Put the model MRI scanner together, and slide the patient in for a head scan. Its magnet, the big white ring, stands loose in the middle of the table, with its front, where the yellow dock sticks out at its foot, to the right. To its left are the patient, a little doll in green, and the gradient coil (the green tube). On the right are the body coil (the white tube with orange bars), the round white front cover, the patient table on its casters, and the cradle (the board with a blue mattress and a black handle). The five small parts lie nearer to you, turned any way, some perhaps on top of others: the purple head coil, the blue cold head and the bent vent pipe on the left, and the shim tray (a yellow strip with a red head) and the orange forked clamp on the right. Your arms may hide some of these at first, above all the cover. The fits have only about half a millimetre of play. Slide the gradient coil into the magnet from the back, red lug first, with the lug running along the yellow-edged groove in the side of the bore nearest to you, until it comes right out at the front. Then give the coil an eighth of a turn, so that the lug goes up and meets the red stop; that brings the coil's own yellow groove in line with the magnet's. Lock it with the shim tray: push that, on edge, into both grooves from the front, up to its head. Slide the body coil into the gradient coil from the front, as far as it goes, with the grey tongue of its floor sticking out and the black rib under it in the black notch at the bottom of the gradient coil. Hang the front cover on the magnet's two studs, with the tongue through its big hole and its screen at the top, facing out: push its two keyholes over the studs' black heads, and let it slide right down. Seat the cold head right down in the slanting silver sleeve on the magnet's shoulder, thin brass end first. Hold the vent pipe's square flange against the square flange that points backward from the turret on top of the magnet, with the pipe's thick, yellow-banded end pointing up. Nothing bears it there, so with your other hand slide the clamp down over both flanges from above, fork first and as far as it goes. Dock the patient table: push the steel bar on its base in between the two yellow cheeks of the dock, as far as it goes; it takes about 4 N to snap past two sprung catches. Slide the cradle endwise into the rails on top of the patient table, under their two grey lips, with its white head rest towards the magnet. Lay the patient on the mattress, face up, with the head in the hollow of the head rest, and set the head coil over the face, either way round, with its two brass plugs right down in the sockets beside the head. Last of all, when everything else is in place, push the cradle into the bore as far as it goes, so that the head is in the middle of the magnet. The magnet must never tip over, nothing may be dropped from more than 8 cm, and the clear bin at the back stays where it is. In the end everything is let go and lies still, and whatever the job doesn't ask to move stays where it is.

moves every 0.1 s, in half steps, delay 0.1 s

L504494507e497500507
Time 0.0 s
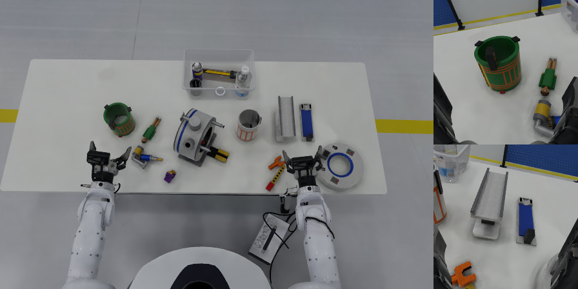C569 R580780364493505600598482508120e587767221 L415778365508504600598516491120e405765225

L513476525499500498500e486498523
L529450546499502494500e473494548
L545428561497504492500e461486569
L558418565492504491500e453476586
L566418560485506491500e446462595
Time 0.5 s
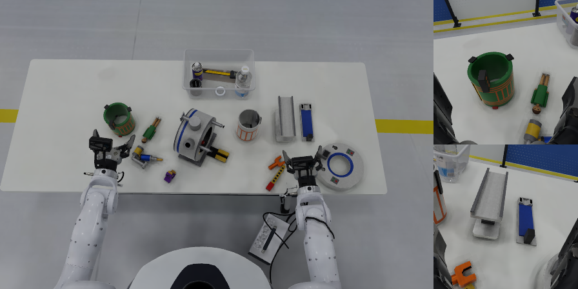C569 R580780364493505600598482508120e587767221 L421767376508509599599509491120e399761236

L569424546480508494500e443448597
L563442529472506496500e441434594
L550462509464504499500e443422586
L534480486459502502500e445414570
L512496466457498503500e449412554
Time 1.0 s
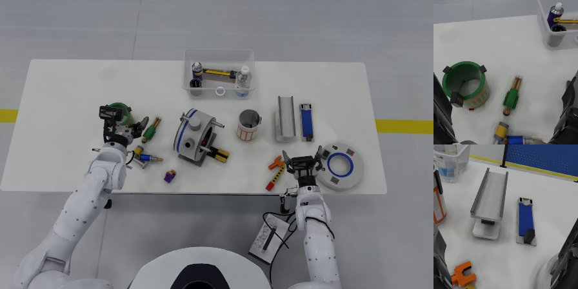C569 R580780364493505600598482508120e587767221 L434757381511538592599501488120e385746257

L494506452457494503500e455414538
L482512445458490505500e464422525
L478512446465490505500e472434515
L480508453473492503500e478450507
L486506471484494501500e487470501
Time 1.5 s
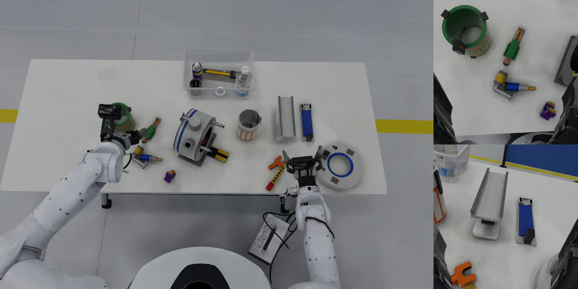C569 R580780364493505600598482508120e587767221 L430760367503568573600500496120e376729264

L494500490e496488500
hold
hold
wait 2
R496486500486504504500
R490474499473506505500
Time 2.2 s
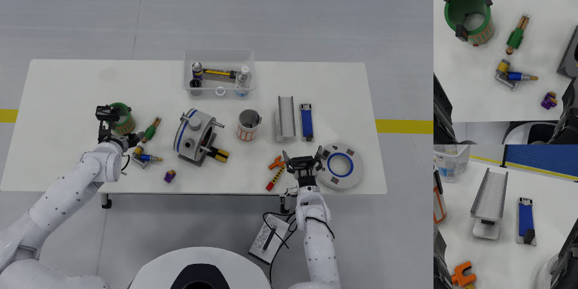C569 R580781364495511599598484507120e587767222 L429760366503570572600499497120e375726264

R484452501474506507500
R485452502472506508500
R486452504472506508500
R488450503473506505500
R486452504473506505500
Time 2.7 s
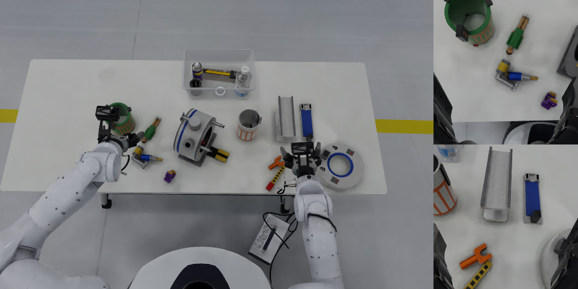C569 R577774363499536593600491505120e588767227 L429760366503570572600499497120e375726264

R482452504472506508500
R482454504472506508500
R484452505471506506500
R484454505471506506500
R485454507472506508500
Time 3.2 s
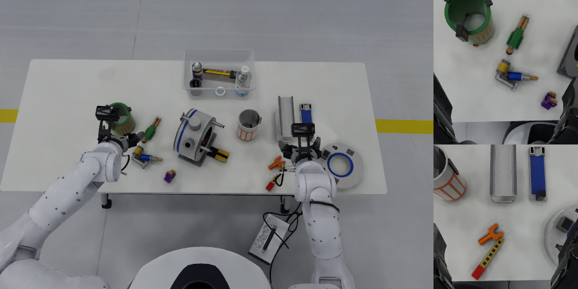C569 R573766362501562579600499500120e590766246 L429760366503570572600499497120e375726264

R491472508484504505500e522470557
R497486507e522480519
hold
hold
hold
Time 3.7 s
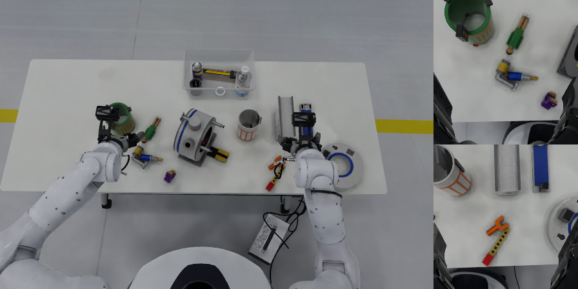C569 R572761363501569572600502497120e593761257 L429760366503570572600499497120e375727263

hold
R491522486493494497460 L483522511512502500460
R484542475486488497460 L466544521523504500460
R483544473485490498460e535482485 L462554514519502500460
R485544472486490497460e545476486 L460554516518500498460
R485548469485488495463 L457552522522502498460
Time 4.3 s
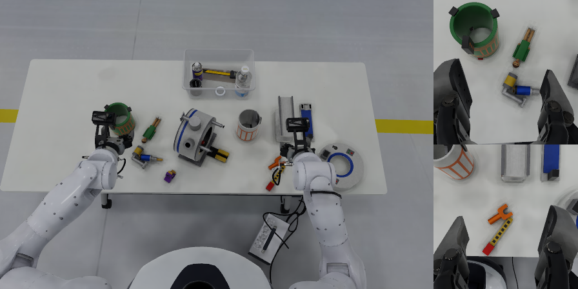C569 R569769358497575566600500504062e597759254 L424767371506556583600499493062e373729256

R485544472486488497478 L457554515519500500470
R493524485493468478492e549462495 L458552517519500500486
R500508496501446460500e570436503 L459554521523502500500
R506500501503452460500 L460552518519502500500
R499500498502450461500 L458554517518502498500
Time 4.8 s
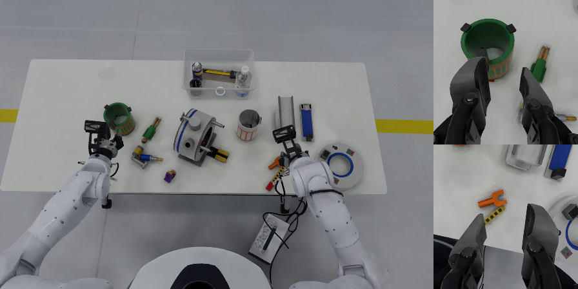C569 R567775354495580560592480535040e608750253 L414779376508539592600500491032e374734251

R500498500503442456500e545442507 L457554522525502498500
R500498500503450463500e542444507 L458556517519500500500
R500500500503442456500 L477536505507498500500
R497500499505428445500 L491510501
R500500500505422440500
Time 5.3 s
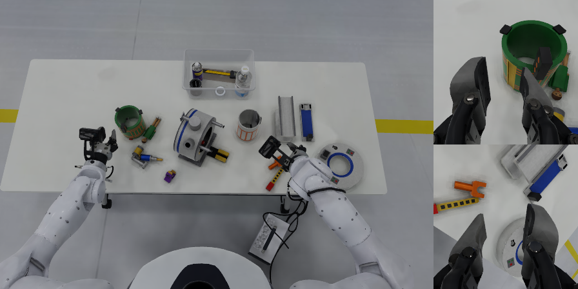C569 R567775355494580560552451570040e616740254 L407787380510526596599501490032e377740250

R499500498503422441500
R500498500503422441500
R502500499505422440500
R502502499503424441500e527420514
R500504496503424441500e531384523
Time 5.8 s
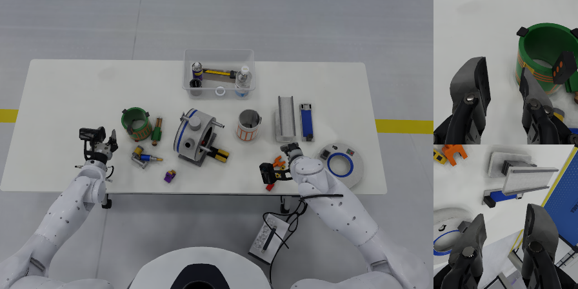C569 R566774355495580560465442574040e620730256 L407787380510526596599501490032e377740250

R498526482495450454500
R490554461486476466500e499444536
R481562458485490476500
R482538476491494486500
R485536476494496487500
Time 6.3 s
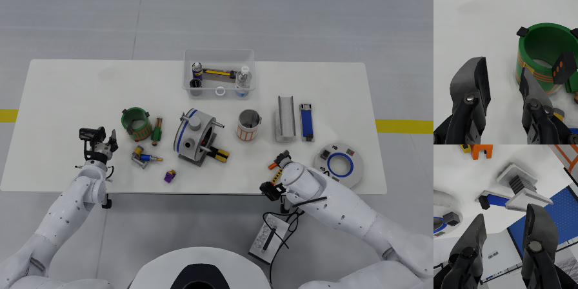C569 R563784348502585553430464561040e622714265 L407787380510526596599501490032e377740250

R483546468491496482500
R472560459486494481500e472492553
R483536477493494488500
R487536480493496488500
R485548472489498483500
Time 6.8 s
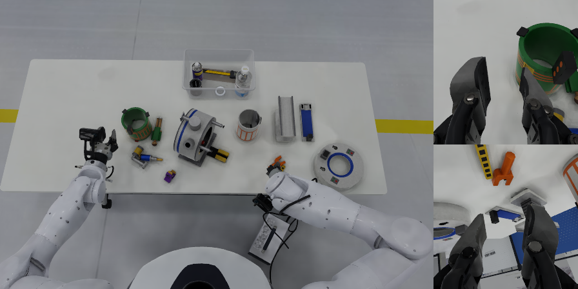C569 R560795342513588547425478562040e617714274 L407787380510526596599501490032e377740250

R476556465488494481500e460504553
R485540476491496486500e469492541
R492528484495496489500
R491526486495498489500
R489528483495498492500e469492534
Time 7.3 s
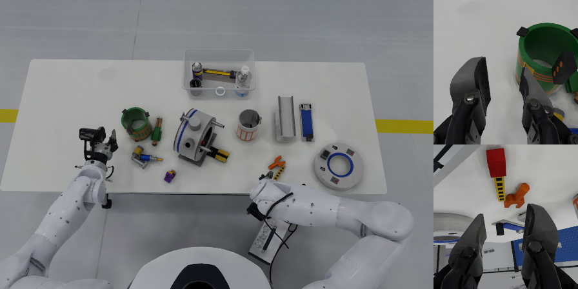C569 R556804335521589540422491561040e610715282 L407787380510526596599501490032e377740250

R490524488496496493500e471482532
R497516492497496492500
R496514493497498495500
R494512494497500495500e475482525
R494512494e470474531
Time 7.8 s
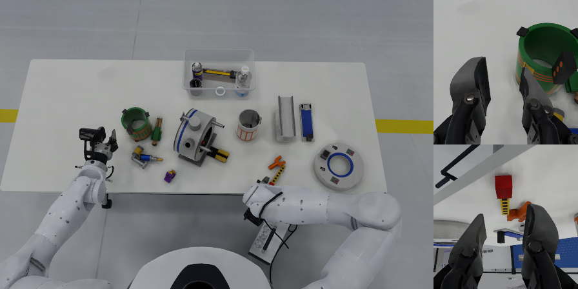C569 R554810331525590537421497561040e605713287 L407787380510526596599501490032e377740250

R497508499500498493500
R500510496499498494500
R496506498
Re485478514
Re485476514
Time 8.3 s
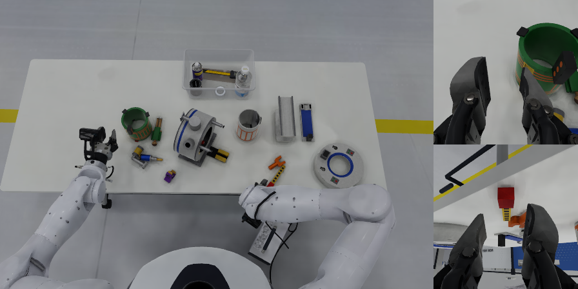C569 R553813330527590535420501561040e600710292 L407787380510526596599501490032e377740250

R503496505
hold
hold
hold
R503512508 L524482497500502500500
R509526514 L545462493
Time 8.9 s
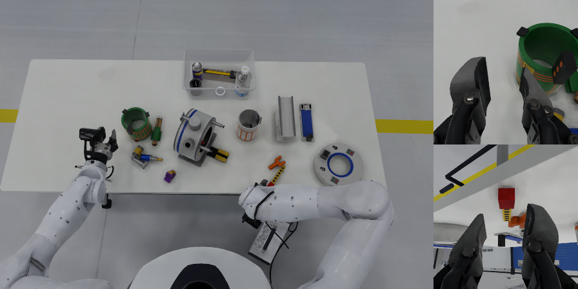C569 R554813331528589536420500560040e598708293 L408786379509526596600501490032e377740250

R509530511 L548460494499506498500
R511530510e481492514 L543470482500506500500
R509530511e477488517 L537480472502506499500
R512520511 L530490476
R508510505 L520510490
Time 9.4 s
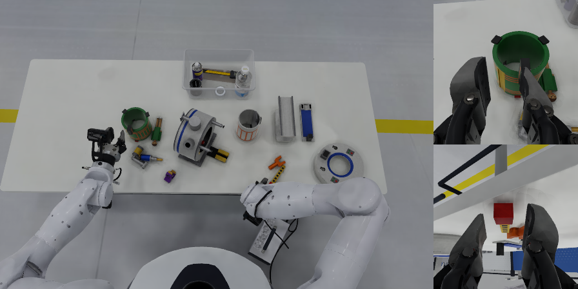C569 R556819334528589536420501560040e595709295 L419780375514526596599500486032e376738249

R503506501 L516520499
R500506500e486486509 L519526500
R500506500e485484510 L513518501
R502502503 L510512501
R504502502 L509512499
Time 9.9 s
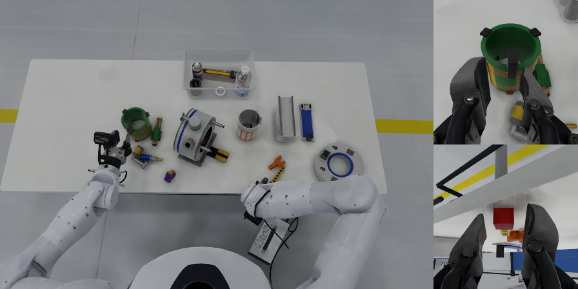C569 R556821334528589536420501560040e593708297 L422785375514526596599500486032e378741249

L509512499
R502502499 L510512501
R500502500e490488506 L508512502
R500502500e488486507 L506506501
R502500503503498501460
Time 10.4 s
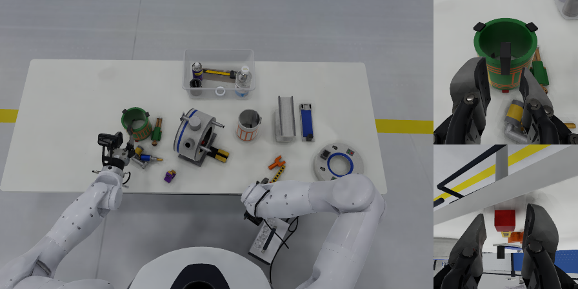C569 R556821334528589536420501560040e592707297 L424787375514526596599500486032e379743250

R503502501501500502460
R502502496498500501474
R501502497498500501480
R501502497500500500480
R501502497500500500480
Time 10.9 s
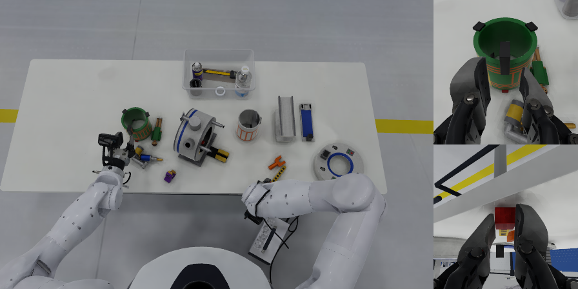C569 R556821335527589537420500560020e592705297 L424787375514526596599500486032e379743250

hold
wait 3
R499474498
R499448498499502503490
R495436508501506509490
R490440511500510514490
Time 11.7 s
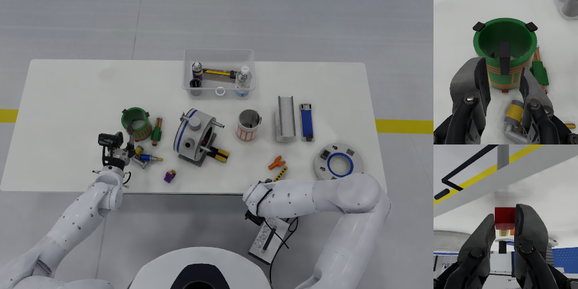C569 R557814333526590534421499562020e595702295 L424787375514526596599500486032e379743250

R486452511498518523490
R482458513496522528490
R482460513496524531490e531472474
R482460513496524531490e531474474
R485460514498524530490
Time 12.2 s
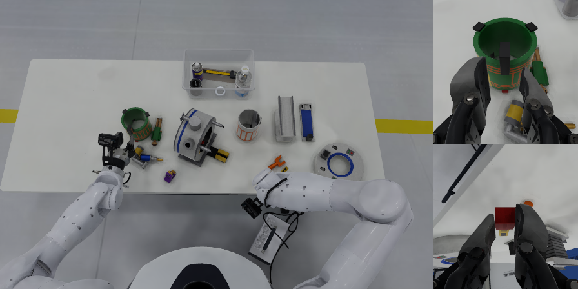C569 R553806334512596526434488574020e603696290 L424787375514526596599500486032e379743250

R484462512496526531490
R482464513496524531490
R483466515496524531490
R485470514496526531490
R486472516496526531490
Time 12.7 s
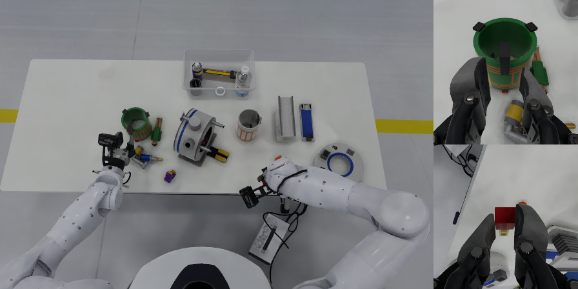C569 R548798335488597519460478589020e611694282 L424787375514526596599500486032e379743250

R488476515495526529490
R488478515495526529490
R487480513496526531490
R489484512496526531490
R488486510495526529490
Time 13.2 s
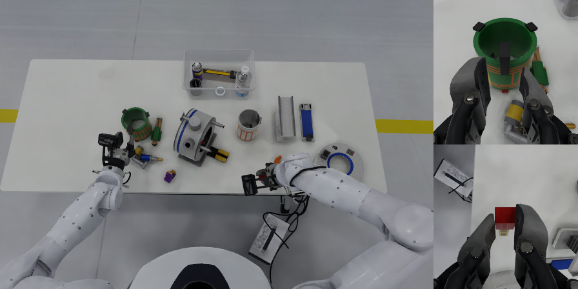C569 R544793336465592518488477597020e617697275 L424787375514526596599500486032e379743250

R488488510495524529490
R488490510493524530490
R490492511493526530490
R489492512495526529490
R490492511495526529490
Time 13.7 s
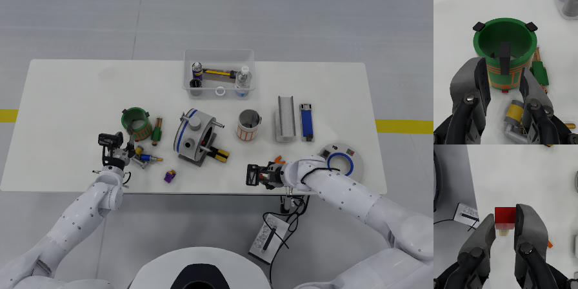C569 R541791338447582521513483598020e620700270 L424787375514526596599500486032e379743250

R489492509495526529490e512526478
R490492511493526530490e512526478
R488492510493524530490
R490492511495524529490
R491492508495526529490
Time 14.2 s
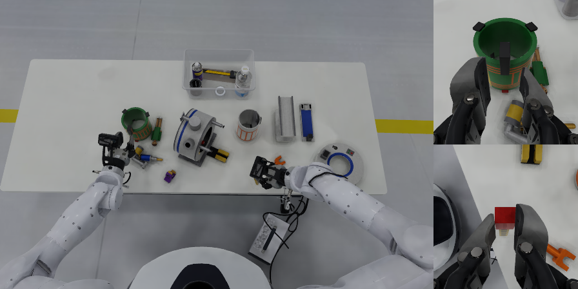C569 R537789339432567530538497593020e622705266 L424787375514526596599500486032e379743250

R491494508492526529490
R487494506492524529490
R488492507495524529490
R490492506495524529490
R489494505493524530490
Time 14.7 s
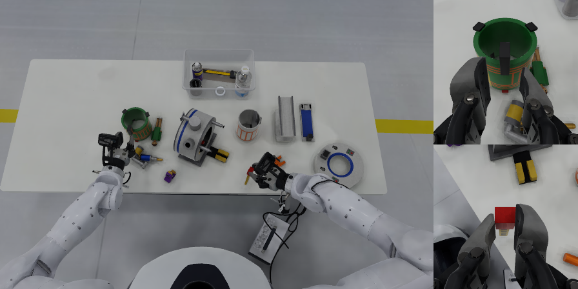C569 R533787341424548544558518580020e623709263 L424787375514526596599500486032e379743250

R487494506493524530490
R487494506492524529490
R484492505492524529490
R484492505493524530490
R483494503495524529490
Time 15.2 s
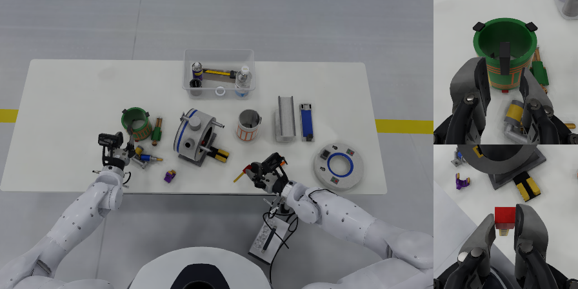C569 R531785343425532557566539565020e623713263 L424787375514526596599500486032e379743250

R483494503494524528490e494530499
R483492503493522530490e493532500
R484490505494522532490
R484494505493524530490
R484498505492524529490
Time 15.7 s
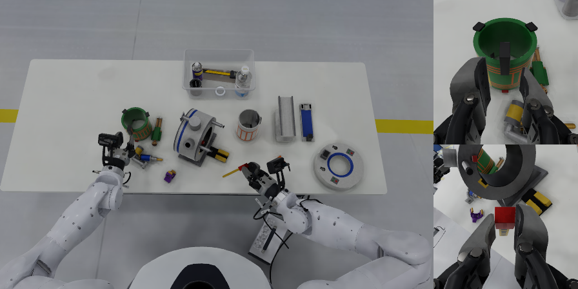C569 R528784345433517572565560546020e621720264 L424787375514526596599500486032e379743250

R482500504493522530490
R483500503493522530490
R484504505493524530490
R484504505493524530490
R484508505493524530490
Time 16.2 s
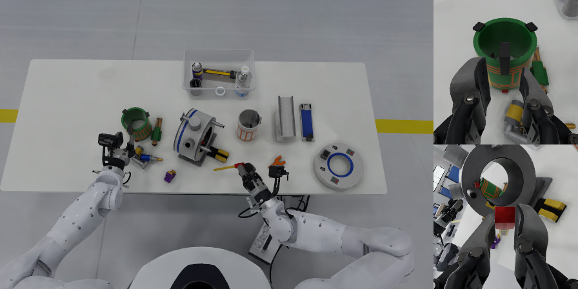C569 R525785346449505586552581526020e615731268 L424787375514526596599500486032e380743250

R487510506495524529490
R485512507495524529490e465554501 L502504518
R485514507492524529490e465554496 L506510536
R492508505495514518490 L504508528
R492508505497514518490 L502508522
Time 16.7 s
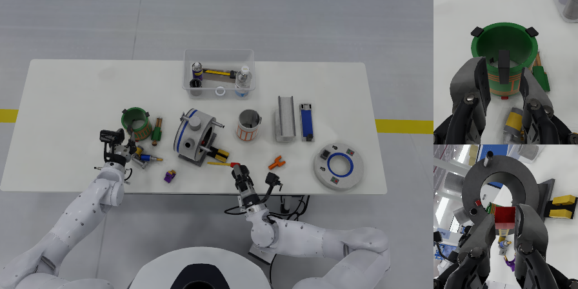C569 R522788347465501594536592513020e607741269 L425788379514525596599500486032e381745252

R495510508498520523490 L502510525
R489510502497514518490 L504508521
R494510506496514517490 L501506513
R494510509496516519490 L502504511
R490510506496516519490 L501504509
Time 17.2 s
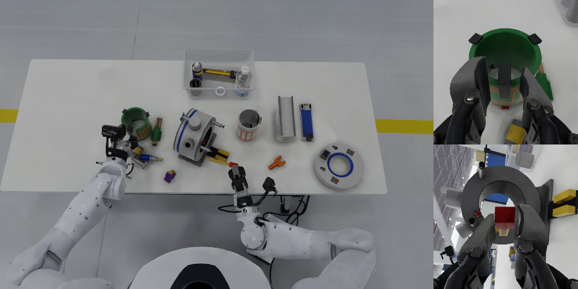C569 R521791348479499598521598505020e601748269 L425789384514525596599500486032e384747256

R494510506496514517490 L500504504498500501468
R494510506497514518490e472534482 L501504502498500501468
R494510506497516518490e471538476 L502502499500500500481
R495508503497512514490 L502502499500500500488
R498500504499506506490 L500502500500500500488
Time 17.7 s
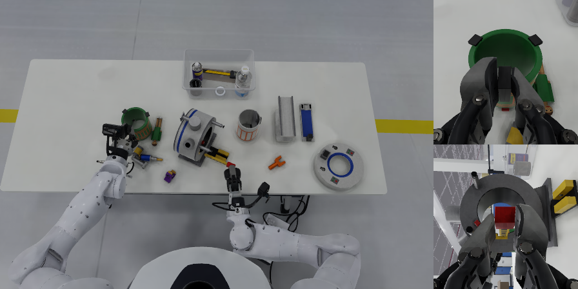C569 R519794348491501600505600499020e594756267 L426790385514526596599501486013e385747257

R500496504 L500502500500500500488
R500496504
R500496504
R500496504
hold
hold
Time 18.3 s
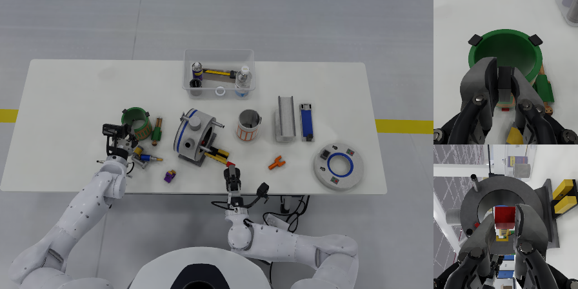C569 R519794349493501600504600499020e592757266 L426790385513525596599501486013e384746257

hold
L500476500
L500452500499500498490
L501442502498502489490
L501444506499502484490
L501462506495504477490
L504476507493506469490
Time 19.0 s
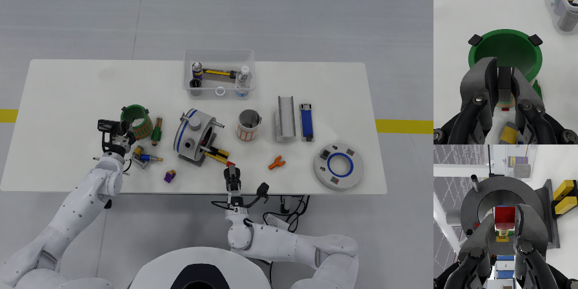C569 R519794349493501600504600499020e592757266 L426782384517528594598491484012e382744256

L498482508493504467490
L495488508490504466490
L498490508490504466490
L500488507492504465490
L501490506492504465490
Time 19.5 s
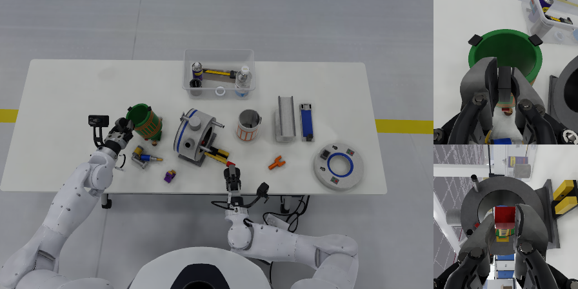C569 R519794349493501600504600499020e592757266 L428780385531529590590460482012e382744256

L500494507490504466490
L503498508490504466490
L505500508492504465490
L507502507491504463490
L507504507489504464490
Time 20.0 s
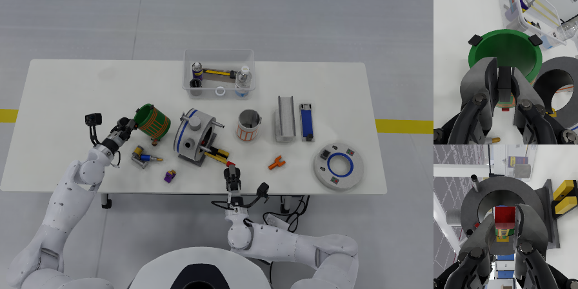C569 R519794349493501600504600499020e592757266 L430781386545525586571432483012e385747257

L507506507490504466490
L510508508492504465490
L511514507491502463490
L513518506489502464490
L515520505489504464490
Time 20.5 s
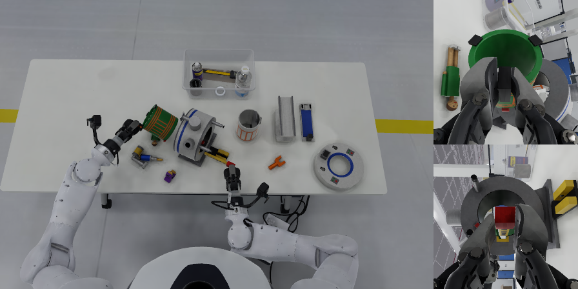C569 R519794349493501600504600499020e592757266 L434786386556517581542410490012e392752260

L516520507491504463490
L513520506491504468490
L510516505493502474490
L505508508495502477490
L503500508499500487490
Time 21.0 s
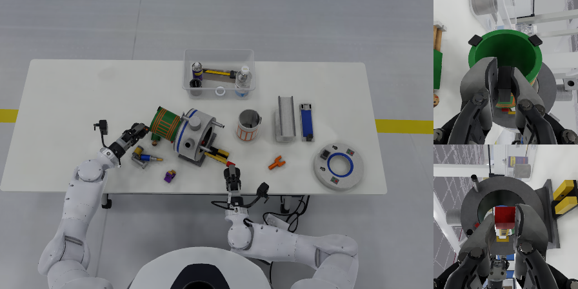C569 R519794349493501600504600499020e592757266 L438792386563507578516401496012e399756265

L501500506498500489490
L503500505499500487490
L508504505498502485490
L506504506498502485490
L503502505498500485490
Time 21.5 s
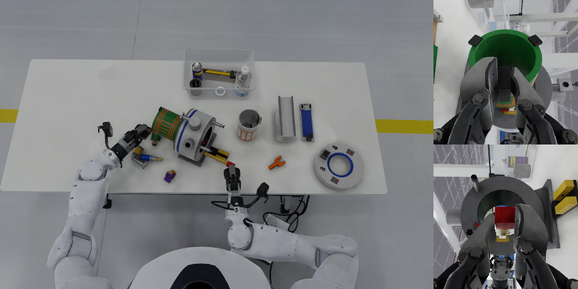C569 R519794349493501600504600499020e592757266 L440794387564502576505400499013e404756268

L500498504499500491490
L499494506
L497490507
L500490504
L499490503
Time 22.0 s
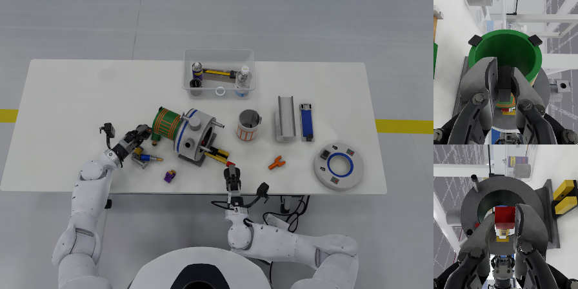C569 R519794349493501600504600499020e592757266 L440795387564501576501400500013e406756270

L499490503
L499494503
hold
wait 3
L503498498
L507498496
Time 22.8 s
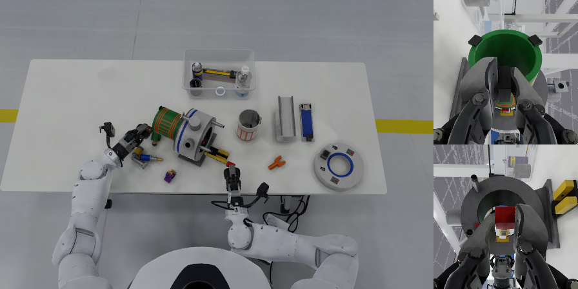C569 R519794349493501600504600499020e592757266 L440793387565500576501400499013e406757270

L507502493
L507504493
L507504493
L506504494
L506504494
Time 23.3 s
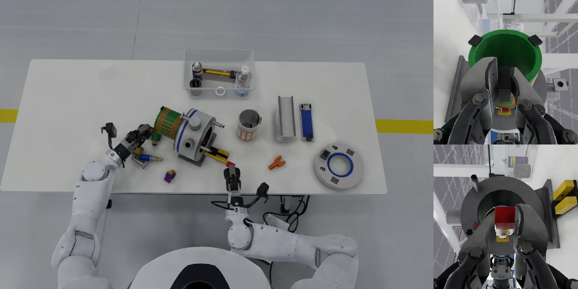C569 R519794349493501600504600499020e592757266 L442793386564499576500400499013e406757268

L505504497
L507504496
L510504494
L512504493
L515504493
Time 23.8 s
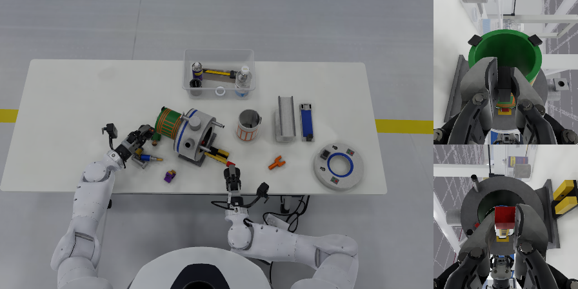C569 R519794349493501600504600499020e592757266 L443793386564500577501400499013e405758267

L518502491
L520502490
L520502490
L518502491
L520502490
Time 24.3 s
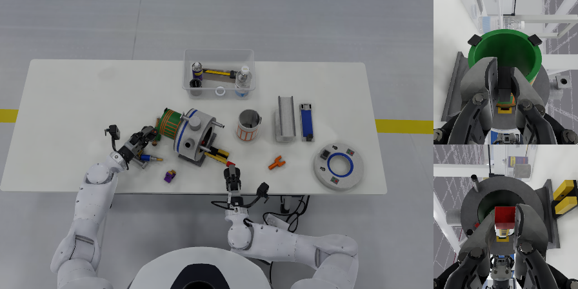C569 R519794349493501600504600499020e592757266 L446793384564500577501400499013e405759265

L518502491
L520502490
L520502490
L521502492
L521502492
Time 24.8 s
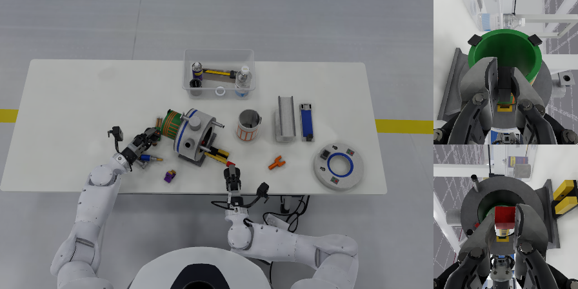C569 R519794349493501600504600499020e592757266 L449793383564500577501400499013e405760263

L522504491
L521504489
L518502491
L516502492
L516502492
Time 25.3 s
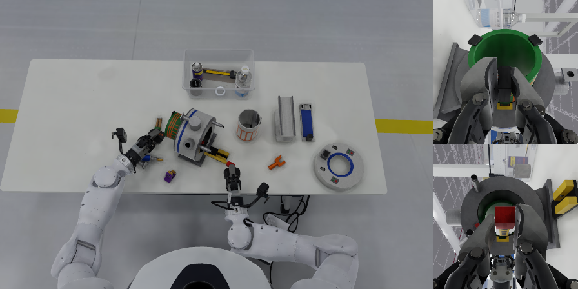C569 R519794349493501600504600499020e592757266 L453793381564500577501400499013e405761262

L518502491
L518502491
L520502490
L521502489
L522502491
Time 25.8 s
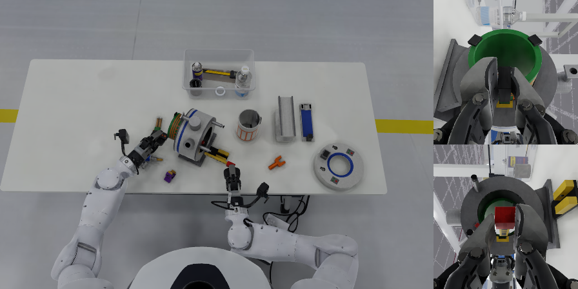C569 R519794349493501600504600499020e592757266 L455793380563500577501400499013e405761260

L500500500500500500490
L500500500
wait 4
L500502500
L500502500502500499490
L506502499
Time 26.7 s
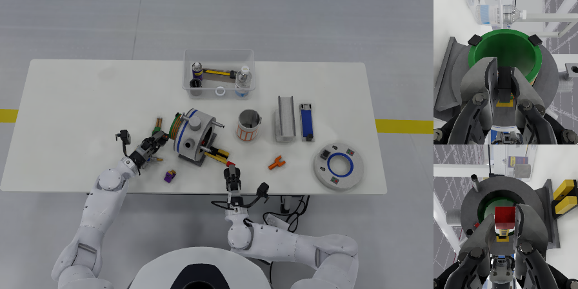C569 R519794349493501600504600499020e592757266 L456793380563499577501400499013e406762260

L513502494
L516502492
L520502490
L521502492
L519502493
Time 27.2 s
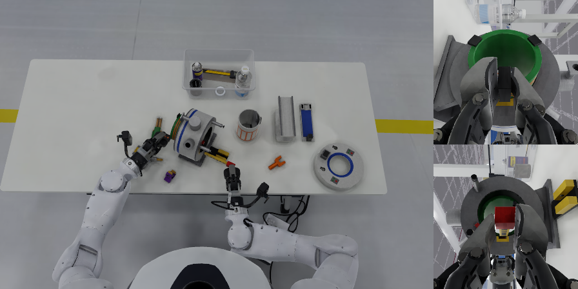C569 R519794349493501600504600499020e592757266 L458793379563499578501400499013e406762259

L520502490
L520502490
L520502490
L522502491
L526502488
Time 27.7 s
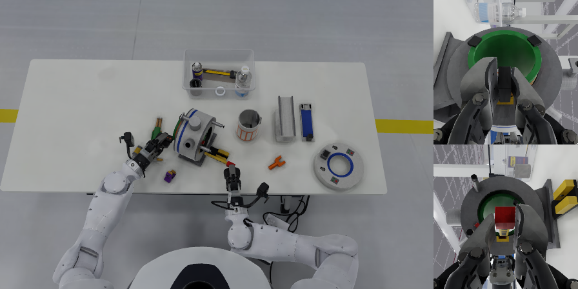C569 R519794349493501600504600499020e592757266 L460793378562499578501400499013e407763257

L500500500500500500490
L500500500
hold
hold
hold
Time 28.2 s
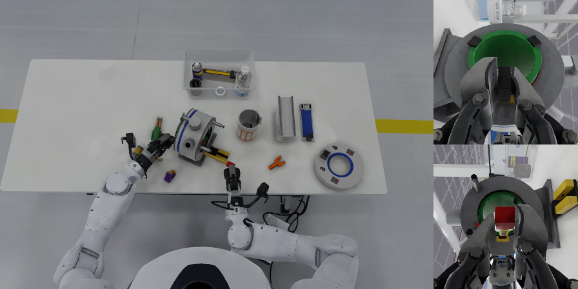C569 R519794349493501600504600499020e592757266 L462793377563499578501400499013e407763257

hold
L502502499
L502504499501500497490
L507502496
L511502495
L515502493
L515502493
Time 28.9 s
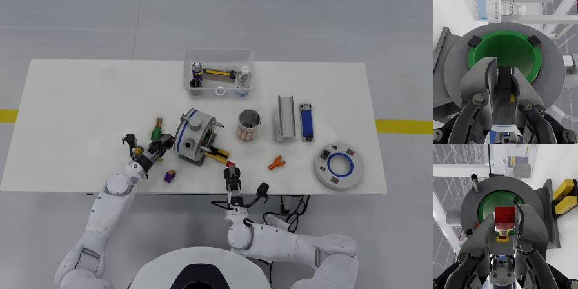C569 R519794349493501600504600499020e592757266 L463793377562498578500400498013e408764257

L515500493
L511500495
L511502495
L511502495
L510500496
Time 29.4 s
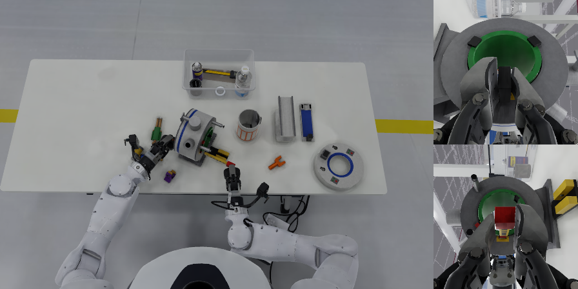C569 R519794349493501600504600499020e592757266 L464793376562498578500400498013e408764256

L507500496
L505500497
L505500497
L505500497
L505500497
L505500497
L505500497
L505500497500502500514
L505500497500502500505
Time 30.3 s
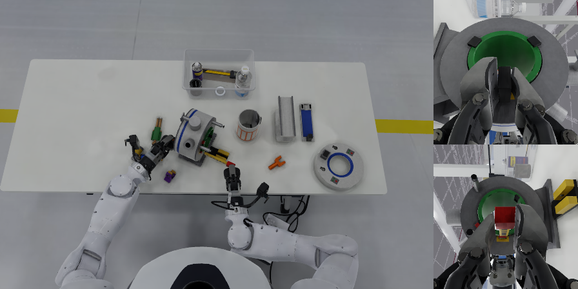C569 R519794349493501600504600499020e592757266 L465793376562498578499400498014e408764256

L503502498
L497504502
L498504501
hold
hold
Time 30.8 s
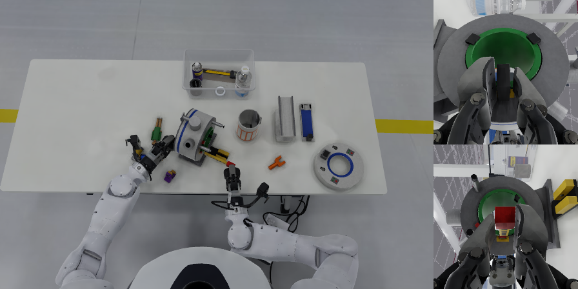C569 R519794349493501600504600499020e592757266 L466793375563498578499400498017e407764255

L497498502487500506500
L495492503475500513500
L496482500483500511500
L500480500482500509500
L500488500474500512500
L499480503484500508500
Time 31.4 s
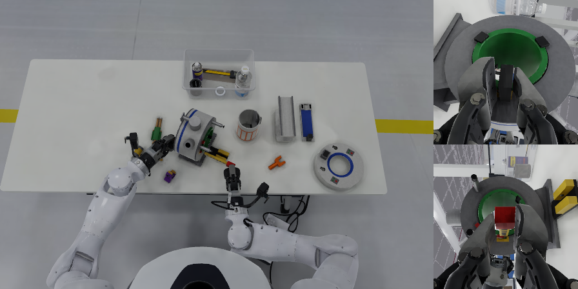C569 R519794349493501600504600499020e592757266 L465793375562523575510403521017e402762255

L500478507482500509500
L499484506474500514500
L500478507485500510500
L503480508484500508500
L500488504472500513500
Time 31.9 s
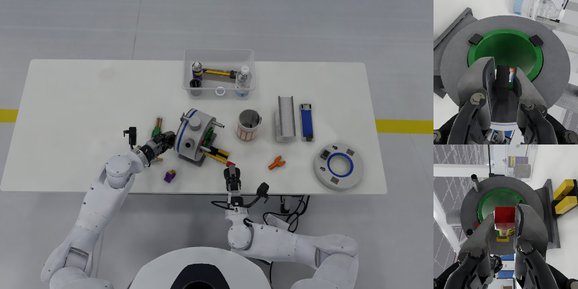C569 R519794349493501600504600499020e592757266 L465791376559543569518410540017e400758260

L503478508483500511500
L502480511483500511500
L503490508472500513500
L505482511482500509500
L505484511482500509500
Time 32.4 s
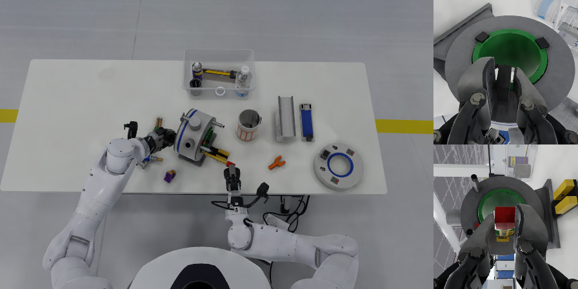C569 R519794349493501600504600499020e592757266 L466787378554561558527422557017e401754269

L503492508474500512500
L503486512482500509500e501466547
L501490509495500503513e492476521
L495500503499500503513
L496500500501498502508
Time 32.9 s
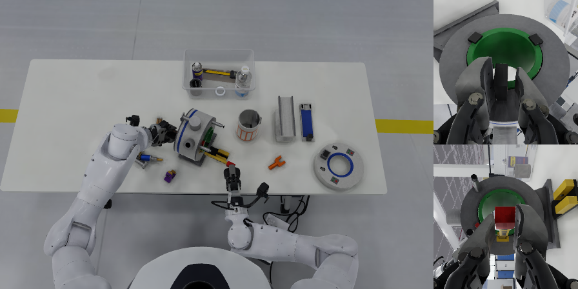C569 R519794349493501600504600499020e592757266 L467786379550571549531432566028e403750276

hold
hold
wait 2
L495500503
L489500505
L489500505
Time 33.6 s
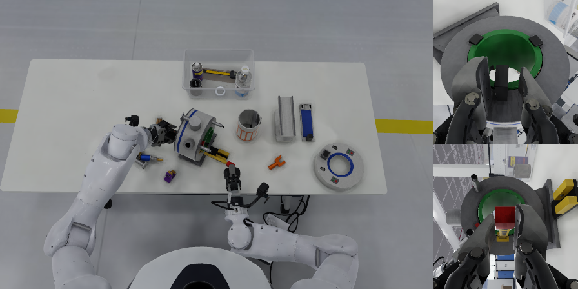C569 R519794349493501600504600499020e592757266 L466786379549571550531432567029e402750276

L493500504e485484507
Le487484506
L497502502
hold
hold
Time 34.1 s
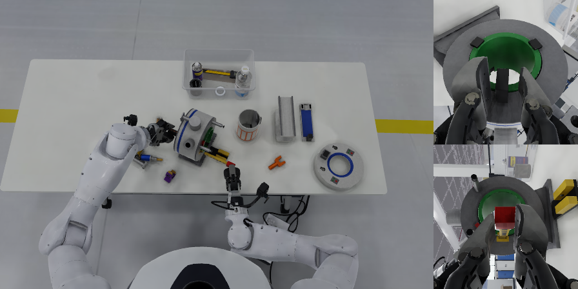C569 R519794349493501600504600499020e592757266 L465786379549571550531432566029e400748277

hold
hold
R497500502
R492500503
R490498504501500502490
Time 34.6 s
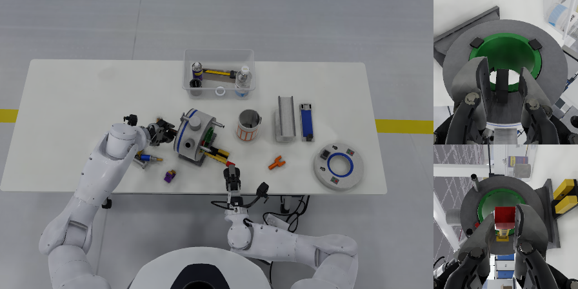C569 R518794349493501600504600499020e592757266 L465786380549571550531432566029e400748277

R493498504
R494498506e498510485
R494498506e497512483
R498502504
R496500505
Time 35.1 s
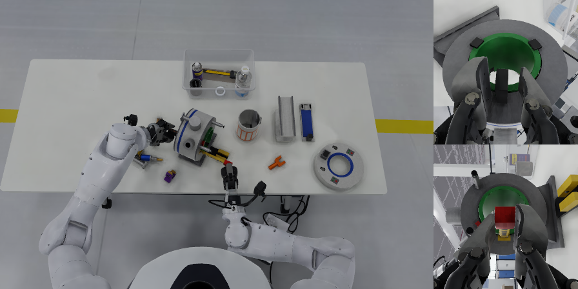C569 R516794350493501600503600499020e590759265 L465786380549571550531432566029e400748277

R493500504
R493500504
R492500505
R492500505e493510488
R490498506e491510486
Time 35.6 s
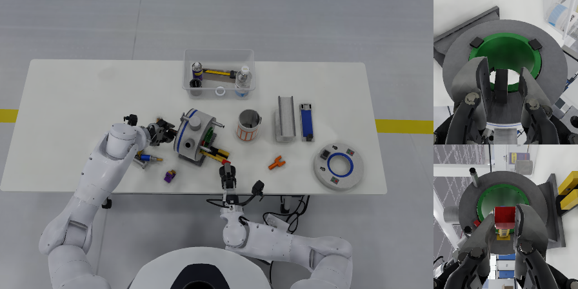C569 R514794351493501600504600500020e588760265 L465786380549571550531432566029e400748277

R492500505
R490500506
R488500507
R487500506
R488500507
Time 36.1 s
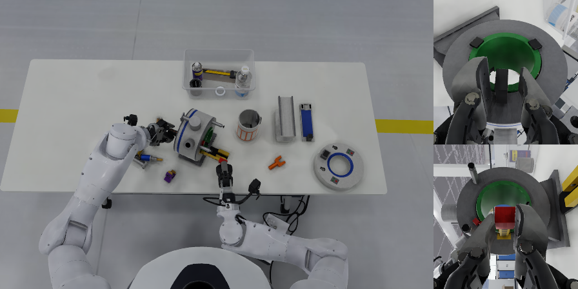C569 R511794352493501600503600499020e586762264 L465786380549571550531432566029e400748277

R488500507
R488500507e489508493
R486500509e489508493
R488500507
R487500506
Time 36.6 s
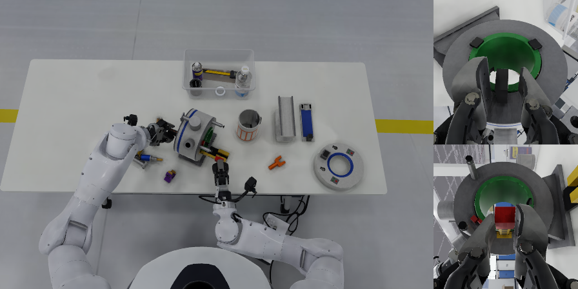C569 R508794354493501600503600499020e582763264 L465786380549571550531432566029e400748277

R487500506
R488500507
R488500507
R488500507
R486500509
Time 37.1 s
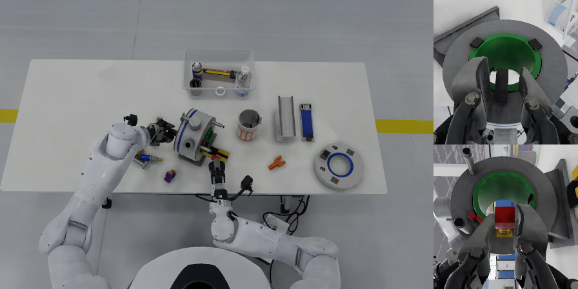C569 R505794356493501600503600499020e579764265 L465786380549571550531432566029e400748277

R486500509
R488500507
R487500506
R485500507
R485500507
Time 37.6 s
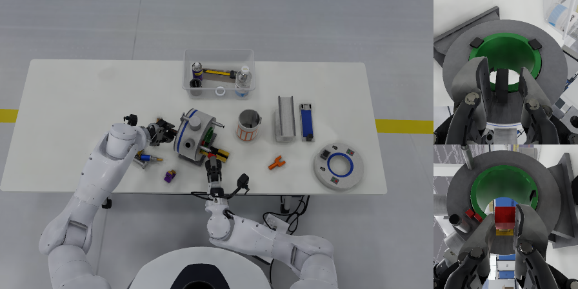C569 R502794357493501600503600499020e576764266 L465786380549571550531432566029e400748277

R485500507e488506496
R485500507e488506496
R487500506
R487500506
R485500507
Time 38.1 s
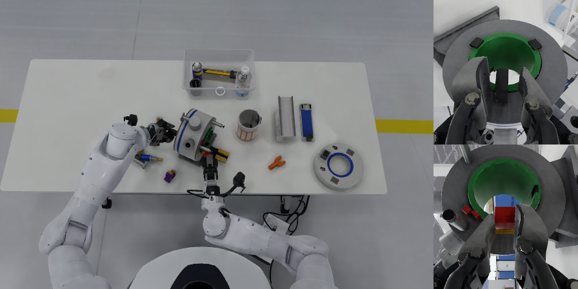C569 R499794359493501600503600499020e573765266 L465786380549571550531432566029e400748277

R488500507
R492500505
R493500504
R493500504
R495500503
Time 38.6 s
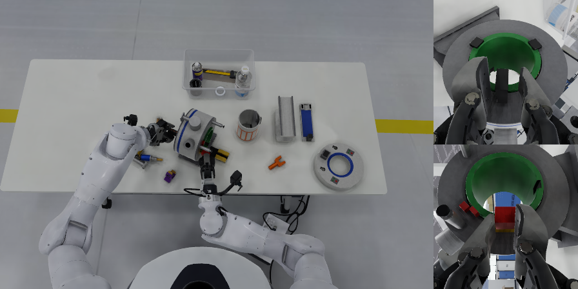C569 R496794360493501600503600499020e570765267 L465786380549571550531432566029e400748277

R500500500
hold
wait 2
R500500500500500500516
R500500500500500500516
R500500500500500500514
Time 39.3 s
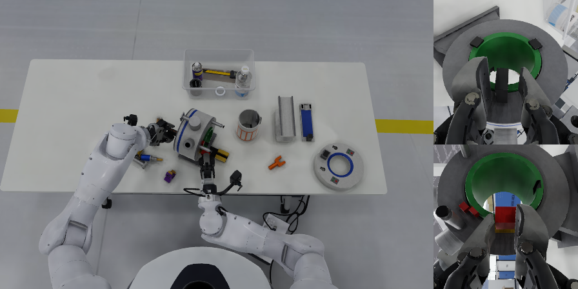C569 R496794360493501600503600499027e570765267 L465786380549571550531432566029e400748277

hold
hold
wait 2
R501500476 L488482489
R502500451 L475466475
R509502450495496496488 L468466475501506502508
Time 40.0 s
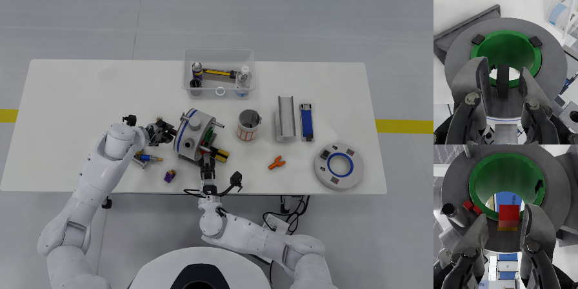C569 R497793356494500600503600500035e573765266 L462783377549571550531432567029e397746276

R517500463492492491488 L470478479502512503508e446454494
R531492490488488481492 L467500485505522511505e444438505
R535490504485482476500e571476496 L465518489506530517500
R541480517486480474500e575466500 L464528492505532516500
R545480519484482475500 L459528495505532516500
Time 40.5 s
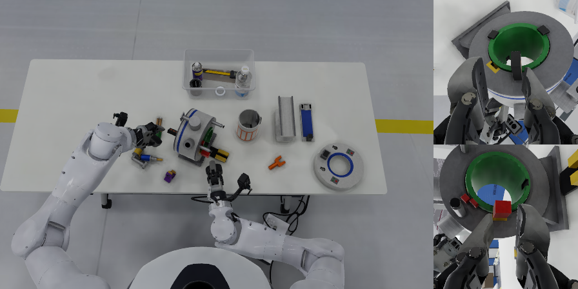C569 R503794352484513598520598491024e585761264 L455782374552573544547432557037e388736276

R544476522486482474500 L457530496506532517500
R544478522486482474500 L460528497506532517500
R544478522486482474500 L461530494506532517500
R544478522486482474500 L464528495505530516500
R543476523486480474500 L464530495505530516500
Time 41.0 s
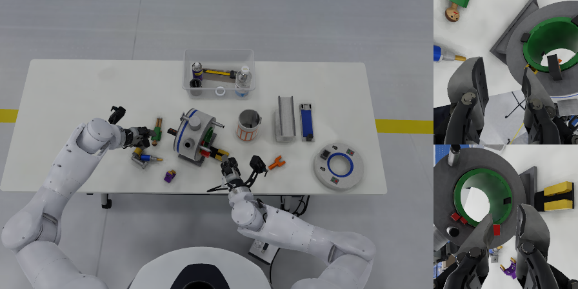C569 R515791357472536589548586481024e602748267 L445790372553579532572439532037e386728279

R544478525486480474500 L467528497507532515500
R544478529486482474500 L472528496505532516500
R542478530485482472500 L472528496506532517500
R542478533486482471500 L475528497508532516500
R543482534486482471500e511454521 L475528497505532516500
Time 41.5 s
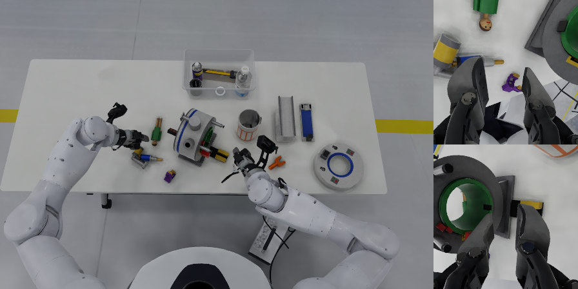C569 R524788362468554578569570480024e610735271 L438796372550583523585447507037e388726283

R544484536485484472500 L476528496505532516500
R543482539485484472500 L477526498505532516500
R543480542485482472500 L477528498505532516500
R540484541485482472500 L480528498507532515500
R537484543486482471500 L479528497505530516500
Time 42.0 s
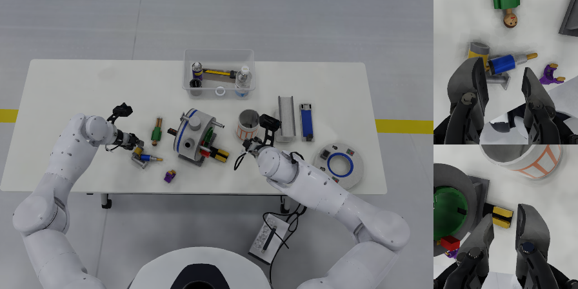C569 R535785370473574561588544485024e609721280 L431804371543589514588461474037e393725288

R537486543485482472500 L479528497506532517500
R536484546485482472500 L482526497508532516500
R534482547485484469500 L480528498507532515500
R523484547486484471500 L488516500504518510500
R514486545487486475500 L498506501
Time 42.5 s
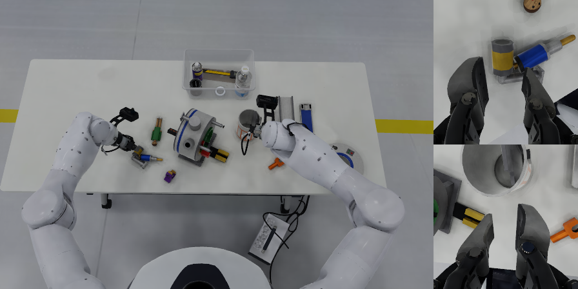C569 R542781380484588545598519497024e601708291 L426810370534594509583474450037e397725291

R512490537491490482500
R507492531493494485500
R502496522494494487500
R498496520496494490500
R500496519496496493500
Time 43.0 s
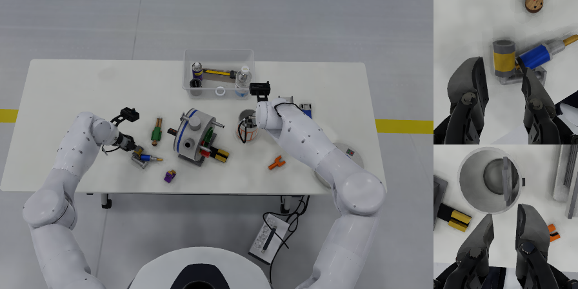C569 R542780386492592538600507504024e589702299 L427810370534594509583475450037e398725291

R501496516496496493500
R499496517497496492500
R499496517496496490500
R499498510497498495500
R501498506
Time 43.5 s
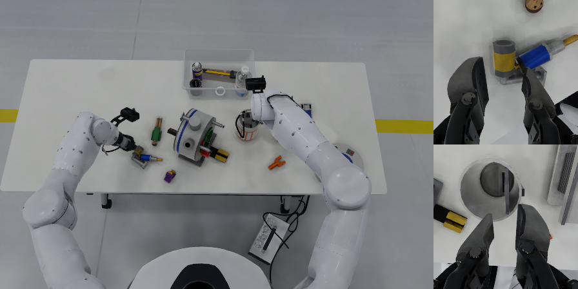C569 R541779390496594534600502507024e583701302 L427810370534594509583475450037e398725291

R504500502
hold
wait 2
R499516506 L504514502
R499528510 L508526502
R499532510 L512530500
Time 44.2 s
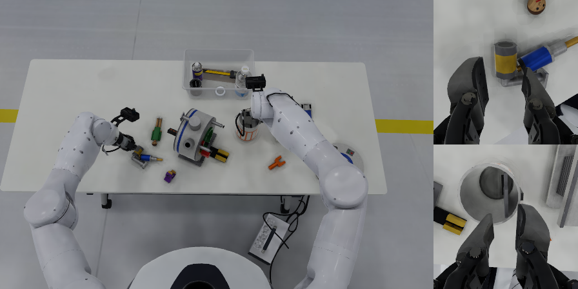C569 R542781391496594534600502507024e581702302 L427812371534594509583475450037e399726292

R501524509 L509524499
R500518507 L506518501499500498500
R501516506 L506516501
R501516506 L506516501
R500514504 L506512501
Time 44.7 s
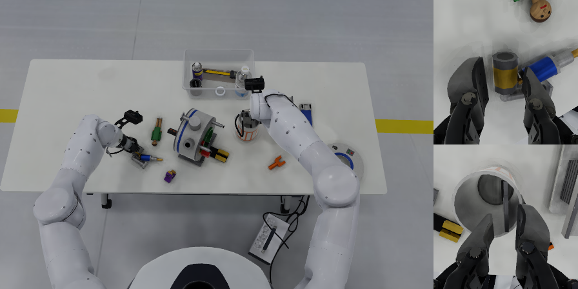C569 R542785392496594534600502507024e578705303 L429817371534593509583474450037e402728293

R500512504 L506512501
R499512506 L506512501
R499510503500500500476 L504508500499500498463
R500506500500500500476 L502502499499500498463
R501502502502500499488 L502500499500500500474
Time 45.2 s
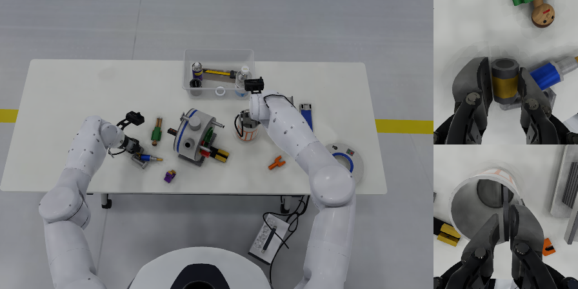C569 R542788393496594534600502507005e577707303 L429819371535593509583474450027e405729294

L502500499500500500474
L503500501500500500474
hold
hold
hold
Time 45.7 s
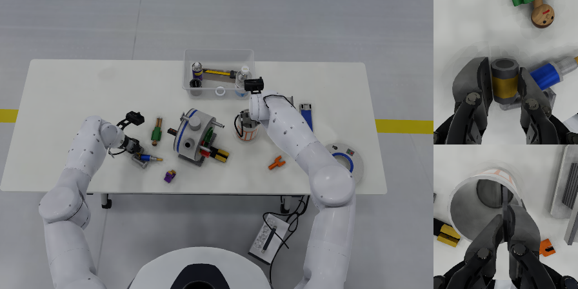C569 R542788393496594535600502507005e577706303 L430819371535593509583474451027e404729294

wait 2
R502476499 L500476500
R501450497499502503495 L498452501
R501446494502504511495 L493446507502492499490
R501458490504504518495 L488454510502486499490
R504484476505506527495 L475470509500478500490
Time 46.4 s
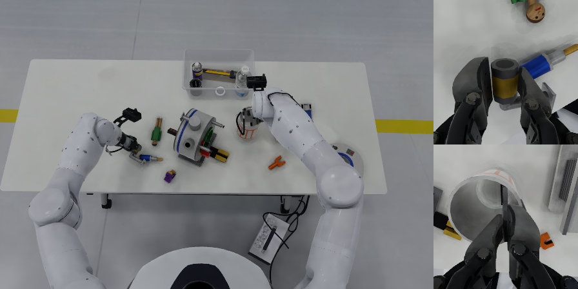C569 R543782392493593535600505505005e582704302 L428812371534593510585474454027e400726292

R504496469507508533495 L468478513500470500490
R505508464506508536495 L464486513500466500490
R503510460507506538495 L462490514502466499490
R502510461507508538495 L461494513502466499490
R503510463506508539495e563548439 L460496511500464500490
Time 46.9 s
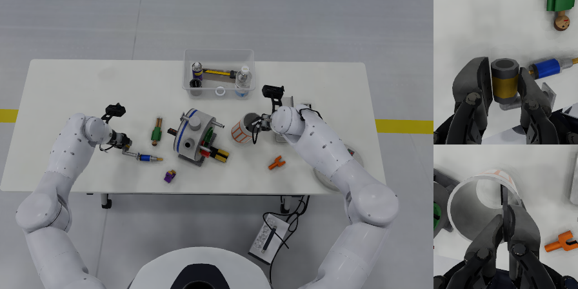C569 R545783383467584543593537498005e602710289 L418808375529594520595474483027e393725288

R499510465507508541495e553548438 L463498512500464500490
R499510465507510541495 L465500512502464499490
R497512464507508538495 L464504511502464499490
R493512467507508538495 L463506509502466499490
R491516468507510538495 L466508510502466499490
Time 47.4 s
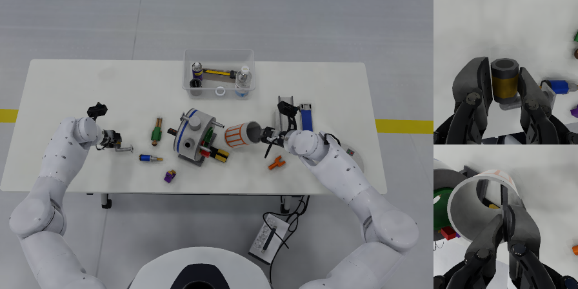C569 R545787375444566551574567495005e614720276 L408809378521593529595474515027e391726285

R490516469507510538495 L466508510500464500490
R485518469506508536495 L469512507499468498490
R482518471507508538495 L472514508501470497490
R479518473507510538495 L478520507502476499490
R480522472506510536495 L484522505500482500490
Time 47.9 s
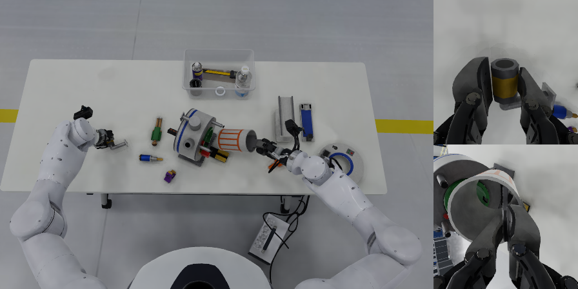C569 R541791368432543559550586495005e617727267 L400812380513593534588474539027e391728285

R477522474506510536495 L494528501500490500490
R471522476506510539495e482554483 L498532501
R470522474506510539495e476558484 L500526500
R475522475507510538495 L500516500
R476522477506510536495 L501506502
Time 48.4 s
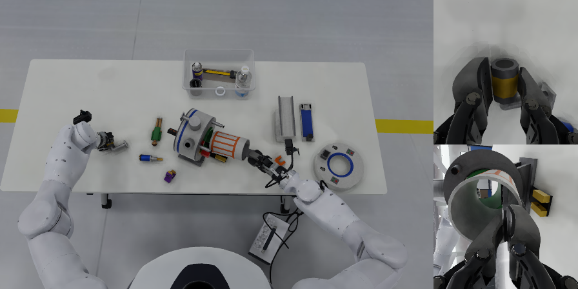C569 R534797360427512568515599498005e613738263 L398819380510593535585474545027e394731285

R475524478506510536495
R485514488504506521495 L503500501500500500516
R496506498501502506495 L501498502500500500516
R501492506 L501498502500500500514
R499492506
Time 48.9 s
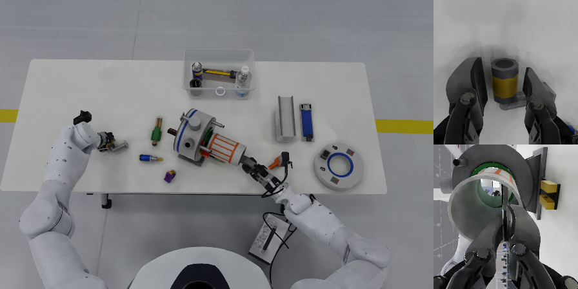C569 R531801357430500571499600500005e608746262 L398819380510593535585474545041e394731286

R498492504
R498490504
R498494504
R498496501 L499476491
L497454483
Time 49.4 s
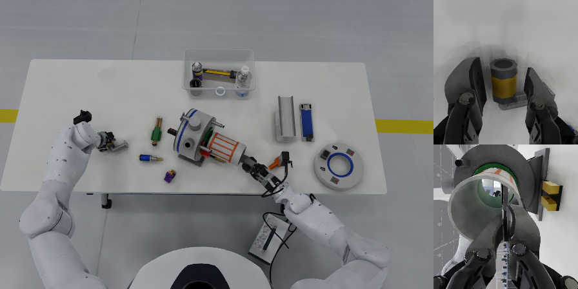C569 R530800357430499571499600501005e608746262 L398818379510593534585474545042e393730285

L503448479497496495493
Re498508489 L518454479494490490493
Re498508489 L533464481489484483495
L540472482486478478500
L543478482485476476500
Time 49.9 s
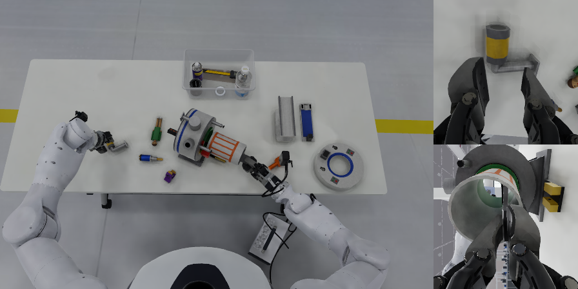C569 R531800357430498571499600501005e607747261 L403808374516595528576470558035e387727281

L545480481483476477500
L546486478482474476500
L549490481484474475500
L545498481482476476500
L545502481483476477500
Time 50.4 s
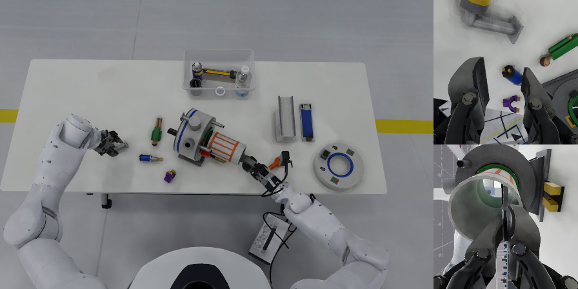C569 R531800357430498571499600501005e607747261 L415804369531593519553467578035e387729281

L544508480482474476500
Re498508489 L544512480482474476500
Re497510488 L540516482484476479500
L530518484486480485500
L518516484488486489500
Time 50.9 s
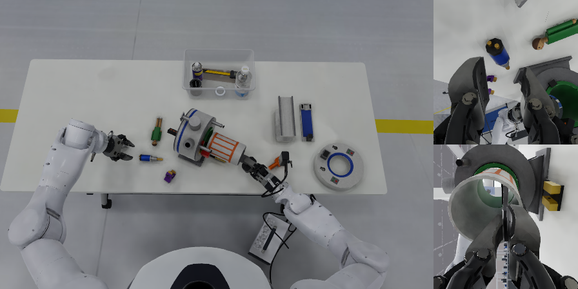C569 R530800357430498571499600501005e607748260 L426807364547587514527471592035e388731280

L508510490494492494500
L506508494495492496500
L509508492494492494500e498494501
L511508491494492494500
L506508494494492494500
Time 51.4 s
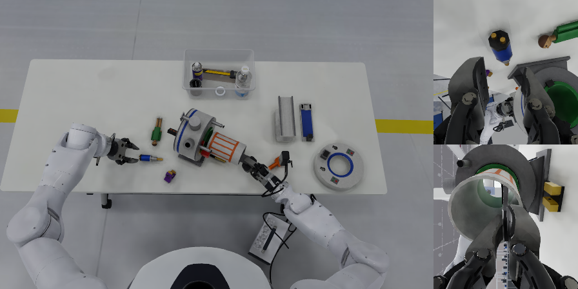C569 R531800357430498571499600501005e607748259 L430809363551585513518475595035e388730281

L510508494494494494500
L510508494494494494500
L508506495497494495500
L501504497
Le497490502
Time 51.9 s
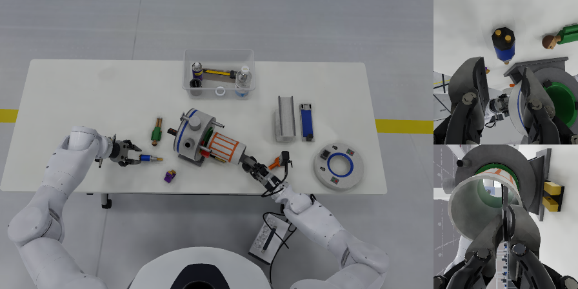C569 R530800357430498571499600501005e607748259 L432810361554583512513478597035e388730281

Le498488504
L496500500
hold
hold
hold
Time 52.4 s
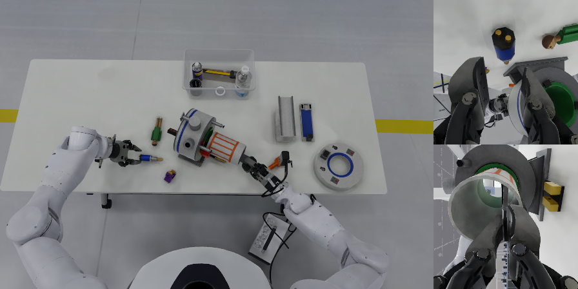C569 R530800357430498571499600501005e607748259 L432810361554583513512477597035e388729281

hold
hold
hold
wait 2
R497498502
R493498504501498502495
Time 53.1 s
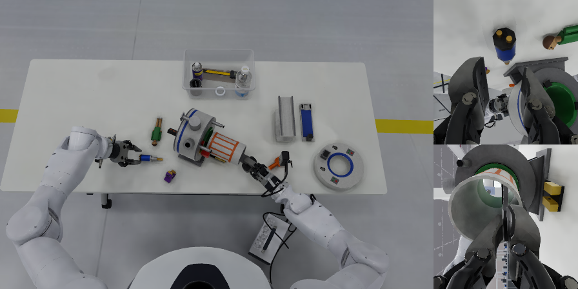C569 R530800357430499571499600501005e607749260 L432810361554583513512477597035e388729281

R490498504
R493496507501498502495
R493496507
R492498505
R492498505
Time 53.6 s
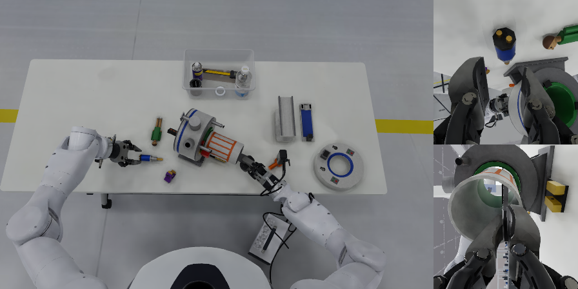C569 R528799358429497570497600501005e605750260 L432810361554583513512477597035e388729281

R492500505
R490500506e491512496
R485500507e488514496
R487500506
R489500505
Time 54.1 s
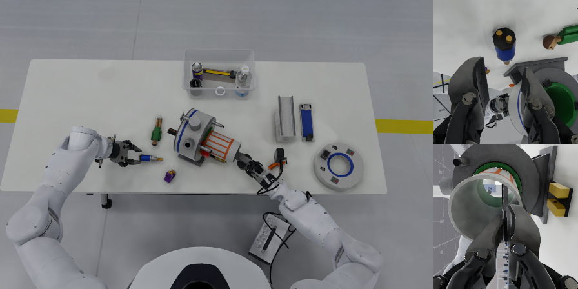C569 R525799360429497570497600501005e603751261 L432810361554583513512477597035e388729281

R487500506
R487500506
R487500506
R487500506
R487500506
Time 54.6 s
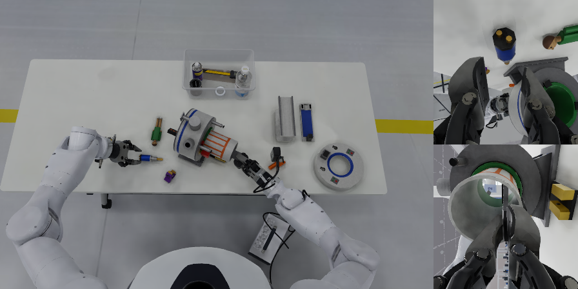C569 R522799361429497570497600501005e602753262 L432810361554583513512477597035e388729281

R487500506
R487500506
R487500506
R487500506
R485500507
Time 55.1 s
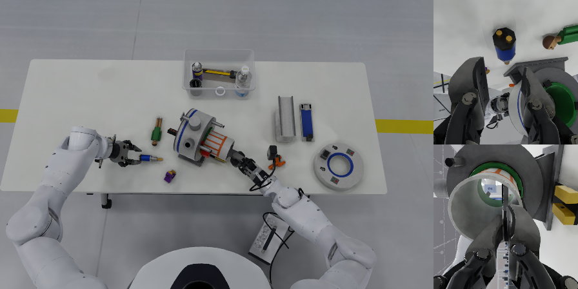C569 R519799362429497570497600501005e600753263 L432810361554583513512477597035e388729281

R487500506
R487500506
R487500506
R487500506
R487500506
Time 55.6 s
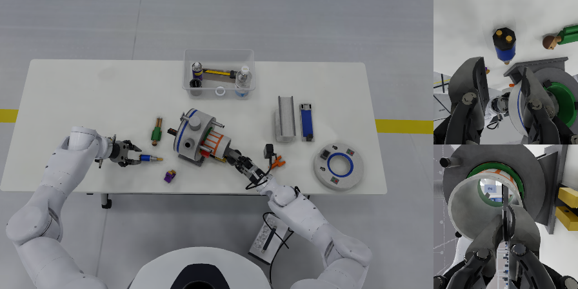C569 R516799364429497570497600501005e597754264 L432810361554583513512477597035e388729281

R485500507
R487500506
R487500506
R485500507
R487500506
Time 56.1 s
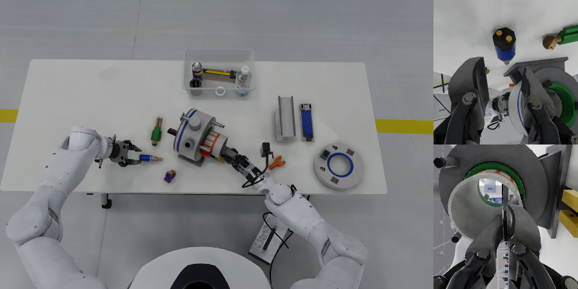C569 R513799365429497570497600501005e596755266 L432810361554583513512477597035e388729281

R487500506
R487500506
R487500506
R487500506e486510500
R485500507e486510500
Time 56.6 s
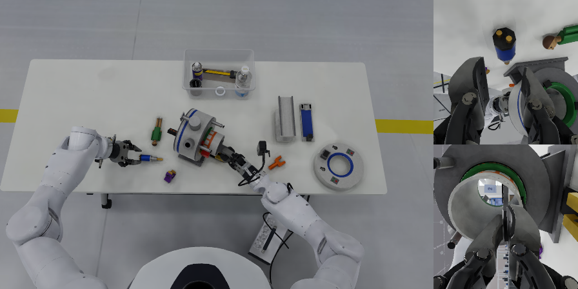C569 R510799367428497570498600502005e593756267 L432810361554583513512477597035e388729281

R487500506
R487500506
R485500507
R487500506
R490500504
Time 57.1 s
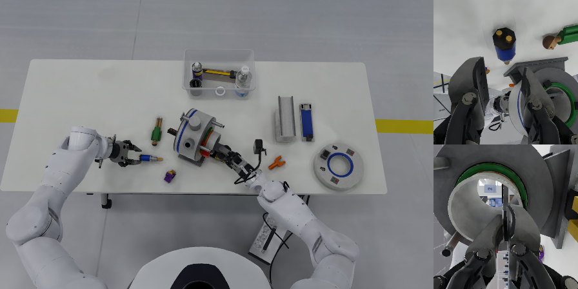C569 R507799368429497570497600501005e590757268 L432810361554583513512477597035e388729281

R490500504
R490500504
R492500503
R500500500
hold
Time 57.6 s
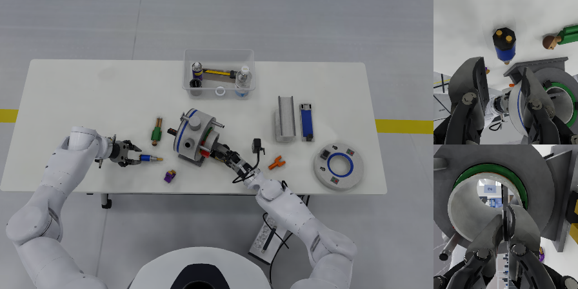C569 R506799369429497570497600501005e589758268 L432810361554583513512477597035e388729281

hold
hold
R500500500500500500516
R500500500500500500516
R500500500500500500512
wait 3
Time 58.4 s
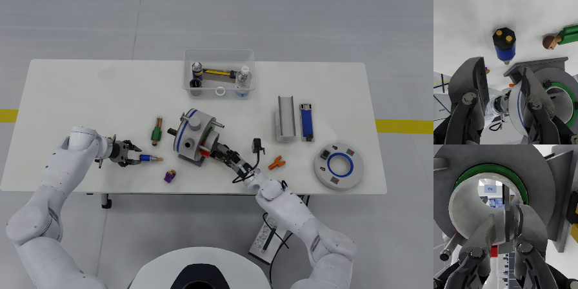C569 R505799369429497570497600502019e590757268 L432810361554583513512477597035e388729281

hold
R518502484
R535502466
R555506463494500494526
R557504471491498489525
R567500486486498481516
R570500494481498477500
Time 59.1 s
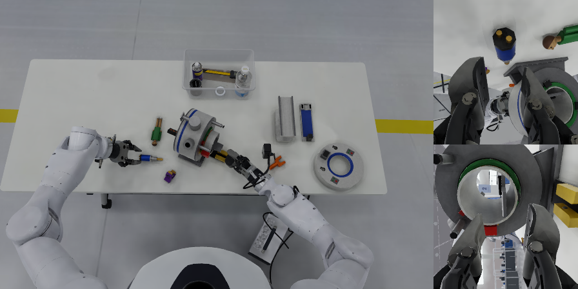C569 R518801362428508569505600494044e601752263 L432810361554583513512477597035e388729281

R548492501488498484500
R544490503489496483500
R559496501482496476500
R555494505488498481500e528472487
R549492502487498482500e521476489
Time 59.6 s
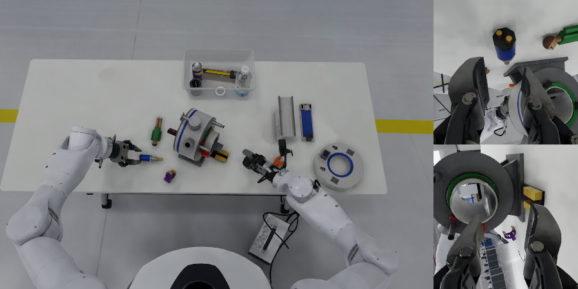C569 R533800363430530565524595482045e612742261 L432810361554583513512477597035e388729281

R561500499481498477500
R555494508488500481500
R551490510489498483500
R562496501482496478500
R558494506487500482500
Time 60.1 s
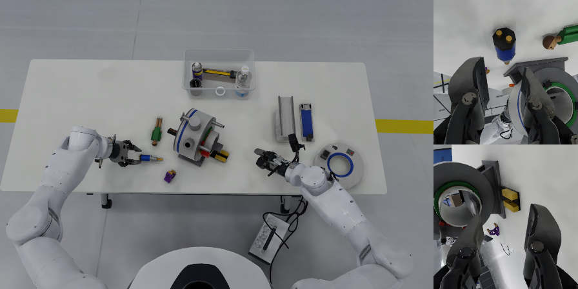C569 R546801362436552557541585468045e616735260 L432810361554583513512477597035e388729281

R554494506487498480500
R564500500480496475500
R557494509488500481500
R557496509488500481500
R566504499481498477500
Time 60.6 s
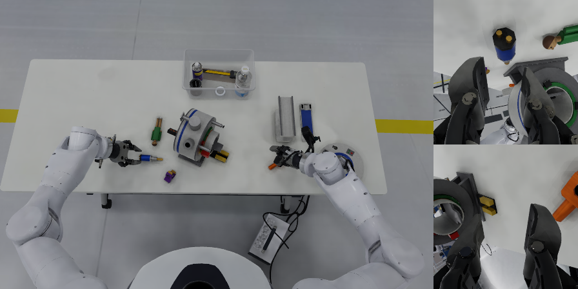C569 R559802362445569547555572458045e618729263 L432810361554583513512477597035e388729281

R556496507487500482500
R556494507486500481500
R569502501480498475500
R552494508488498481500e492496517
R552496508487498482500e491496520
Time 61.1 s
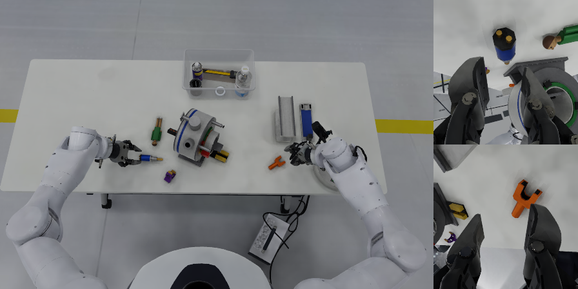C569 R575801363460584535569553450045e617725267 L432810361554583513512477597035e388729281

R563498503482498478500
R555496508487500482500
R554496506487500482500
R564500500481498477500
R553496505487500482500
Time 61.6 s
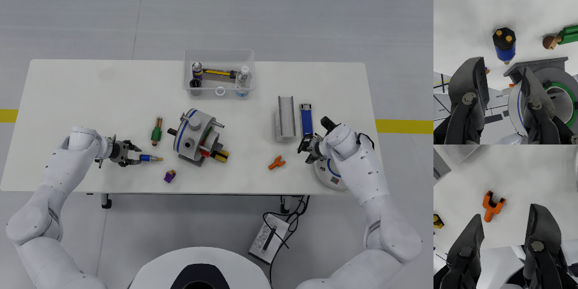C569 R590801362475595520578532446045e614722274 L432810361554583513512477597035e388729281

R551498506487500482500
R555502501484498479500
R553498505486500481500
R532498501494500490500
R524498501495500492500
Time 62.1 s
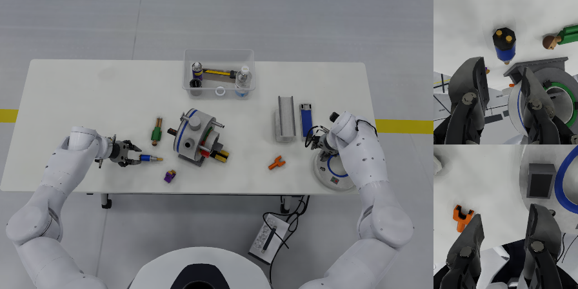C569 R600801363488599510582515444045e609719281 L432810361554583513512477597035e388729281

R529500501492500491500
R527498502492500491500
R524500501495500492500
R520500502496500493500
R516500499494500494500
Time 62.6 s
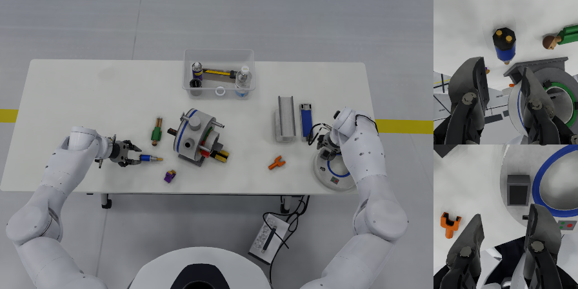C569 R607801363495600504583506444045e606717285 L432810361554583513512477597035e388729281

R516500499494500494500
R517500501496500493500
R514500500497500495500
R507500500
hold
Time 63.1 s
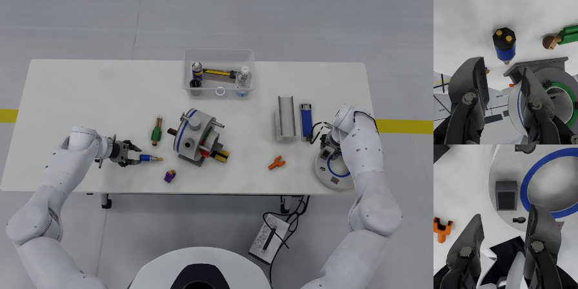C569 R609801363499600501583501444045e604717287 L432810361554583513512477597035e388729281

hold
hold
R500516500
R500528500
R500532500
R500526500
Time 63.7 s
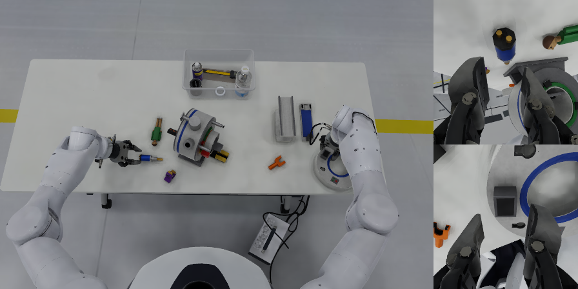C569 R610805363500600501583500445045e602719288 L432810361554583513512477597035e388729281

R500520500
R500518500
R498516501
R498514501
R500514500
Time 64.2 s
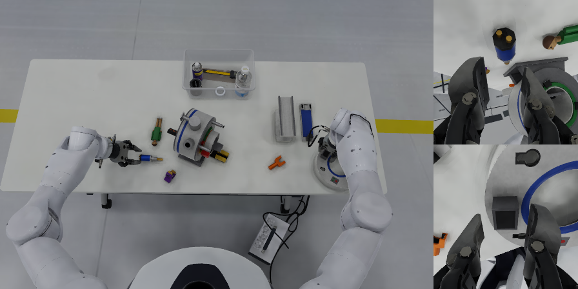C569 R610808363500600500583500445045e600721289 L432810361554583513512477597035e388729281

R500514500
R500510500500500500460
R498504501500500500460
R500502500500502500468
R500500500500502500475
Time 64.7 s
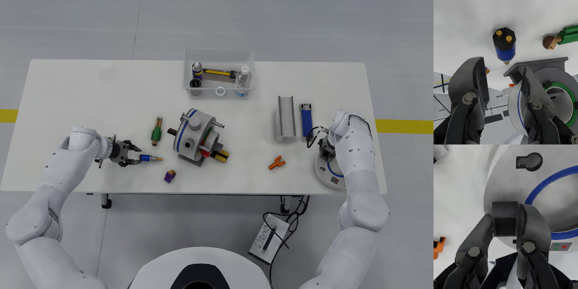C569 R610810363500600500583500444026e599722290 L432810361554583513512477597035e388729281

R500500500501500502475
R500502500501500502475
R500502500
hold
hold
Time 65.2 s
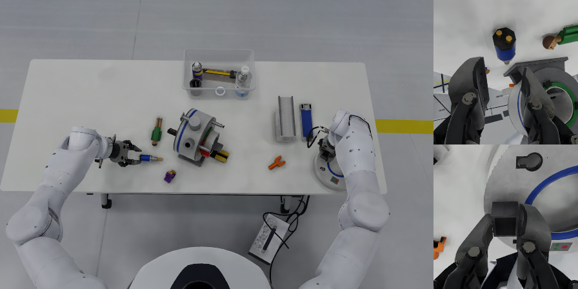C569 R610810363499600501583501444026e601721289 L432810361554583513512477597035e388729281

hold
R497474499
R496446500
R483428499505498508490
R469430496511498517490
R478458495507498512490 Le499480510
R467460497509496514490 Le497476511
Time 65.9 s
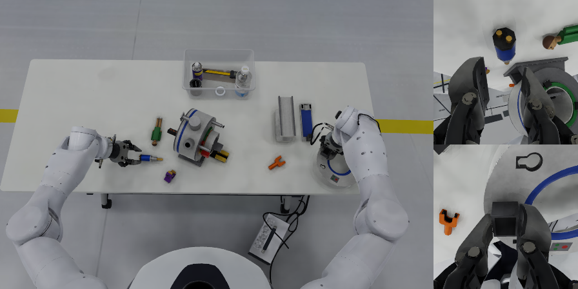C569 R606798362492600505583509444026e609716283 L433810361555582513511477597035e388728281

R452454492514496522490 L494504499
R460454492513498520490 L499502498
R458456489513498520490
R446452489515496524490 Le500478512
R458456489514498522490 Le500476512
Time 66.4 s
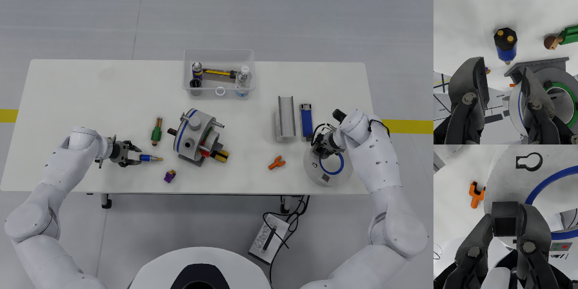C569 R595788360475596514580528448026e616715275 L432810361555583513512477597035e387726282

R453456489514498522490 L494502499
R448454488514498526490
R456460490513496520490
R454464491514496522490
R441460490517496527490 Le503478512
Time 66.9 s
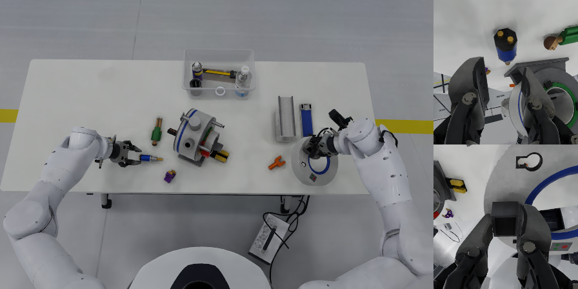C569 R582778358455586524573551454026e621715266 L432810361554583512512478597035e387724283

R457472492513498520490 Le503478512
R454478494511498521490
R440476495515498528490
R456482494512498519490
R456490494512498519490
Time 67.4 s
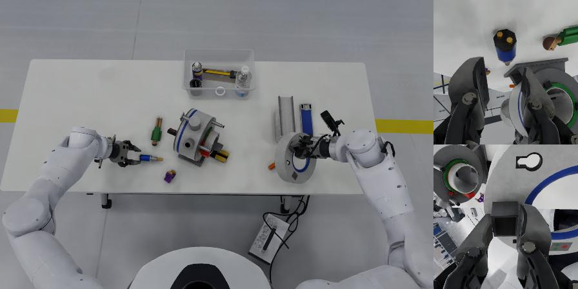C569 R568771356437571533560571463026e624716259 L432810361554583513512477597035e387721284

R438486499517498527490 Le505482511
R454496494510496520490 Le505480511
R453502496510496520490
R439500505517498527490
R448504500511498521490
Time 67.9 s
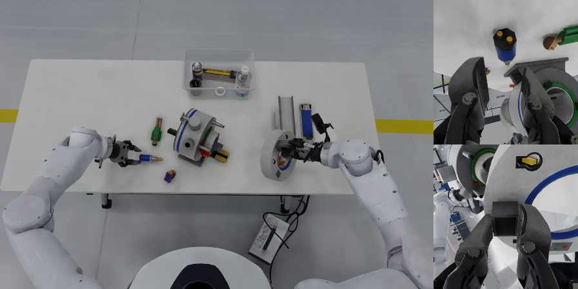C569 R556768357424552539545585473026e624719257 L432810361554583513512477597035e388719286

R450512499508496521490
R439510508514498526490
R447516502510498520490 Le505484511
R448518504510498520490 Le505482511
R440516509514498526490
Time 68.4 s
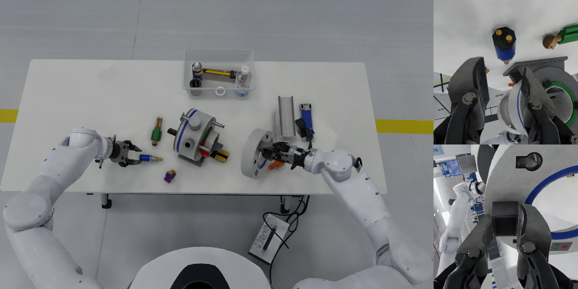C569 R541771358415529543526596485026e619728260 L432810361554583513512477597035e388718286

R446518504511498521490
R449520506510498520490
R443516510513498525490
R454514505509498518490
R461514506506500513490e466540510 L510514505503498501500e508496509
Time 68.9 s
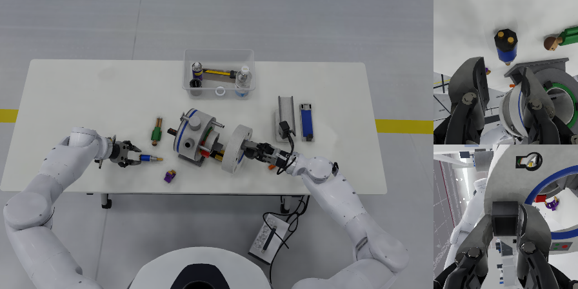C569 R525775359410507542506600496026e612738265 L432810361554583513512477597035e389717287

R456508513509500514490e459542514 L523530507506494501500e513506509
R447504514505498511490 L523538502504494502500
R461500517 L519536500503496501500
R480496513 L512522500
R480494510 L504512500
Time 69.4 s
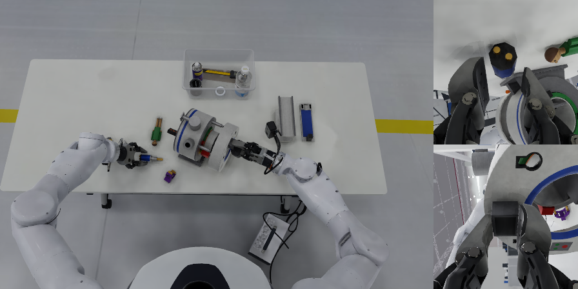C569 R516776363409500542500600499026e604745269 L437817362553583518509474596035e391719288

R480498510 L502508503
R476494510 L504508502
R487496506 L503504501
R490496506 L500502500500498500465
R488498507 L500502500500498500465
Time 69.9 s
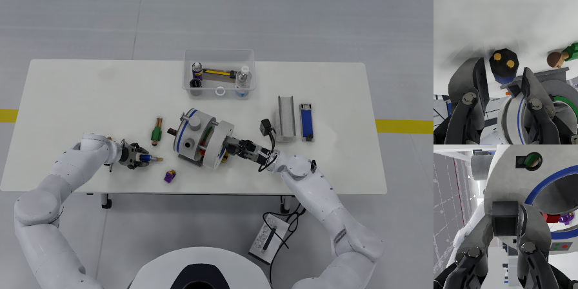C569 R513776364409500542500600499026e602746271 L437818363553583518508474596030e392720289

R484496508 L500502500500500500476
R485496507 L497502499500500500476
R485496507 L497502499500500500476
R490498504
R495498503
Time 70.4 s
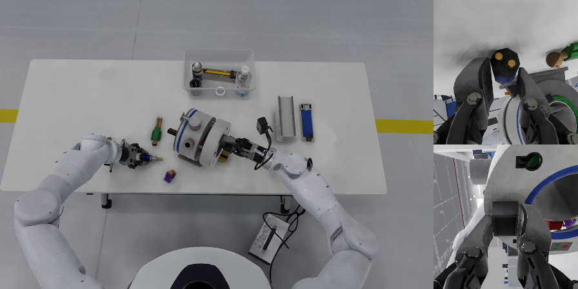C569 R509775366409500542500600499026e600746272 L438818363553583518508474596025e392720289

hold
R498496501
R497496499
R499496498
hold
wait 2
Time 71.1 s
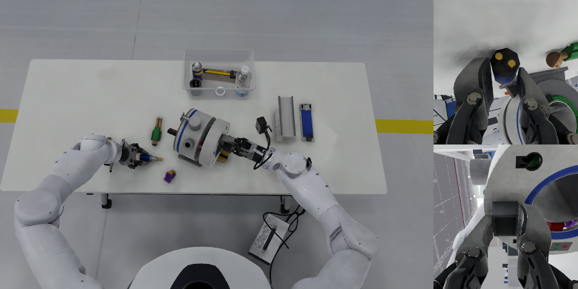C569 R509775366409500542500600499026e600746273 L438818363554582518508474596025e392720289

hold
R499498503
R498498504
R496498505
R490500504
R489500505
R489502505
R492502505
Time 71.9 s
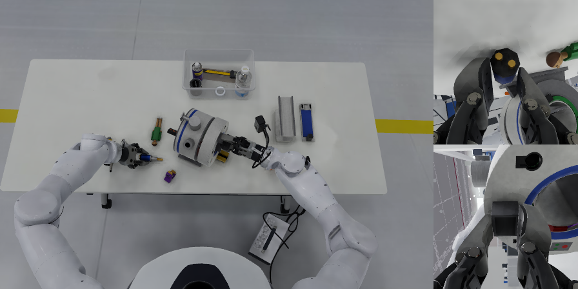C569 R507775367409500542500600499026e599747274 L438818363554582518508474596025e392720289

R493502504
R493500504
R493500504
R493500504
R495502503
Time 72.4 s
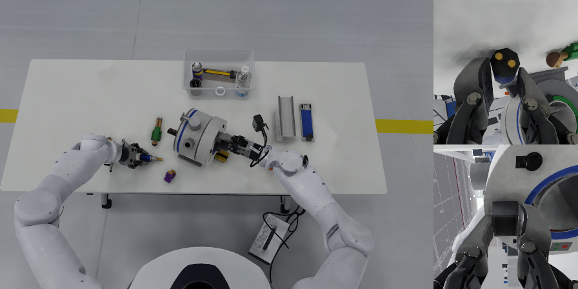C569 R506775368409500542500600499026e598747274 L438818363554582518508474596025e392720289

R495502503
R500500500
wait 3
R500504500
R500508500
R500510500
R499512498
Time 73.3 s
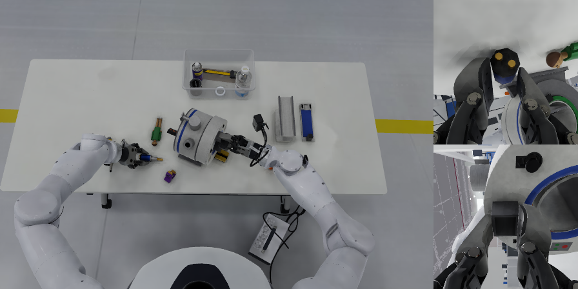C569 R506775368410500543500600500026e597747275 L438818363554582518508474596025e392720289

R499514498501498502490
R499516498
R499516498
R500500500500500500490
hold
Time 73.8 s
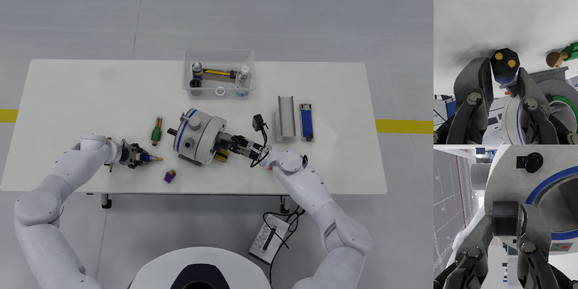C569 R506775368409498542498600501026e596748275 L438818363554582518508474596025e392720289

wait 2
R499504498
R498504497
R498506497
R499508498
R499510498
R499512498
R500514500
R500516500
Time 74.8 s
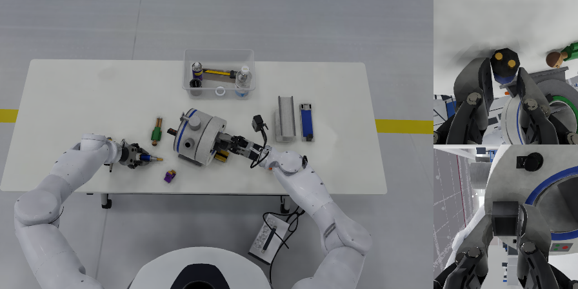C569 R506776368409498542498600502026e596748275 L438818363554582518508474596025e391720289

R500508500
R500506500
R500506500
R500506500
R500506500
R500506500
R500506500
R500506500
R500506500497500499516 L502474499
R500506500497500499516 L502448499501500502490
R518504491500500500514 L510434501510502505490
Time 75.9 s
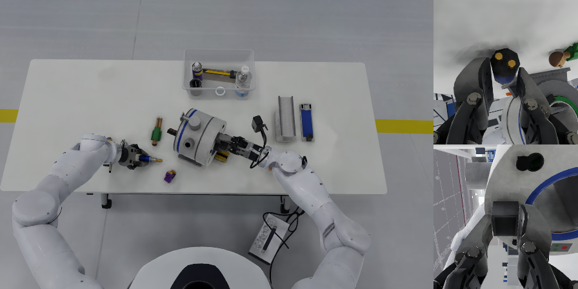C569 R506777368409498542498600501032e596748275 L437817362552584517509475596025e390719288

R536500482 L519436500518504505490
R548502479 L526446488522508509490
R548500482 L525454487528508515490
R526498488 L532458483530510517490
R510498496 L532460480531512519490
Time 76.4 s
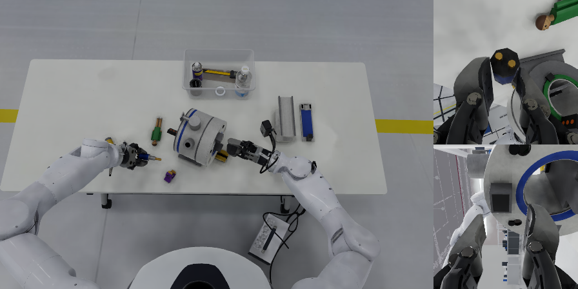C569 R515779364409498542499600501041e601747271 L439805359541585533518457588025e380711280

R500494500 L532460480531510519490
R503496501 L529460479531510519490
R503496501 L528462477531510519490
L528462477531510519490
L530464476531510519490
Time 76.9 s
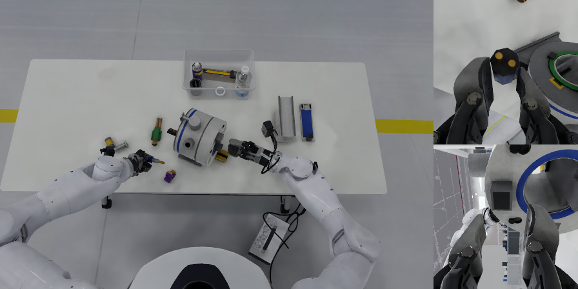C569 R515778364409498541498600501041e601747270 L444797354527580554535440572025e376708274

L529462479531510519490
L527464479531510519490
L527466479531510519490
L527468479529510520490
L530468481529510520490
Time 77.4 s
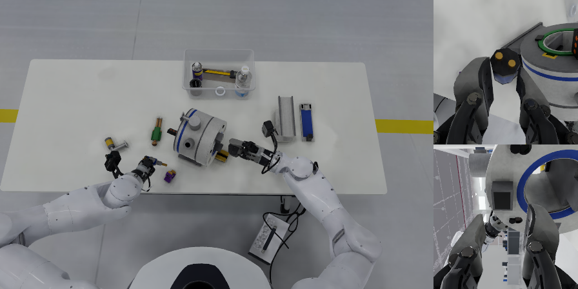C569 R515778364409498541498600501041e601747270 L448789350518566573553431550025e375709273

L532466483531510519490e507520507
L532468483531510519490e511524510
L530470484529510520490
L531468485529510520490
L530470488529510520490
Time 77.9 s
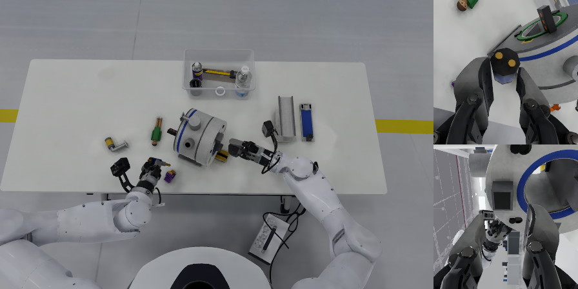C569 R515778364409498541498600501041e601747270 L454781346513546588570433525025e379713277

L531470490529510520490
L530470491530508521490
L531470493530508521490
L532472494529510520490e518534510
L530470495529510520490e514538500
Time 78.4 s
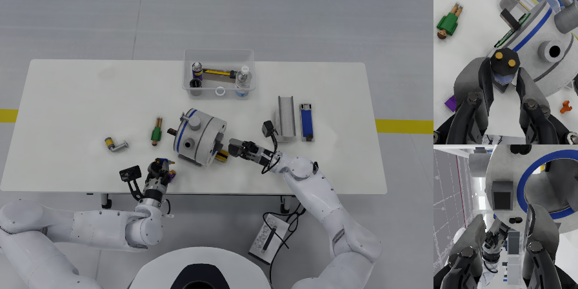C569 R515778364409498541498600501041e601747270 L462774344514523596583445501025e384719282

L526470496531508519490
L529466498532508520490
L529470501530508521490
L531468504532508520490e511532495
L528470511529506520490e507534489
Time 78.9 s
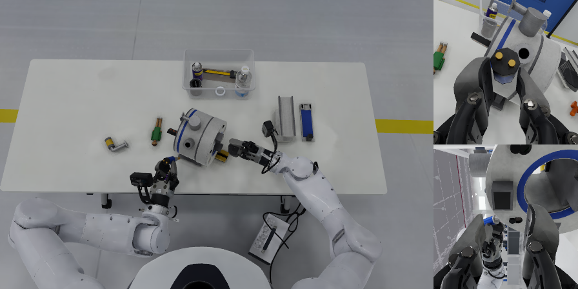C569 R515778364409498541498600501041e601747270 L469766343520498598592465480025e389725284

L520478513521504515490
L520478513519504512490
L517482513515504509490
L514482510514504508490e499516491
L509484511511502507490e495518484
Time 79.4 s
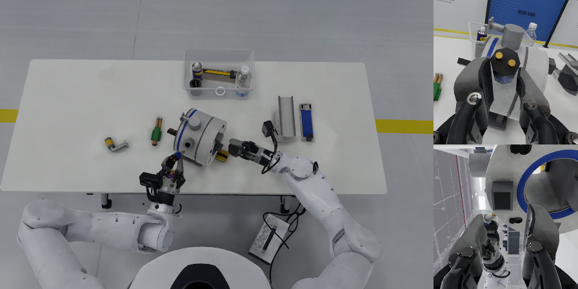C569 R515778364409498541498600501041e601747270 L474762345526485595594479471025e391729284

L505490511509500506490
L507486512510502505490
L512484511510502505490
L508488509508500505490e500510493
L504490507e495510489
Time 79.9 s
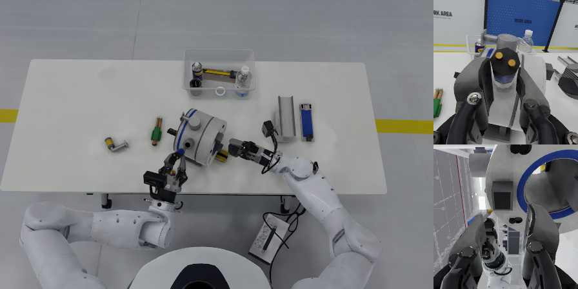C569 R515778364409498541498600501041e601747270 L477760347528479594594487469025e391731283

L496496505
L498494504
L499494503
L499492503
L499494503
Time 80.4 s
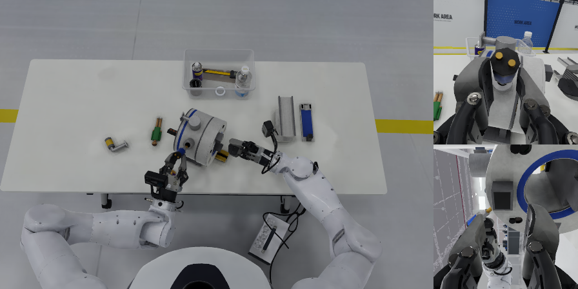C569 R515778364409498541498600501041e601747270 L476760347527479594594487470025e391732282

L499496503
hold
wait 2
L500504504499502498490
L501508506
L500510507
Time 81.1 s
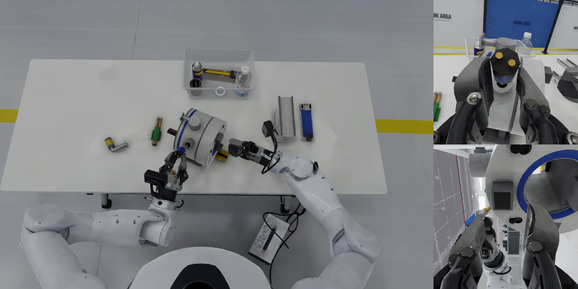C569 R515778364409498541498600501041e601747270 L476760349528479594594486469025e391732282

L503510508498502501490
L504512507
L504510507e501518490
L505510504e501520487
L500512507
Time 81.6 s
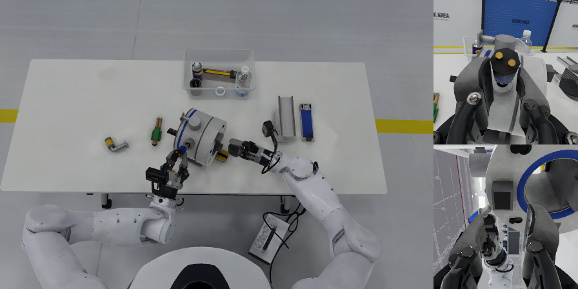C569 R515778364409498541498600501041e601747270 L477762350529480594594486468025e392733282

L503512508
L506510506
L506510506
L504512507
L503510505
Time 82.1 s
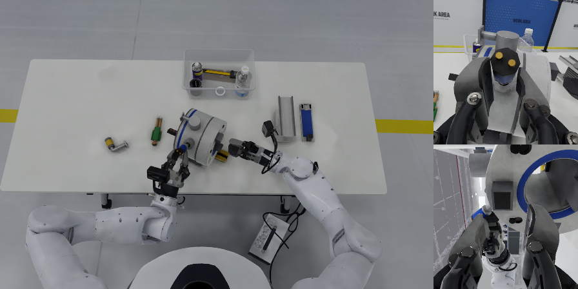C569 R515778364409498541498600501041e601747270 L477764352529480594594486468025e393735282

L502508503e502512492
L504506502e501514490
L501506502
L501504502
hold
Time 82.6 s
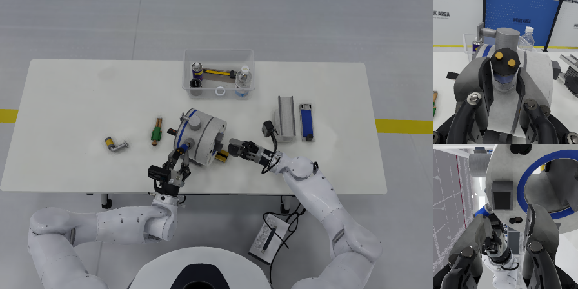C569 R515778364409498541498600501041e601747270 L478765353528480594594486469025e393737281

L503502501
L503504501
L503504501
hold
L501502502
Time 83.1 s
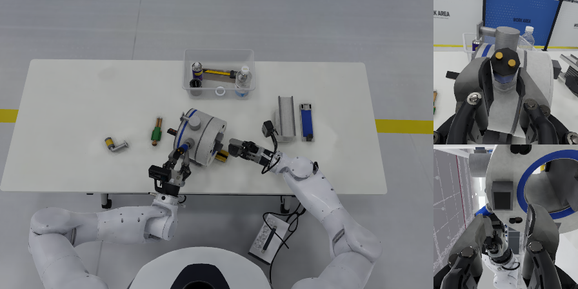C569 R515778364409498541498600501041e601747270 L478766353529480594594486469025e394737281

L503504505
L504506507
L505510508
L504512510
L503508508
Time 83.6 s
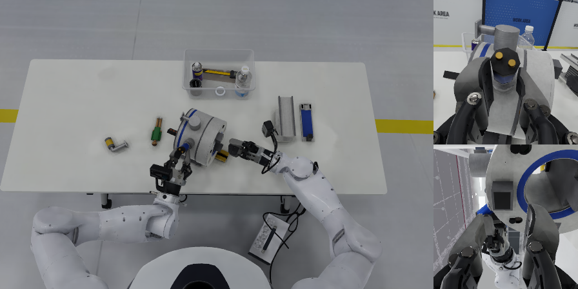C569 R515778364409498541498600501041e601747270 L479768355529480594594486468024e395738281

L501508506
L503510508e506512494
L503508508e504512495
L500506504
L500506504
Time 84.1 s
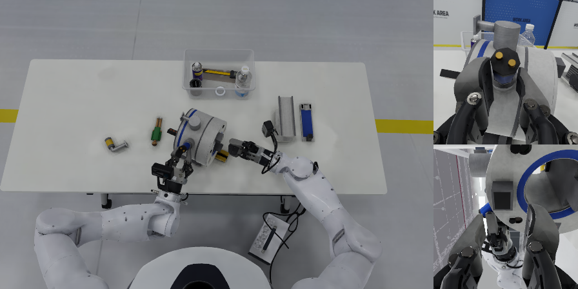C569 R515778364409498541498600501041e601747270 L479769356529480594594486468024e396740281

L501506506
L501506506
L502504503
L500500500
hold
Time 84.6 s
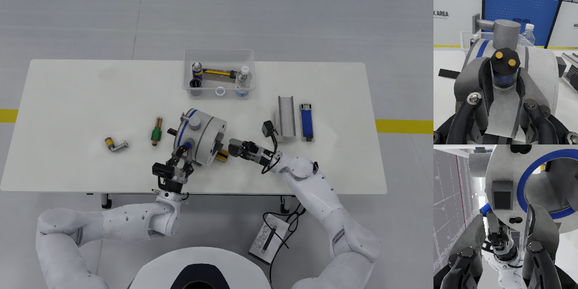C569 R515778364409498541498600501041e602746270 L480770357529479594594486468024e397740281

hold
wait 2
R512510497491508486493 L500500500500500500516
R523522495486516474493 L500500500500500500516
R526524488486516471495 L493506478500500500514
R521524484486514471500 L486510455
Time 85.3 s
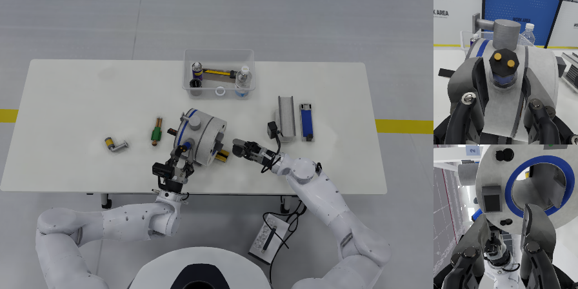C569 R520782364414514550513599493034e608743267 L479769356528479594594486468039e395740280

R524524485485514469500 L474522455493498500507
R525522487485516469500 L466526469488496500507
R521518489486516471500 L451530493479490501505
R521520489487514472500 L441534511472486501500
R512510493494508483500 L460518511483490499500
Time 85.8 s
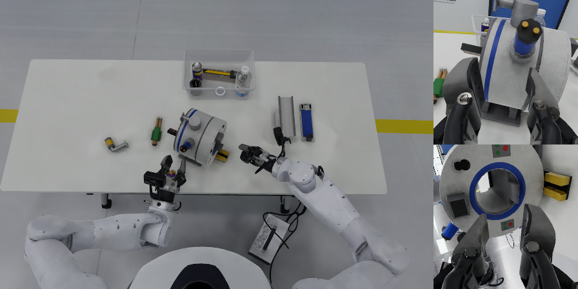C569 R527788362429541557535591477034e614737263 L471776350524491597595484475046e390739276

R513510494494508483500 L460514516483492499500e478490483
R522518493490514476500 L449528520474488500500
R516512495491510482500 L454520517481488500500
R512512493491508482500 L457518515480490498500
R522520493490514476500e494508501 L446526520474488500500
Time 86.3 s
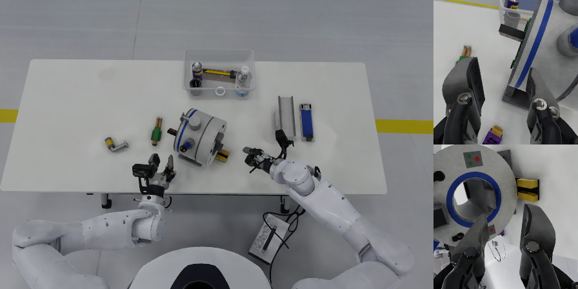C569 R532793360444558559547581466034e615735263 L459782354514510598597480488046e385735272

R513512494491510482500e494510501 L455516519481490500500
R511510495492510484500 L458516519481490500500
R521516496490514476500 L447526521474488500500
R510510496492510484500 L455516519481490500500
R508506497492508484500 L455516519481490500500
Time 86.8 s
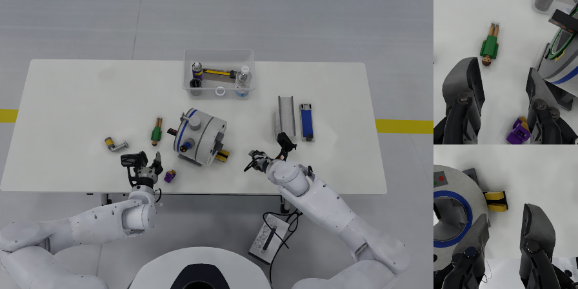C569 R538798358464573558558566452034e613737265 L446788359504532595598479503046e380729271

R521516496490514476500 L444528521474486500500
R512508500494510483500 L452516521482488502500
R511510498492510484500e487494525 L454516522482490502500
R523516495488514477500e486484537 L444528521474488500500
R515512498492508479500 L449516520482488502500
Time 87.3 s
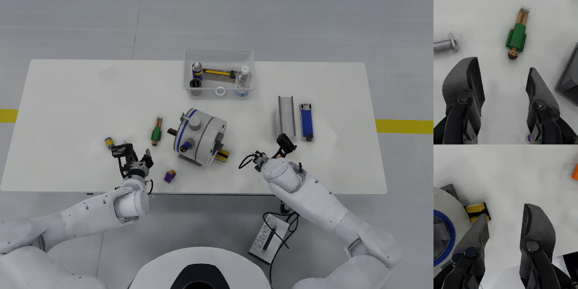C569 R544802357486584553562549439034e610737270 L434796363495552585597481517046e379725272

R515514498492508479500 L452514521482488502500
R523520495490512476500 L446528522474488500500e503472519
R521514499493508478500 L453518523481490500500e503474519
R519514497492510479500 L453516523482490502500
R526518496488514474500 L448528519474488500500
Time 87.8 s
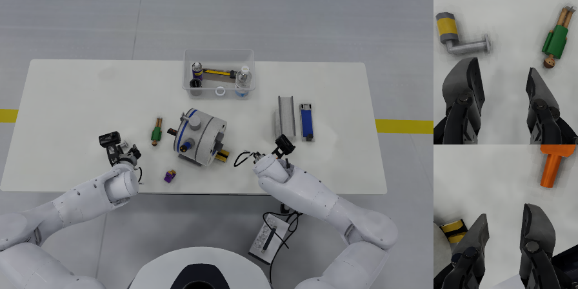C569 R549806355506589545562532429034e606730280 L422801367488567573595486529046e379719275

R519512500493508478500e473468543 L453518520482488502500
R520512502493508478500 L453516520482490502500
R525514498491510478500 L456524516477490500500
R518514498493510481500 L452518521482488502500
R513506501497506488500 L474510514491494501500
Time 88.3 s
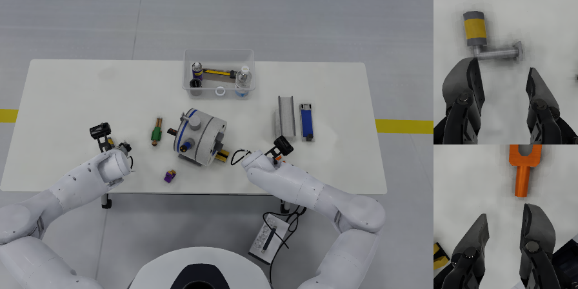C569 R554810353526589536560515421034e599726288 L410807371481580557591493541046e382716280

R507506500496504490500e480472524 L478510509491496501500e512486519
R510506501495504489500e476464529 L478512509488496500500e514484522
R514504503497504488500 L474508512489494502500
R513504501498504489500 L479508508494496501500
R507504500497502492500e481476519 L485508507494496501500
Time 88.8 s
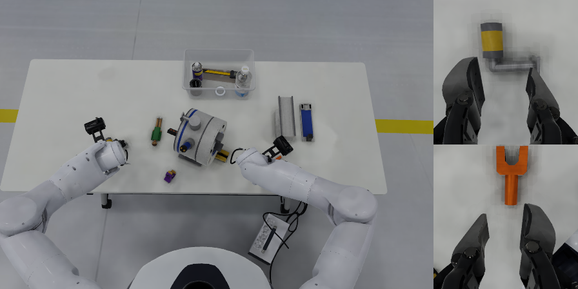C569 R556811353534588532557508418034e594722293 L405809373479584550590496544046e384714284

R506504501499502494500e479468523 L486508504494496501500
R510500505499502491500 L488506507496498500500
R510502501497504492500 L484508505494498499500e511488514
R506502501499502494500 L487506506496498500500e512486516
R504500502e486478511 L492500505
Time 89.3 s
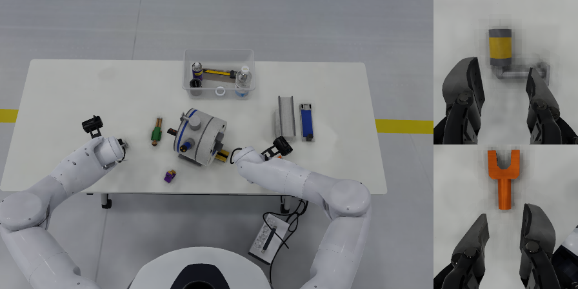C569 R558812352540587529555503417034e590718297 L402811374477586545588499547046e387713286

Re489476512
R503496505
hold
hold
hold
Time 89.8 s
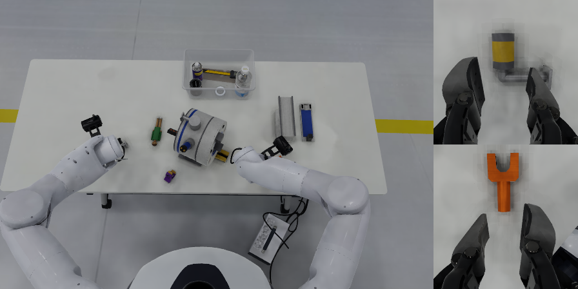C569 R558812352540587529555502417034e589716298 L401811374477586545588500547046e388713287

hold
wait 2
R506514506 L494514506
R513526509 L491526513
R515530505 L489528509
R511526503498500497500e479488511 L490524506
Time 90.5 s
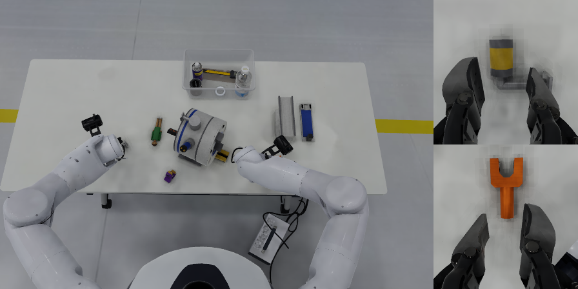C569 R560815354540587529555503417034e588717298 L401814376477586545588499547046e389714288

R508520505e475480516 L492518505
R513510509 L493516504
R514510508 L496514505
R507512503 L495514503
R506514501e484488508 L495514503
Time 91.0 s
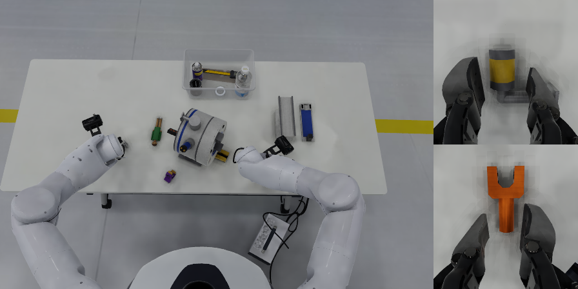C569 R562819356541586529556501417034e584715300 L400818378477586545588499547046e392716290

R506514501e480484510 L495514503
R508504505501500497466 L497508502498500501460
R506502501499500498466 L497504499498498501460
R500500500500500500479 L499502498500500500467
R500500500500500500485 L499500498500500500474
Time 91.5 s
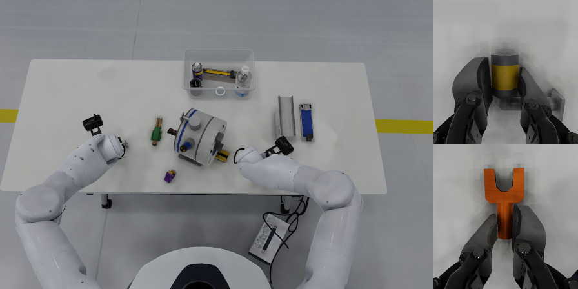C569 R562821356542586528555501417016e582714301 L399819378477587544588500547027e393718291

R500500500500500500485 L499500498500500500474
R502500499500500500485 L497500499500500500474
hold
hold
hold
hold
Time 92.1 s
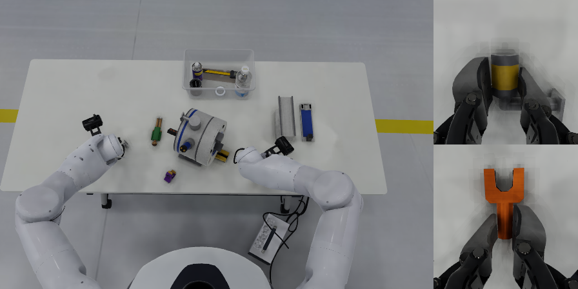C569 R562821356541586529555501417016e582713301 L399819378477587544588500547027e392717290

R498472501 L503474501
R497446502499502503490 L503448501503500501490
R481428512502504511490 L513436509512504500490
R466426514501506516490 L524442508516508499490
R454432517499510522490e504446500 L535454507522510501490
R451438519500512526490e500448500 L539460509526512500490
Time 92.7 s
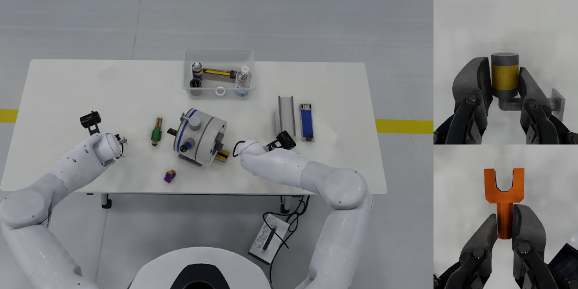C569 R557807356534591524550505414016e586705300 L402807380478581554590496543027e387712287

R461450520501510521490 L534472505521510499490
R460452518499510522490 L533474503519510500490
R452448518498512527490 L536470508524512501490
R456448520500512523490 L536474505522510501490
R455450519500512523490e496468498 L533476503522510501490
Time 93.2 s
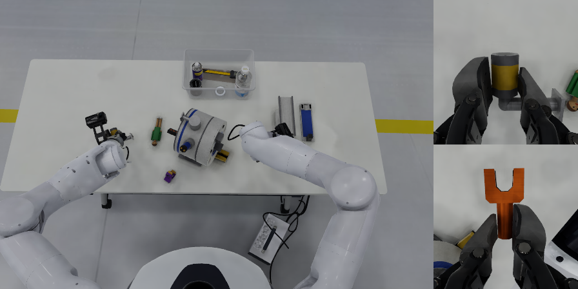C569 R547796359518596521541512409016e586697300 L409800381483569570593489534027e383713282

R451448519500512526490e496466498 L535470507526512500490
R459448521501510521490 L531476504522510501490
R458450519500510523490 L534476505522510501490
R451446519498512527490 L538470507525512498490
R455448519499512524490 L533474503522510501490
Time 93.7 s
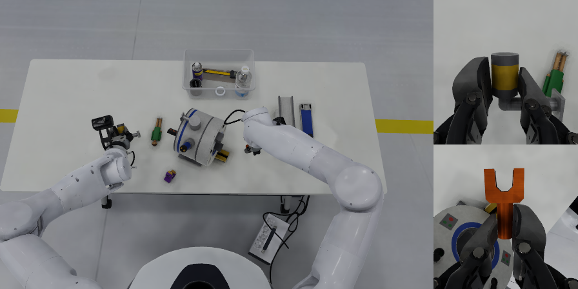C569 R534783363497598518526518405016e586691299 L419792383491550586597483520027e381715280

R456448520500512523490 L531476504522510501490
R451446519500512526490 L535472507524512501490
R458450519500512523490 L534476505522510501490
R458450519500512523490 L534476505522510501490
R452446518498512527490 L536472505524512501490
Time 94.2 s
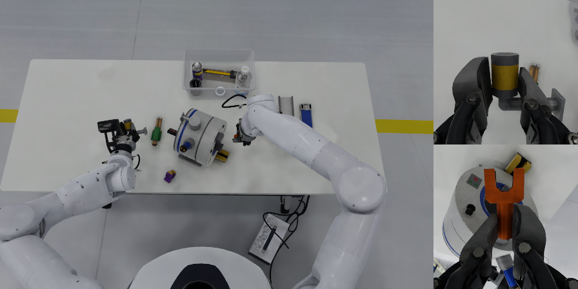C569 R524772366481597518514520403016e586689299 L426785385498534594598481509027e382718280

R455448519499512524490 L532476506522510501490
R456448520500512523490 L531478504522510501490
R450446517500512526490e504518502 L535472507524512501490
R453452515499510524490e504524502 L531476504522510501490
R449456516498512527490 L532474506524510501490
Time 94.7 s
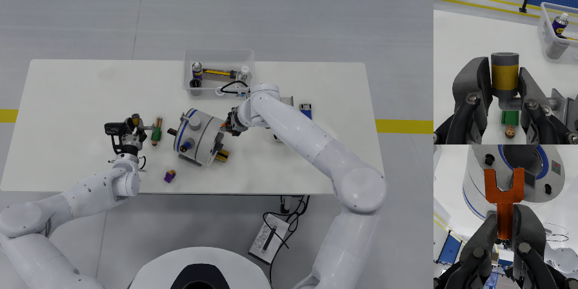C569 R511759370461590519498520402016e587691299 L435777386508511599598482494027e384721281

R444456521498516530490 L538470507527512502490
R456464516499510524490e500534504 L529480505520510502490
R452470514499510524490e499548506 L529476505522510501490
R438468518497516533490 L538466507529512501490
R454476513499510524490 L529478505522508501490
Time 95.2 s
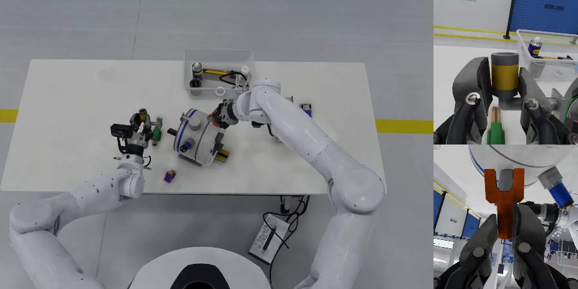C569 R500751374445581523483517403016e586698300 L443770388517490598597485481027e388725284

R451484512499510524490e489548505 L529478505523508502490
R439486519496514531490e483566506 L540466508530514502490
R451490509496508524490 L529478505520510502490
R457494510498508523490 L520482506517506501490
R453496515499512524490 L527476505522508501490
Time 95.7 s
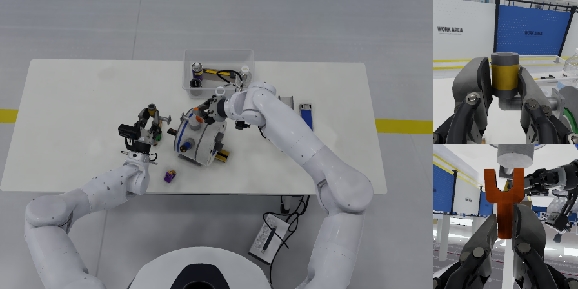C569 R487747379431566529470510405016e583709301 L451763389527470591595492469027e395729288

R451504512498510523490e474564500 L532474506522510501490
R460504508497508518490e475568497 L520480506517508501490
R467500507496508519490 L518484505514506500490
R474500507499506513490 L514488503513504501490
R478500507499504510490 L513490501510502501490e511516498
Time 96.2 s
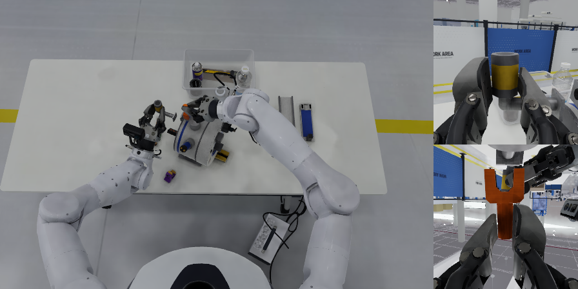C569 R478748381425557533463503407016e579719301 L457758390533457584593497462027e400732290

R482500504499504510490e481536496 L509492504507502500490e507516496
R484500505499504510490e480540494 L509492504506502499490
R482500504497504511490 L508490502507502500490
R483498506498504508490 L510490501507504500490
R488498503499502506490 L507494503
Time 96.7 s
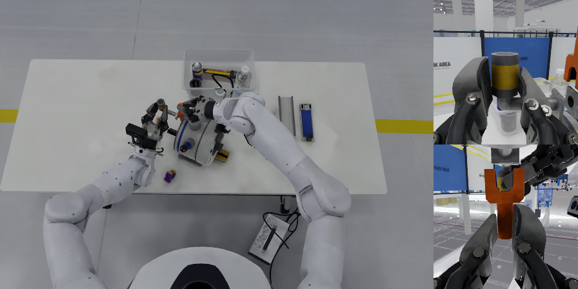C569 R474749382422552535459500409016e576725300 L460756391536451580591500459027e403734290

R492498503e491516496 L503496501
R497498502e493514497
R497496499
hold
R497496499
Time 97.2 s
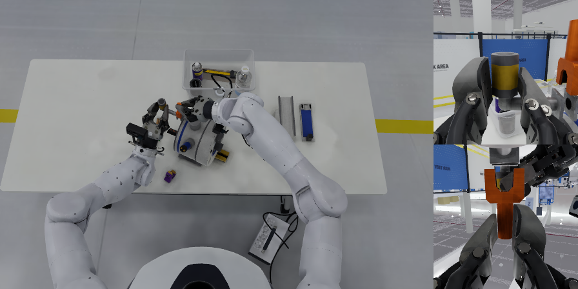C569 R473749382421551535459499409016e574727300 L460756391536451579591500459027e404734291

hold
hold
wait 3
L504502500
L508502497
L511504495502502499490
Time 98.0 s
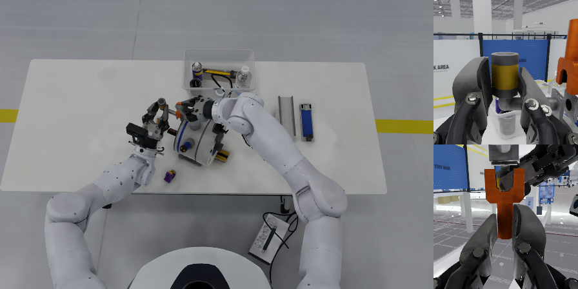C569 R473749383421551535459499409016e574727300 L460755391536451579591501459027e404734291

L511504495
L510506496
L508502497
L510502496
L510502496e496512490
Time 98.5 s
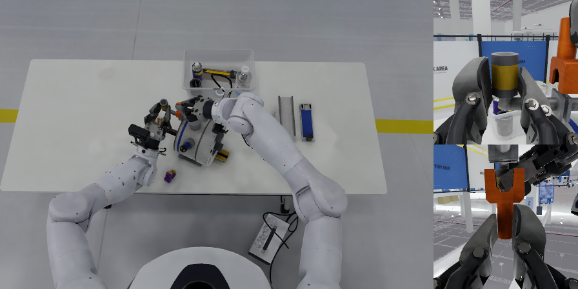C569 R473749383421551535459499409016e574727300 L462755390536450579591501459027e405735291

L507502496e496512490
L502504499
L503504498
L504502500
L504502500
L504502500
hold
hold
L500500500
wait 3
R503504501
R506508499501502502490
R506510499
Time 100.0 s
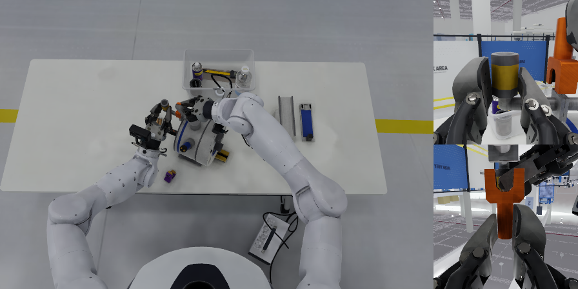C569 R473749382421550536459499409016e574727300 L463756390536450579591501459027e405736290

R504510500
R503506501
R503504501e493512497
R503504501e492514495
R500502500
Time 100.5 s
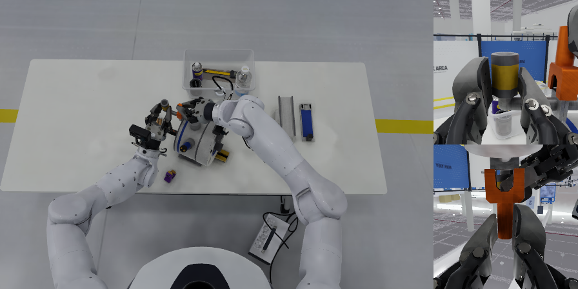C569 R474751382421550536458499409016e575729299 L463756390536450579591500459027e405736290

hold
R503504501
R503504501
R501506502
R501510502
R501514502
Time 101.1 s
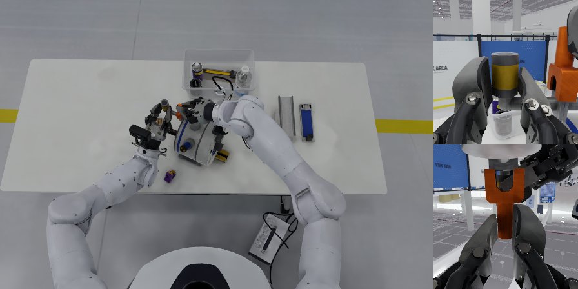C569 R474751383421549536458499409016e574730299 L463756390536450579591501458027e405736290

R500518500
R499524498
R501526497
R502530496
R503532498
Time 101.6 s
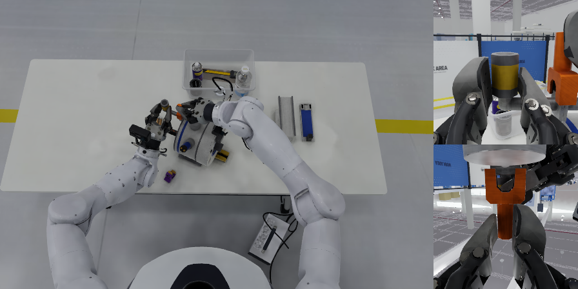C569 R473753383421549537458500409016e574731298 L463756390536450579591501458027e405736290

R499520498e492514495
R499516498e492514495
R499510498
R501510497
R501512497
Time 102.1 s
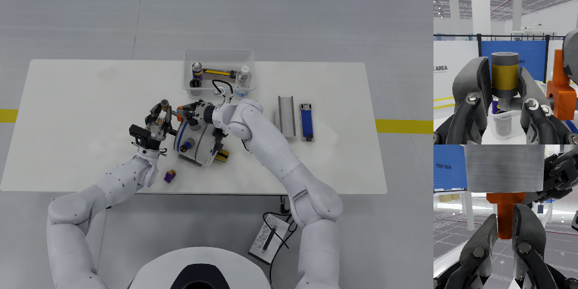C569 R474756383421549536458499409016e573732298 L463756390536450579591501458027e405736290

R499512498
R501512497
R501510497
R501510497
R501510497
R501510497
R501510497
R501510497
R501510497 L500500500500500500516
R501510497 L500500500500500500516
R501510497 L500500500500500500514
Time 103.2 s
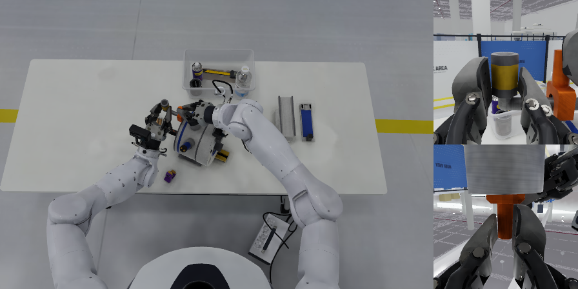C569 R473756383421549536458499409016e573733298 L463756389536450579591501458034e405736290

R501510497 L497500502
R501510497 L497500502
R501510497 L497500502
R500508500
R499508498499500498516
R499508498499500498516
R501506497499500498513
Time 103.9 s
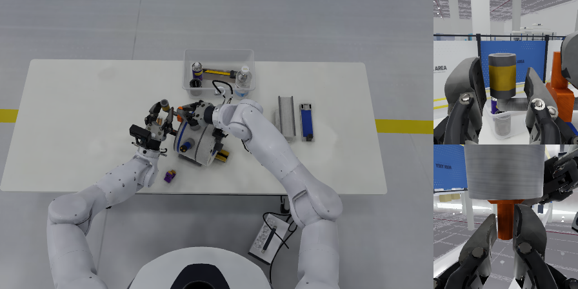C569 R473758382421550536458499409028e573733297 L463756389536450579591500458042e405736290

hold
hold
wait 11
R519488493 L490512480
R540476484 L482526460
R556476488497506499540 L470536455496498493500
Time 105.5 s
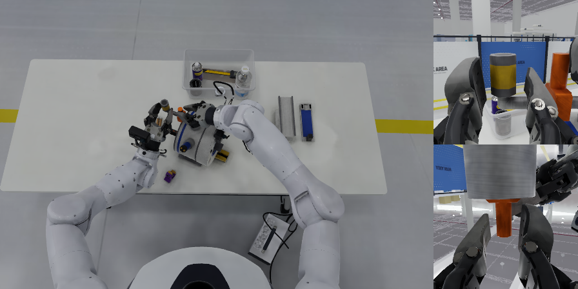C569 R476756381421550536458499409030e575733297 L462756387536449578591501458042e403737289

R560484491493510497540 L464534461491496486500
R566496499492516495537 L457526473488494481500
R569502509491522494518e528516480 L455522481487492475500e477524463
R554506506491518494507e515518483 L465514489489492479500e482524464
R552508508491520496500 L466516488487492480500
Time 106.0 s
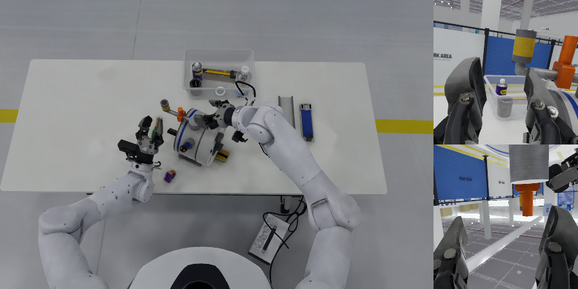C569 R494755382430557543445495417079e586734292 L451764380524452585592482465042e398741281

R564514512490522495500 L465514489488492477500
R561516511489520493500 L471516488488494477500
R557520512491520494500 L479516485489494479500
R559526510491522494500e508516486 L480514484488492477500e491520470
R563530510489522493500e506518487 L483514485488494477500e491522468
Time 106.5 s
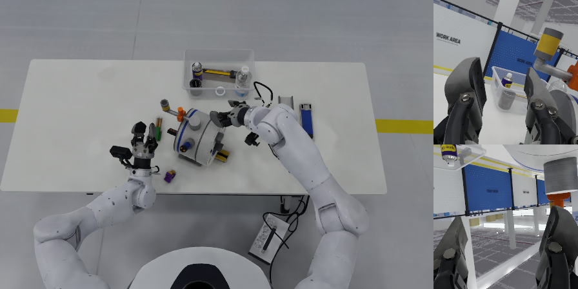C569 R510760385444565551429492430079e591735289 L445767377509458591588461474042e395744276

R557530509488520496500 L488516484488492477500
R560532512490520495500 L490516485488492477500
R564540512489522493500 L497514483488494477500
R564540512489522493500 L497514483488494477500
R564540512490522492500 L497514483489492479500e502522473
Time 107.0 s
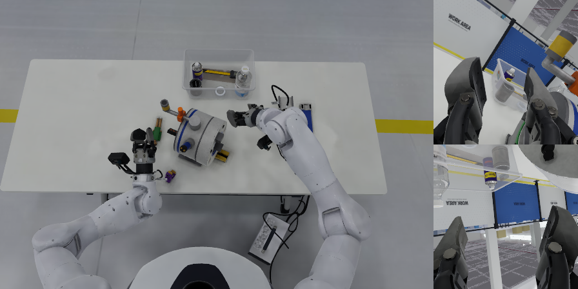C569 R526768388457573553417490446079e593737286 L442771373495469595580442485042e394748270

R564538512490522492500 L497514483489492479500e502524470
R563540510489522493500 L498516482488492477500
R566542511489522493500e493512497 L498516482488492477500
R565542509487522491500e490512499 L498514482488494477500
R559538510488522496500 L497514483488494477500
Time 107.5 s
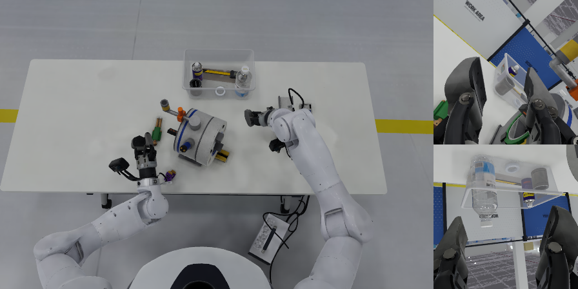C569 R543777391473581553407492465079e594738285 L441775369483481597567426497042e395752265

R558536513490522495500 L497514483488492477500e505520471
R562538513489522493500 L497514483488492477500e508524467
R560538512489522493500 L498516482488492477500
R559538510489522493500 L497514483488492477500
R559538510489522493500 L498514482488492477500
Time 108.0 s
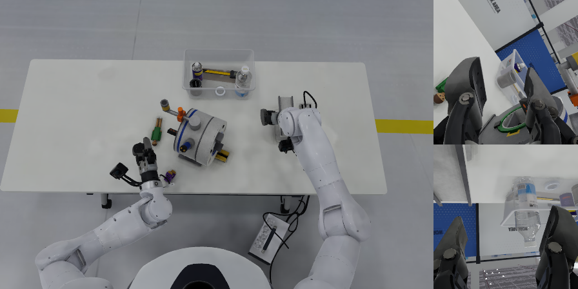C569 R558786394487586549402495483079e592738287 L440779366475495597553416509042e396756260

R561538511489520493500 L499512484489492479500
R561540511489522493500 L499514484489494479500e512520471
R561538511489522493500e471496518 L499512484488494477500e513522468
R532522506492512495500 L499520479485490472500
R506508501 L503520479484488467500
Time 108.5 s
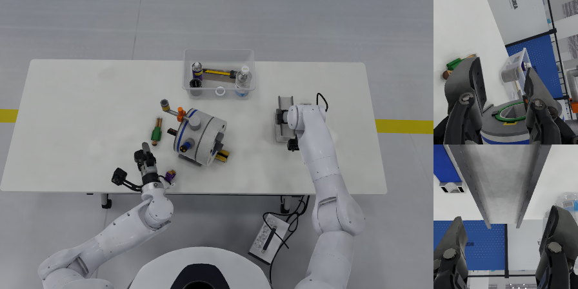C569 R574795396501591542400500502079e588736290 L440784361468514594531408525042e399760254

L505520478483488466500
L506518480483488466500
L508518479484488467500e529524468
L509520480484488467500e536526463
L511524479480488465500
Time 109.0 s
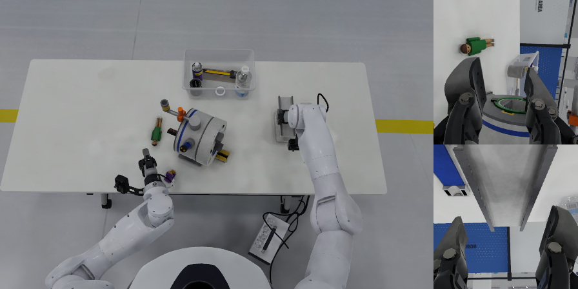C569 R573795396501591541400500502079e587736291 L442790356467539586499409541042e404764249

L510520482481488467500
L512518481484488467500
L512520481484488467500e542520473
L513520483483488466500e548522472
L514522482482486464500
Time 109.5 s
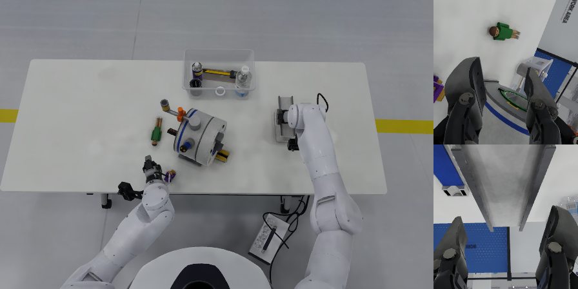C569 R573795396501591541400500502079e587736291 L445795352473559576472420553042e412768244

L513520483483486468500
L513520483483488468500
L513520483483488466500e549512481
L511520484483486468500e554512480
L514522482481486467500
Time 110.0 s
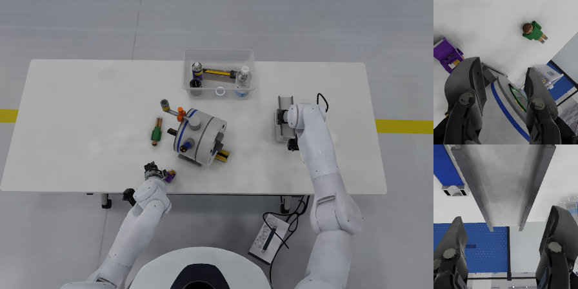C569 R573795396501591542400500502079e587736291 L450801347487577562444442560042e422772240

L512522481481488467500
L510522482483488468500
L510524482483486468500e544504491
L511522484484488470500e543502494
L508518486486490474500
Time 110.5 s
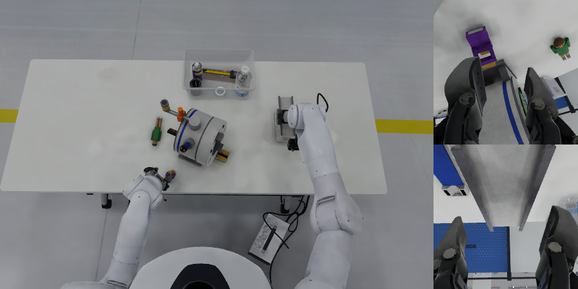C569 R573795396501591542400500502079e587736291 L455806342508588547424475560042e433773238

L504514488488492481500
L500510493494494490500
L501508494494494490500
L505510492491494486500
L505510492491494486500
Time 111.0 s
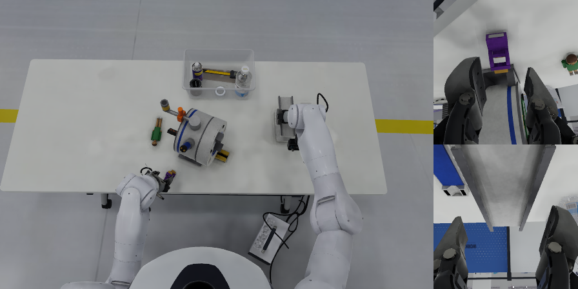C569 R573795396501591542400500502079e587736291 L457809340518590541419490557042e437773238

L505510492491494486500
L503508493494496490500
L499504498497496495500
Le488500500
Le487500501
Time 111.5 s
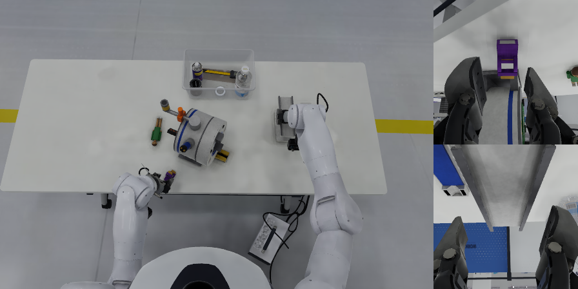C569 R573795396501591542400500502079e587736291 L458811339523590537416499555042e438773238

hold
hold
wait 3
R501512506 L501514506
R500524512 L506526513
R502526511 L505528511
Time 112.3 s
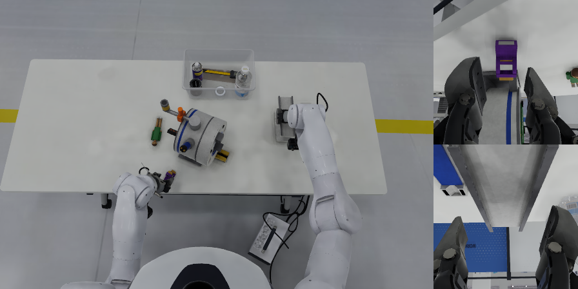C569 R573797398501591542400500502079e585736292 L458813340523590538416499555042e436773239

R503522508 L505522508497502499500
R501516506 L503518508
R500514504 L503514508e484500508
R500512504502500499500 L501514506e483500506
R502510503 L502512503
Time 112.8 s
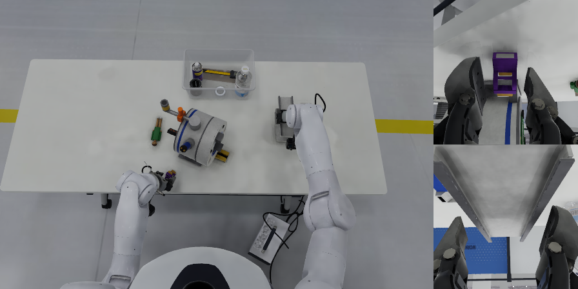C569 R573801400501591542400500502079e582735293 L459817342524590536417500555042e435773241

R501512502 L502510503
R501514502 L502512503
R501510502500500500460 L501508502498500501460
R500502500500500500460 L500504500498500501460
R500500500500500500460 L498500501500500500471
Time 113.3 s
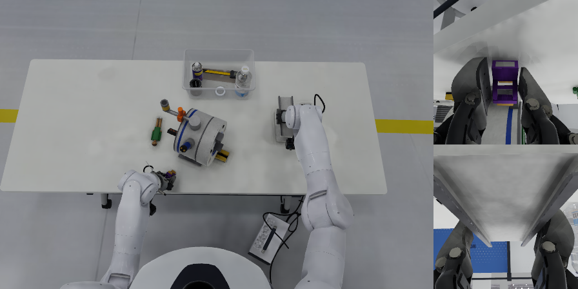C569 R573803400501590543400500502062e581735294 L459819343524590536417500555026e435773242

R502502499500500500460 L500500500500500500475
R501502497500500500460 L500500500500500500475
R500500500500500500460 L500500500500500500475
R500500500
hold
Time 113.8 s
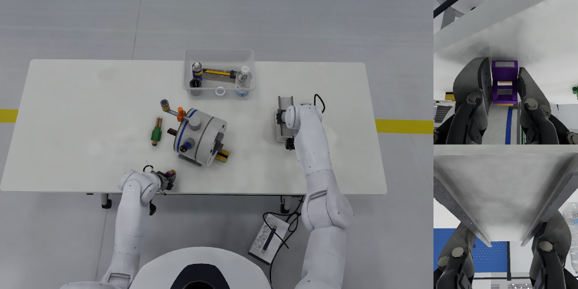C569 R573803400501590543400500502062e582736293 L459820343524590536417500555026e435773242

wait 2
R495482492500494500490 L500474500
R490462485500490500490 L500448500501500502490
R480460472500478500490 L499444506505506508490
R467468459502468499490 L496458505507510515490
R464480450502462499490 L495476503508516524490
R462484446501460502490 L493488504506520529490e468496513
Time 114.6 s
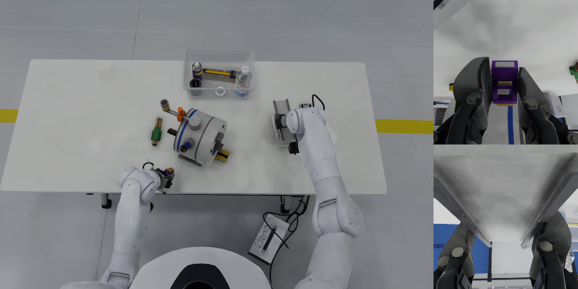C569 R568797391492591541402500481062e590738287 L458810343516591538421489561026e433772244

R462486446501460502490 L494494501507522531490e464496513
R463488445502462499490 L490496504509522532490
R462490446502462499490 L494496501509522532490
R460494445502460499490 L495494503509522532490
R463500445502462499490 L497496502509524532490
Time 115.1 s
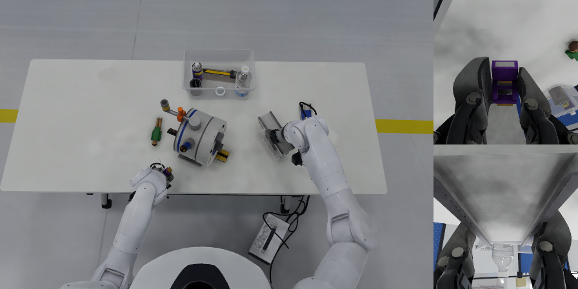C569 R558795376479591535415500448062e599740279 L456809344497590543441464572026e427772246

R465504444501462502490 L495496503509524532490
R462510443501462502490 L495496503507522531490
R463512445503462501490 L495496503507522531490e493500497
R460514445502460499490 L494498501509524532490e494500494
R462516446502462499490 L496500500507522531490
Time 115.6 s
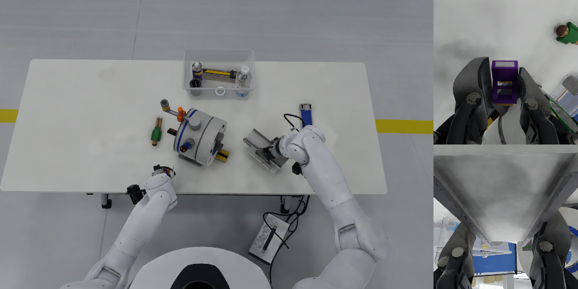C569 R549799362468591526438501422062e604741274 L454808345481583552470445578026e422771248

R462516446501462502490 L494500499507522531490
R462518443501462502490 L494498501509524532490
R478508469501478502490 L494498501509524532490
R492500491500494500490 L495498503509522532490e486496500
R499494503 L495498503507522531490e487496499
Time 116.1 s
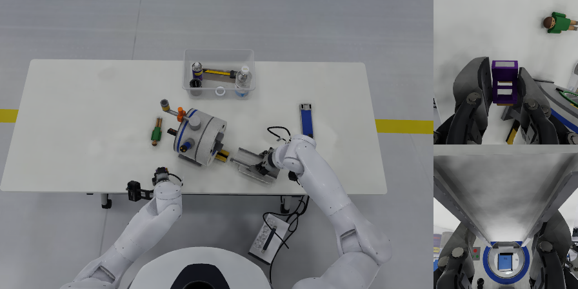C569 R542803351462591518458500409062e605742271 L452807345470573562500435576026e417769248

R499494503 L496500500506522532490
R499496503 L493500500507522533490
R499496503 L494498501509522532490
R499496503 L494498501507522531490
R499496503 L495498503506524532490
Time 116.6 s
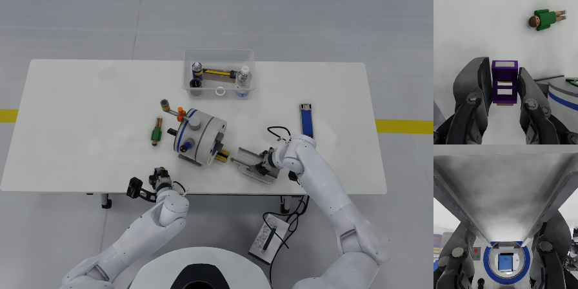C569 R542802351462591518458500409062e605742271 L449806346464557574536435567026e411767250

L495498503507524533490
L494498501509522532490e479490504
L494498501509522532490e478490502
L493500500507522533490
L492500503507522533490
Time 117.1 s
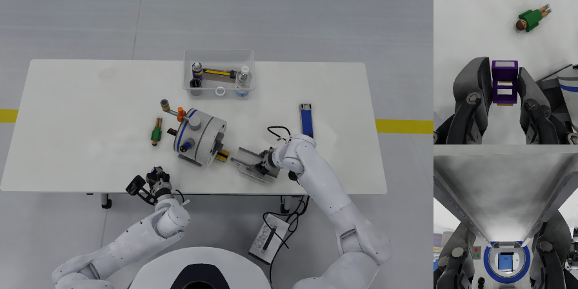C569 R542802352462591518458501409062e605742271 L448805347466540585566447552026e404763252

L495498503509522532490
L494498501509522532490
L494500501507522533490
L492498503507522533490
L492498503509522532490
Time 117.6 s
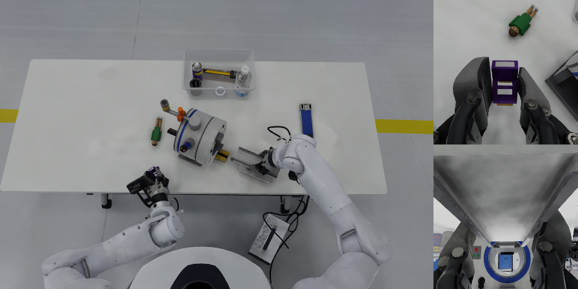C569 R542802352462591518458501409062e605742271 L446805347474525593588466534026e398758256

L492500503507522531490
L495504503506520529490
L495510503505514523490
L496518500503512517490
L497520499502508511490
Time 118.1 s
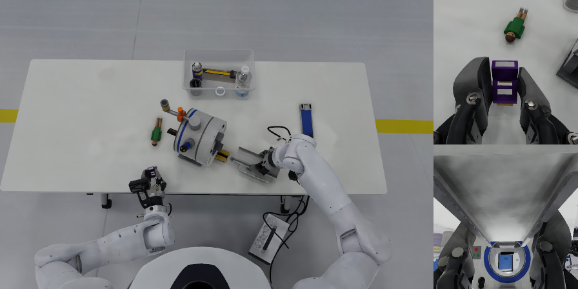C569 R542802352462591518458501409062e605742271 L445806348484515598597485518026e394755259

L497518499
L501516502
L503514501
L502512499
L502512499
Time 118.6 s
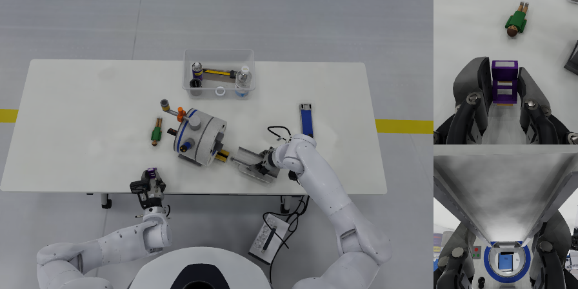C569 R542802352462591518458501409062e605742271 L444810348485514598598487517026e395755260

L502512499
L502508499
L503502498
hold
hold
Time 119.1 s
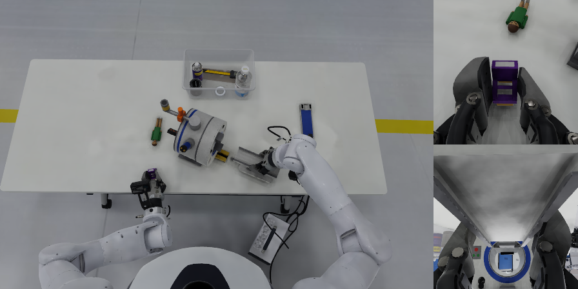C569 R542802352462591518458501409062e605742271 L444812348485514598598487517026e396755260

hold
hold
L502500499501500502516
L500500500501500502516
L500502500500500500513
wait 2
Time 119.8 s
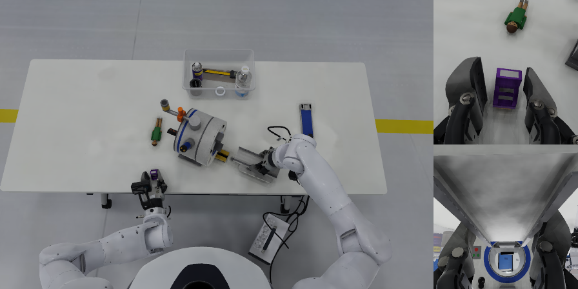C569 R542802352462591518458501409062e605742271 L445811348485514598598488516040e396756260

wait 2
L504496476
L507492451
L506486449494504501518
L501478460488508503518
L494464480478514507512
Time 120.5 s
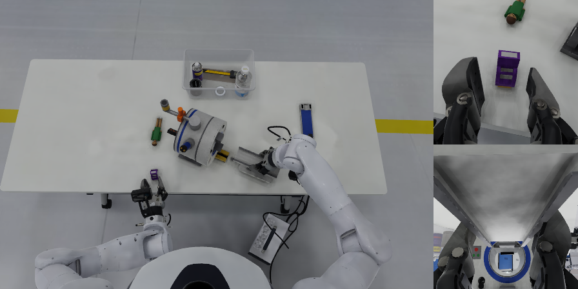C569 R542802352462591518458501409062e605742271 L445809339488518598598490514056e391752258

L492458495471520506500
L490456518471522506500
L490464530472522508500
L490478551472522508500
L489492566472522508500
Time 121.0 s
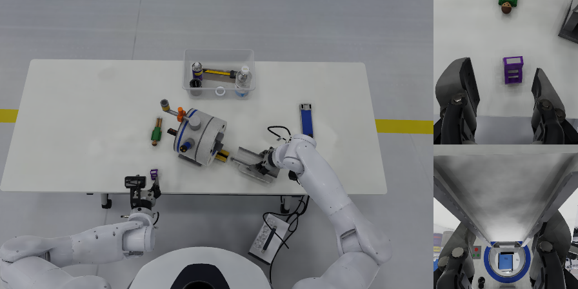C569 R542802352462591518458501409062e605742271 L443804342504545589600498497058e379733264

L486496575473520510500
L482502577474518512500
L486498556486512509500
L488498557485512507500
L491512560474516507500
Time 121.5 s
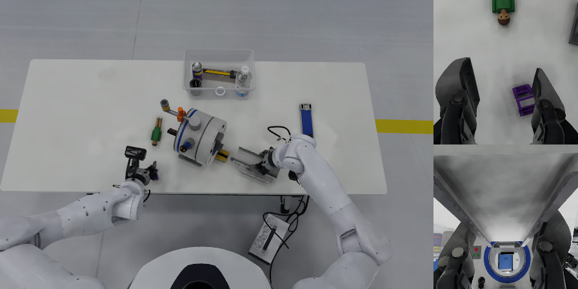C569 R542802352462591518458501409062e605742271 L442807356514565575598502480058e379720274

L485496559485510507500
L484498557485510507500
L488512560475516509500
L485500559485510507500
L485498555487510506500
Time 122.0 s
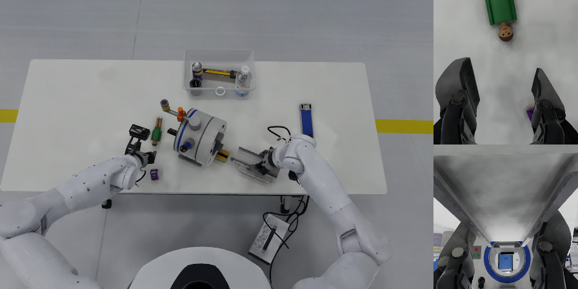C569 R542802352462591518458501409062e605742271 L439808369518577561595503469058e384716282

L488508548480512506500
L487500558484510508500
L487498536492504505500
L491500527492504503500
L492504524489506502500
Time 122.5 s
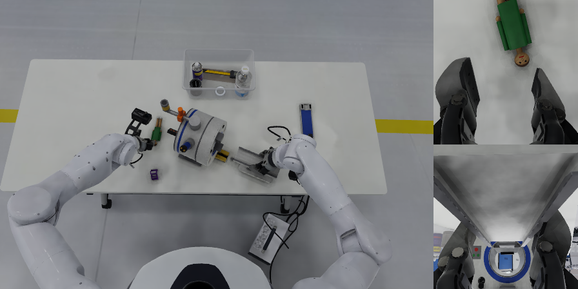C569 R542802352462591518458501409062e605742271 L437810379520586547591501459058e392715291

L493500530493504504500
L493500526495504503500
L496500519494504501500
L493500516494502501500
L496500517495502503500
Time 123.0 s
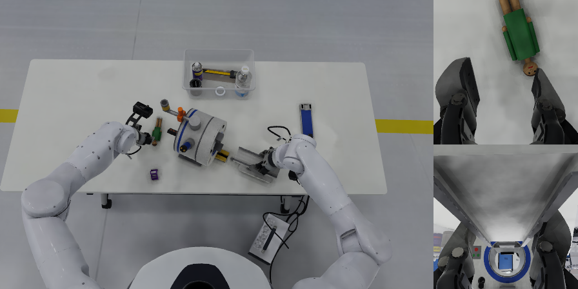C569 R542802352462591518458501409062e605742271 L436811384520589540589500455058e398715295

L496500517495502503500
L497500514
L495500508
hold
hold
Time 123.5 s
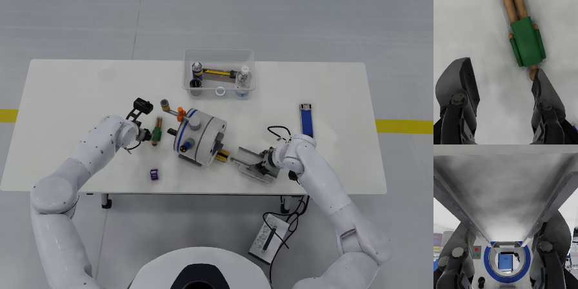C569 R542802352462591518458501409062e605742272 L436811386519590538589500454058e402716297

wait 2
R496500500
R492500503
R489500505
R489502505502500499490
R489504502
R487502501
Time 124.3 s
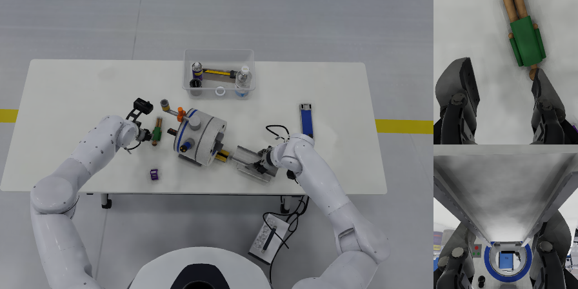C569 R540802353462591520457502410062e604742272 L436811386519591538589500454058e402716297

R487502501
R490502504
R490504504
R486504504
R488504503
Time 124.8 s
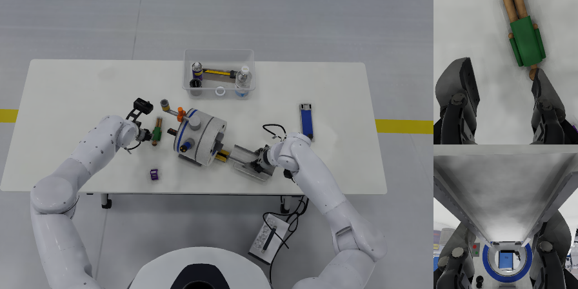C569 R537802354462590519457502410062e602743274 L436811386519591538589500454058e402716297

R490504504
R489504505
R490502504
R490502504
R489502505
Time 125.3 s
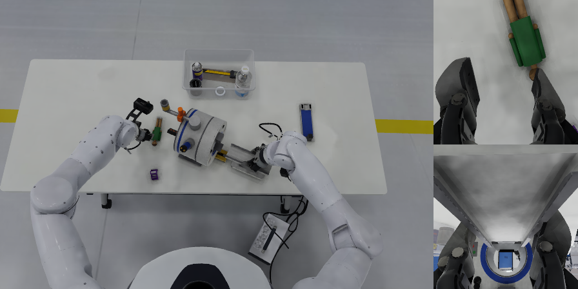C569 R534802355462590519458501409062e600743275 L436811386519591538589500454058e402716297

R489502505
R490502506
R489504505
R490502504
R490502504
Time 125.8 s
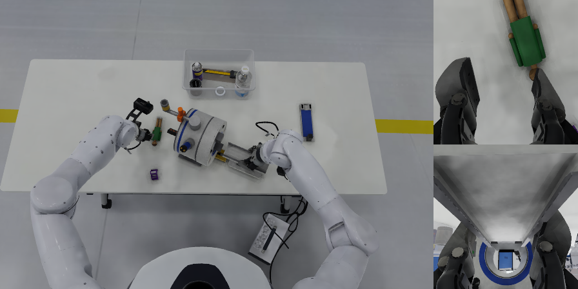C569 R532802356462590519458501409062e598744277 L436811386519591538589500454058e402716297

R487502506
R487500506
R489500505
R493502504
R492502505
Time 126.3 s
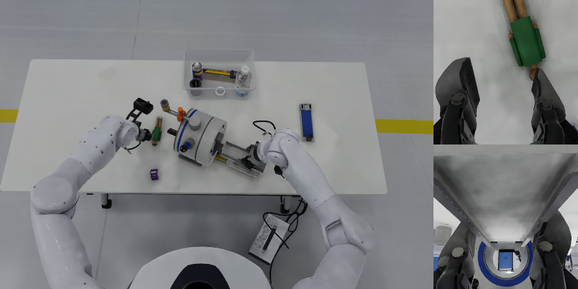C569 R530802357462590519458501409062e597744278 L436811386519591538589500454058e402716297

R493502504
R497502502
hold
hold
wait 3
R498500501501500502516 L511500498500488500500
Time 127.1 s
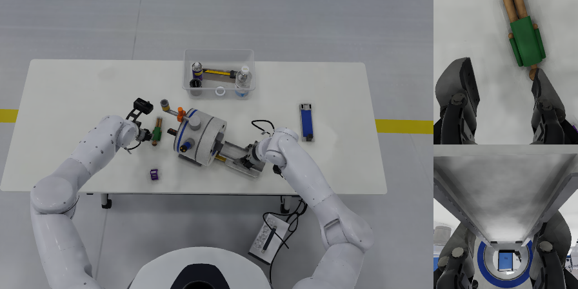C569 R529802357462591519458501409062e596744279 L436811386519591538589500454058e402716297

R498500501501500502516 L521500496500474500500
R508478495500500500514 L534500490499470498500
R523458488 L534500490499470498500
R532452494503496493460 L533500489499470498500
R534462498507490489460 L532500491499470498500
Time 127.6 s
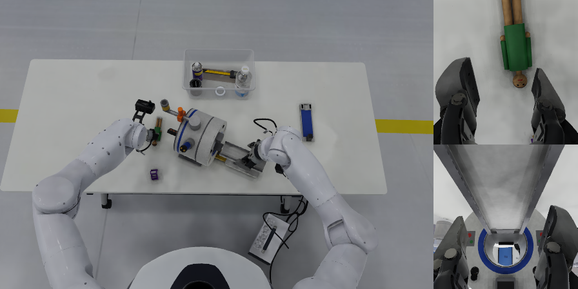C569 R532795357463591520458503409065e599741279 L441811385508591541598500481058e403717298

R537480503512482481471 L521500496502484499500
R542490507516478476490 L511500498
R540496508515478474500e520468506
R542498507515476472500e522464505 L497500502
R543498508515476472500 L497498502
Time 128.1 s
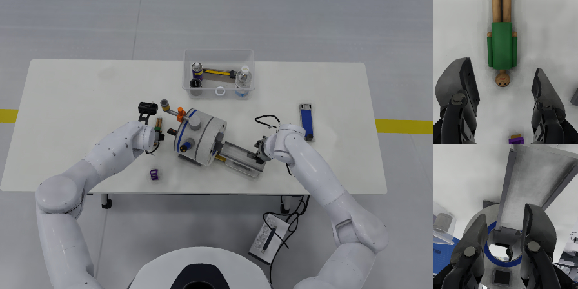C569 R541791359477594527478522405036e603736279 L445811384506591542599500488058e405718298

R542498507515476472500 L497498502
R540498508516476473500
R539498506515476474500
R541500505514476473500e521468496
R542498507515476472500e524464497
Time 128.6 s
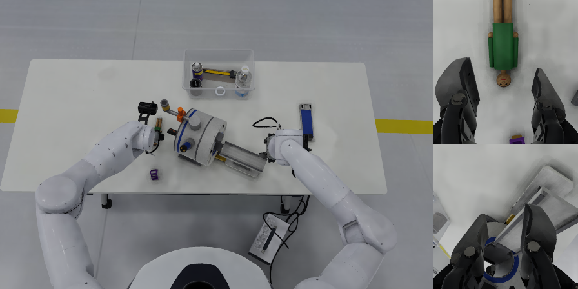C569 R551789363493592538506538408036e607731278 L444811384505591542599500488058e405718298

R544500506515476472500
R540504503514476473500
R541508505514476473500
R540510503514476473500e521470489
R540516503512476474500e522464491
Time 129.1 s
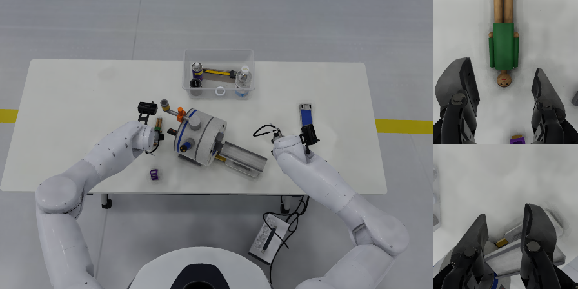C569 R561788366505586551533547418036e611727276 L444811384505591542599500488058e405718298

R544516506514476473500
R544520503514478473500
R543524501514478473500
R540528501514476473500e514476489
R542530502514476473500e514476491
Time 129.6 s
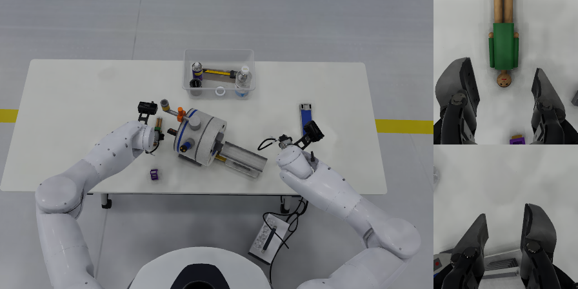C569 R572791370512573567563547438036e615721273 L444811384505591542599500488058e405718298

R544532503512476471500
R546536502511478472500
R548540501512480471500
R549540502514480473500
R548542501512478474500
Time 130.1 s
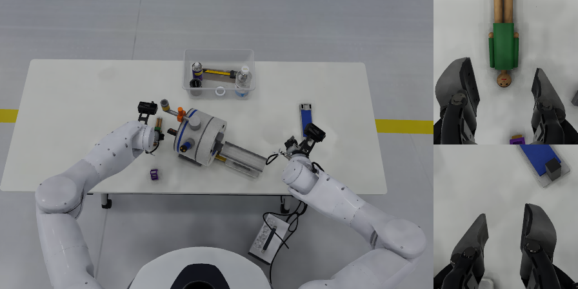C569 R580795374513560579583537458036e617719271 L444811384505590542599500488058e405718298

R550544501512478471500
R550544501512480471500
R549544500512480471500
R543538501512480474500
R539536499509484478500
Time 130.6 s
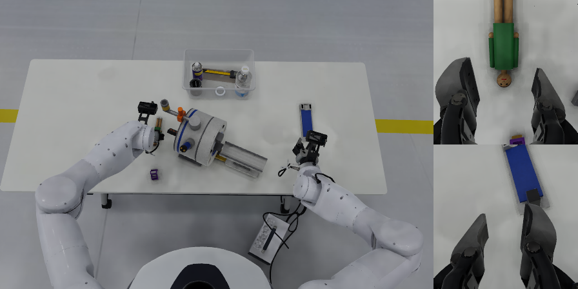C569 R591803377507544590597518484036e617720270 L444811384505590542599500488058e405718298

R533530500508488483500
R519522497504494491500
R518518496502494492500
R515514498504492491500
R519518497503494489500
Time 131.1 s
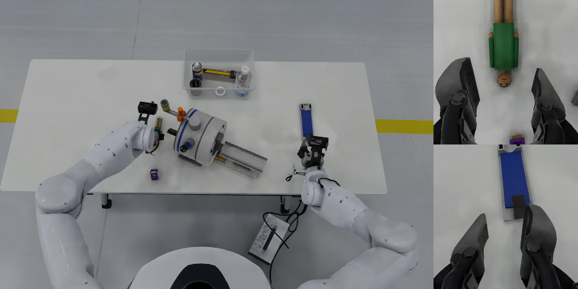C569 R596806378503537593599509493036e616722271 L444811384505590542599500488058e405718298

R516518499504494491500
R516516499504494491500
R519518497503494489500
R514514496502496492500
R508512495
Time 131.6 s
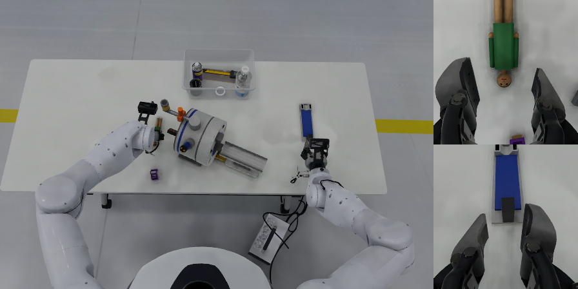C569 R598808379501534594600502498036e615724272 L444811384505590542599500488058e405718298

R503508493
R501508494
R504506495
R503506493
R502504496
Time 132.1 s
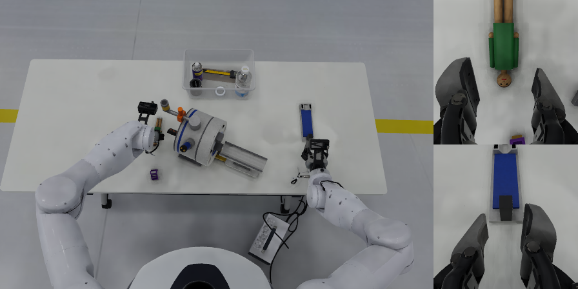C569 R598809378501534594600501499036e615724272 L444811384505590542599500488058e405718298

R503504498
hold
hold
hold
hold
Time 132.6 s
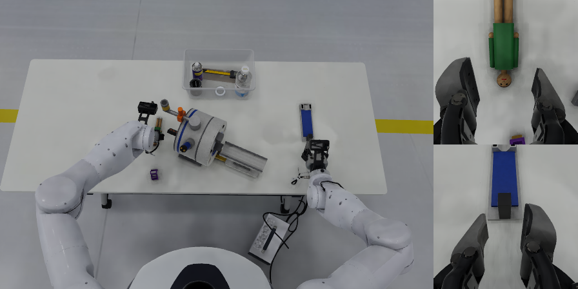C569 R599809378501534594600501499036e614725273 L444811384505590542599500488058e405718298

R500506514 L500516507
R500510526 L501528513
R499510529 L502532511
R502506525 L501526509
R501506521 L500522507
R499504517 L500520504
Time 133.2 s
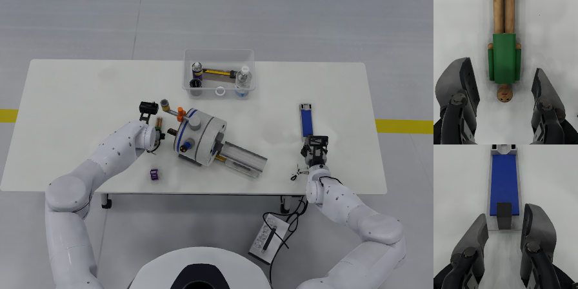C569 R599811384501534594600500499036e611727275 L444816387505590542599500488058e410721299

R500504514 L500518504
R499504513 L500514504
R499504513 L503514505
R500504514 L503514505
R499502510 L503512501
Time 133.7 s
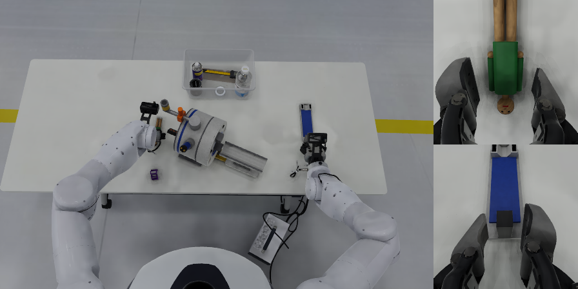C569 R599812386501534594600500499036e609728277 L444819389505590542599500488058e412723300

R499500506499500503464 L500506500497498499460
R498500501499500503464 L502502499499500498460
R499500503500500500478 L503502498500500500460
R501498502500500500484 L502502499500500500464
R500498500500500500484 L502502499500500500464
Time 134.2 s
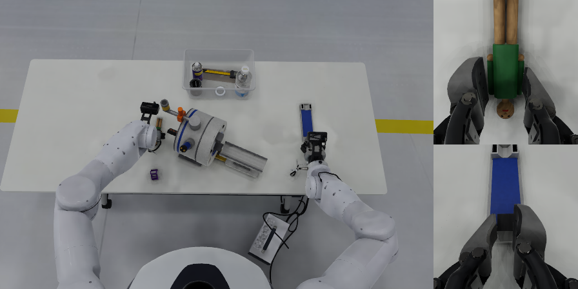C569 R599813387501534594600501499017e610728277 L444820389505591542599500488037e412723300

R498500501500500500484 L502502499500500500464
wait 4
R499474498 L501474497
R501450497 L500448496
R503442486501490502490 L485436488502510499490
R500452474501482502490 L474442474503518501490
R505470459500478500490 L464460454502524503490
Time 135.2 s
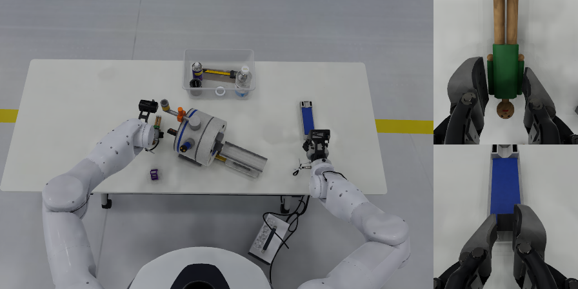C569 R599803384494534594600501506017e614722273 L442811385507590542598500483037e404718297

R503480456500474500490 L469472444504530502490
R506488461500480500490 L475482449503524501490
R509490461500480500490 L492484446503522501490
R503488456500476500490 L510482437504526502490
R510490456500478500490 L513484438503526501490
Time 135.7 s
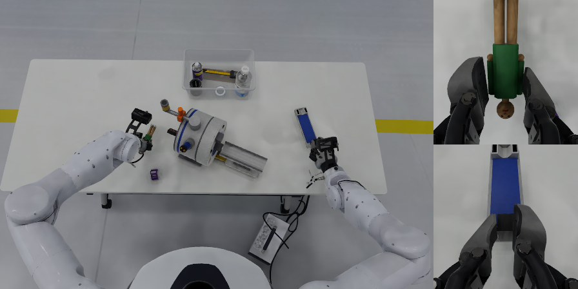C569 R598800374474534590596501528017e621717265 L438806371515589542592503460037e389711289

R508490460500478500490e516494466 L520486438503524501490
R506488461502478499490e515496467 L523486436503524501490
R511488460500480500490 L530488431503526501490
R507492474501488502490 L517490459503516501490e481500477
R506490475503486501490 L518490458501514502490e482502478
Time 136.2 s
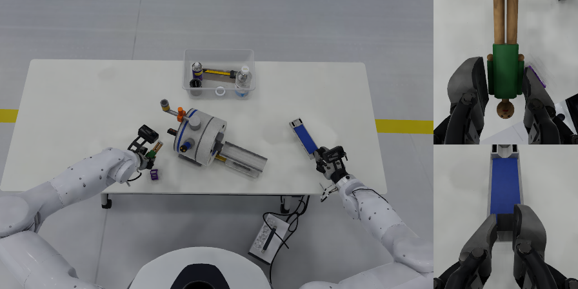C569 R598798365458534584590501544017e624715259 L443804357523589541582505444037e382708282

R498490463500480500490 L522488444501520502490
R507492458499478498490 L530488431503524501490
R506492475502486499490 L517492456503514501490
R503492475500486500490 L524492459503516501490
R494488461501478502490 L529488451504524502490
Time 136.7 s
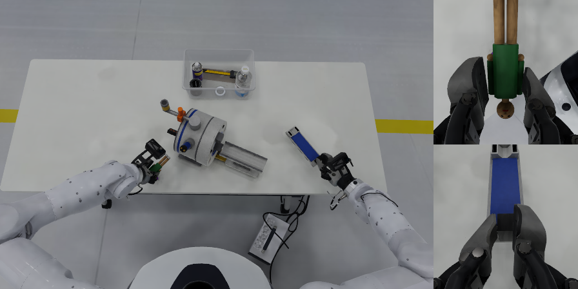C569 R597796357444534576581501559017e625713256 L449802344528588538573507432037e378707277

R501488460501478502490 L534488445501526502490
R497490457500478500490 L540486451503526501490
R491486451500474500490 L548484453504528502490
R494488461500478500490 L539488461503524501490
R491488463502478499490 L547488470503524501490
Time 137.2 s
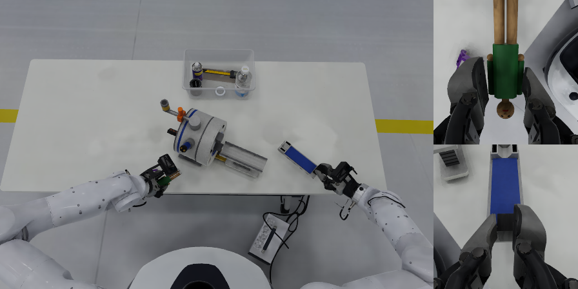C569 R594793344427534560564501577017e626712253 L460799331536588533553510416037e378706277

R482486457500474500490 L556486477504528502490
R486488466501480502490 L551486480504524502490
R477488472501480502490 L551486491504522502490
R464490466500474500490 L562486497504528502490
R463488471499476503490 L559484501504526502490e529508531
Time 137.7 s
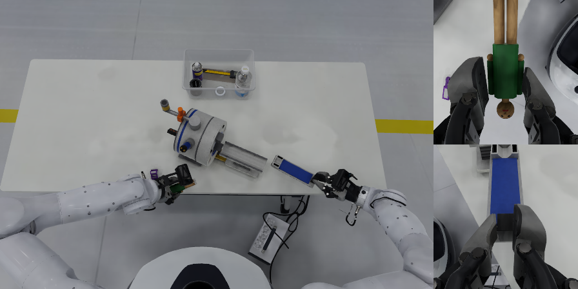C569 R589791335417535544547501588017e627711253 L472796326541587527534512407037e382706282

R479490489499488503490 L554486511504522502490e532508532
R494496499 L563486514504522502490
L567486517506524501490
L567484520506524501490
L567486524504524502490
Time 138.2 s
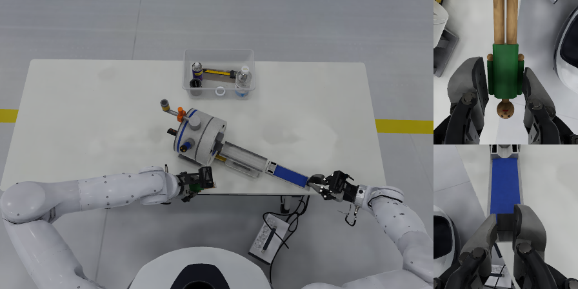C569 R585790333414534537540501592017e626711254 L489793327545587519512515402037e392707292

L571484526504524502490
L542488521504512502490
L542488521504512500490
L556488522504520502490
L571484524506524501490
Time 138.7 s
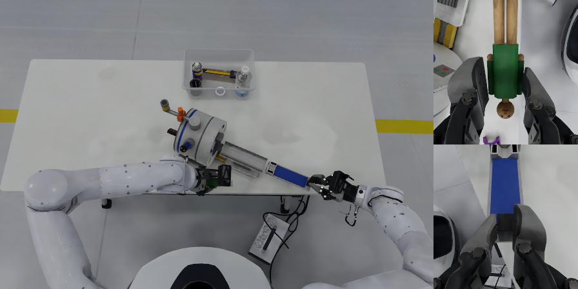C569 R585790333414534537540502592017e626711254 L503791331546588513494517402037e405706300

L543486520504514500490e537506514
L542488521503514501490e539508513
L556490522502520503490
L569486523506522501490
L544488522504512500490
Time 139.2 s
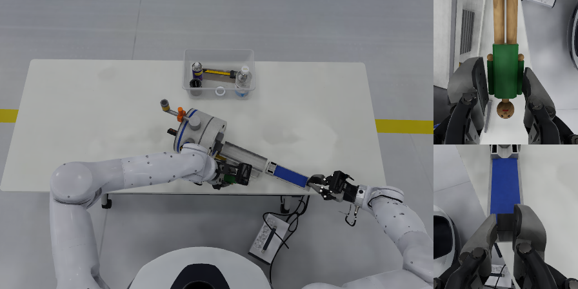C569 R585790333414534537540502592017e626711254 L520788335547588505474520406037e420707305

L533490519503510501490
L532490518503512501490
L533488515503510501490
L526492515503508501490
L522492512503506501490
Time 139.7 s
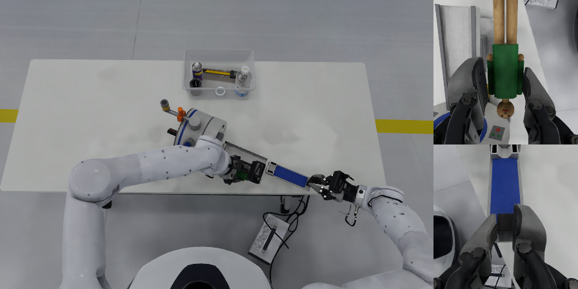C569 R585790333414534537540502592017e626711254 L528787337547588502464521409037e429707307

L516494511503504501490
L514494510502504499490
L513494509500504500490
L513494509501504502490
L514494508503504501490
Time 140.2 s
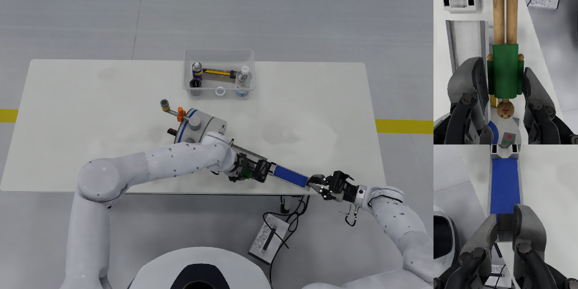C569 R585790333414534537540502592017e626711254 L532786338547589500460521411037e434707307

L508494509
L501496506
Re500492507 L499496506
Re500492507 L499496506
L500496504
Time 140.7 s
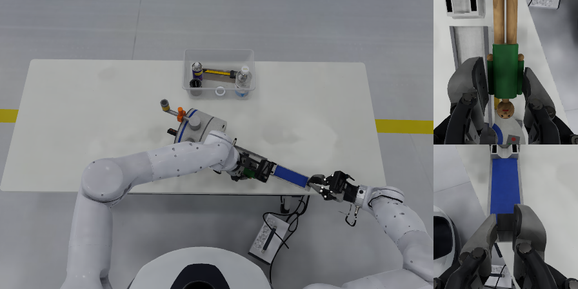C569 R585790333414534537540502592017e626710254 L533786339547588500460522411037e435707307

L500496504
L499498503
hold
hold
hold
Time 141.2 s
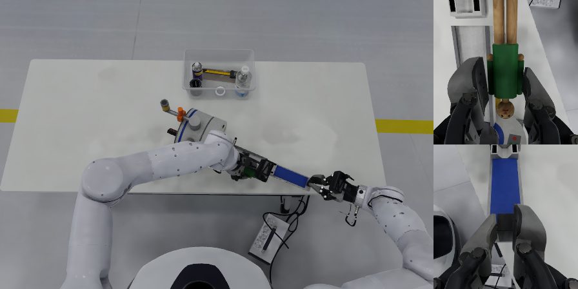C569 R585790333414534537540502592017e626710255 L533786339547588501460522411037e436706307

hold
R494498501501502502490
R488498503
R490500499
R497500499
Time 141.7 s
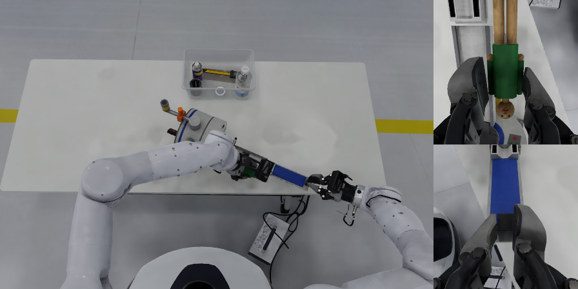C569 R583790333413533538541502591017e626710255 L533786339547588501460522411037e436706307

R498500501
hold
hold
R499498503
hold
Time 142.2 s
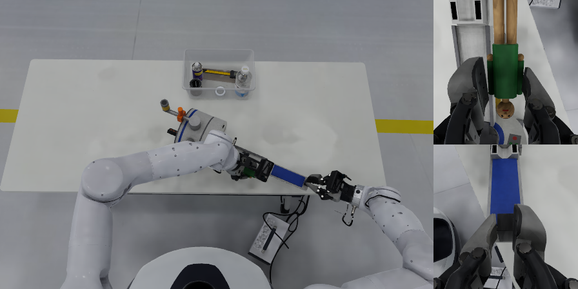C569 R583790333414533538541502591017e626710255 L533786339547588501460522411037e435706307

R498498501
R497498502
hold
R497500502
R493502504
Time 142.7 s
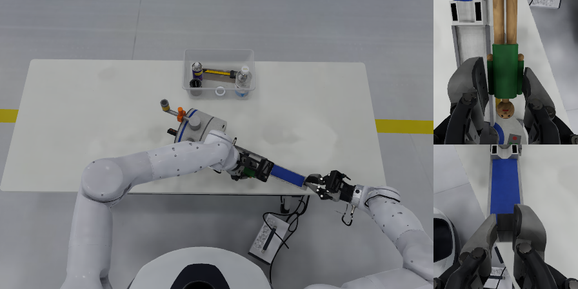C569 R582790333414533538541502591017e626710255 L533786339547588501460522411037e435706307

R492502505
R487502506
R484502505
R483502506
R483502506
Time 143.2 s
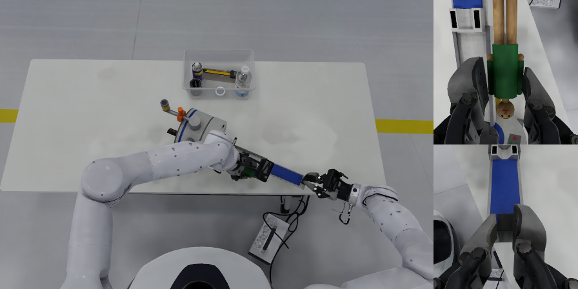C569 R580790335414533539541501591017e626710256 L533786339547588501460522411037e435706307

R484500505
R484500505
R485502507e497494514
R484502508e495494515
R486502504
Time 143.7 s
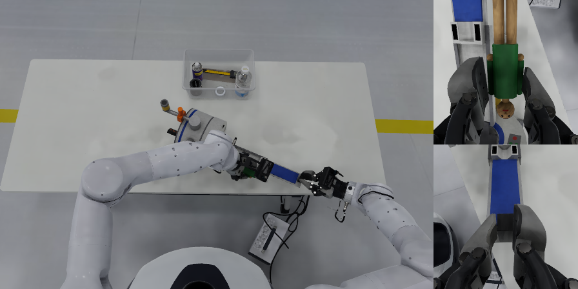C569 R576790337414533539541501591017e625710257 L533786339547588501460522411036e435706307

R485502502
R484502505
R484502505
R484502505
R484500505
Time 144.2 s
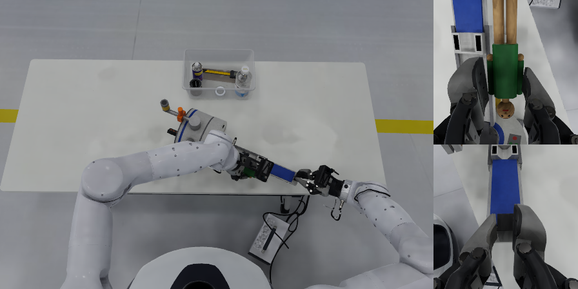C569 R573790338414533539541502591017e625710259 L533786339547588501460522411036e435706307

R484500505
R484500505
R483500506
R483500506
R483500506
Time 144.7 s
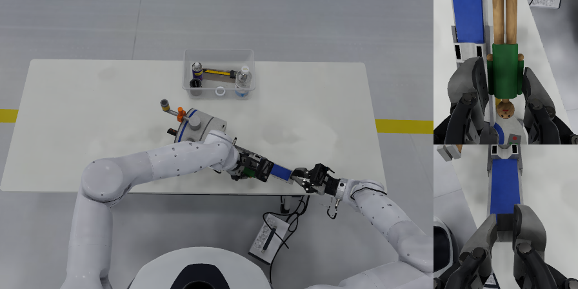C569 R571790339414533539541502591017e625710260 L533786339547588501460522411036e435706307

R483500506
R484500505
R484500505
R484500508
R484500508
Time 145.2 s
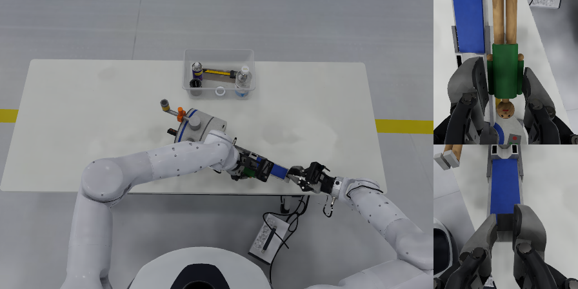C569 R567790341414533539541502591017e624710261 L533786339547588501460522411036e435706307

R484500505
R484500505
R483500506
R483500506
R483500506
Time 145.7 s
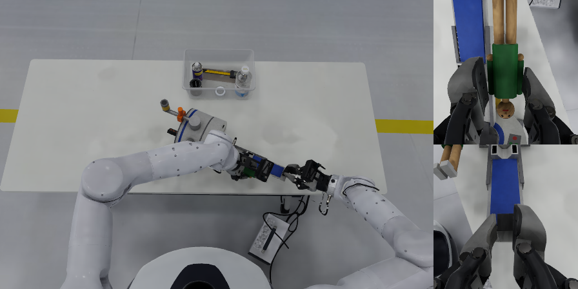C569 R564790342414533539541502591017e623710263 L533786339547588501460522411036e435706307

R484500505
R484500505
R483502506
R483502506
R484500505
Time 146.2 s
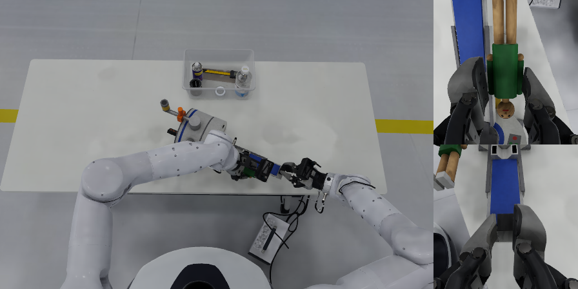C569 R561790344414533539541501591017e623710264 L533786339547588501460522411036e435706307

R484500505
R483500506
R483500506
R483500506
R484500505
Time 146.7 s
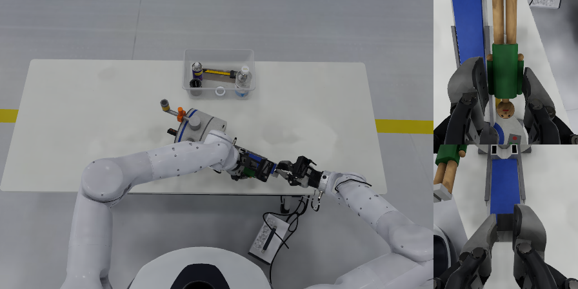C569 R557790346414533539541501591017e622710266 L533786339547588501460522411036e435706307

R486500504
R489500502
R494500501
R496502500
R496502500
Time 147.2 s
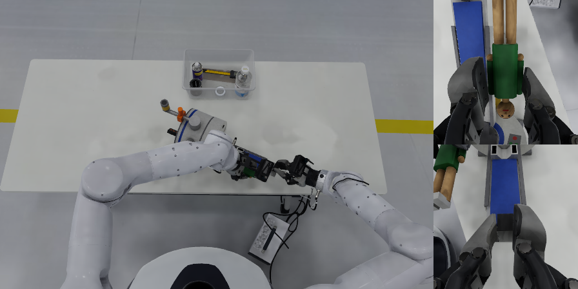C569 R555790346414533538541501591017e621710267 L533786339547588501460522411036e436706307

hold
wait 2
L503504524
L506508548
L508512561500500500490
L508512561
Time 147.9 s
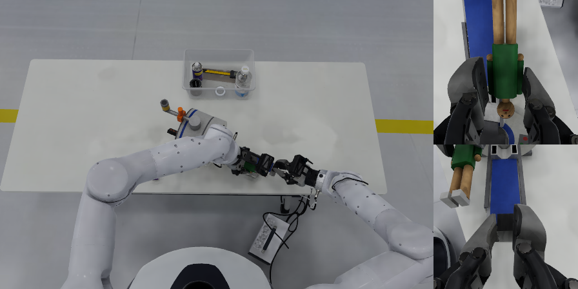C569 R555790346414533538541501591017e621711267 L534786347547588500458522412036e440708307

L506516551
L503520538
L500524519e532504494
L500528507e526502496
L499524503
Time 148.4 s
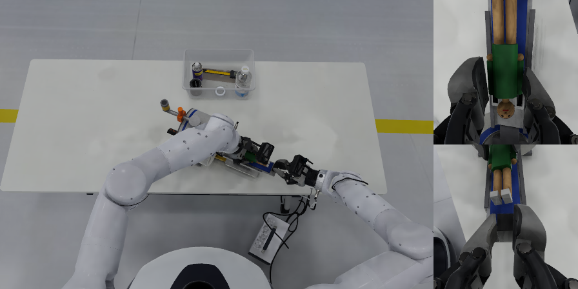C569 R555790346414533538541501591017e621711267 L535791355547588500459522411036e448710306

L499520503
L502516499
L501514497
L501508497
L502504499
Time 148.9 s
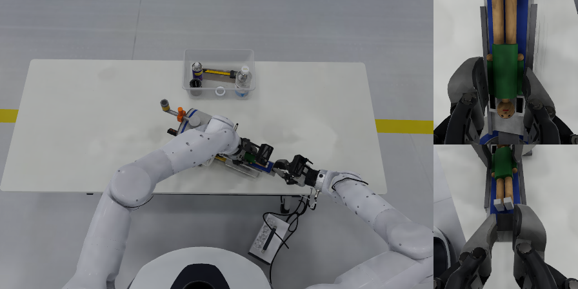C569 R555790346414533538541501591017e621711267 L535794355547588500459522411036e450711305

L502502499498500501514
L501504497498500501511
L501504497500500500509
L501502497
hold
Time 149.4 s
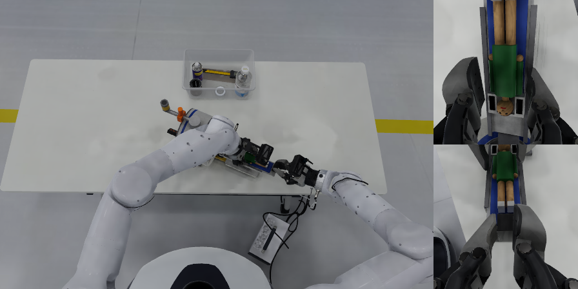C569 R555790346414533538541501591017e621711267 L535794355547588500459522411046e450711305

hold
L488480500
L478460499
L464456492504504502500e455446512
L459466476506510506500e451442509
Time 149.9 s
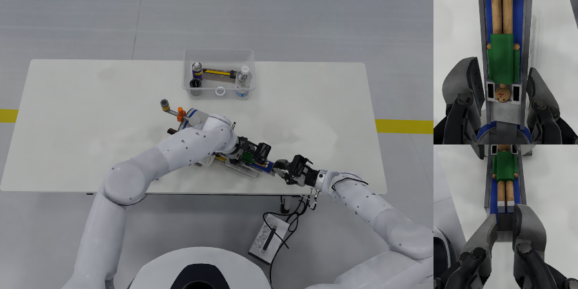C569 R555790346414533538541501591017e621711267 L531789354546589501459522412046e445707306

L448490462507516512500
L445504454510518512500
L450510454510516512500
L451510453509516514500
L449512449509518514500
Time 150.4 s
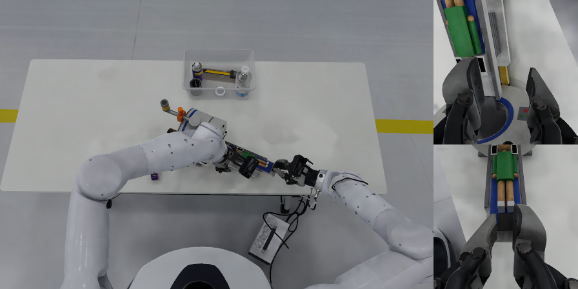C569 R555790346414533538541501591017e621711267 L519789346538593502446524419046e434698307

L448512450510518512500e468462494
L444512452510520512500e472462494
L441512455511520514500
L444514460509516514500
L443514465510518515500
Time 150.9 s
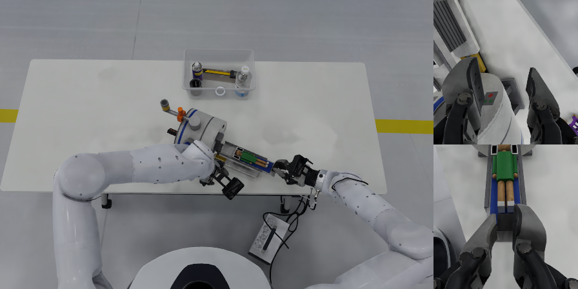C569 R555790346414533538541501591017e621711267 L505792335527596506432523431046e426691306

L435514472511520514500
L446512477510516512500
L443512484510516512500
L435512491511520514500
L441512492507516512500
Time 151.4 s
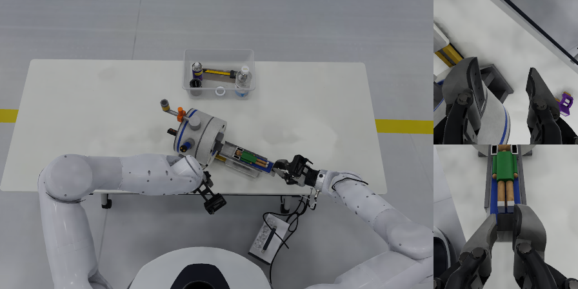C569 R555790346414533538541501591017e621711267 L488796330515598513418520447046e419686304

L443512500507514512500
L435514510510516512500
L438512511509516514500e490480492
L440512514507516512500e496478493
L438512522510516512500
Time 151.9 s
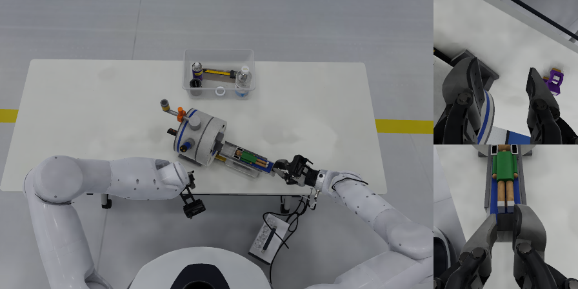C569 R555790346414533538541501591017e621711267 L475799331507598518410515459046e415684302

L433514525509514514500
L436512526509516514500
L434510530510516512500
L439510527509514511500
L460508516505508508500
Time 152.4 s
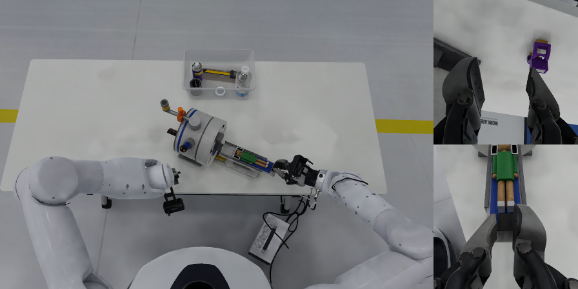C569 R555790346414533538541501591017e621711267 L457803339499596527403506476046e413681300

L468506513504506507500
L470504516506508506500
L469506515505508504500
L476504510503506505500
L479502508502504503500
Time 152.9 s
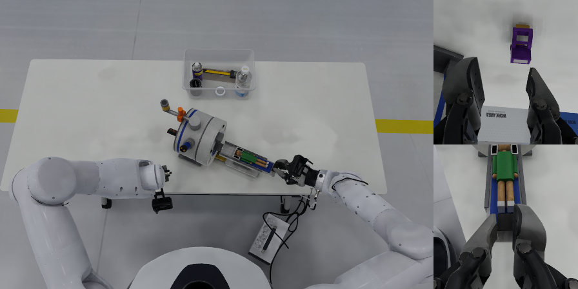C569 R555790346414533538541501591017e621711267 L451804342496595531402502481046e412681300

L484502508502504503500
L485502507
L488502507502502503500
L488502507504504502500
L488502507
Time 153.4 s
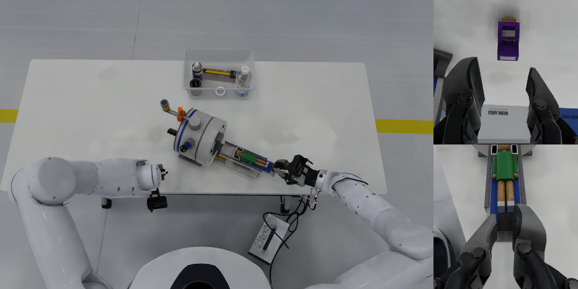C569 R555790346414533538541501591017e621711267 L446805344495594534401500485046e411680300

L492500503
hold
hold
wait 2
L502514503500502500500
L501528506
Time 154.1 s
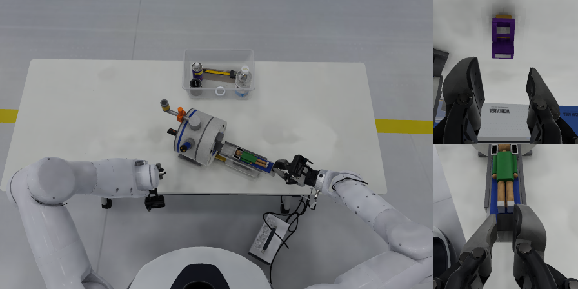C569 R555790346414533538541501591017e621711267 L445805345495594534401500485046e411681300

L500532504498504501500
L499526506
L499520506
L500518504
L502516503
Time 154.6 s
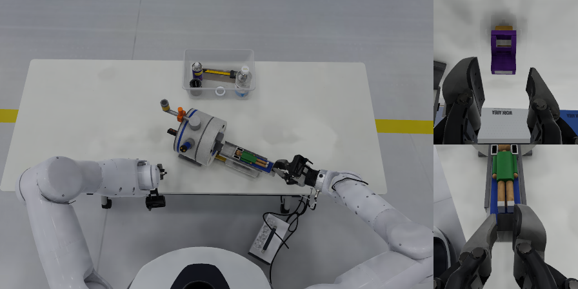C569 R555790346414533538541501591017e621711267 L445811346495594534401499487046e413685302

L501512502
L502512503
L502512503
L501508502500502500460
L501504502500502500460
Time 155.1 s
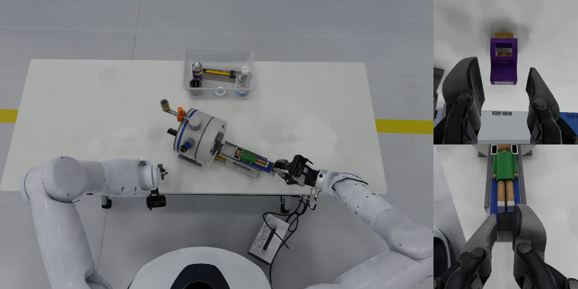C569 R555790346414533538541501591017e621711267 L445814347495594534401500488034e414687302

L500502500500500500467
L502502499500500500475
L502502499500500500475
L502502499500500500475
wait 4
L502476499
L503450498
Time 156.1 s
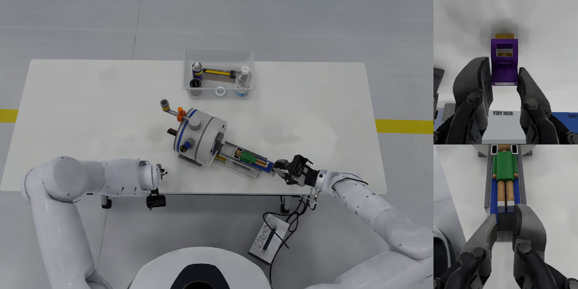C569 R555790346414533538541501591017e621711267 L445814347495594534401499488026e414687302

L518438496500504500490
L537440491500508500490
L554452485502512499490
L565460483502514499490
L562468482500512500490
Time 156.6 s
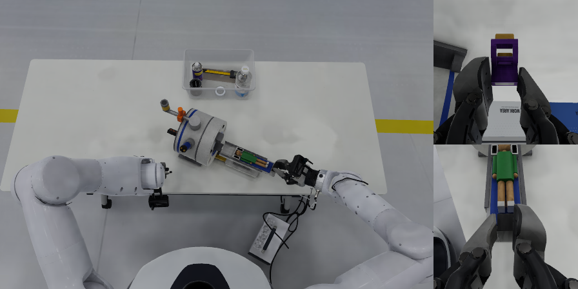C569 R555790346414533538541501591017e621711267 L453801345497594534400499494026e415678300

L564470486500512500490
L567474486500512500490
L570476487500512500490
L570478491500512500490
L573480492502512499490
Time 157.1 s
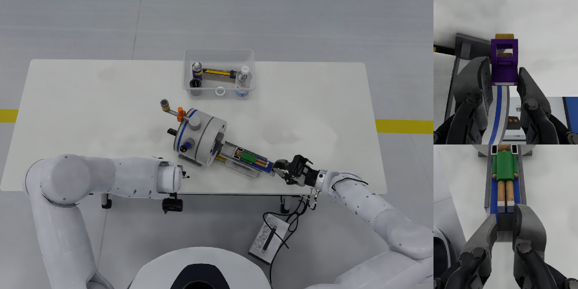C569 R555790346414533538541501591017e621711267 L471794340500594534400499505026e424674301

L572480495502510499490
L572480495500510500490
L574482494500512500490e558486499
L572482495502512499490e559484496
L570478499502510499490
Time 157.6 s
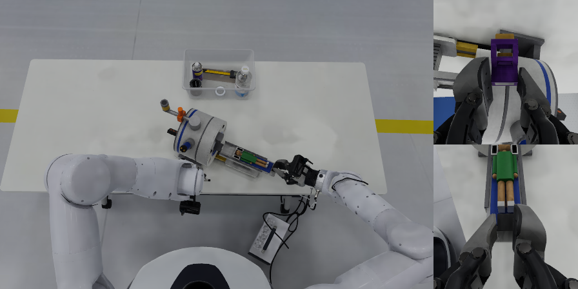C569 R555790346414533538541501591017e621711267 L488790338504594534401499515026e435672301

L572476502502510499490
L570478503502510499490
L567476512500512500490
L567472520500512500490e553488486
L563470524502510499490e548490486
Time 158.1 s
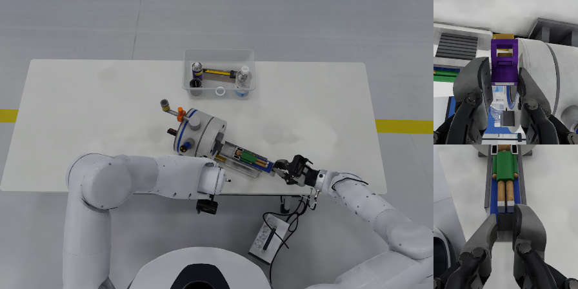C569 R555790346414533538541501591017e621711267 L506785339507594532403499524026e447671300

L555470531503510501490
L555468539503510501490
L558466539502510499490
L553478547502512499490
L546488551502510499490e521532508
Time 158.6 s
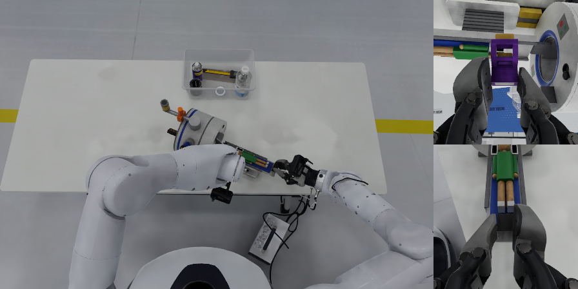C569 R555790346414533538541501591017e621711267 L518779347510594532406499533026e456671297

L534496543502506499490e512536511
L525508532501504497490
L516516525500506500490
L505518523
L506514520500502500490e496530512
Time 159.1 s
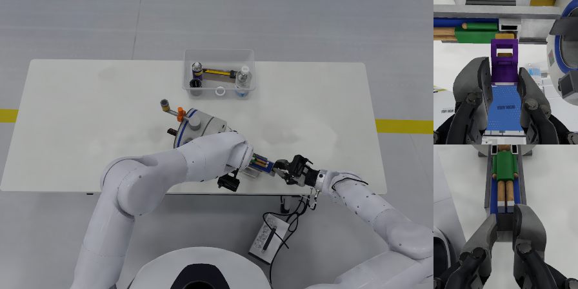C569 R555790346414533538541501591017e621711267 L524780356512594532408499539026e460679299

L505512516e490530514
L506512510499502498490
L506508510
L505508511
L505510511
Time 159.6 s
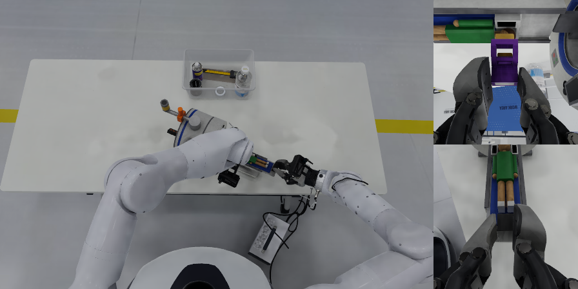C569 R555790346414533538541501591017e621711267 L525783360513594532409499541026e460684301

L503508508e491522508
L502502503e486516509
L503500498
hold
hold
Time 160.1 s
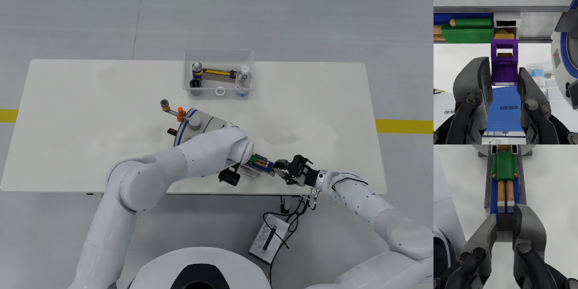C569 R555790346414533538541501591017e621711267 L526784361513594532409498541026e459687302

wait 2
L500506500
L500512500
L500510500
L499510503
L501512502e490518506
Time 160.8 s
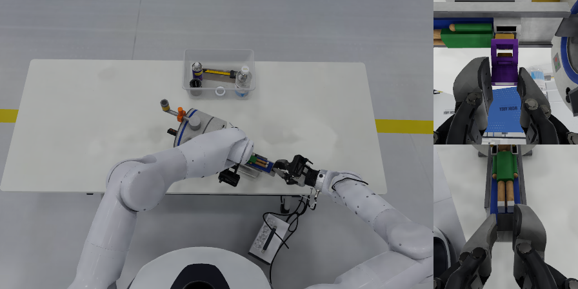C569 R555790346414533538541501591017e621711267 L526785360513594531409499541026e459688302

L500510500e486518509
L502506496
L502504499
L500504500
L500502500
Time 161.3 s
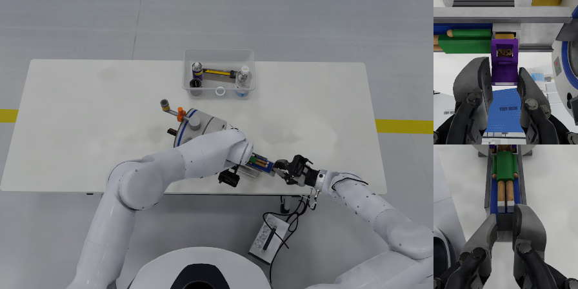C569 R555790346414533538541501591017e621711267 L526787360513594531409499541026e458691303

L501502502
L500504500e489512505
Le489514505
L502504496
L503502498
L500504500
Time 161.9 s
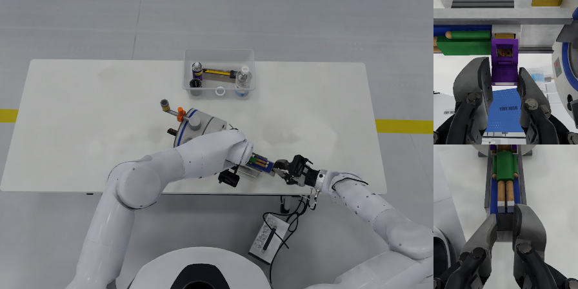C569 R555790346414533538541501591017e621711267 L526788361513594532409498541026e457693304

L500508500
L501510502
L502510499
L502506499e492514503
L502506499e490514504
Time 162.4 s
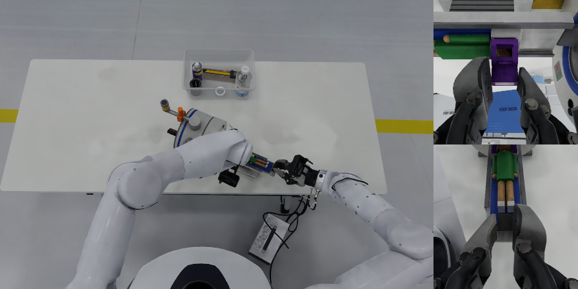C569 R555790346414533538541501591017e621711267 L525790361512594532409498541026e457695304

L502506499
L501504497
L500500500
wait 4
L500500500500500500516
L500500500500500500516
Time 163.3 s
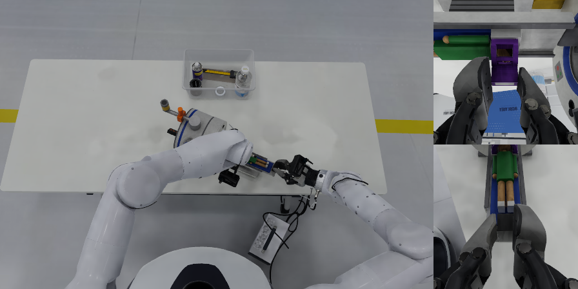C569 R555790346414533538541501591017e621711267 L526790361513594532409499541027e456696304

L500500500500500500514
hold
hold
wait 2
L497480492
L494460487
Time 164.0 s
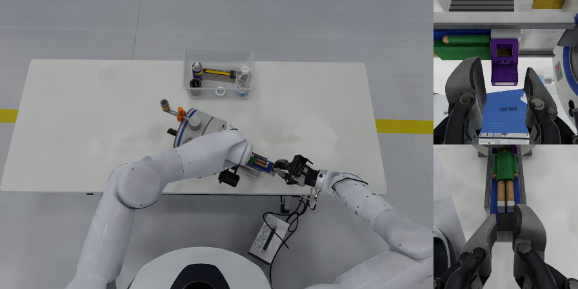C569 R555790346414533538541501591017e621711267 L525789360512594531409498541041e455694304

L487454480
L480460472
L464474461
L452482454
L465492463
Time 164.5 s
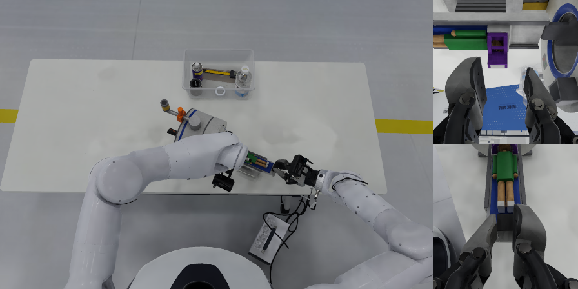C569 R555790346414533538541501591017e621711267 L517781353512594532408498540041e446686305

L467496462
L459498462
L457498461e462468493
L477498474e487468491
L477496482
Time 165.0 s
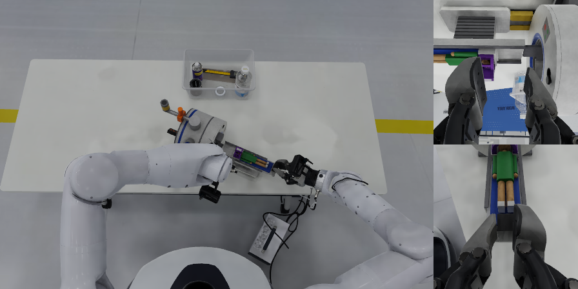C569 R555790346414533538541501591017e621711267 L510781345513594531409499540041e436682305

L475498483
L476500480
L480500484e495478492
L485498488e502474492
L486496492
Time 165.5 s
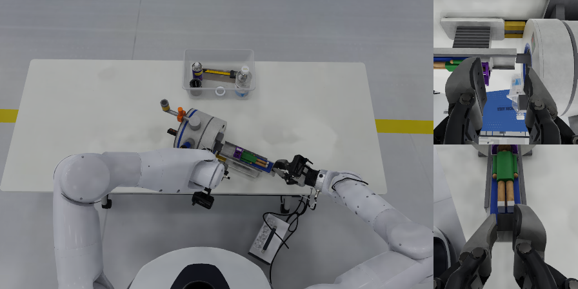C569 R555790346414533538541501591017e621711267 L504781341513594531409499540041e432678303

L487498491
L487498491
L487498491e502480492
L491500494e509476492
L494498499
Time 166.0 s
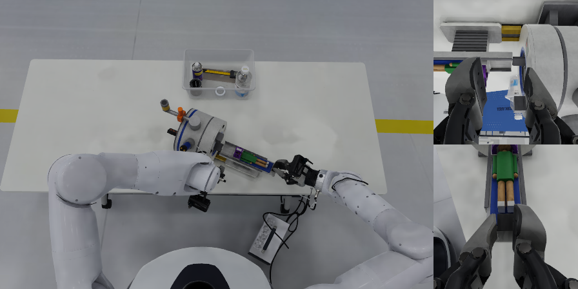C569 R555790346414533538541501591017e621711267 L502781339513594531409499540041e432674302

hold
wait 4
R498500501
R493500504
R487500506
R485500507
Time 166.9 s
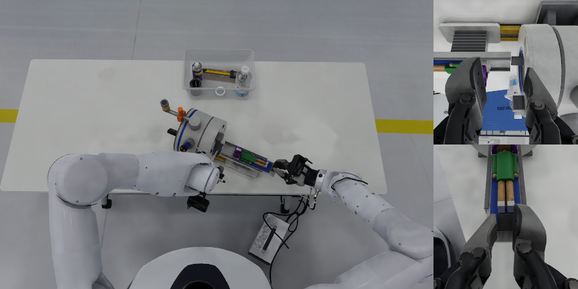C569 R554790347414533538541502591017e621711268 L501780339513594532409499541041e433673302

R485500507
R485500507
R485500507
R485500507
R485500507
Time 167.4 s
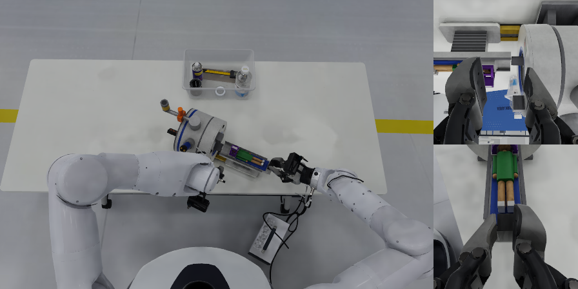C569 R551790348414533538541502591017e620711270 L501780339513594532409499541041e433673302

R485500507
R487500506
R485500507
R485500507
R485500507
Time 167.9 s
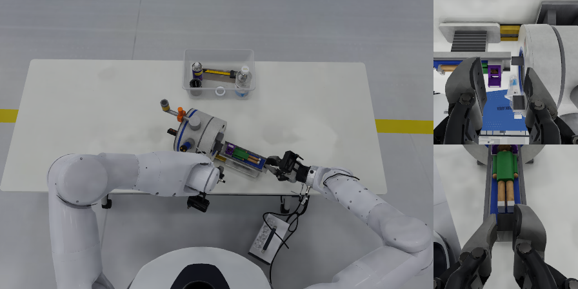C569 R547790350414533538541502591017e619711271 L501780339513594532409499541041e433673302

R487500506
R485500507
R485500507
R485500507
R487500506
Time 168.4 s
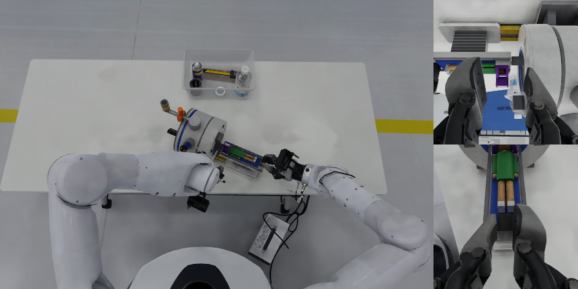C569 R544790351414533538541502591017e617712273 L501780339513594532409499541041e433673302

R485500507
R485500507
R485500507
R487500506
R485500507
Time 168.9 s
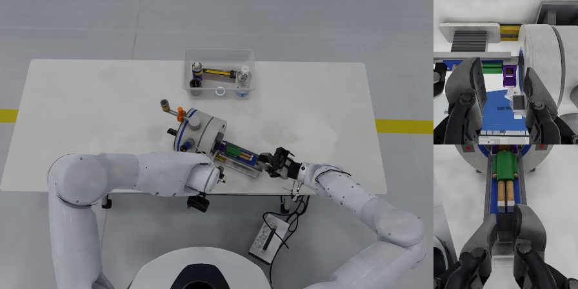C569 R540790353414533538541502591017e616712275 L501780339513594532409499541041e433673302

R485500507
R485500507
R485500507
R485500507
R487500506e498510501
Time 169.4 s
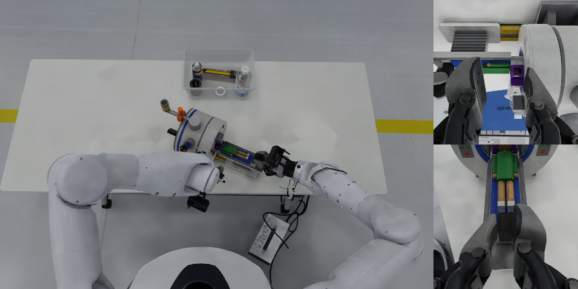C569 R537790354414533538541501591017e615713277 L501780339513594532409499541041e433673302

R488500507e498510501
R488500507
R486500509
R485500507
R488500507
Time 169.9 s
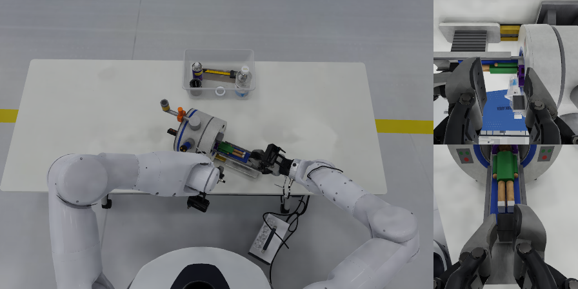C569 R534790356414533538541502591017e614714278 L501780339513594532409499541041e433673302

R488500507
R486500509
R485500507
R485500507
R488500507
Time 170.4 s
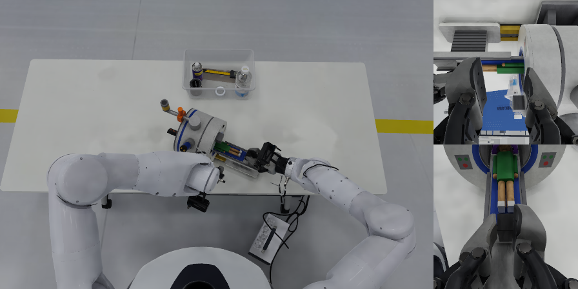C569 R531790357414533538541502591017e612714280 L501780339513594532409499541041e433673302

R488500507
R486500509
R485500507
R488500507
R488500507
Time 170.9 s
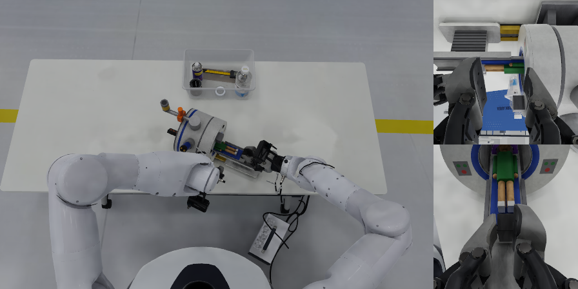C569 R527790359414533538541502591017e610715282 L501780339513594532409499541041e433673302

R486500509
R485500507
R485500507
R486500509
R486500509
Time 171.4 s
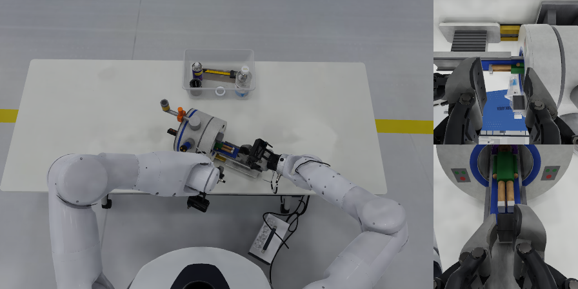C569 R524790360414533538541502591017e609715283 L501780339513594532409499541041e433673302

R488500507
R488500507
R486500509
R485500507
R485500507
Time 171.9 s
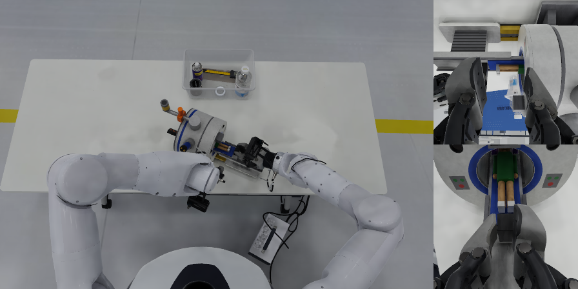C569 R521790362414533538541502591017e607716285 L501780339513594532409499541041e433673302

R488500507
R486500509
R486500509e496512500
R488500507e496512500
R492500505
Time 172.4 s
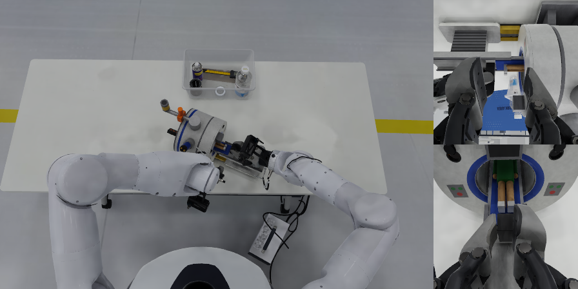C569 R517790363414533538541501591017e605717286 L501780339513594532409499541041e433673302

R493500504
R493500504
R493500504
R495500503
R493500504
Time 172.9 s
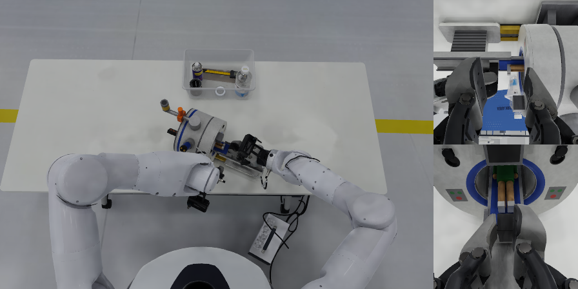C569 R516790364414533538541502591017e604718287 L501780339513594532409499541041e433673302

R500500500
R500500500
R502500499
hold
R500500500500500500516
R500500500500500500516
R501500502500500500513
R501500502
R503500501
hold
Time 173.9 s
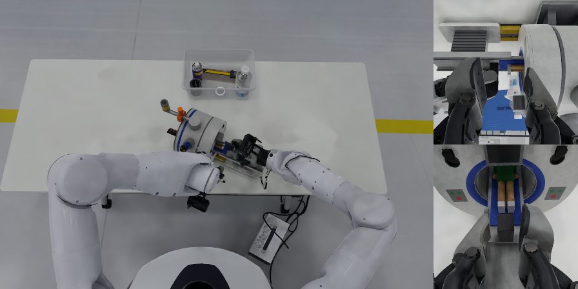C569 R516790364414533538541502591031e605717286 L501780339513594532409499541041e433673302

hold
R516494495
R526490488
R527488490
R514494491
R512494493
R512494493
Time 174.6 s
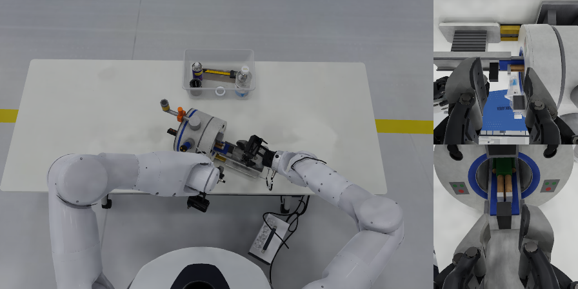C569 R520788362414533538541502591031e608716284 L501780339513594532409499541041e433673302

R515494493
R512496493
R514496491
R514496491
R510496496
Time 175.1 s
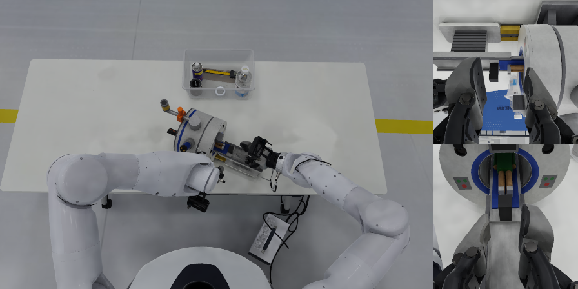C569 R524787360414533538541502591031e610715282 L501780339513594532409499541041e433673302

R503498498
hold
hold
hold
hold
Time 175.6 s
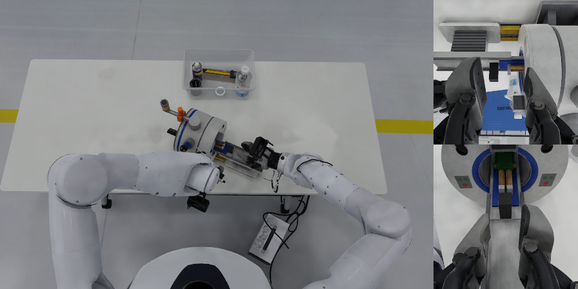C569 R524787360414533538541502591031e611715281 L501780339513594532409499541041e433673302

hold
hold
hold
hold
hold
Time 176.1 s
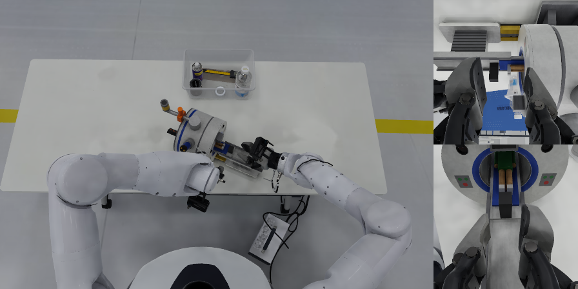C569 R524787360414533538541502591031e611715281 L501780339513594532409499541041e433673302

hold
hold
hold
hold
hold
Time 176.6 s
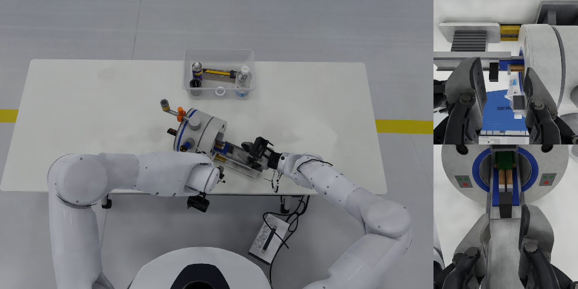C569 R524787360414533538541502591031e611715281 L501780339513594532409499541041e433673302

done
